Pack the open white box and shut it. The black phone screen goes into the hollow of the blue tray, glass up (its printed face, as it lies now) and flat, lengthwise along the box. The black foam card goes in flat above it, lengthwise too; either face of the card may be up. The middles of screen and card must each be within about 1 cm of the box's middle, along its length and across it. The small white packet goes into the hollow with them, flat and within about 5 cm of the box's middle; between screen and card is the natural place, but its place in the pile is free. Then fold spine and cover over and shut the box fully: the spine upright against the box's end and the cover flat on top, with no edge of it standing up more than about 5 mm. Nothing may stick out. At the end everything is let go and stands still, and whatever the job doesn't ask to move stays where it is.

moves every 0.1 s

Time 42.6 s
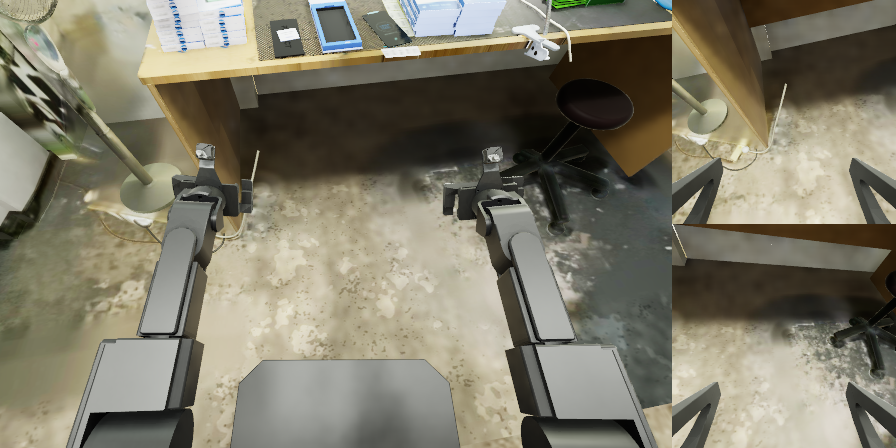C561 R573632348507554584599484502099e581607231 L439632350491554584599514502099e434608232

R484485498495496503500 L512483496495504497500 B500500498
R467468497490492506500 L522465491489508494500
R458448501492490508500 L526443494492510494500
R455440506494490508500 L524436499494510494500
R452440506494490508500 L525437499494510494500
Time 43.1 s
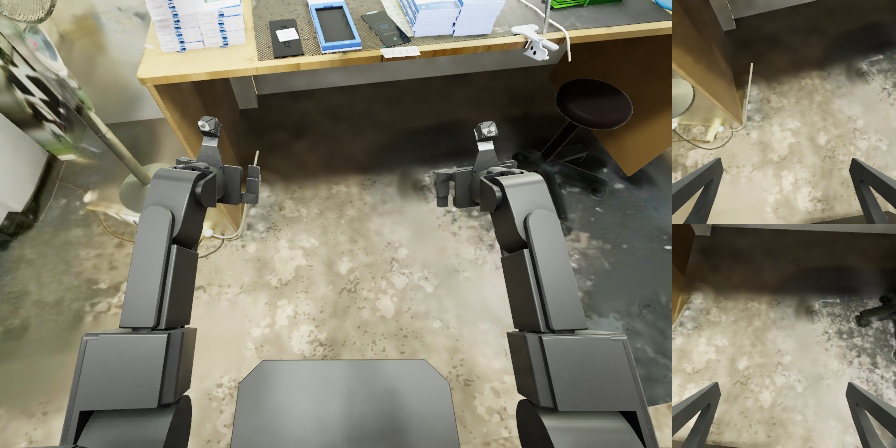C561 R563623344495571570599494513099e581607235 L450621344508571570599502487099e433607235

R449444504494489509500 L525440497493510494500
R451445503493489509500 L524444495492510493500
R456446502492489509500 L521445497493510494500
R464446502495495505500 L514448497496501498500e471480535
R472448502498502501500e545466553 L508450497500493502500e426452542
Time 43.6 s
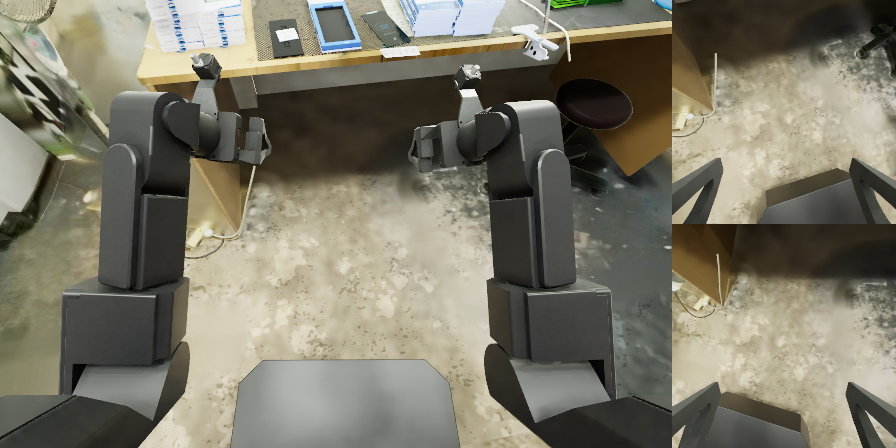C561 R545602343477582552596512525099e573605252 L461597341525581554596485477099e430602251

R478451500500508497491e597425575 L500454491502491509490
R498455496500509485491 L491455492503488513490
R503454495499513484488e580343609 L497454492503488511488e440377572
R498453491498515485493e538327606 L497456490502489511495e465361573
R504468490498512487500e519363577 L494470493502493509500e483403546
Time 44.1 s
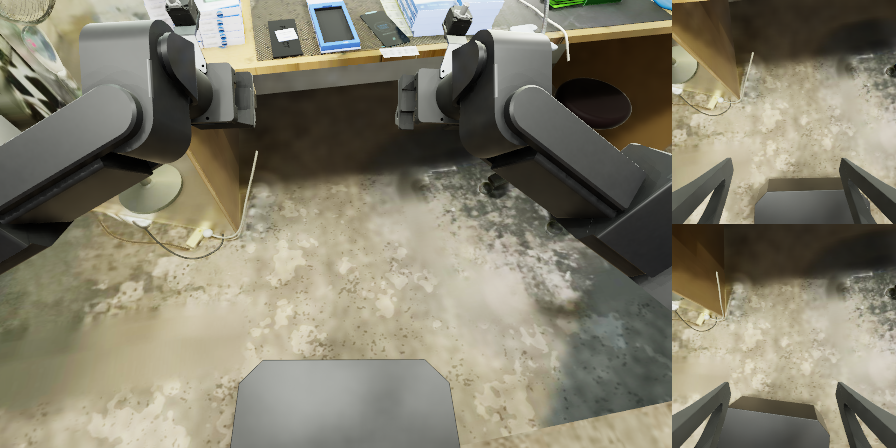C561 R534583343487584552599510508083e601568286 L459577338502583556600496502083e396557279

R517480493499510487500e513399547 L493484495502497507500e493447521
R522489497501506490500e510442520 L497497496500500503500
R509497497500500495500 L502506495
R498504494 L502503496
R498503495 L502503497
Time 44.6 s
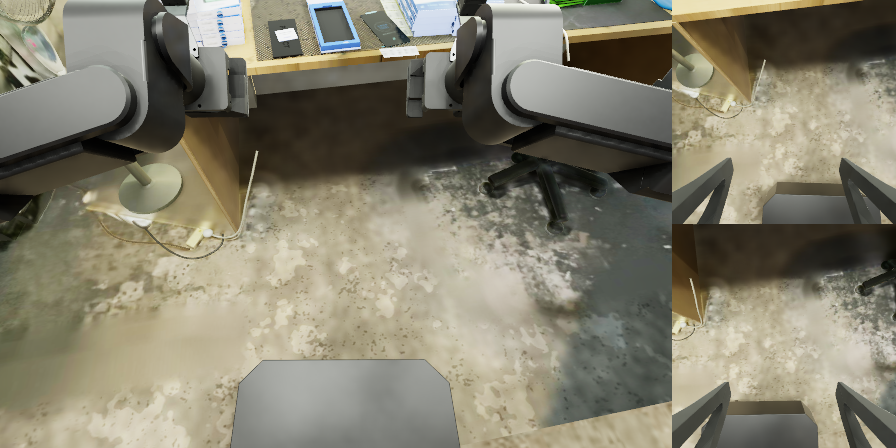C561 R539578343500584554600501499083e604545297 L457573338497581558600501503083e394544284

R497501496 L502503497
R497501496 L502502497
R498500497 L501501498
hold
hold
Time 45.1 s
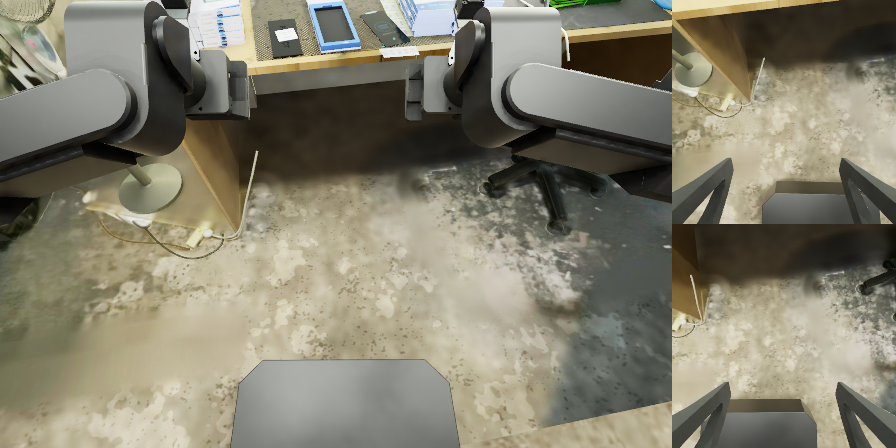C561 R539579342500585553600500500083e604545298 L458574337498582558600501503083e394544285

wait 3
B505499501
B509497502
B514496503
B518495503
B520494503
B520494503
B520494504
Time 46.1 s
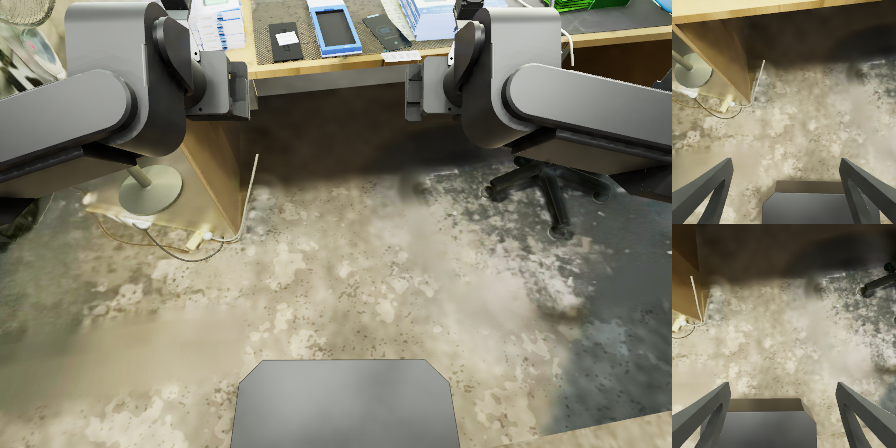C561 R542577339500585553600500500083e607543294 L461572335498582557600501503083e397543282

B520494504
B520494504
B520494504
B520494504
B520494503
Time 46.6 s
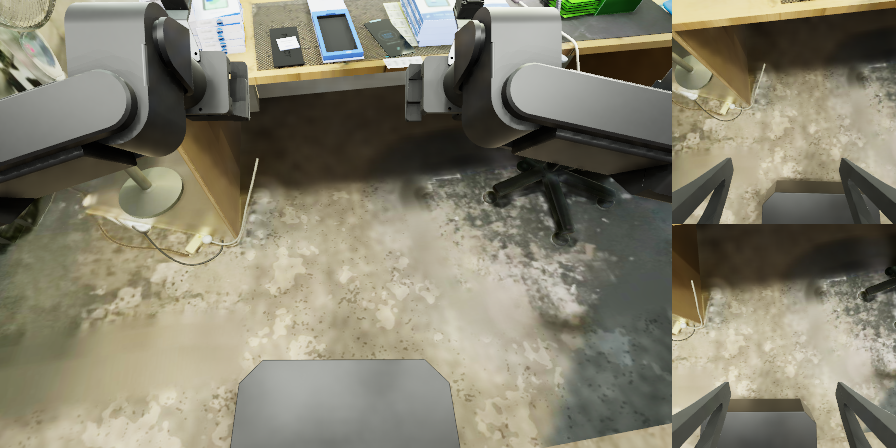C560 R538580341499585553600500501083e604546297 L457575336497582557600501504083e394546282

B520494503
B520494503
B520494504
B520494504
B520494504
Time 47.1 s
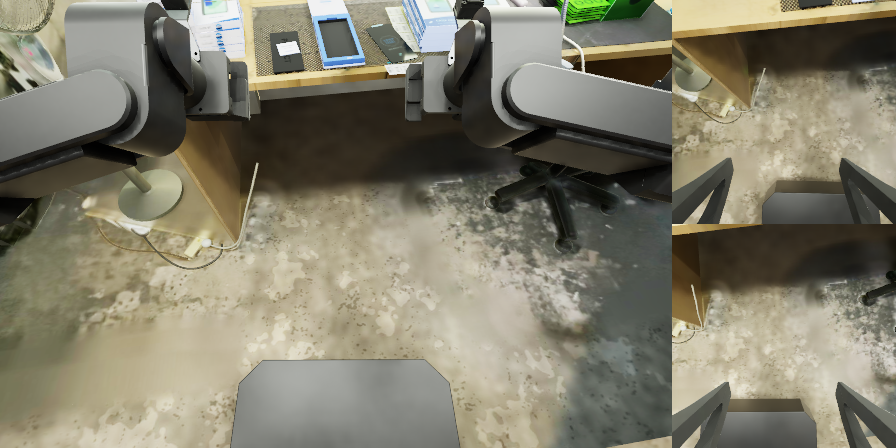C561 R539576338500585553600500500083e604542294 L458571334498582557600501503083e395542281

B520494504
B520493503
B521493503
B521493503
B521494504
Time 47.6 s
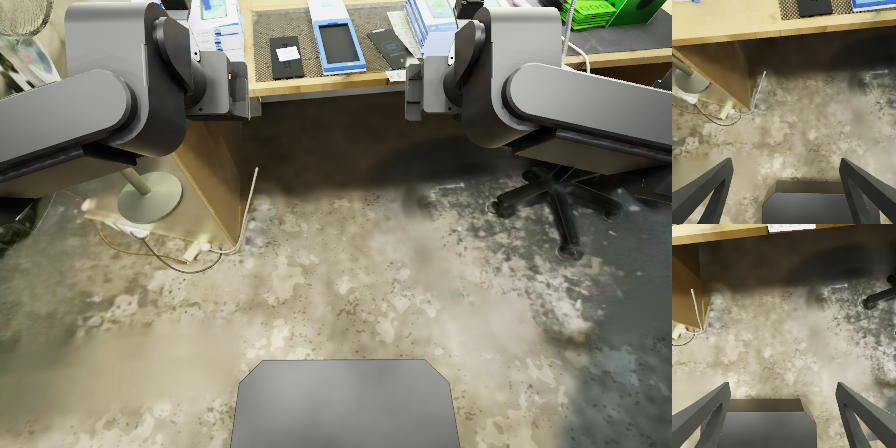C560 R539581342499585553600500501083e605547298 L458576337497582557600501504083e395547284

B520494504
B520494504
B520494504
B520494504
B520494504
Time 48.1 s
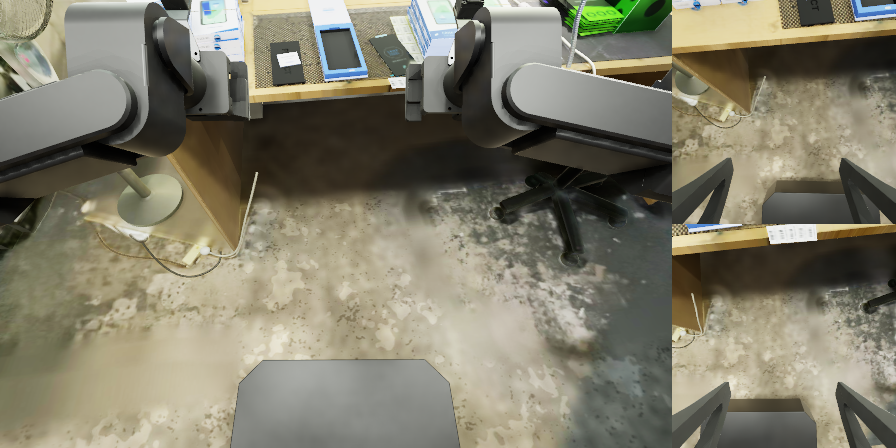C560 R540576344499585553600500501083e606541299 L460571339497582557600501503083e396541286

B520494503
B520494503
B520494503
B520494503
B520494504
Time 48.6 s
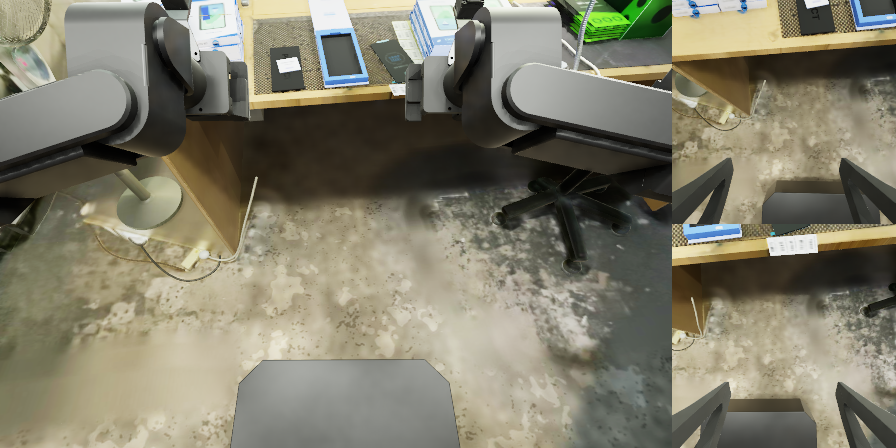C561 R534578343500585553600500500083e599543298 L453573338498582557600501503083e389543286

B520494504
B520493504
B520493504
B520493503
B520494503
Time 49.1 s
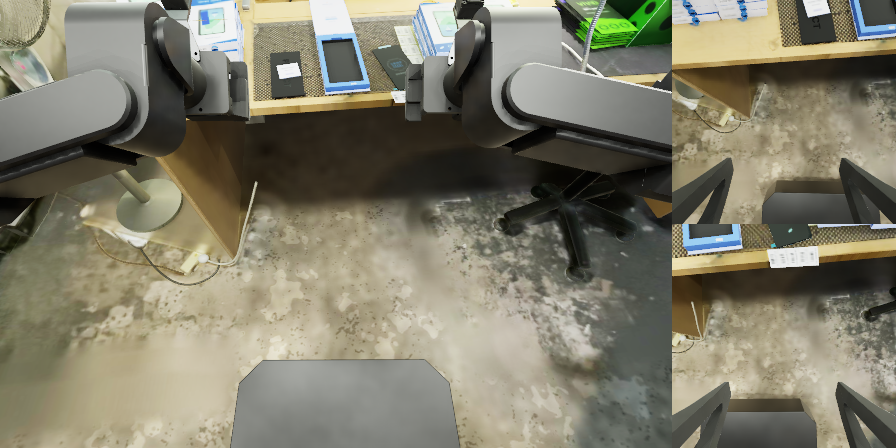C561 R538578342499585553600500501083e604544298 L457573337498582557600501503083e394544284

B520494504
B520494504
B520494504
B520494504
B520494503
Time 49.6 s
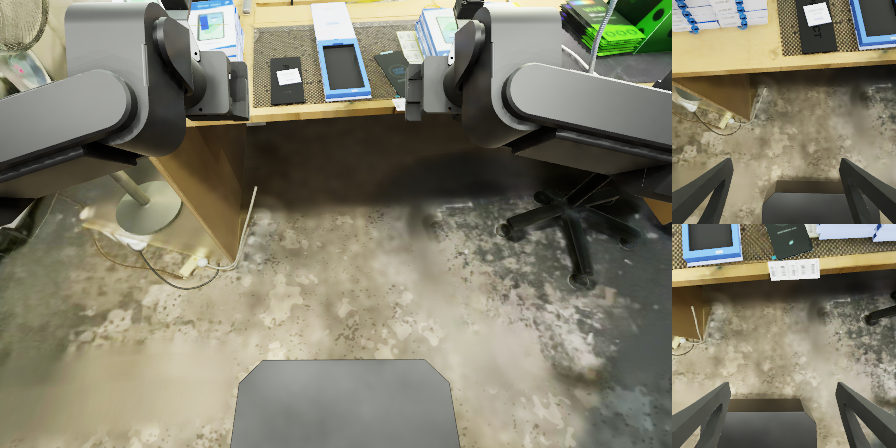C560 R538576344500585553600500500083e604541299 L458571339498582557600501503083e394541287

B520494503
B520494504
B520494504
B520494504
B520493503
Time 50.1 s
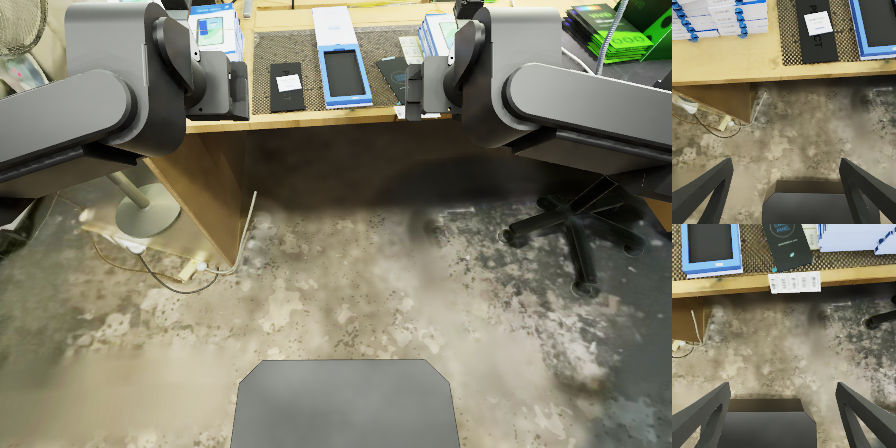C560 R537576347500585553600500499083e602542301 L456571343498582557600501502083e392542291

B520493503
B520493504
B520494504
B520494504
B520494504
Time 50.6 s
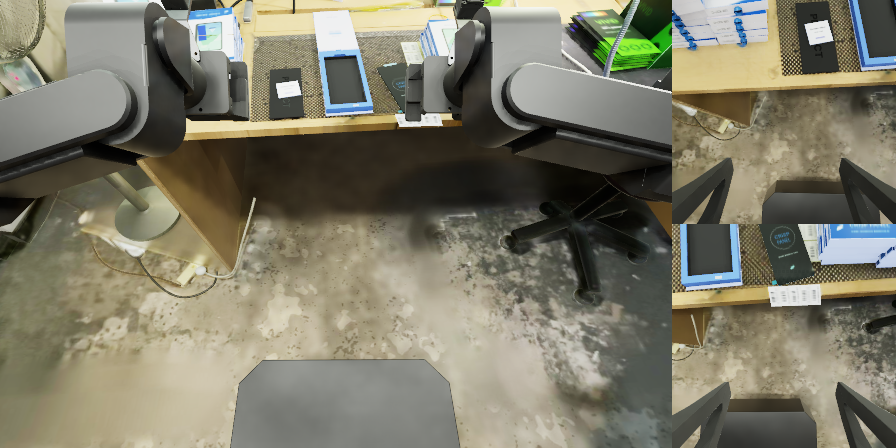C560 R542579345500585553600500500083e607545300 L461574340498582557600501503083e397545287

B520494503
B520494503
B520494503
B520494504
B520494504
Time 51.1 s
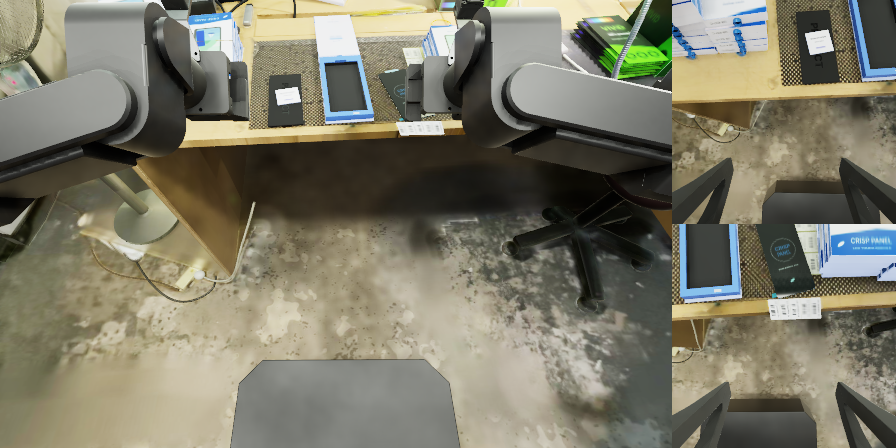C561 R540578342500585553600500500083e606543297 L459573337498582557600501503083e396543285

B520493504
B520493504
B520493503
B520494503
B520494503
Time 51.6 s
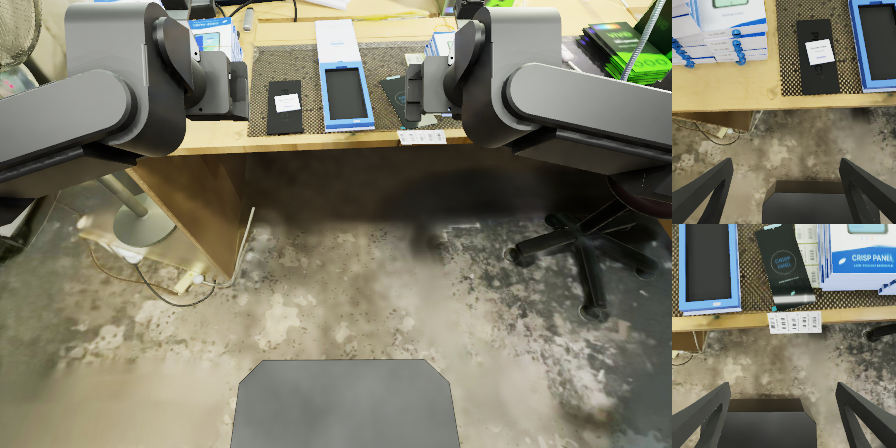C560 R539575342499585553600500501083e605540298 L459569337497582557600501503083e396540284

B520494504
B520494504
B520494504
B520494504
B520494503
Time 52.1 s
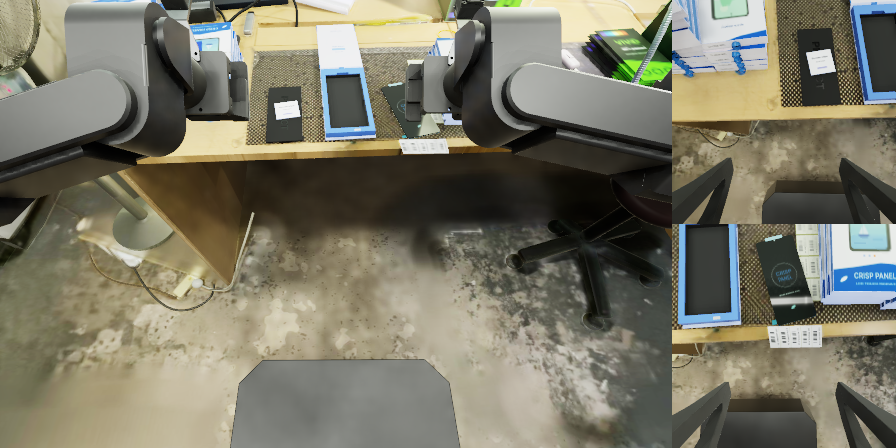C561 R537578341500585553600500500083e603544297 L457573337498582557600501503083e393544284

B520493503
B520493504
B520493504
B520494504
B520494503
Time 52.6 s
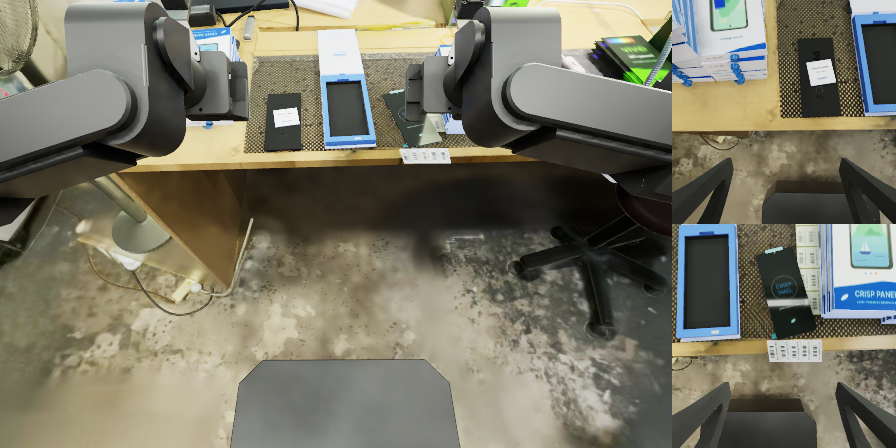C561 R537578343500585553600500500083e603544298 L457573339498582557600501502083e393544287

B520494503
B520494504
B520494504
B520494504
B520494503
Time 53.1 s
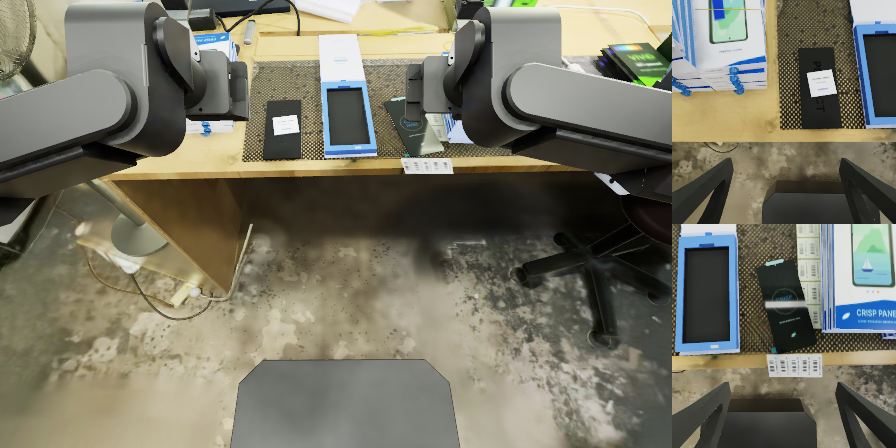C560 R539579342500585553600500499083e604544296 L458574338498582557600501502083e394545286

B520493503
B520493504
B520493504
B520494504
B520494504
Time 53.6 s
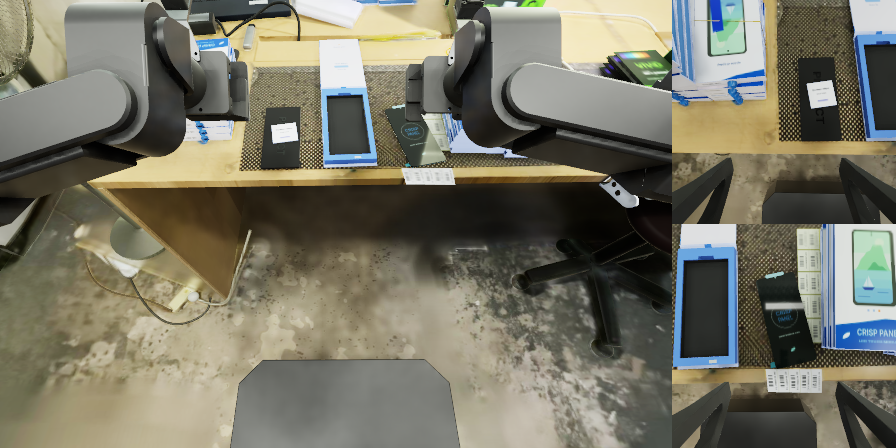C560 R540575344500585553600500500083e605540299 L459570340498582557600501502083e396540287

B520494503
B520494503
B520493504
B520493504
B520493504
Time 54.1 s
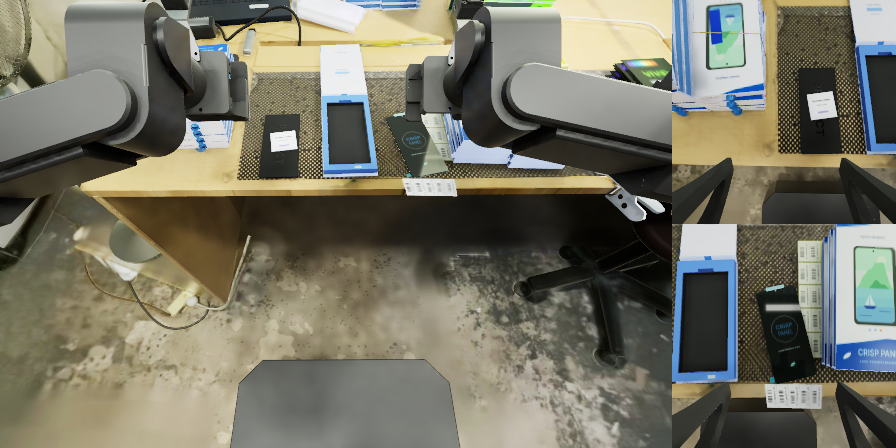C560 R538578338500585553600500499083e604543293 L458573334498582557600501502083e394543282

B520494503
B520494503
B520494503
B520494504
B520494504
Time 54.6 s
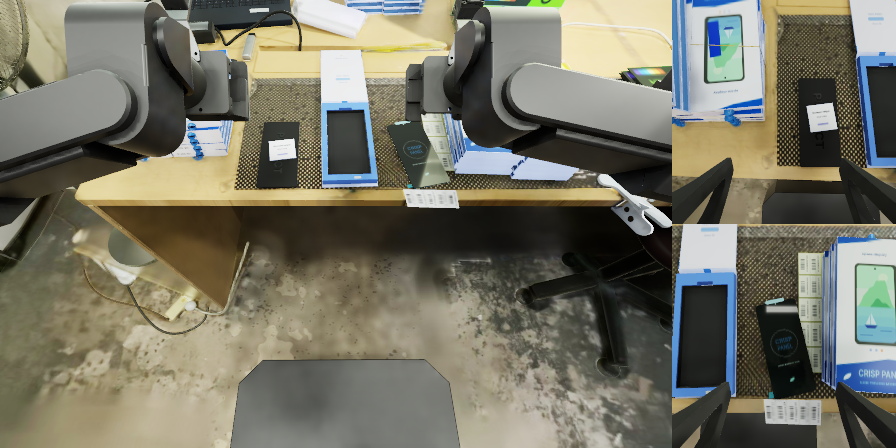C561 R539577343500585553600500500083e604542298 L458572338498582557600501503083e395542286

B520494504
B520494504
B520493503
B520493503
B520493503
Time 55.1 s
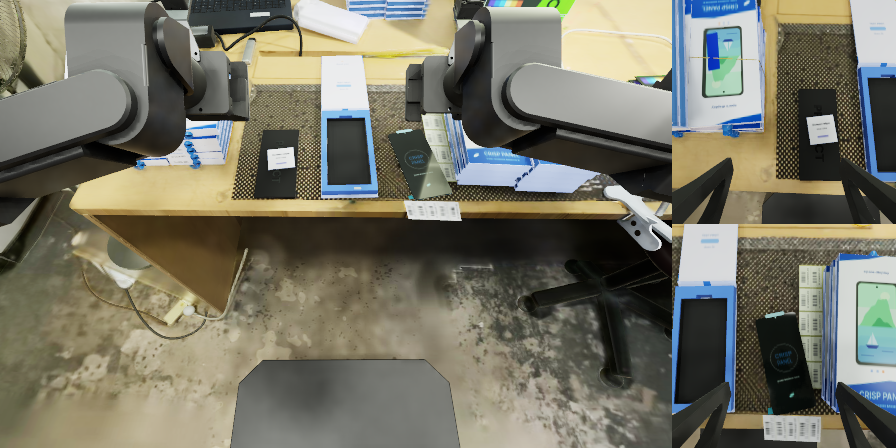C560 R544578340500585553600500500083e609544295 L463573335498582557600501503083e400544283

B515495503
B510496502
B505498501
hold
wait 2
R498508509495496500500
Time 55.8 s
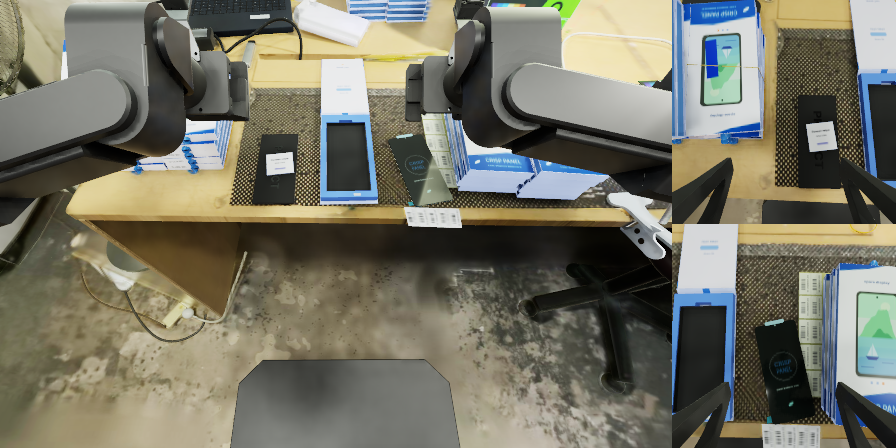C561 R536577343499586551600500503083e602542298 L456571339498582557600501503083e392542286

R496515517489493499500
R502521523486496499500e497500502
R499527520485495499500e494494506
R500526517490496498500
R501527512492498498500
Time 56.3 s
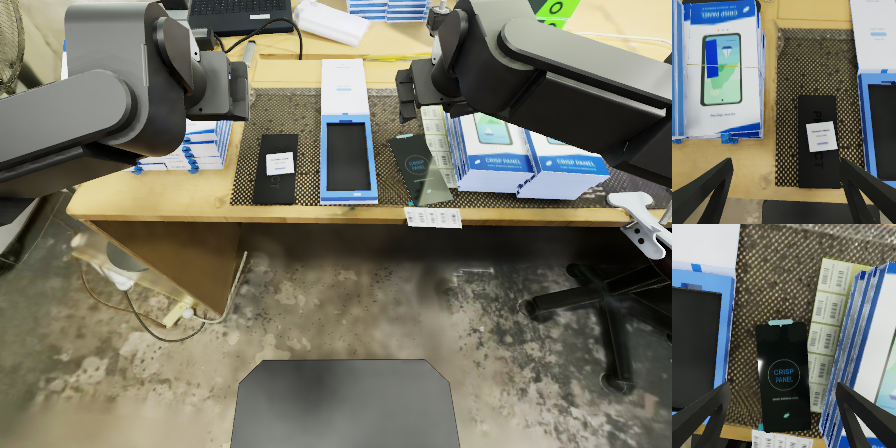C561 R535586351495594533599500515083e601542299 L456571339498582557600501503083e392542286

R499531504492498499500
R499524500495499499500e496497504
R499522498495499499500e497494504
R502516500497498497500
R503513504498500499500
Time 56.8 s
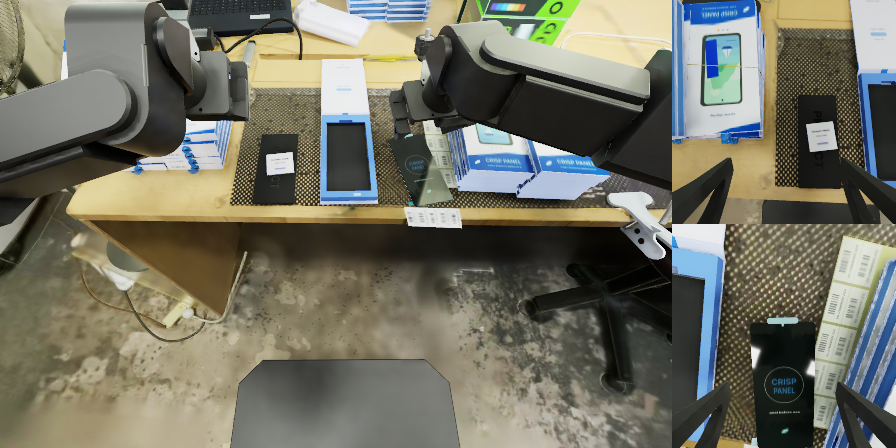C561 R535595351495597526598500519083e600542300 L456571339498582557600501503083e392542286

R501513501497499500500
R500513499497499500500e497495503
R499515498496500500500e496495504
R503512499497499497500
R502508504
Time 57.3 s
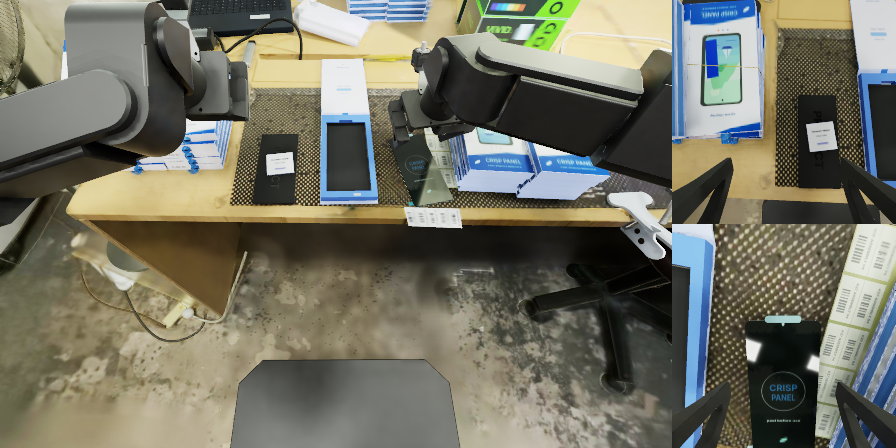C561 R535600351495598521598501520083e599541300 L456571339498582557600501503083e392542286

R500508502
R499507500
R498507498e496498503
R497506498e496498503
R498504499
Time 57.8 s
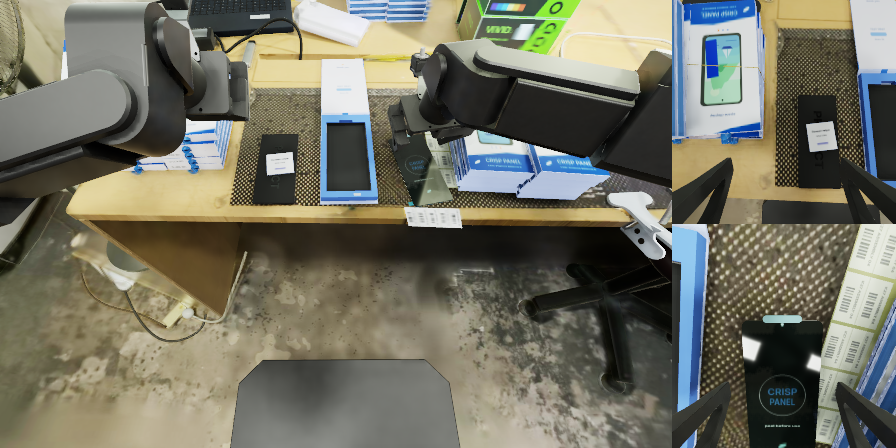C561 R535602351495598520598501520083e599540301 L456571339498582557600501503083e392542286

R498500502
R498500501
R498500501
hold
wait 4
R500509502
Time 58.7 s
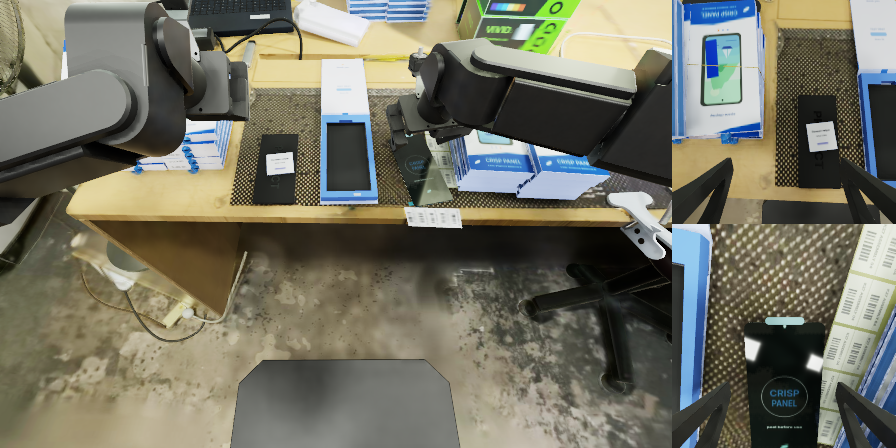C561 R535602351495598521598501521083e598541301 L456571339498582557600501503083e392542286

R499518503
R499520500
R500520495
R501516495
R501514497
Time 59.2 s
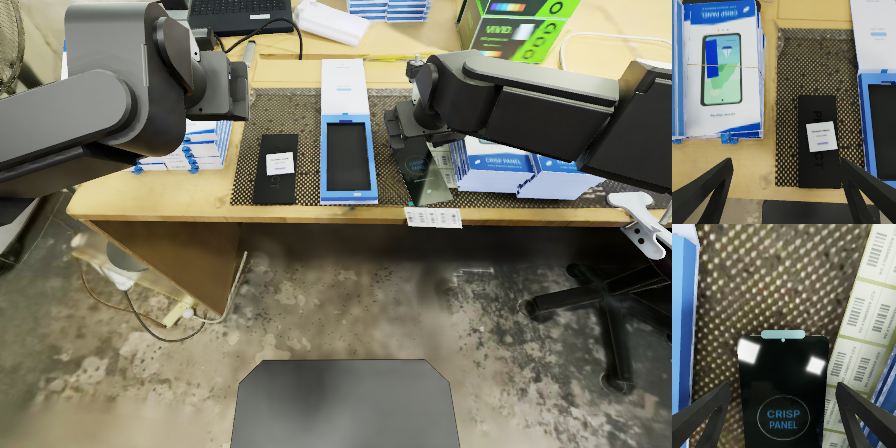C561 R535606353495597522598500520083e597543301 L456571339498582557600501503083e392542286

R500515496
R500515495
R500512495
R501510495
R501509495498500500495
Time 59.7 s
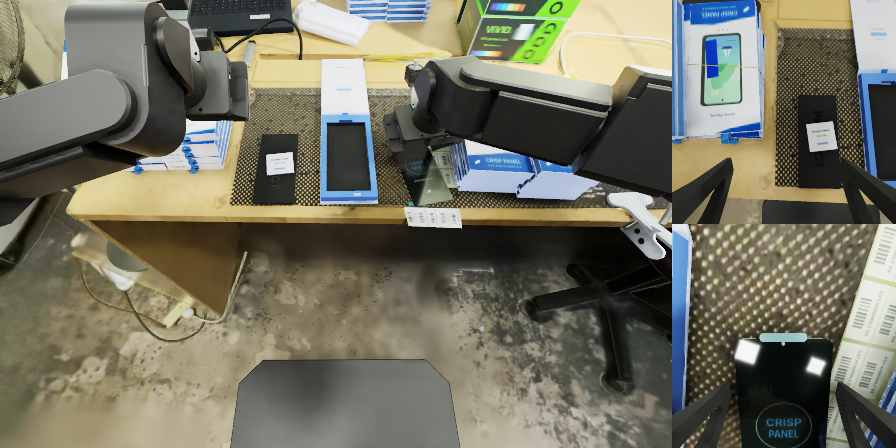C561 R535608353495597522598500520083e596544301 L456571339498582557600501503083e392542286

R501509495498500500495
R500510495498500500490
R499509495498500500490
R500509494498500500490
R500509494498500500490
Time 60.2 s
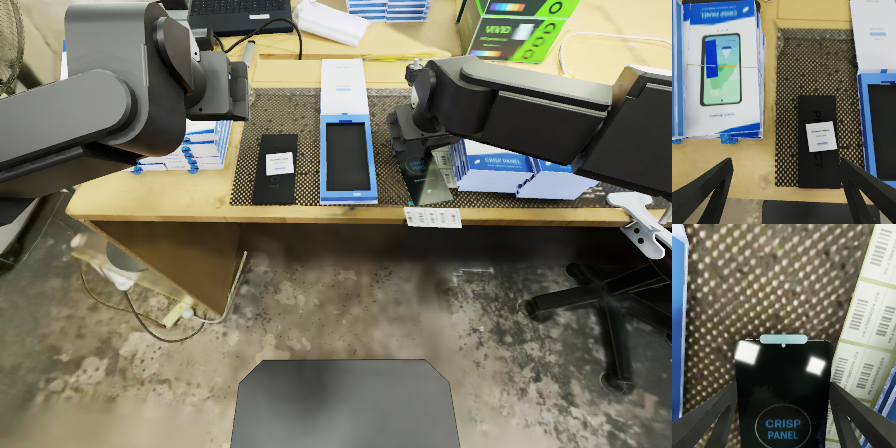C561 R535608353495597522598500520072e596544301 L456571339498582557600501503083e392542286

R500509494498500500495
R499509494498500500495
R499498494498500500495
R499486494498500500505
R499475495
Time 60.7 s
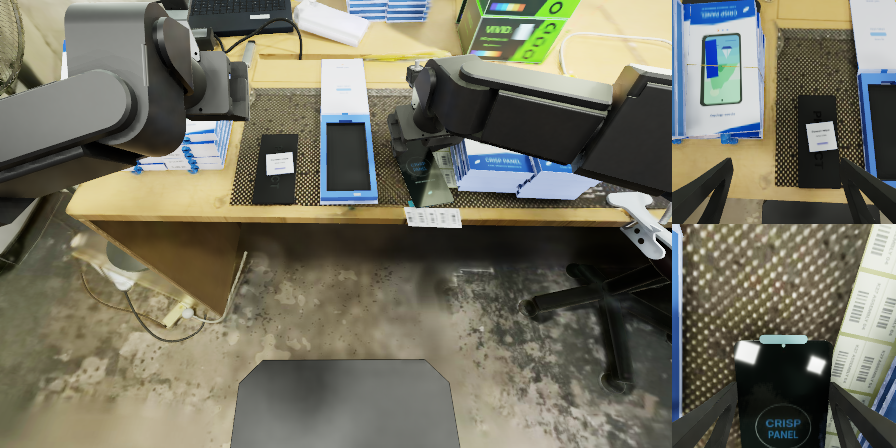C561 R535607352496598519598500519071e596543301 L456571339498582557600501503083e392542286

R498465499
R499470503503498501500
R500482503503498501500
R504493500
R504494499
R504494499
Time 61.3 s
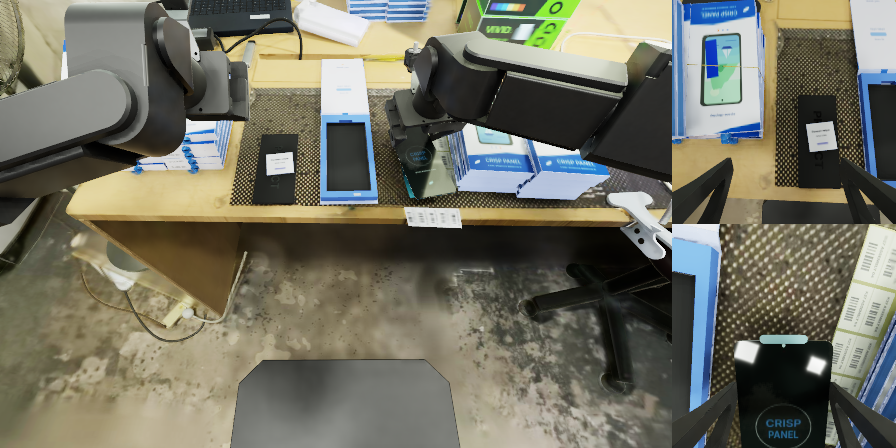C561 R533601352496598520598500521072e596540302 L456571339498582557600501503083e392542286

R505494499
R504495501
R502495501
R499496501
R499497501
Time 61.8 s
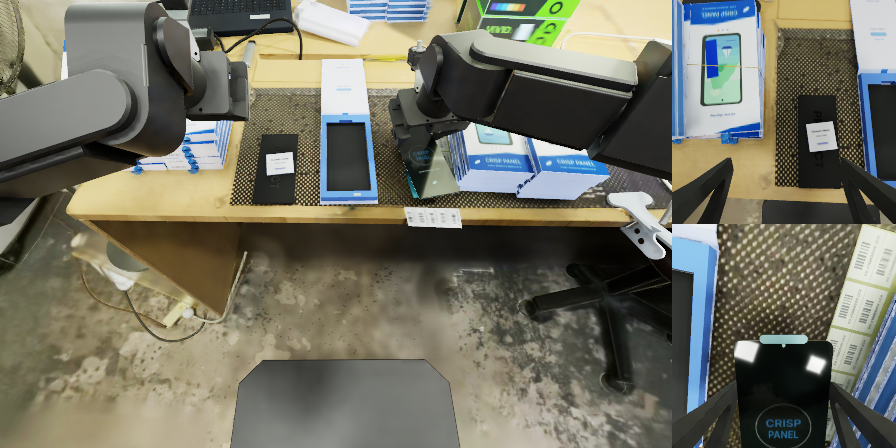C561 R534600352496598521598500521072e597539302 L456571339498582557600501503083e392542286

hold
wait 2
R486499502499503500500
R471499504499505500500
R460499505499504500500
R454500505499503500500
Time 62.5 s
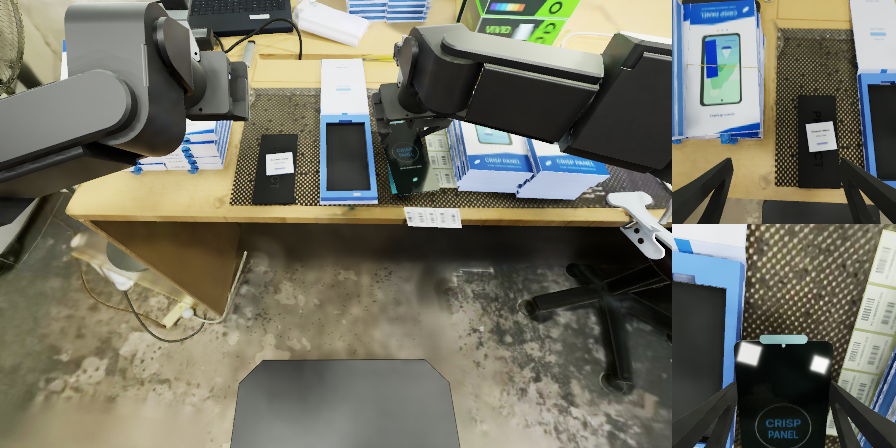C561 R525598352496598520599501515072e589539306 L456571339498582557600501503083e392542286

R461502507499505499500
R467502508499505499500
R469502507499505499500e465493512
R475502506499505499500e469492510
R479501507500503498500
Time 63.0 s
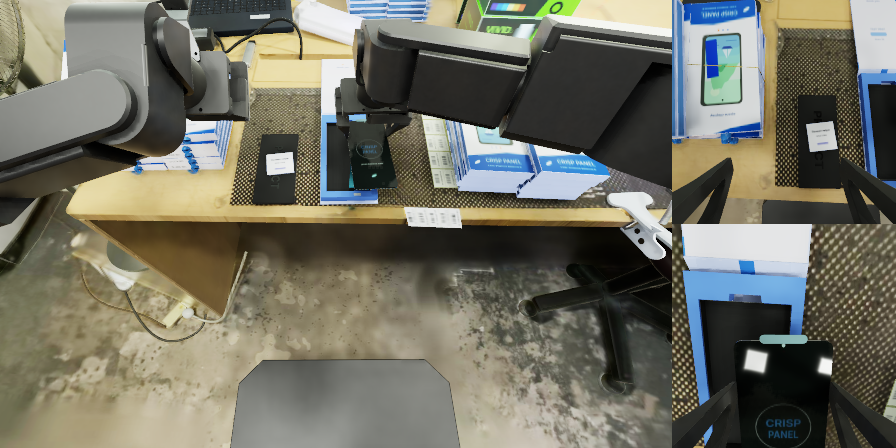C561 R511598354498598517600501507072e575538311 L456571339498582557600501503083e392542286

R482502505500503499500
R485504503500503499500
R486503503
R488503502
R490505502
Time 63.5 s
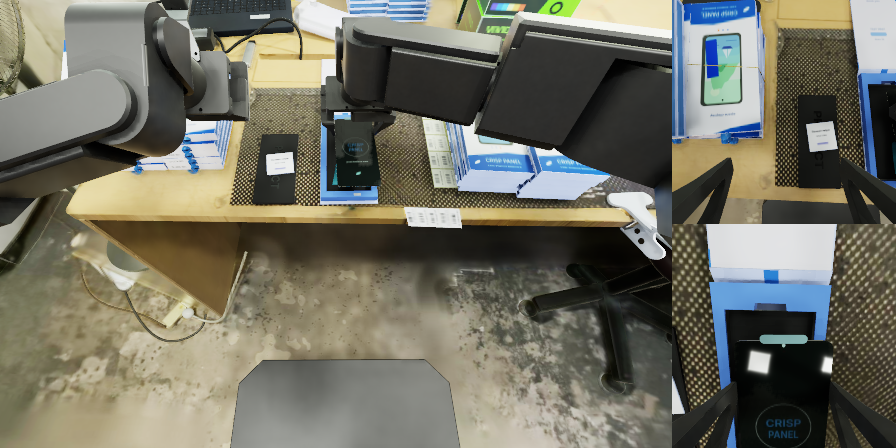C561 R506598355498599517600501504072e569538312 L456571339498582557600501503083e392542286

R492507502500501499500e488497502
R491509502e487498502
R492507502
R493504503
R496503502
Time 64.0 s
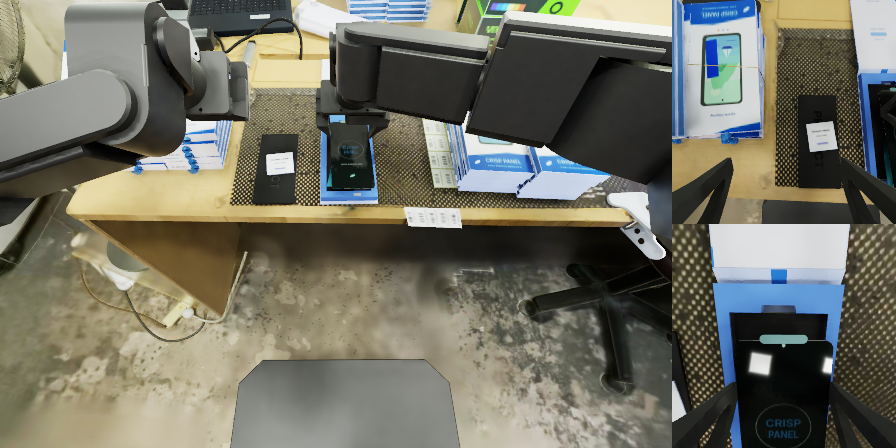C561 R504600355498599516600501503072e566537313 L456571339498582557600501503083e392542286

R497503501
R496503501
R496503501
R496503501
R497503500
R498503499
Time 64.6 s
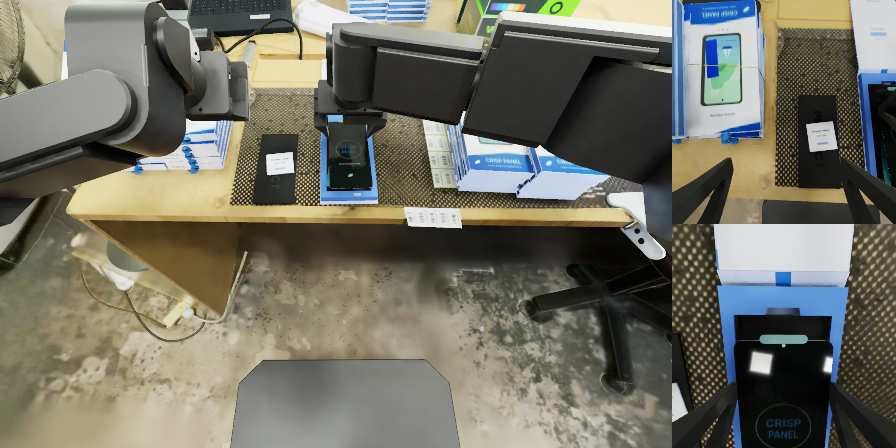C561 R504600356499599517600501503072e565537313 L456571339498582557600501503083e392542286

R500502500
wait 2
R499504502
R499506503
R500506502
R500506502
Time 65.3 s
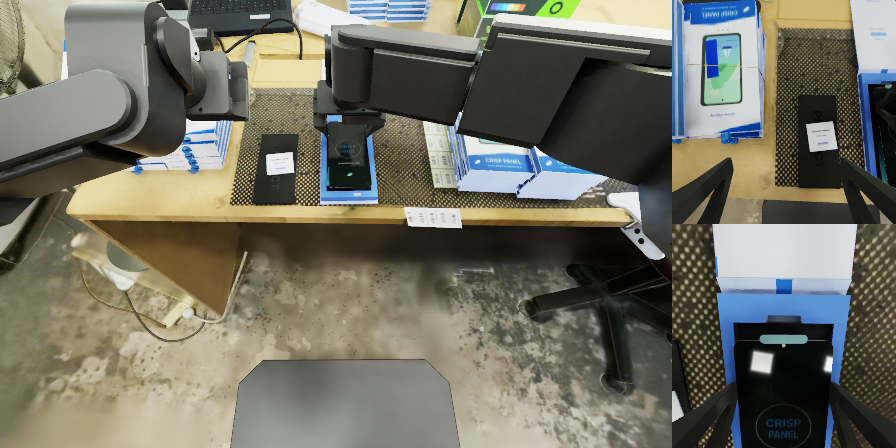C561 R503602357499598517600500503072e564538313 L456571339498582557600501503083e392542286

R499506504
R499506503
R499505502
R500504502
R500502502
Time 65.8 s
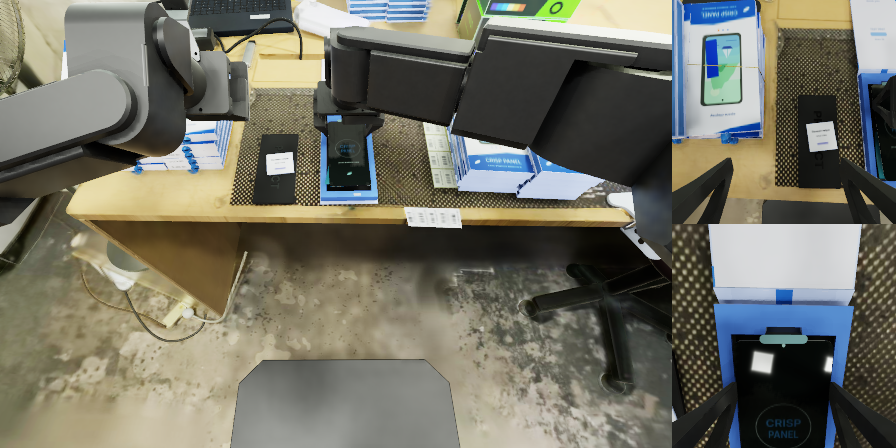C561 R503603359500598517600500503072e563538313 L456571339498582557600501503083e392542286

hold
hold
R499501499
R499501499
R499501498
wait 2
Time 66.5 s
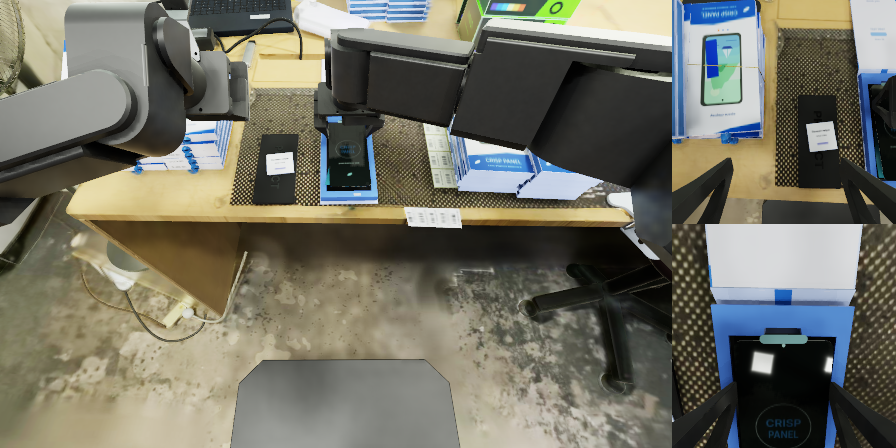C561 R503604359500599517600500503072e562539313 L456571339498582557600501503083e392542286

hold
R500500500500501500514
R499500499500501500513
R499500499500500501510
hold
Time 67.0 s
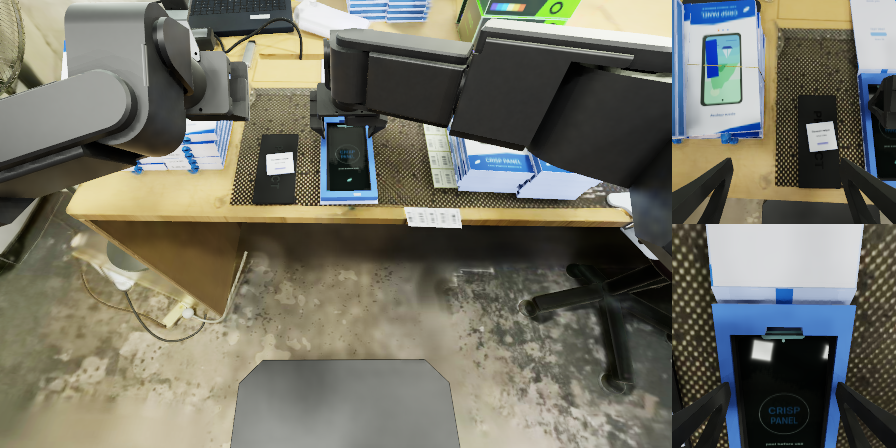C561 R503604359500599517600500502083e562539313 L456571339498582557600501503083e392542286

hold
R502499501
R503484501
R503470500
R501466502
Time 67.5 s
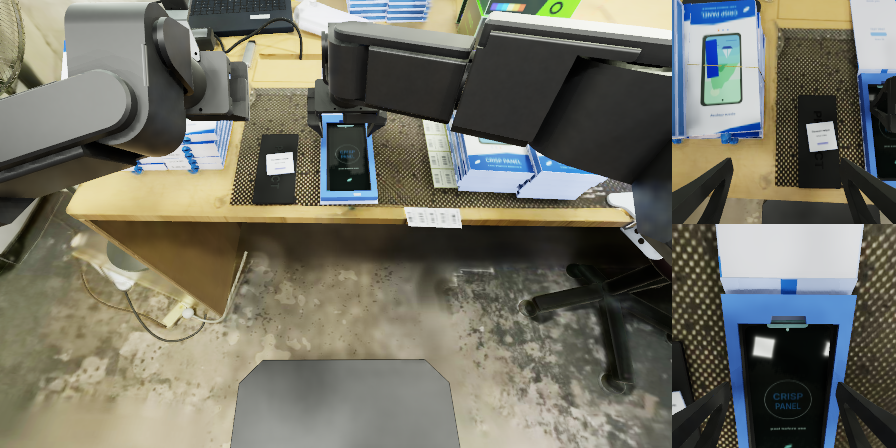C561 R502599358499599516600500502083e564537313 L456571339498582557600501503083e392542286

R512468505505494501500 Le499486504
R521477500505490501500 Le499482505
R531482496506487502500 L499495500502501502500
R531482496508485503500 L502497500
R531484495508484503500 L502502498
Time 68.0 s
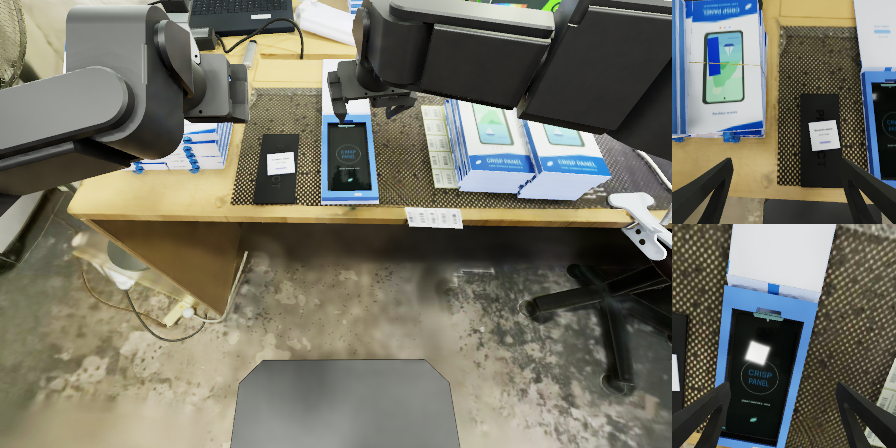C561 R512591357491597523597503523083e579532311 L456572338497582557600501503083e392538288

R530484494508484503500 Le500486504
R528486495508485502500 L513511502495501500500e511488514
R526487495507487502500 L521516506493501501500
R521489496505490502500 L525521508492500500500
R521489496505490502500 L527529507490500500500
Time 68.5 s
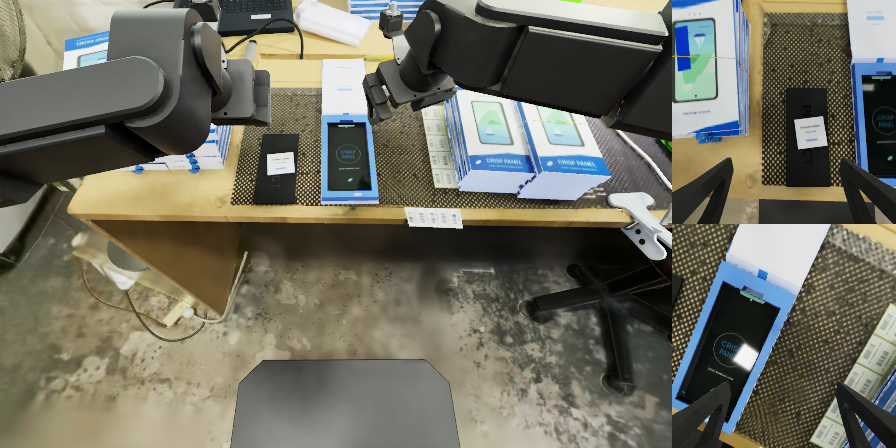C561 R523587354480594529589504546083e598530304 L463577340499586551600501501083e398537293

R523488496506489502500 L524532506488499500500e526503519
R523489497506491502500 L520529506490499500500e523501516
R524489497506491502500 L512529506493500502500
R521490496505490502500 L505527506494499501500
R522490497505492501500 L503530503493498500500
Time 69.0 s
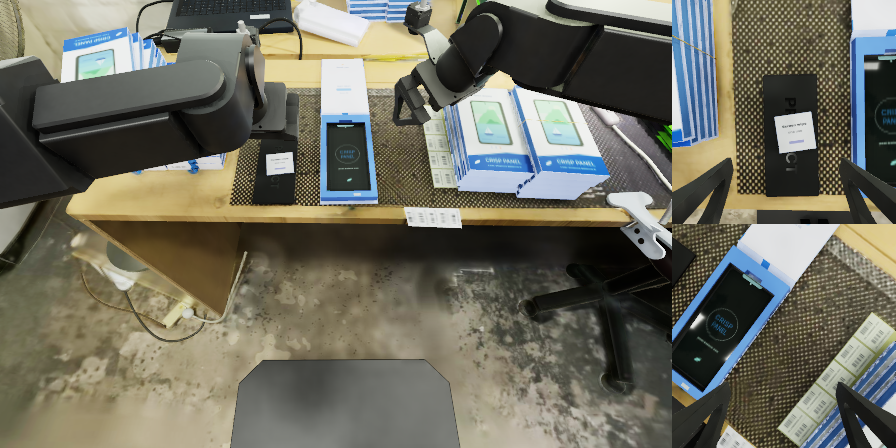C561 R531584353471590532578503562083e610527296 L469589342499592539600502499083e405540297

R516493500504496501500 L503525498494498499500
R511493499503496501500 L503518500496498499500
R509492498503495501500 L503515501496499499500e504502502
R513493499503496501500 L503518500496498499500e505503502
R513493499503497500500 L501516500497499500500
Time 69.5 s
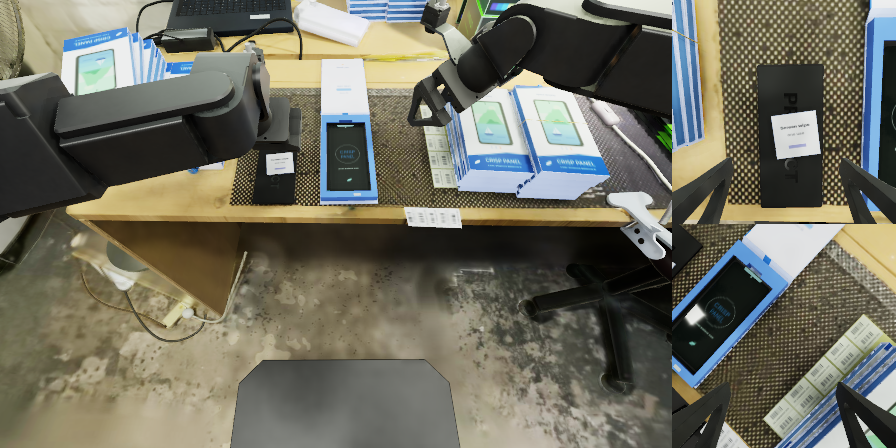C561 R535583352466588533573503568083e615526292 L469595342499594534600501500083e405543297

R511494500503498500500 L502516498496499500500
R508493500503497500500 L502517497496499500500
R508493499502497500500 L503515498497499500500
R509493500502498500500 L504515498496499499500
R509493501502499500500e508500492 L503514498496499499500
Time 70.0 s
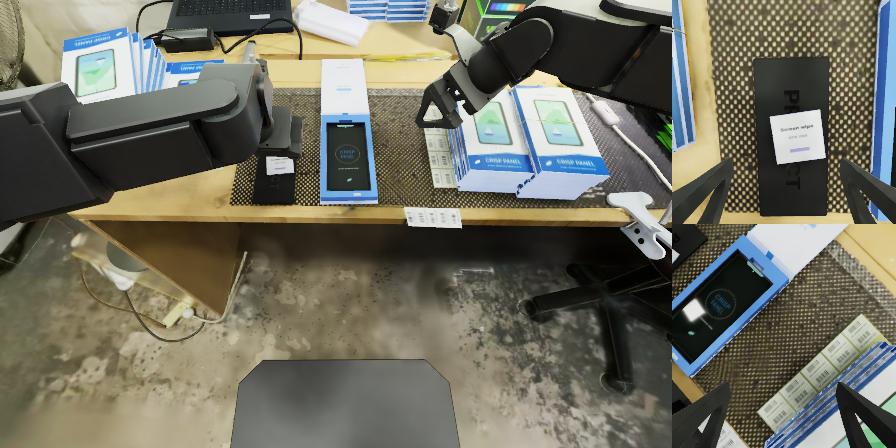C561 R538582351464587533569501572083e617526290 L469600342499595531600501499083e406545296

R507493502e506501494 L502511498
R505495502 L503506499
R505502499 L504505499
R505502499 L503505499
R505501499 L503505499
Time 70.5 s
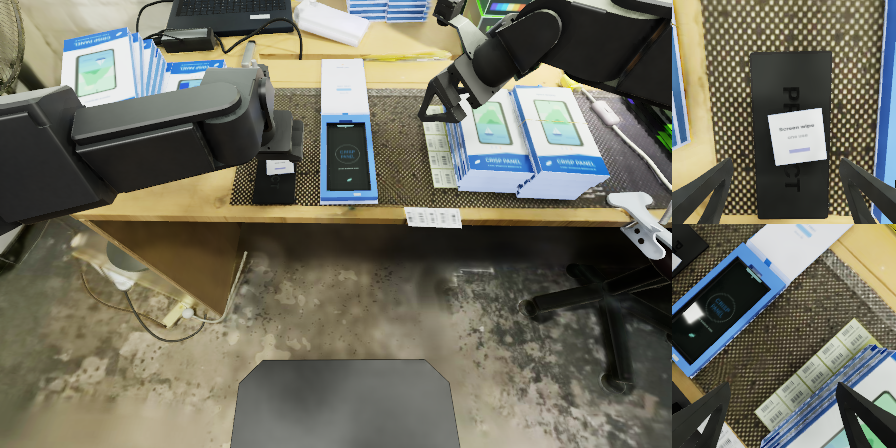C561 R538580352463587534569501572083e618526289 L469601341499595530600501499083e406546296

R505501499 L502504499
R503500499 L501503499
L501502500
L500502499
hold
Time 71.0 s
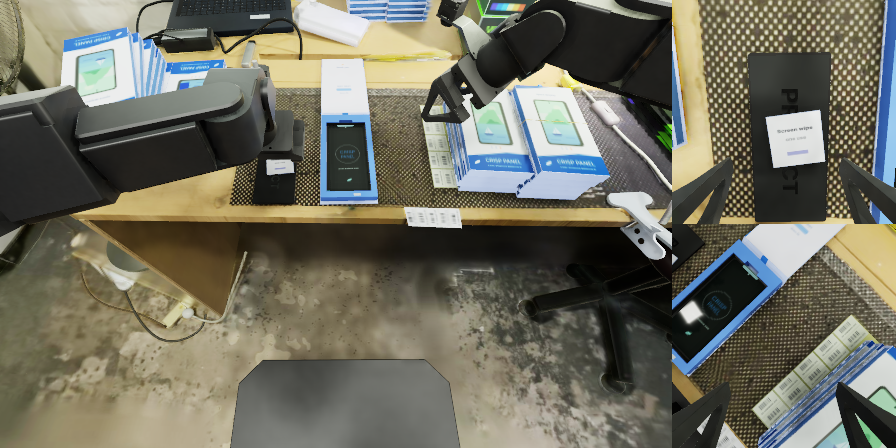C561 R540580352464587534570500572083e619526289 L470601342499596529600501500083e407546297

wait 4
L502509501
L504518501
L503519500
L501512500
L499504504
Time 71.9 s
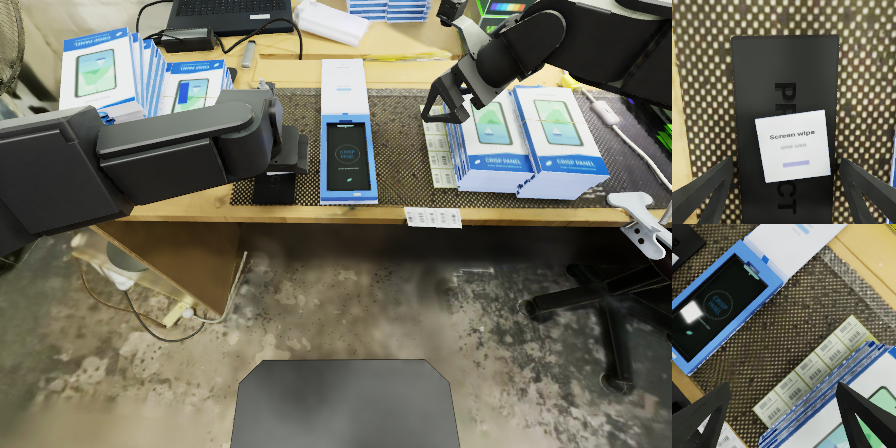C561 R539580351464587534569500572083e619526289 L471608341499596529600501500083e408550296

L499505503
L499508502
L499511501
L498510500
L498509499
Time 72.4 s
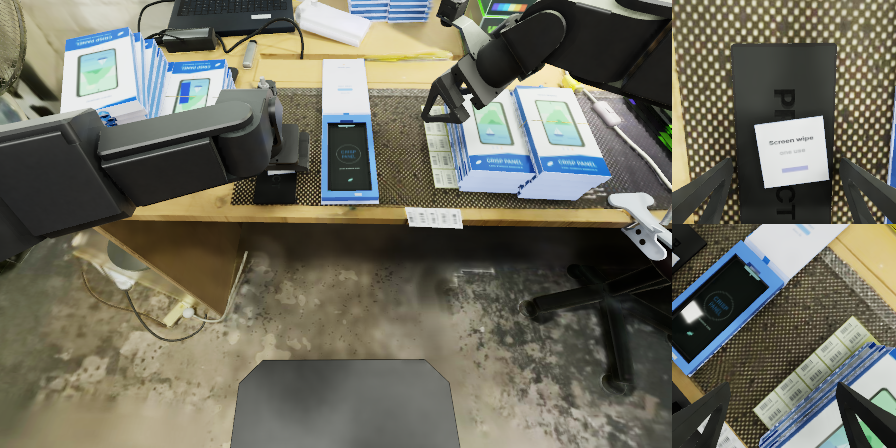C561 R540580351464587534569500572083e619526289 L471608342501595530600499500083e408551295

L497509499499499502495
L497509499499499502495
L497509499499499501491
L499509498499500501491
L499509498499500501491
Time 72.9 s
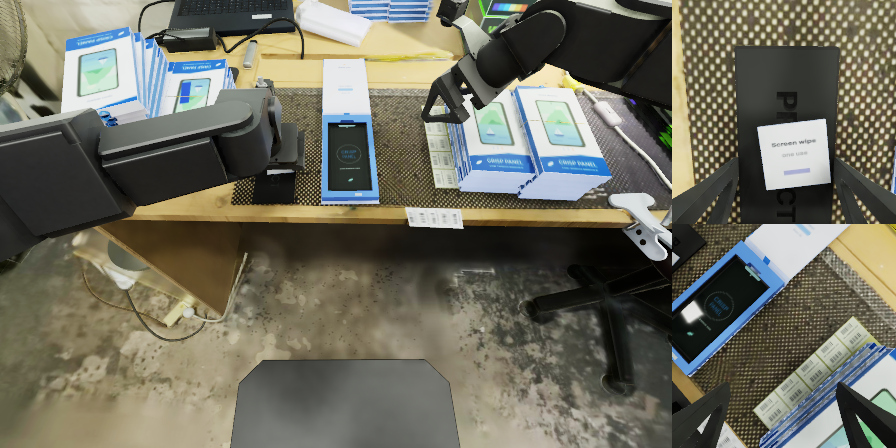C561 R540580351464587534569500572083e619526288 L471608343500595531600500501073e408551295

L500509497499500501491
L500509497499500501495
L500509497498501501495
L500498496498501501495
L500486497499500501505
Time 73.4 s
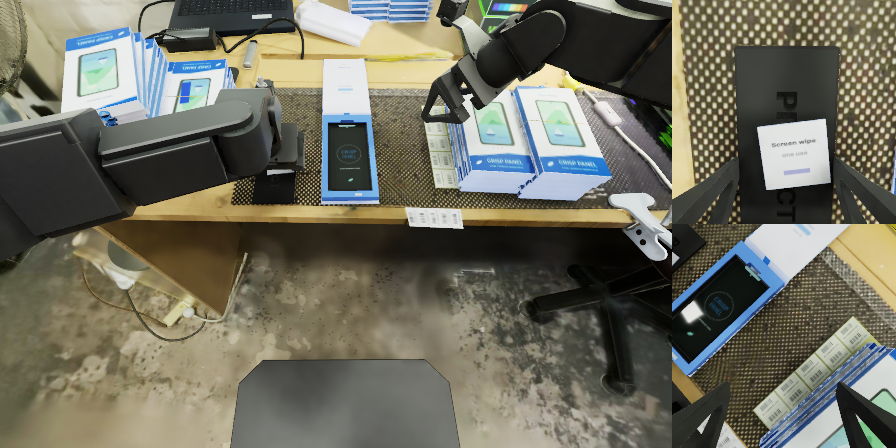C561 R540580351464587534570500572083e619526288 L471608342499596529600500502072e408551296

L500474498
L501467501
L501472505503502500500
L500486503
L498497500
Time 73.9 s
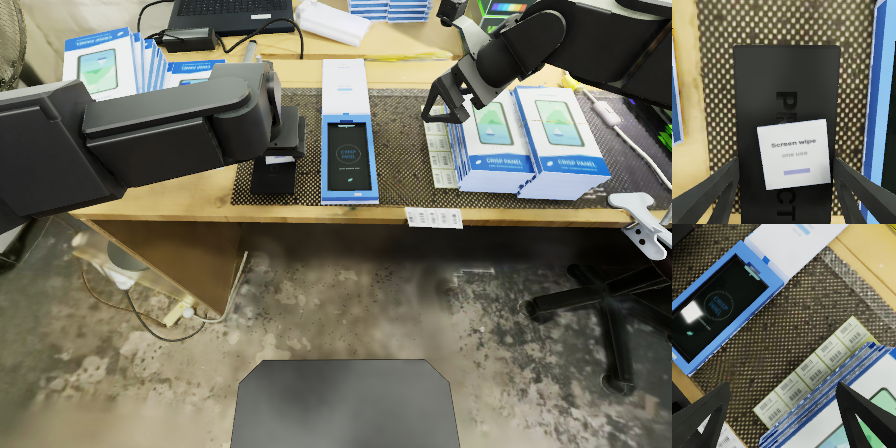C561 R540580351464587534569500572083e619526288 L472600342500596530600500501072e409545298

L498498499
L498497500
L498497500
L497498499
L497498500
L497498501
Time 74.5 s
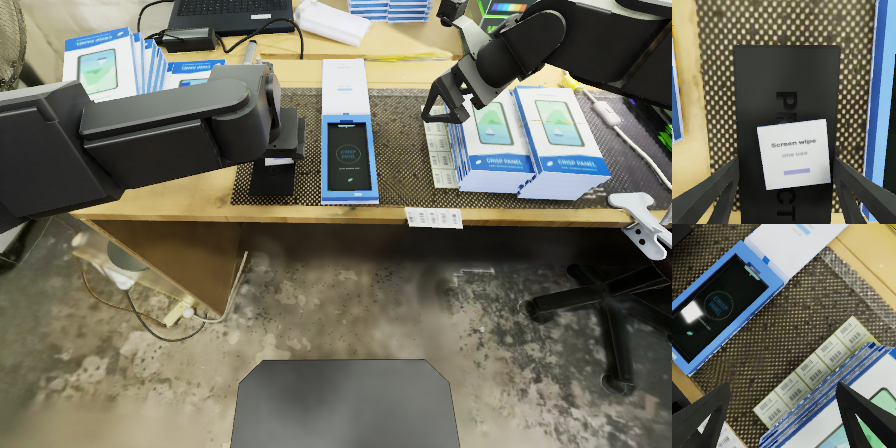C561 R540580351464587534569500572083e619526288 L472600341500596529600500501072e408545298

L499498502
L499498502
hold
hold
hold
L514500501499500500500
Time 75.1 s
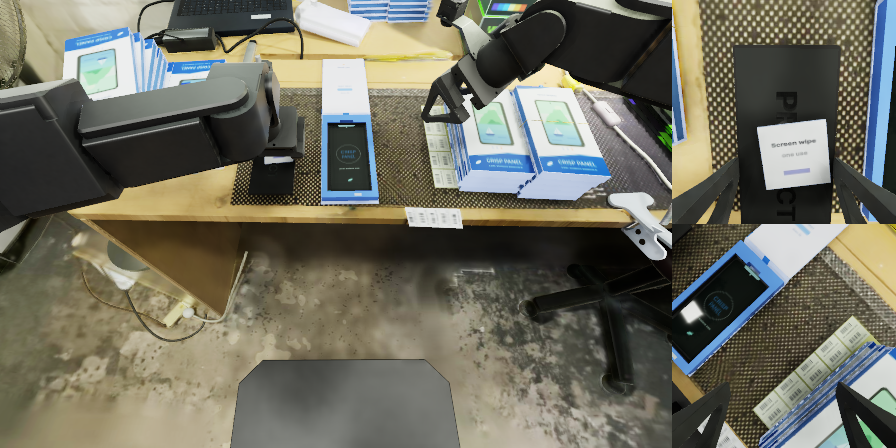C561 R540580351464587534569500572083e619526288 L471600342499596529600501501072e409545299

L529500502498500500500
L540499504
L546499504498501499500
L541501504497500500500
L537501505
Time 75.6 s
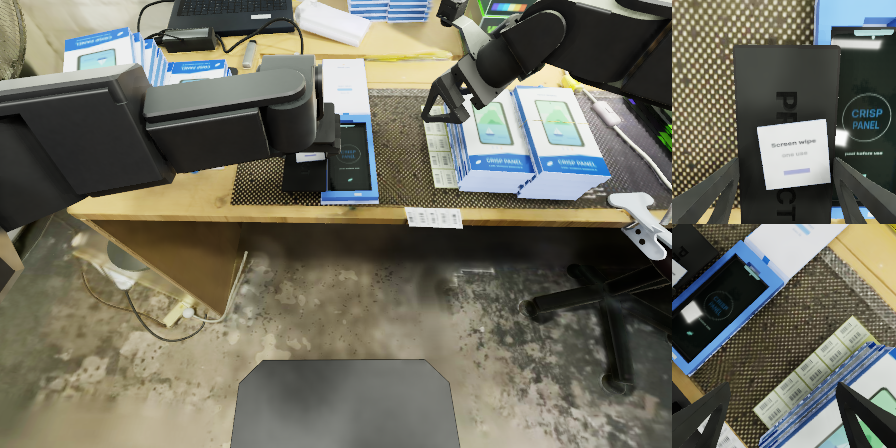C561 R540580351464587534569500572083e619526288 L487599343499597526600500501072e422544305

L535501504498500500500
L529501503e530494511
L525501504498499500500e526493509
L520498505
L518500504
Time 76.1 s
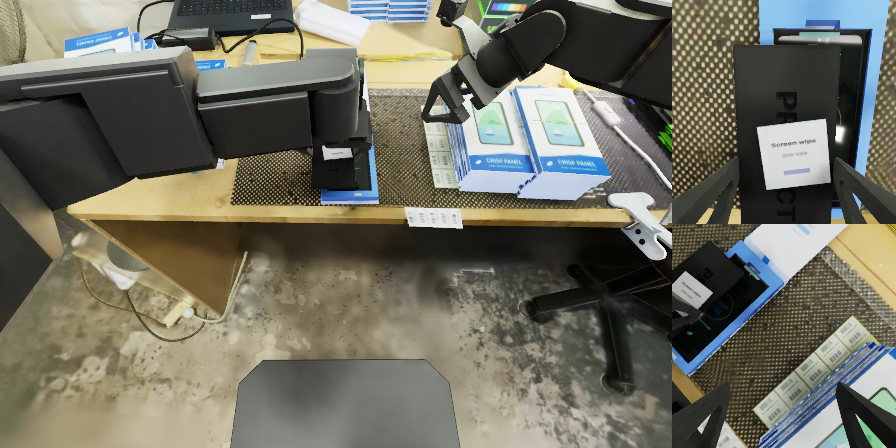C561 R540580351464587534569500572083e619526288 L498599344499597523600500502072e433543309

L516502501
L513501501
L511503501
L510504501
L511506500
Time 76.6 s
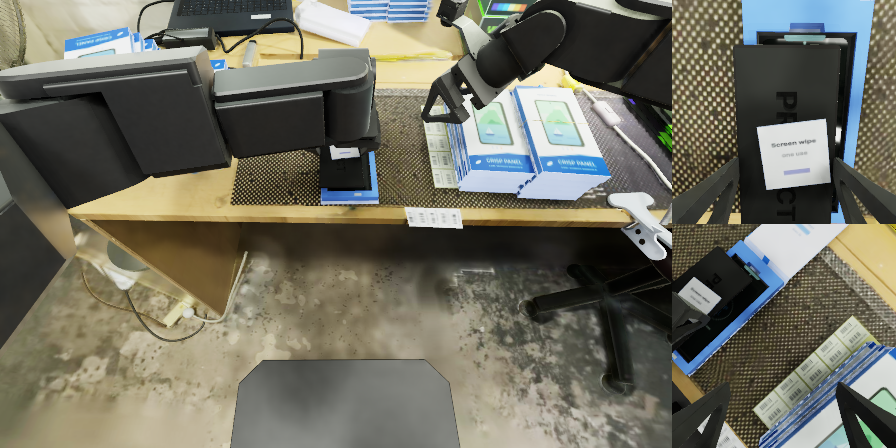C561 R540580351464587534569500572083e619526288 L501600344499597523600500502072e436543310

L512508499
L510507499499501500500
L508506498e508500501
L506505498
L506503499
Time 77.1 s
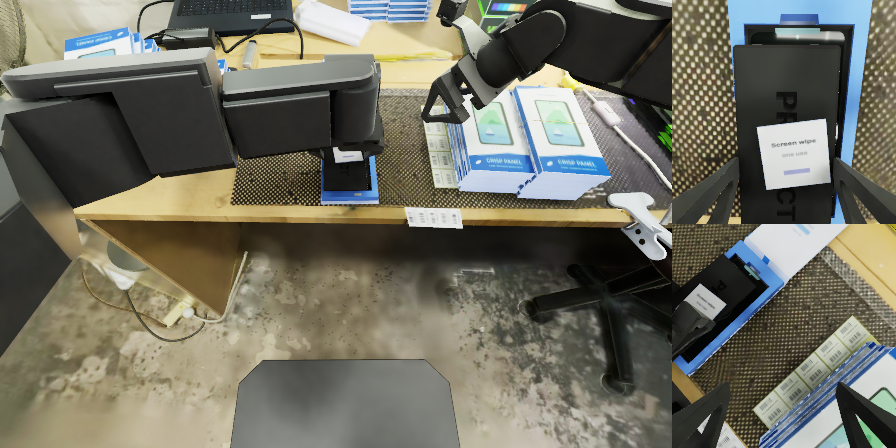C561 R540580351464587534569500572083e619526288 L502602344499598521600501502072e438543310

L506501500
L506501500
L505501499
L503501499
hold
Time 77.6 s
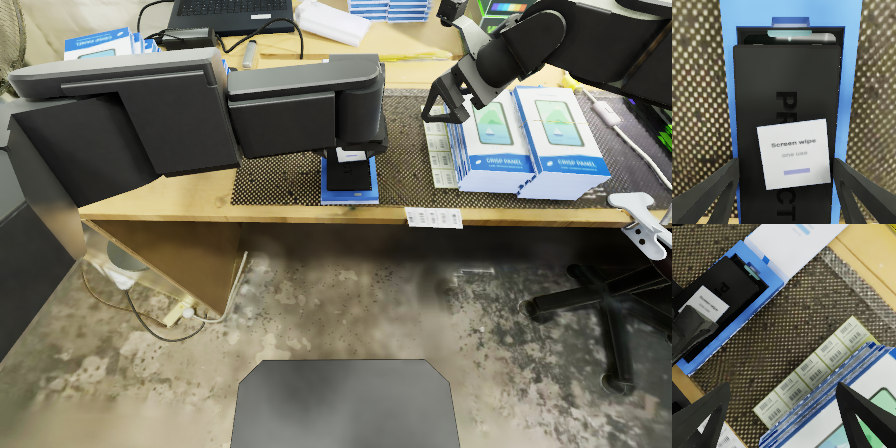C561 R540580351464587534569500572083e619526288 L503601344499598522600500501072e439543310

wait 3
L501502502
L501504505
L501504504
L500505503
L501506503
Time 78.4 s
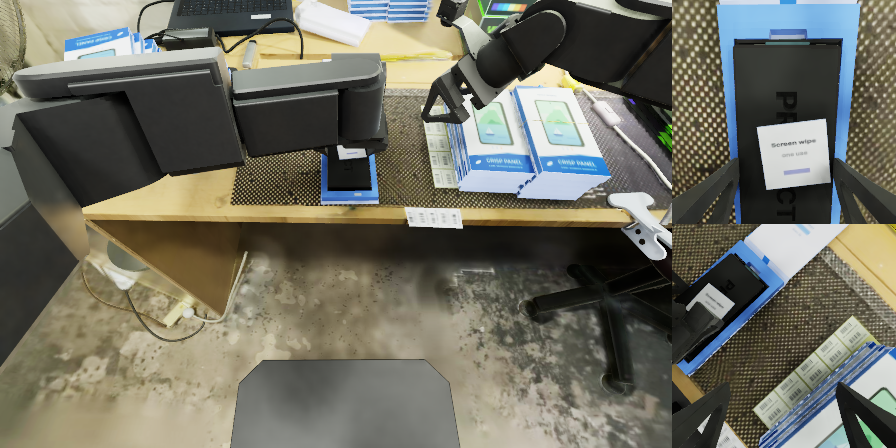C561 R540580351464587534569500572083e619526288 L504602346499597523600501501072e440543311

L500506501
L500505501
L501504502
L501503501
L500502499
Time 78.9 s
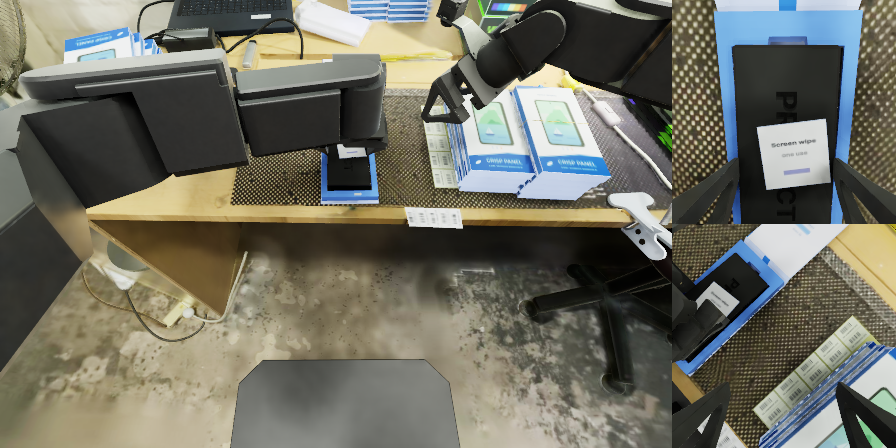C561 R540580351464587534569500572083e619526288 L504603348498597523600502501072e441544311

L500502498
L500502498
L500502499
L500502499
hold
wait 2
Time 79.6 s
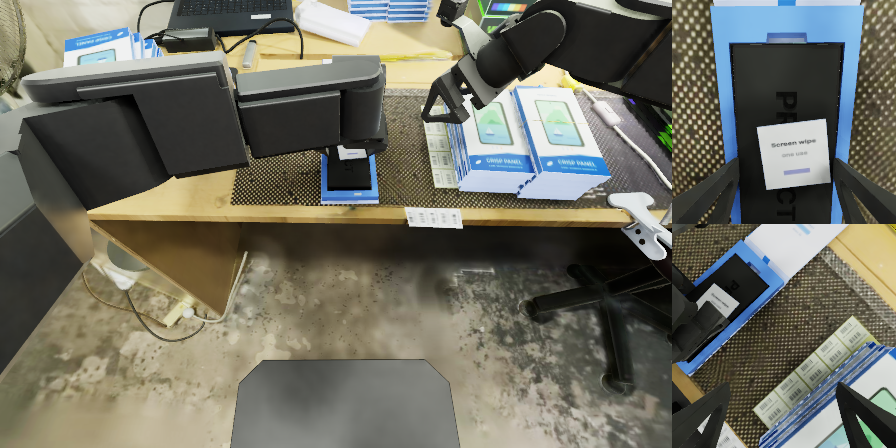C561 R540580351464587534569500572083e619526288 L504604348499597522600501501072e441544310

L499500500500500500514
L499500500500500500513
L499500500500500500509
hold
hold
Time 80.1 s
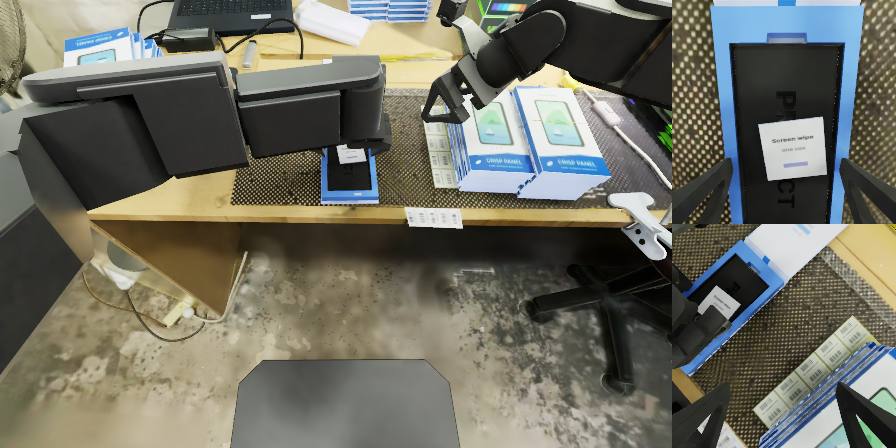C561 R540580351464587534569500572083e619526288 L504604348499597522600501501084e441543311

hold
L500486504
L500472509
L500466513
L497468520505499494500
L495479517504498488500
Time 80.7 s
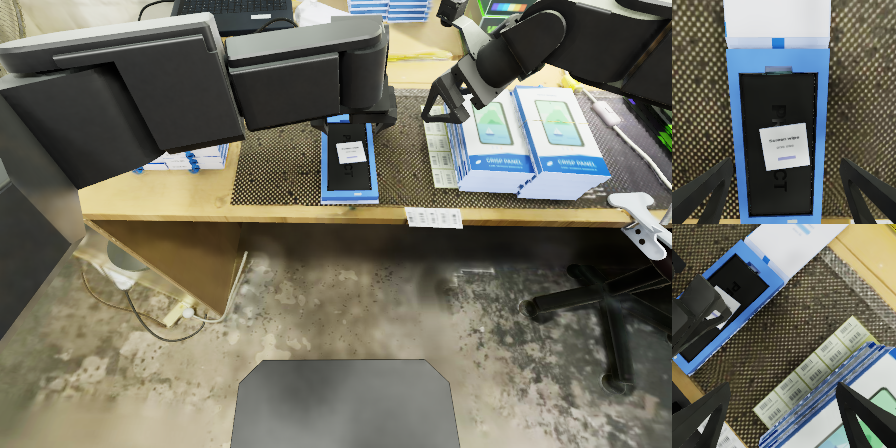C561 R540580351464587534570500572083e619526288 L505593353504597525600495501084e439539311

L489489516503497484500
L488495515504497483500
L490496514504497482506
L491494515504497481506
R491506500500492501500 L490493517504496481507
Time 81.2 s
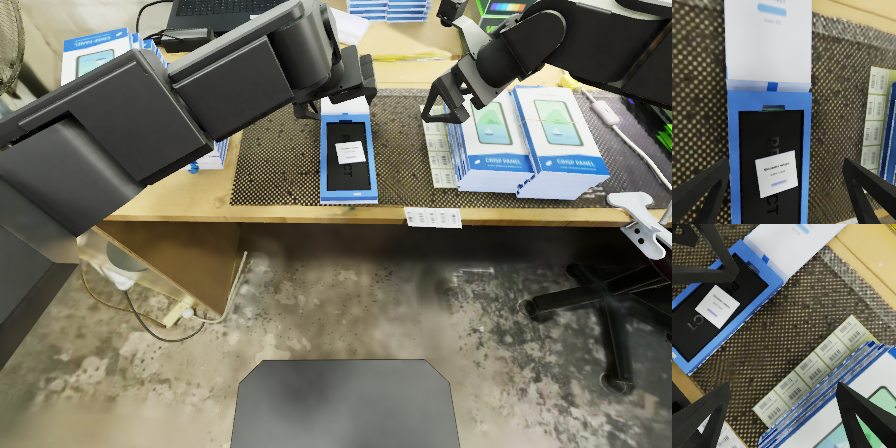C561 R539580351462587533567501574083e618526289 L502589361532589533594465503089e427552304

R483512500500484500500 L489494517504496481500
R484517506500485499500 L488494518504497482500
R481520506499485499500 L486495519504496482500
R481519505500484499500 L483497521503495483505
R483519506500484499500 L484499520503495483505
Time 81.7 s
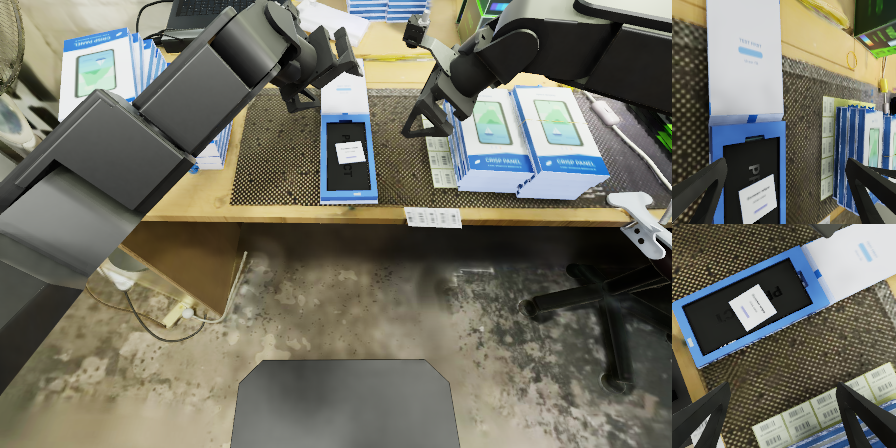C561 R529586349453586520540500592083e612527294 L500585370558570542576436500094e421564295

R483519506499485499505 L484499521503495483505
R482518507499485499505 L484499520503495483500
R482517507500485499500 L484500520503495484500
R484516508500487498500e475508515 L488503516502496485500
R490511508500492498500e481507511 L492505511501497490500e506514492
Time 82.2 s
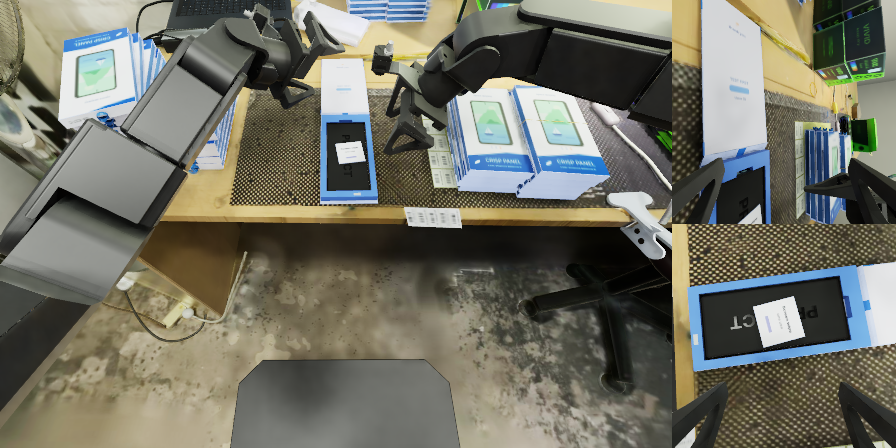C561 R520593349450587506511500599087e602530301 L494583378572547550555417498097e420571289

R491508508500495500500 L495510508499498495500e507509496
R494507505500496500500 L504510505
R493507505500497500500 L505510504
R493506503499496500500 L504509503
R494506503499497500500 L504509503
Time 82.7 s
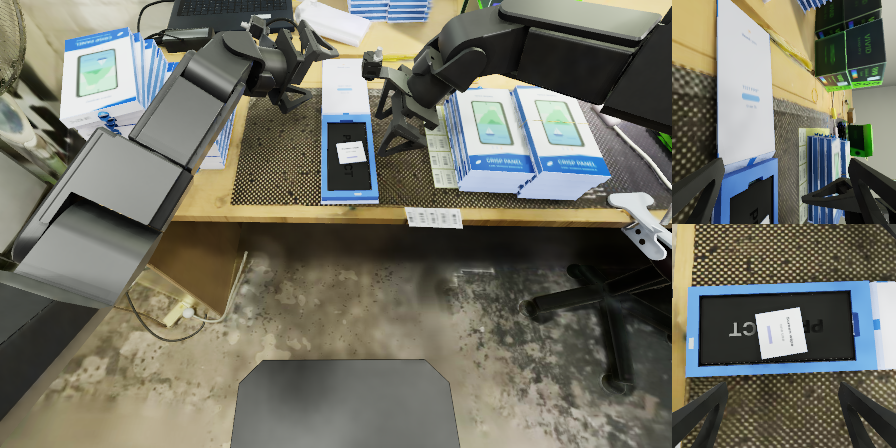C561 R517595350449586501502500600087e597531304 L493587381573545551553415499097e421573288

R494506504500497500500 L505509503
R495506503500497500500 L505509503
R495505503500498500500 L504508502
R497504503 L504505501
R499503502 L505502500
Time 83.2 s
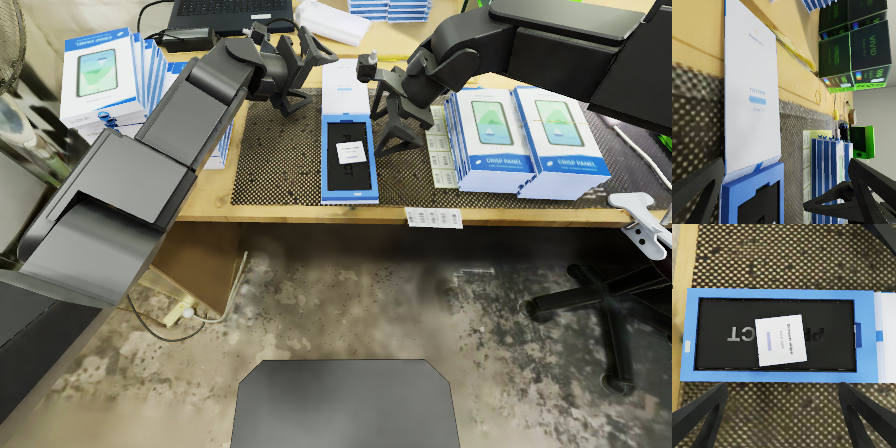C561 R515596350449586499498499600087e594531305 L492589382574545551552415500097e422574289

R499503502 L505500500
R499503502 L505500500
R499503502 L503499500
R499503501
R499502500
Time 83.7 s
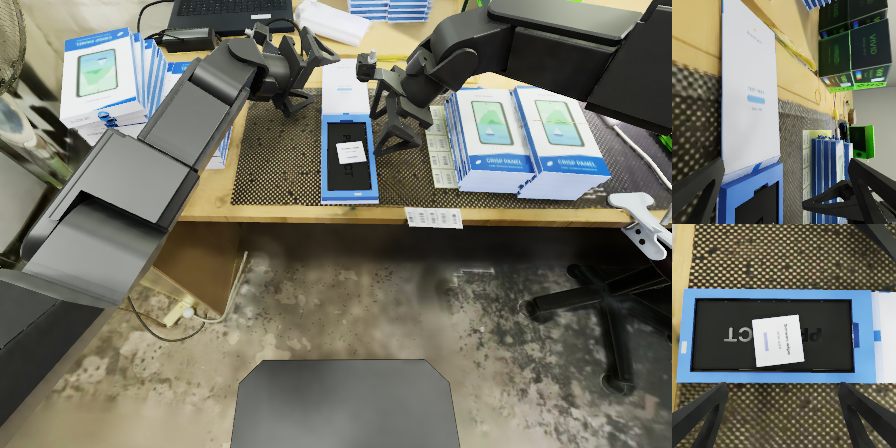C561 R515596351449586500498499600087e594531306 L493590382574545550552415500097e423574289

R500502500
R500502499
hold
hold
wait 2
Le491490504
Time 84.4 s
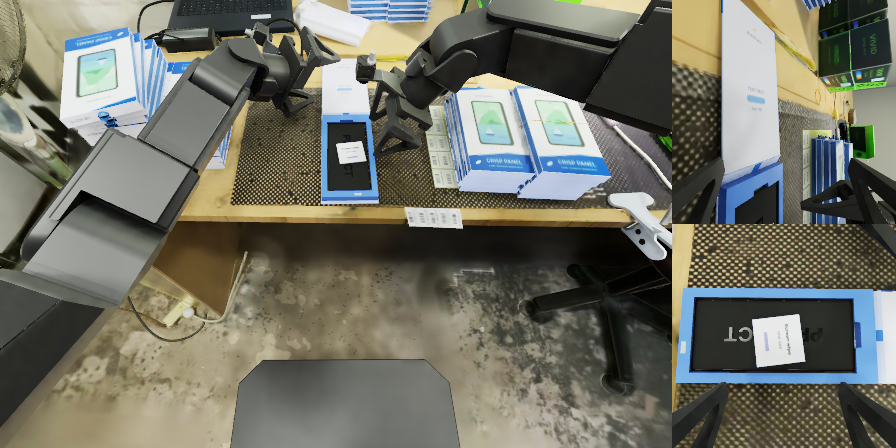C561 R515597351449586499498500600087e594531306 L494590382574544551551414500097e422573289

Le482479509
L495500501e477469512
L485496506e474464512
L491499504e478463513
L499506498e487473510
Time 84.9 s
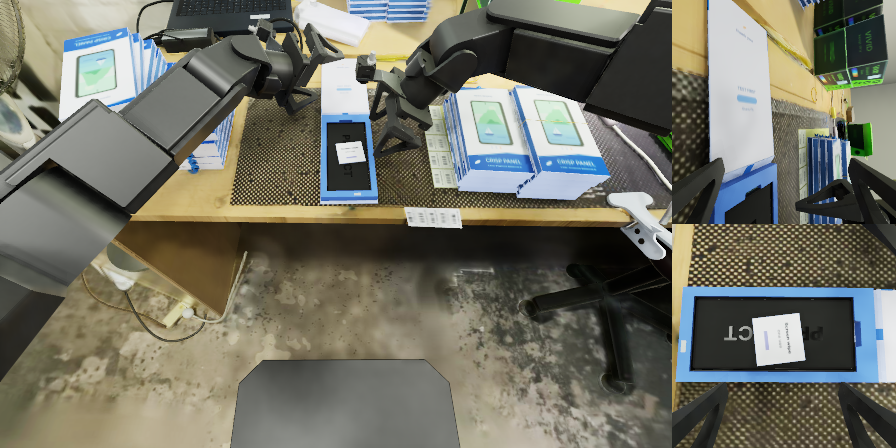C561 R515597351449586499498500600087e594531306 L495589382575544549552415498097e416563294

L497507499
L494503501
L496500502
L498499501
L499498501
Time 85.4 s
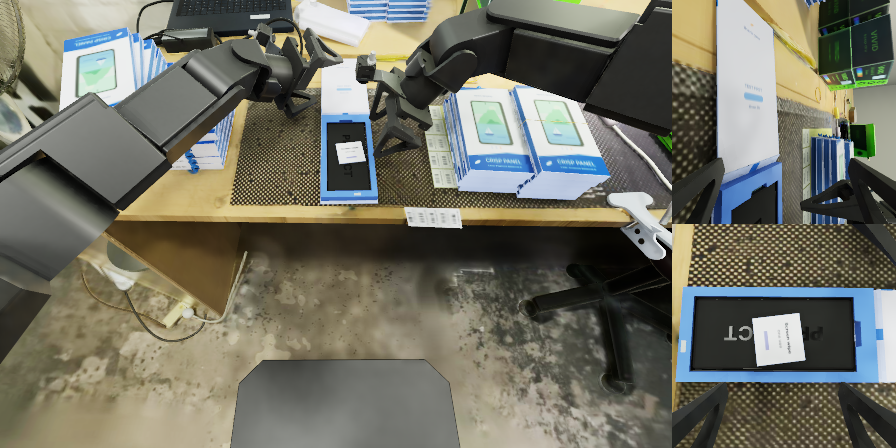C561 R515597351449586499498500600087e594531306 L494590382574545550552415500097e414560295

hold
hold
hold
hold
hold
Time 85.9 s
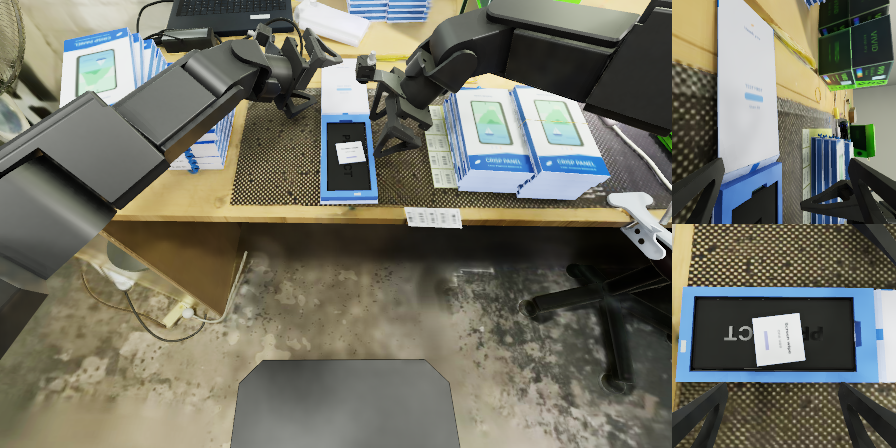C561 R515597351449586499498500600087e593532306 L494590382574545550552415500097e414559295

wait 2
R498506500
R497513500
R496518499 L499506501
R496518500 L498512502
R499510502 L497514502e505510497
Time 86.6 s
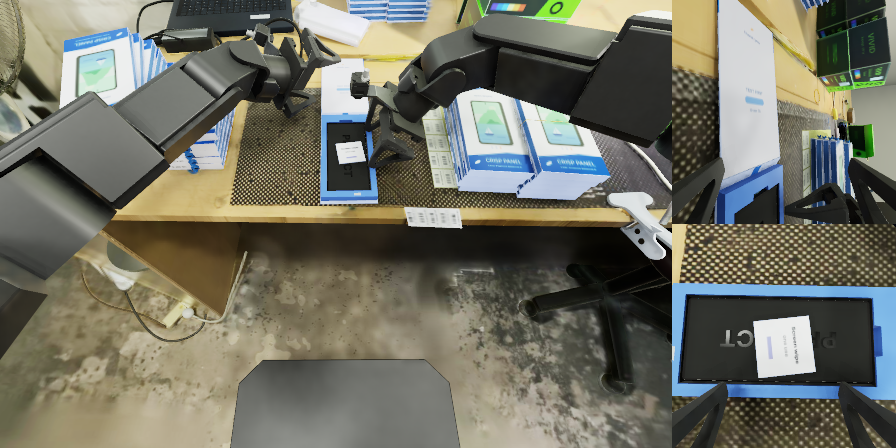C561 R513603349449586498497500600087e592535306 L493591383574545551553415499097e414559295

R501507503 L499516500e506512496
R502505504 L501514499
R502505503 L505516497
R502506501 L507514497
R504508500 L508512497
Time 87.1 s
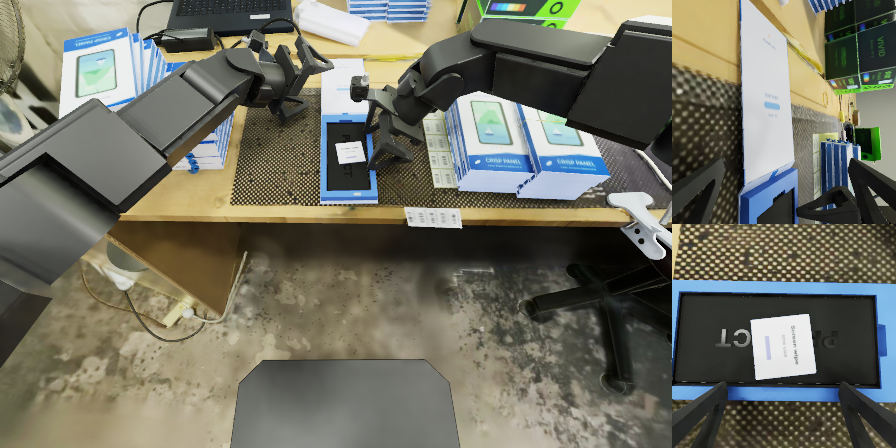C561 R513604350448586499497499600088e591535306 L490594384573545551553415499097e414561294

R505510500 L509511496
R506512499 L509512495
R508515498 L508513495
R509516498 L508513496
R509516498498502497500 L508512496
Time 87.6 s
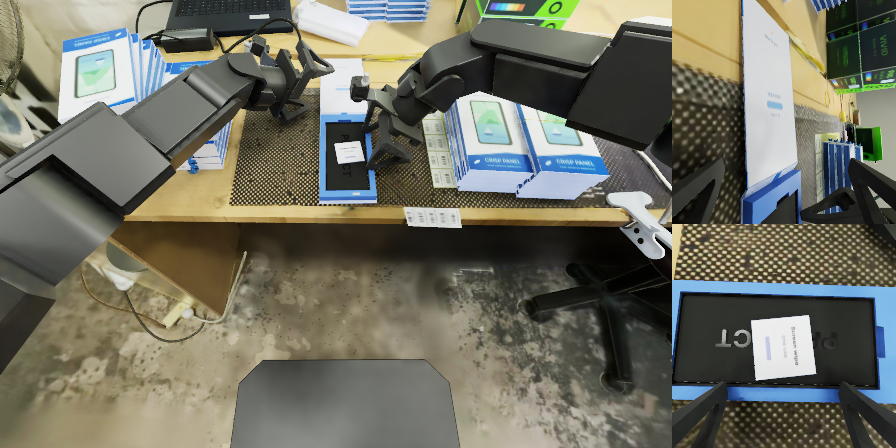C561 R512604350447585499496498600088e591536306 L491596384573545551553415499097e415561294

R509516498498502497500 L508509496
R509516498498502497500 L508508495
R509516498498502497500 L508508495
R509516498498502497500 L508508495
R509516498498502497500 L506506496
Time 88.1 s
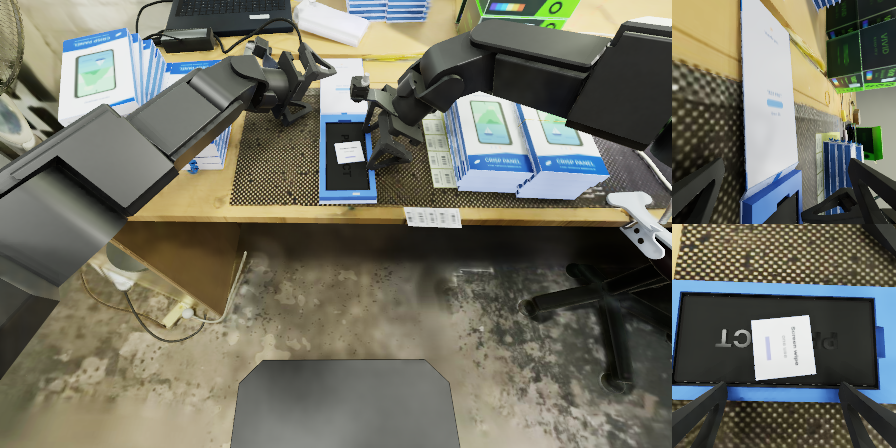C561 R512604350447585499496498600088e591536306 L492597384573545551552415499097e416562294

R509516498498502497500 L504506497
R509516498498502497500 L502505497
R509516498498502497500 L502505498
R509516498498502497500 L502503498
R509516498498502497500 L501503498
R509516498498502497500 L503500498
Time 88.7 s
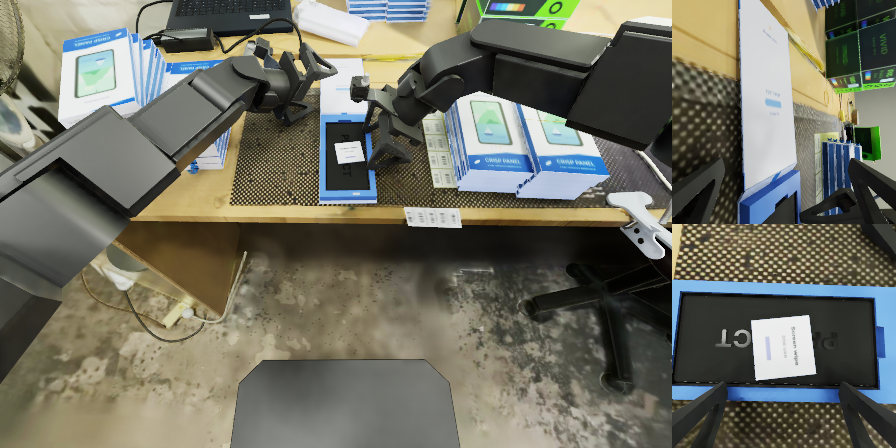C561 R512604350447585499496498600088e591536306 L492597384574544551552414499097e416563294

R509516498498502497500 L506496498
R509516498498502497500 L509496498
R509516498498502497500 L512496499
R509516498498502497500 L515497499
R509516498498502498500 L516497500
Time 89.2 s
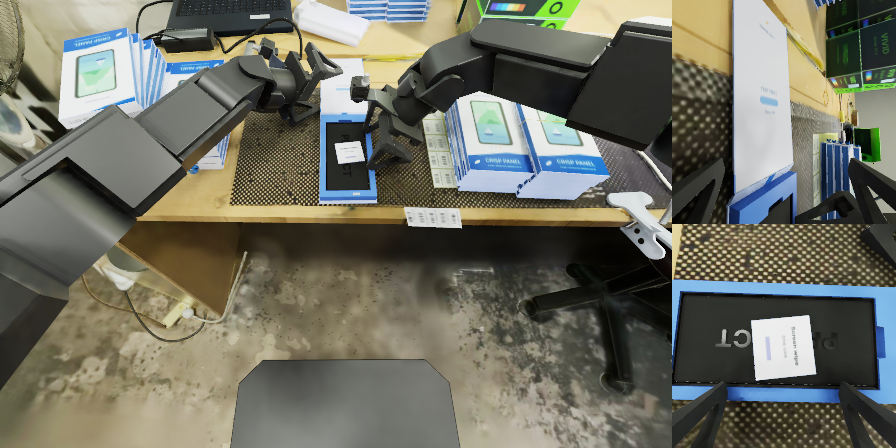C561 R512604350447585499496498600088e591536306 L496597383574544551551414500097e418563295

R509516498498502497500 L511496503503501500500
R509516498498502497500 L504496506504500500500
R509516498498502497500 L504496508506500501500
R509516498498502497500 L504495509507500501500
R509516498498502497500 L502494507505501500500
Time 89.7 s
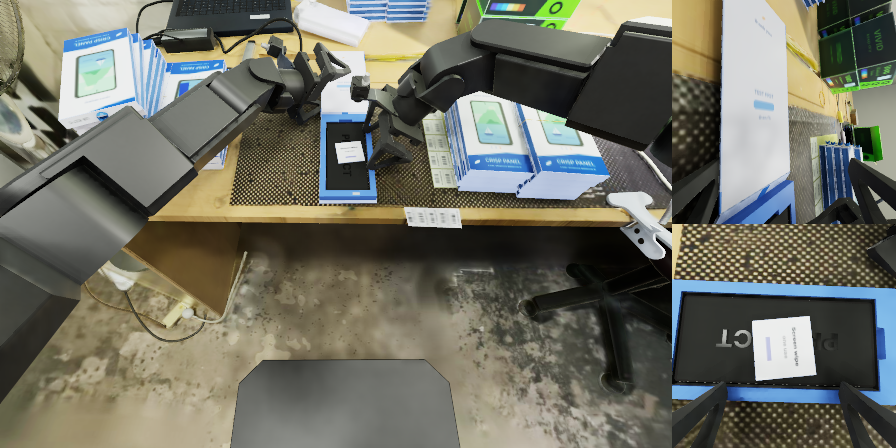C561 R512604350447585499496498600088e591536306 L498597385574541553552415495097e421564295

R509516498498502497500 L501493507506502500500
R509516497498502497500 L501491509508503501500
R509516498498502497500 L501491509507503501500
R509516497498502497500 L500493507503501501500
R509516497498502497500 L499495505
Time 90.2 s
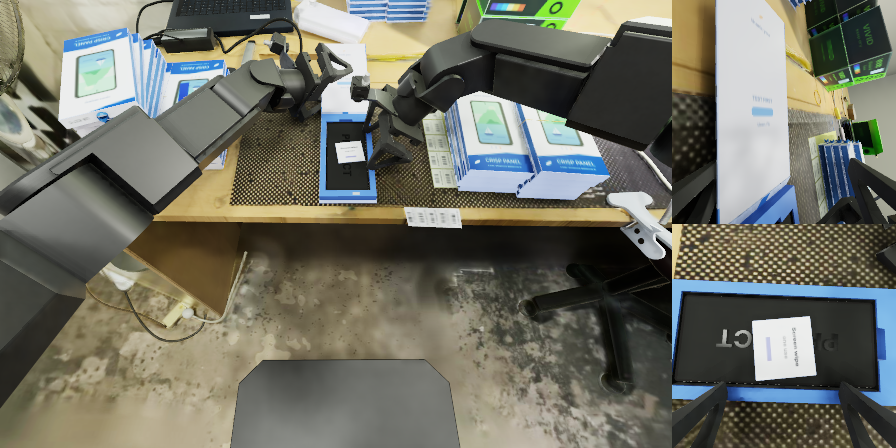C561 R512604350447585499496498600088e591536306 L500596386576537553551415486097e422563296

R509516498498502497500 L499494505
R509516497498502497500 L499493505
R509516497498502497500 L499493504
R509516497498502497500 L498495504
R509516497498502497500 L499495503
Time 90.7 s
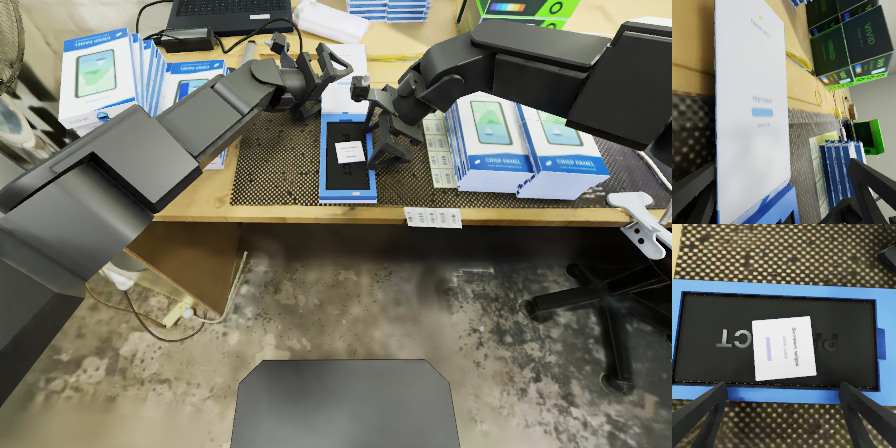C561 R512604350447585499496498600088e591536306 L500596387576538553552416486097e422563297

R509516497498502497500 L498494503
R509516497498502497500 L499494503
R509516497498502497500 L499495502
R509516497498502497500 L499495502
R509516497498502497500 L499497501
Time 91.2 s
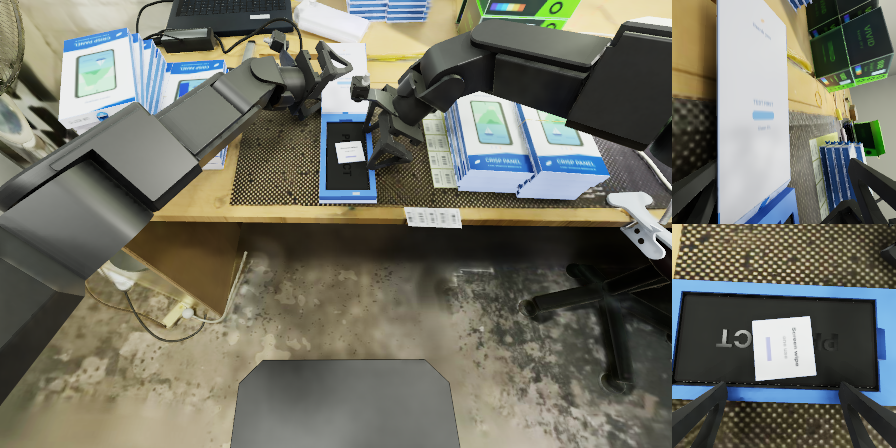C561 R512604350447585499496498600088e591536306 L499596387576538553552416486097e423563297

R509516497498502497500 L499497501
R509516497498502497500 L499498501
R509516497498502497500
R509516497498502497500
R509516497498502497500
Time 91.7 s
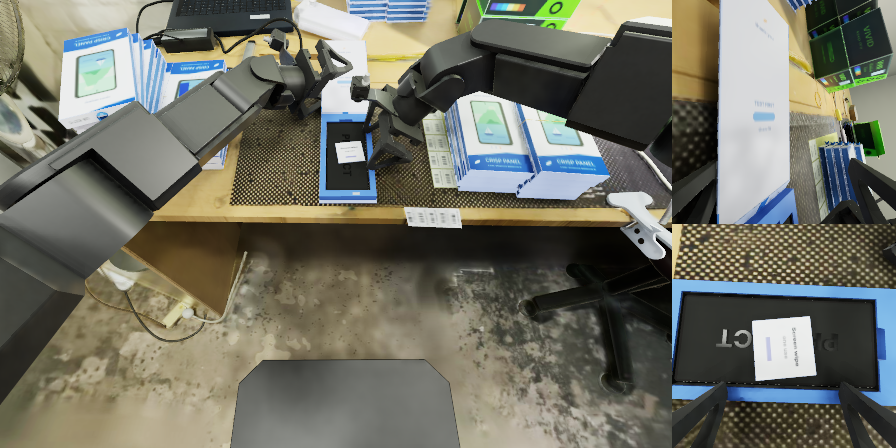C561 R512604350447585499496498600088e591536306 L499595387576538553552416486097e423562297

R509516497498502497500 L502495499506505500500
R509516497498502497500 L503491499510510500500
R509516497498502497500 L502493499511511502500
R509516497498502497500 L499495500511510503500
R509516497498501497500 L500497496509511504495
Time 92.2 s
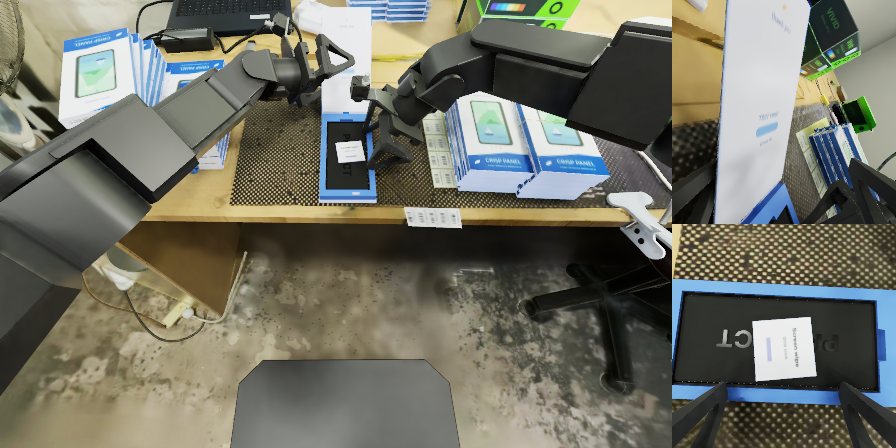C561 R512604350447585499496498600088e591536306 L501590386584529545548421461097e423560299

R509516497498501497500 L499499494509511505495
R509516497498502497500 L499497494510511506491
R509516498498502497500 L498497495510510507492
R509516497498502497500 L497497496510509508491
R508516497498501497500 L496497495511509508491
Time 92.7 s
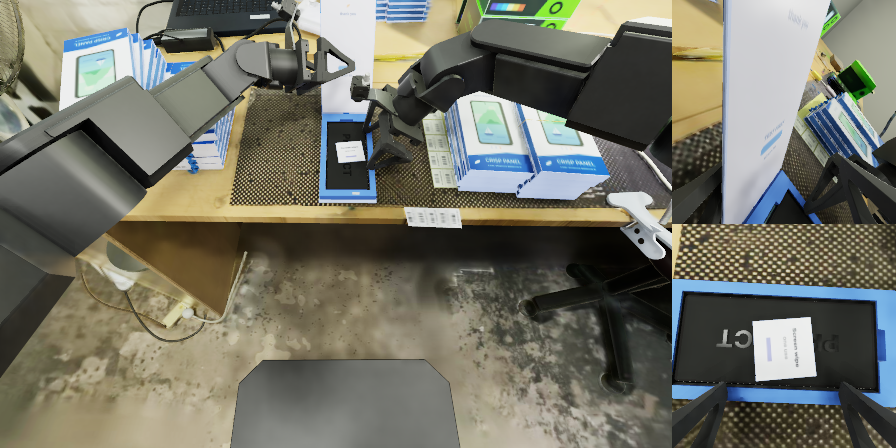C561 R512604350447585499496498600088e591536306 L502586382589530533545436437081e423556301

R509516497498501497500 L497500497506505505493
R509516497498502497500 L495504501
R509516498498502497500 L494506501
R509516497498501497500 L494507500
R509516497498502497500 L495506500
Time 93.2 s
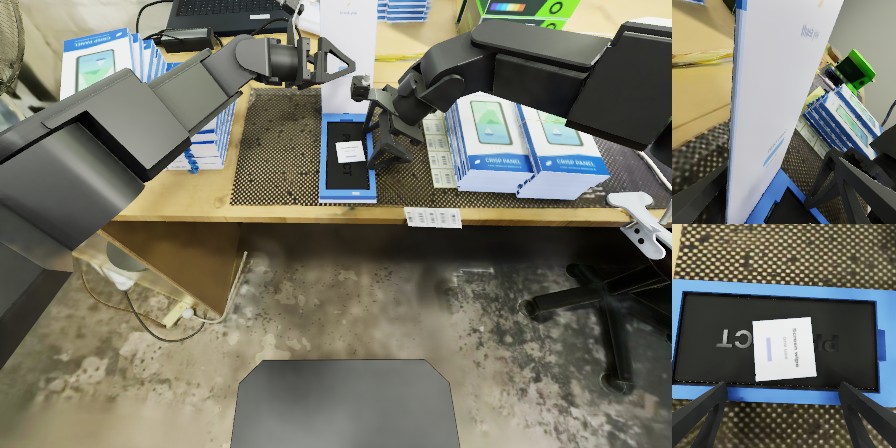C561 R512604350447585499496498600088e591536306 L502585381590531531544440433077e423554302

R509516497498502497500 L495506500
R509516497498501497500 L496505500
R508516497498501497500 L497504500
R509516497498502497500 L498504499
R509516497499502497500 L499503499
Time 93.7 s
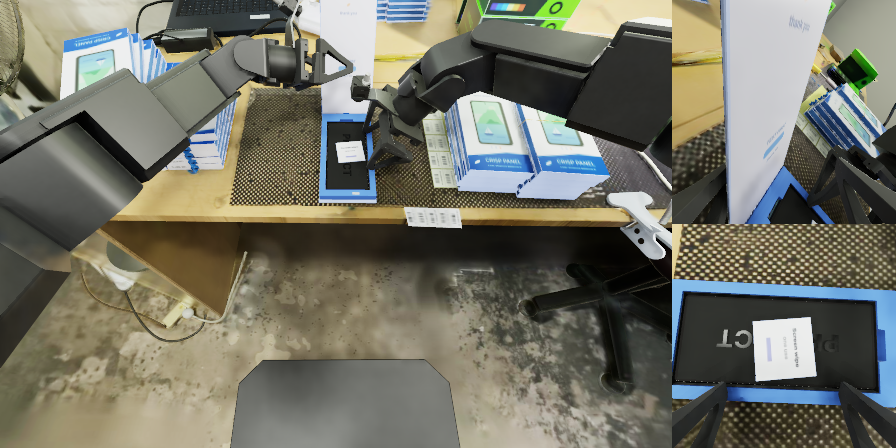C561 R512604350447585499496498600088e591536306 L501586382589532532545440434077e423554302

R509516497498502497500
R509516497498501497500
R509516497498501497500
R509516497499502497500 L499495497507503501495
R509516498499502496500 L497491494515506502495
R509516497498501496500 L496489492517508503491
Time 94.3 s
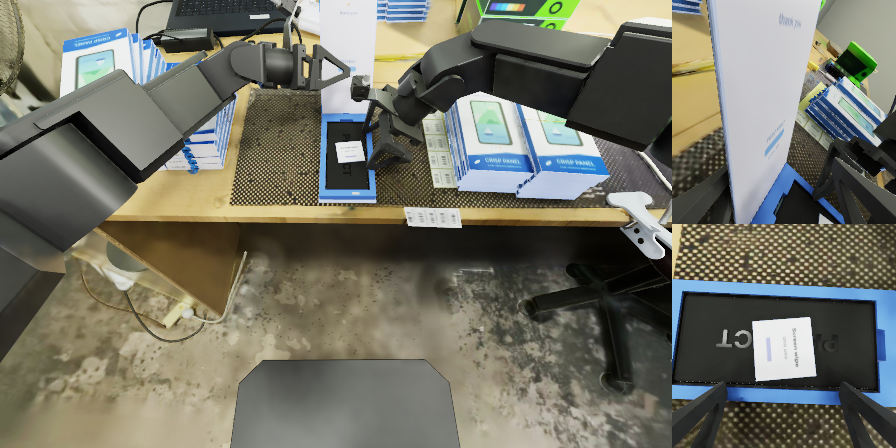C561 R512604350446584499496498600088e591536306 L500585380590530531543450425070e421553301

R509516497498501497500 L497486493518508503491
R505507499498501497500 L499482493518508504491
R501499501499502497500 L500480491516509506491
R508486501499502497500 L501480487515511508491
R516474500 L504479486514511508491
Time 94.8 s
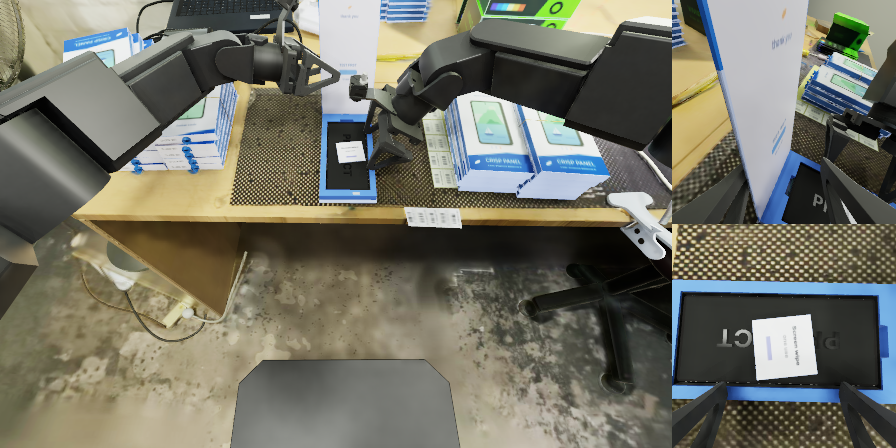C561 R513603349450586498498501600088e592535305 L497582376590534527535477409052e417548301

R514474502 L505483491509508505491
R525473507503505500500 L505486490508507504491
R531474503501508501500 L504490490509507505491
R537471500501508501500 L503488487510509505491
R527476504502506501500 L504488492507506503491
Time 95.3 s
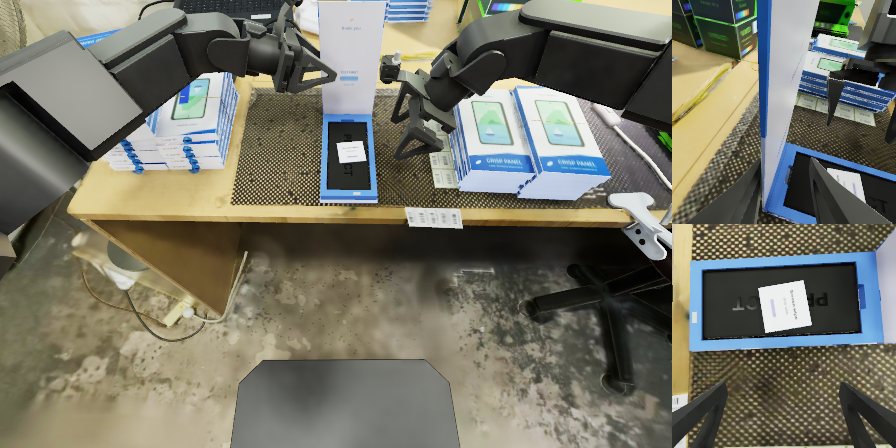C561 R526596349451587501506502600088e602530301 L497579372589539522527493404034e414544301

R522474503503506501500e523492486 L504490491507506503500
R524472502502507502500 L503495487510508504500
R531468500502508503500 L502495485511508504500
R528479503502507501500 L502493490507505502500
R524474503502506501500 L504493489507506502500
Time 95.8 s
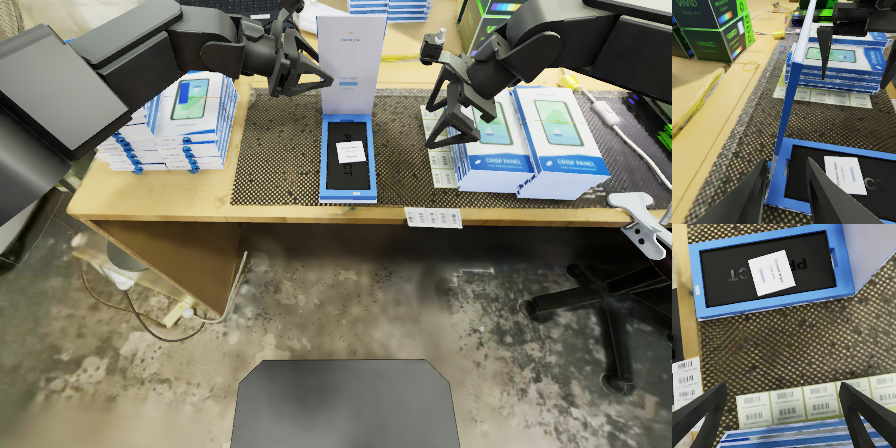C561 R537589349452588507517502598088e613527294 L496579367588542520518507402031e410543300

R525469503502507502500 L504495487509508504500
R532465502503508502500 L503494484510509504500
R528474504503507501500 L502493490507506503500
R512483503503503501500 L504499480509507504510
R500488502 L506505469512510506510
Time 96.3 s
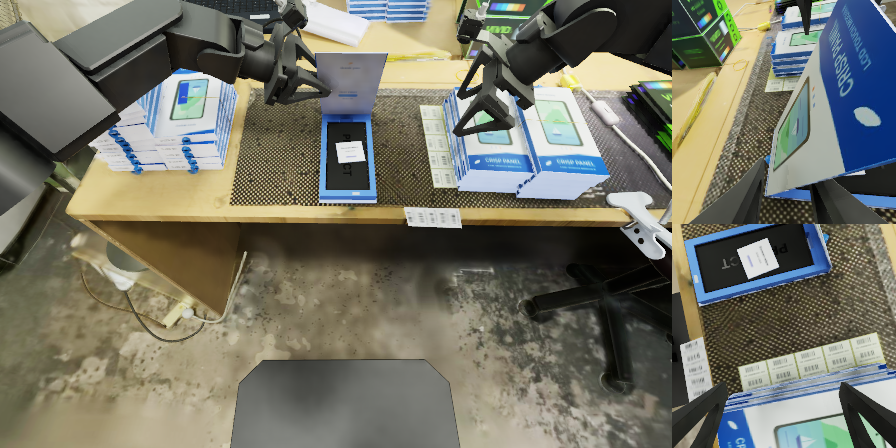C561 R547583349453587511526502597088e619523288 L495580362586548518507523403037e407542298

R498488502 L507503468508510503507
R499488503 L506511467508510505509
R499488503 L507515463511511507508
R499490503 L507509466508509504505
R499494502 L508513468507509504509
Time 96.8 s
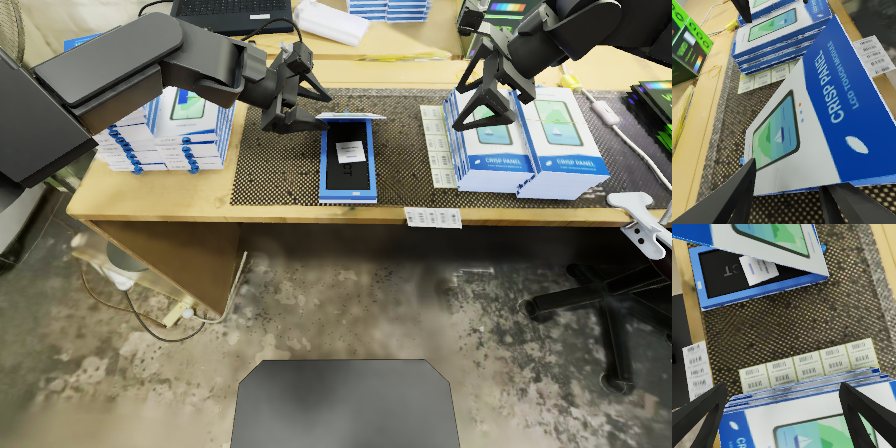C561 R546580349452587513525500597088e619522288 L495585350583554515491539408048e401544294

R500498500 L507518472509508505509
L506519470507508504506
L505518472505507503506
L505512480505505502505
L505510483503504502500
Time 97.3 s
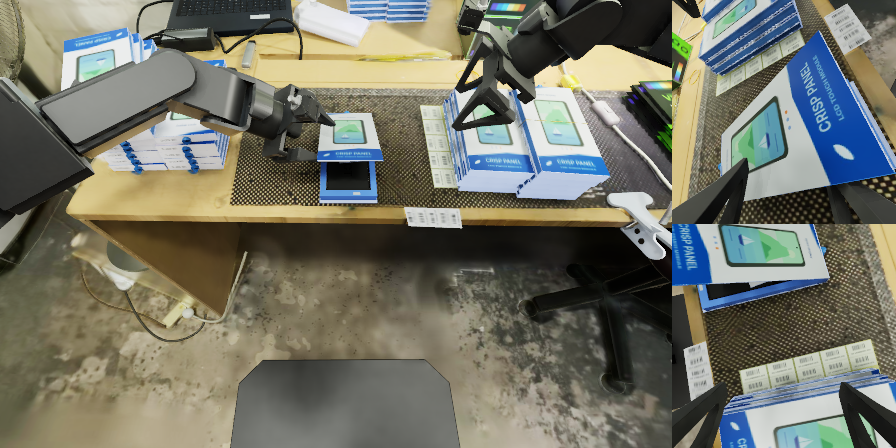C561 R546580349451586513525500597088e619522288 L496593342580559515481548414059e399547291

L505509484502503501500
L504506488502503500500
L503507488
L502507491
L502508491
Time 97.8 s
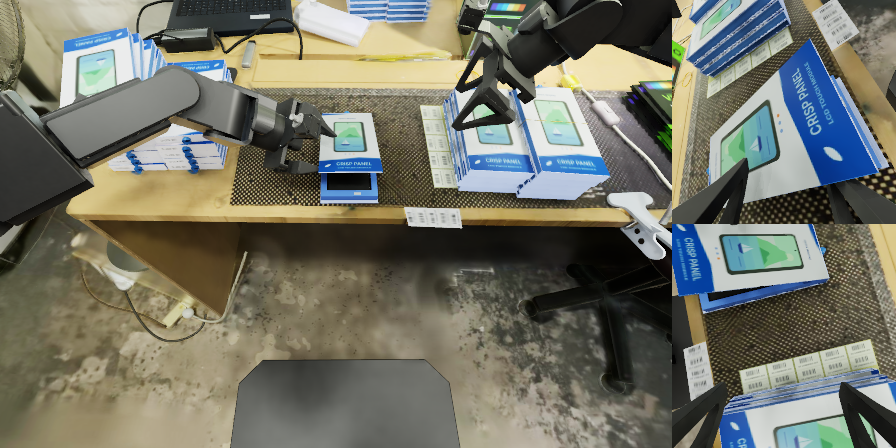C561 R546580349451586513525500597088e619522288 L496596339579559515479550416059e399548290

L502508491
L502507491
L502504492
L503502493
L503500494
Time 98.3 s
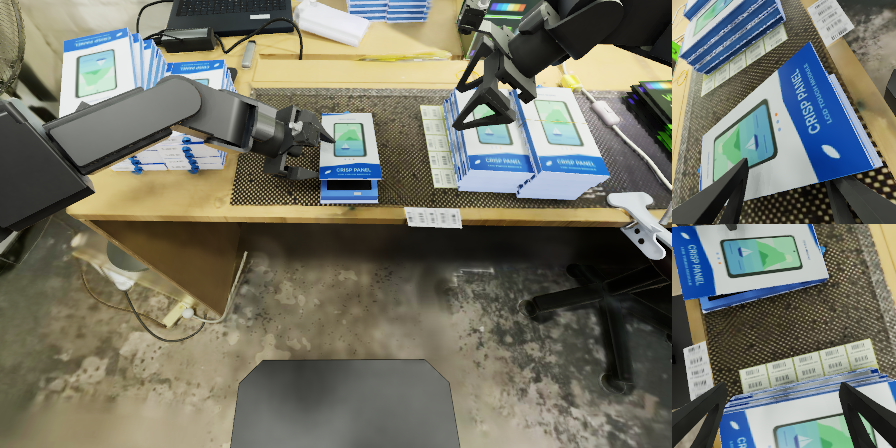C561 R546580349451586513525500597088e619522288 L496598338579559515479549416059e398549289

L503500494
L503500494
L504500495
L503501496
L502501497
L502500498
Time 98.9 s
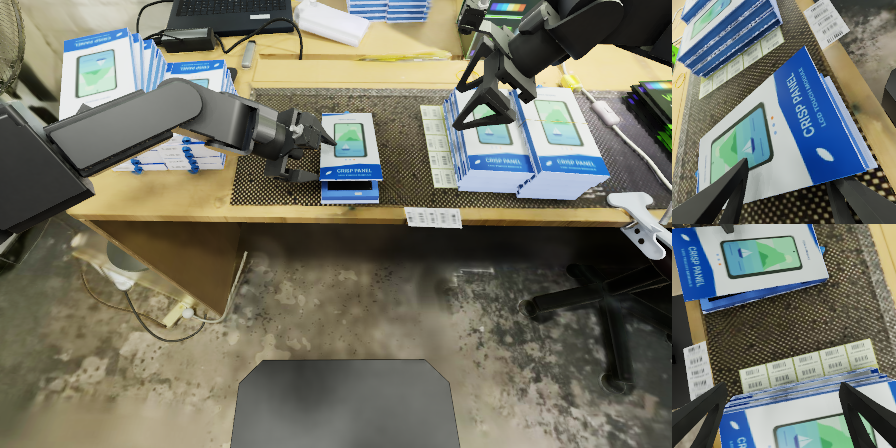C561 R546580349451586513525500597088e619522288 L496598337579559514478550416059e398549289

hold
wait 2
L498501500
L495501500
L492503501
L489504501
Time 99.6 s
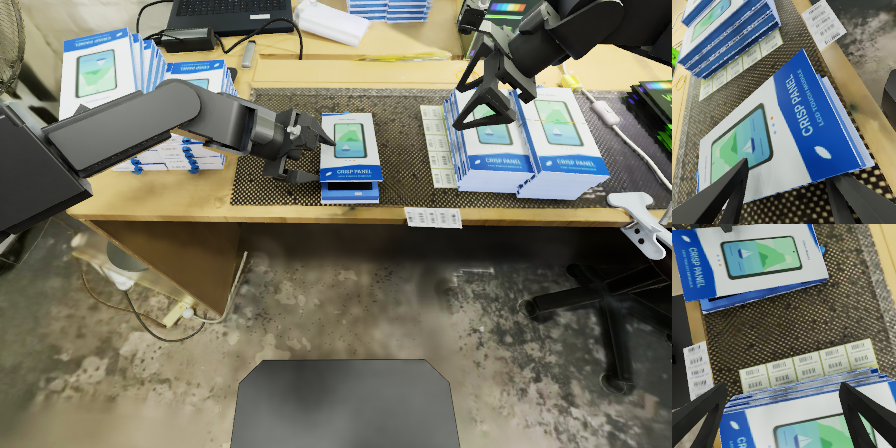C561 R546580349451586513525500597088e619522288 L495598336580558514478550416059e398549288

L489505501
L489505501
L486502502
L483500503
L479483502500498502512
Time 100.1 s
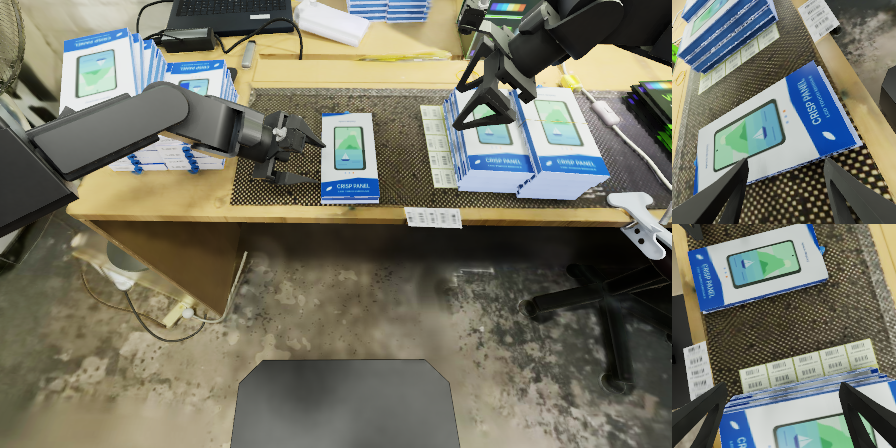C561 R546580349451586513525500597088e619522288 L490599336580559513478549415061e394547286

L478467500500499501512
L480450500502500499517
L481443504504499499511
L488461505504500499506
L495481504
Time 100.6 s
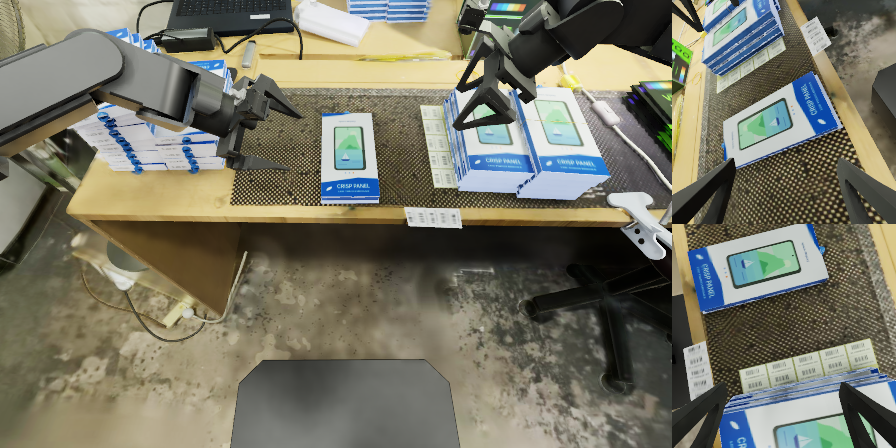C561 R546580349451586513525500597088e619522288 L482584334579559513478548415079e387539282

L500494503
L500495503
L500495503
L500496503
L500496503
L500496503
L500497502
L500497502
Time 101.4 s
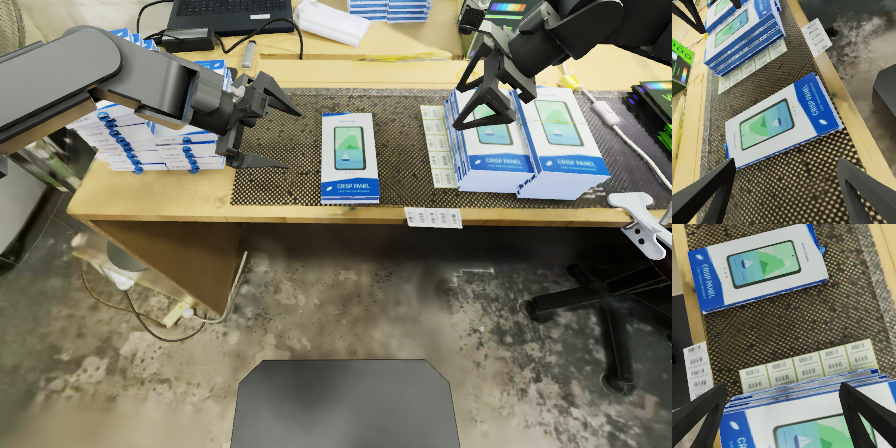C561 R546580349451586513525500597088e619522288 L482583334579559513478549416079e387538282

L500498502
L500499501
hold
hold
hold
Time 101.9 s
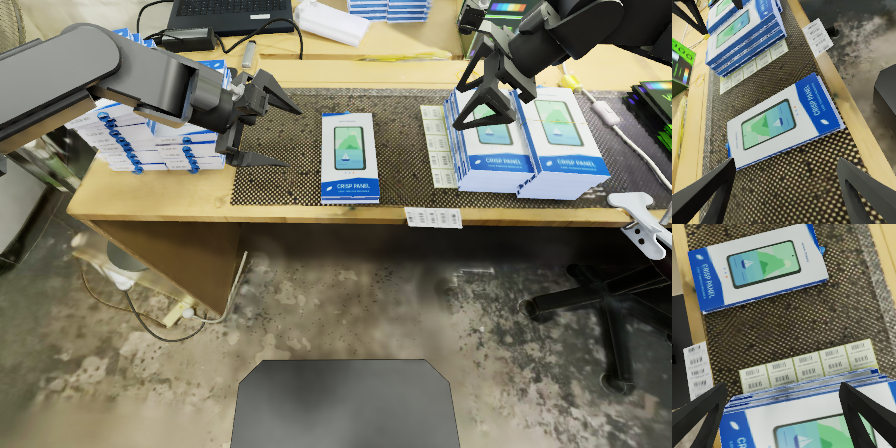C561 R546580349451586513525500597088e619522288 L482583335580559514478549416079e387538282

hold
hold
hold
hold
hold
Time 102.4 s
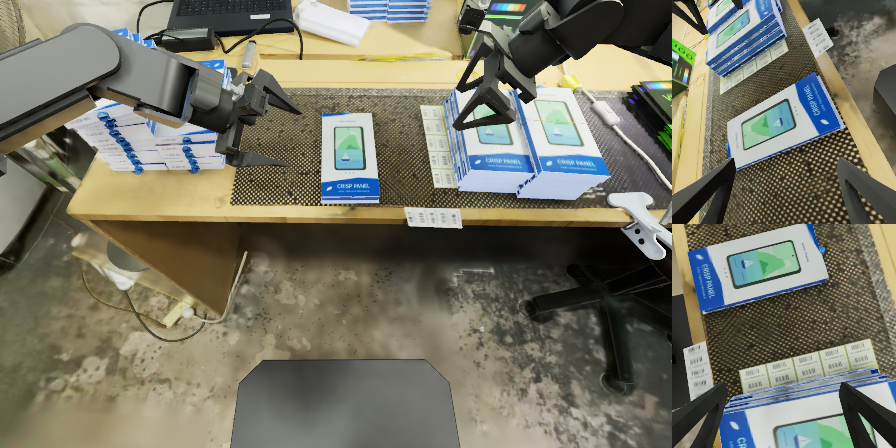C561 R546580349451586513525500597088e619522288 L482583335580559514478549416079e387538282

hold
hold
hold
hold
hold
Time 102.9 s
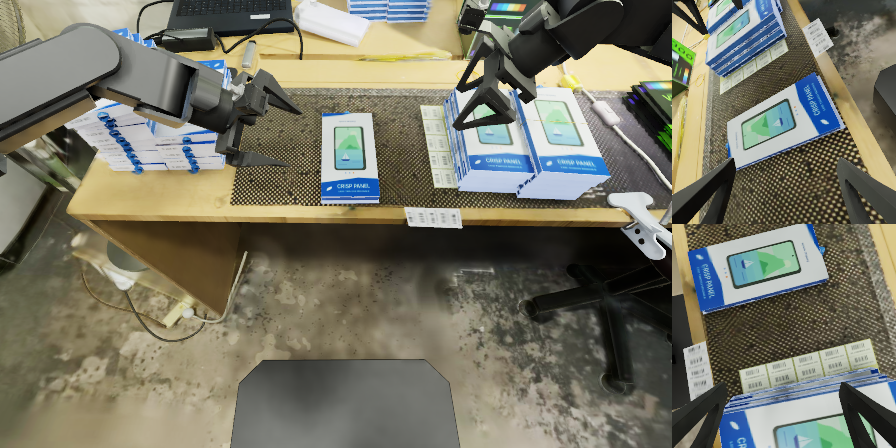C561 R546580349451586513525500597088e619522288 L482583335580559514478549416079e387538282

done
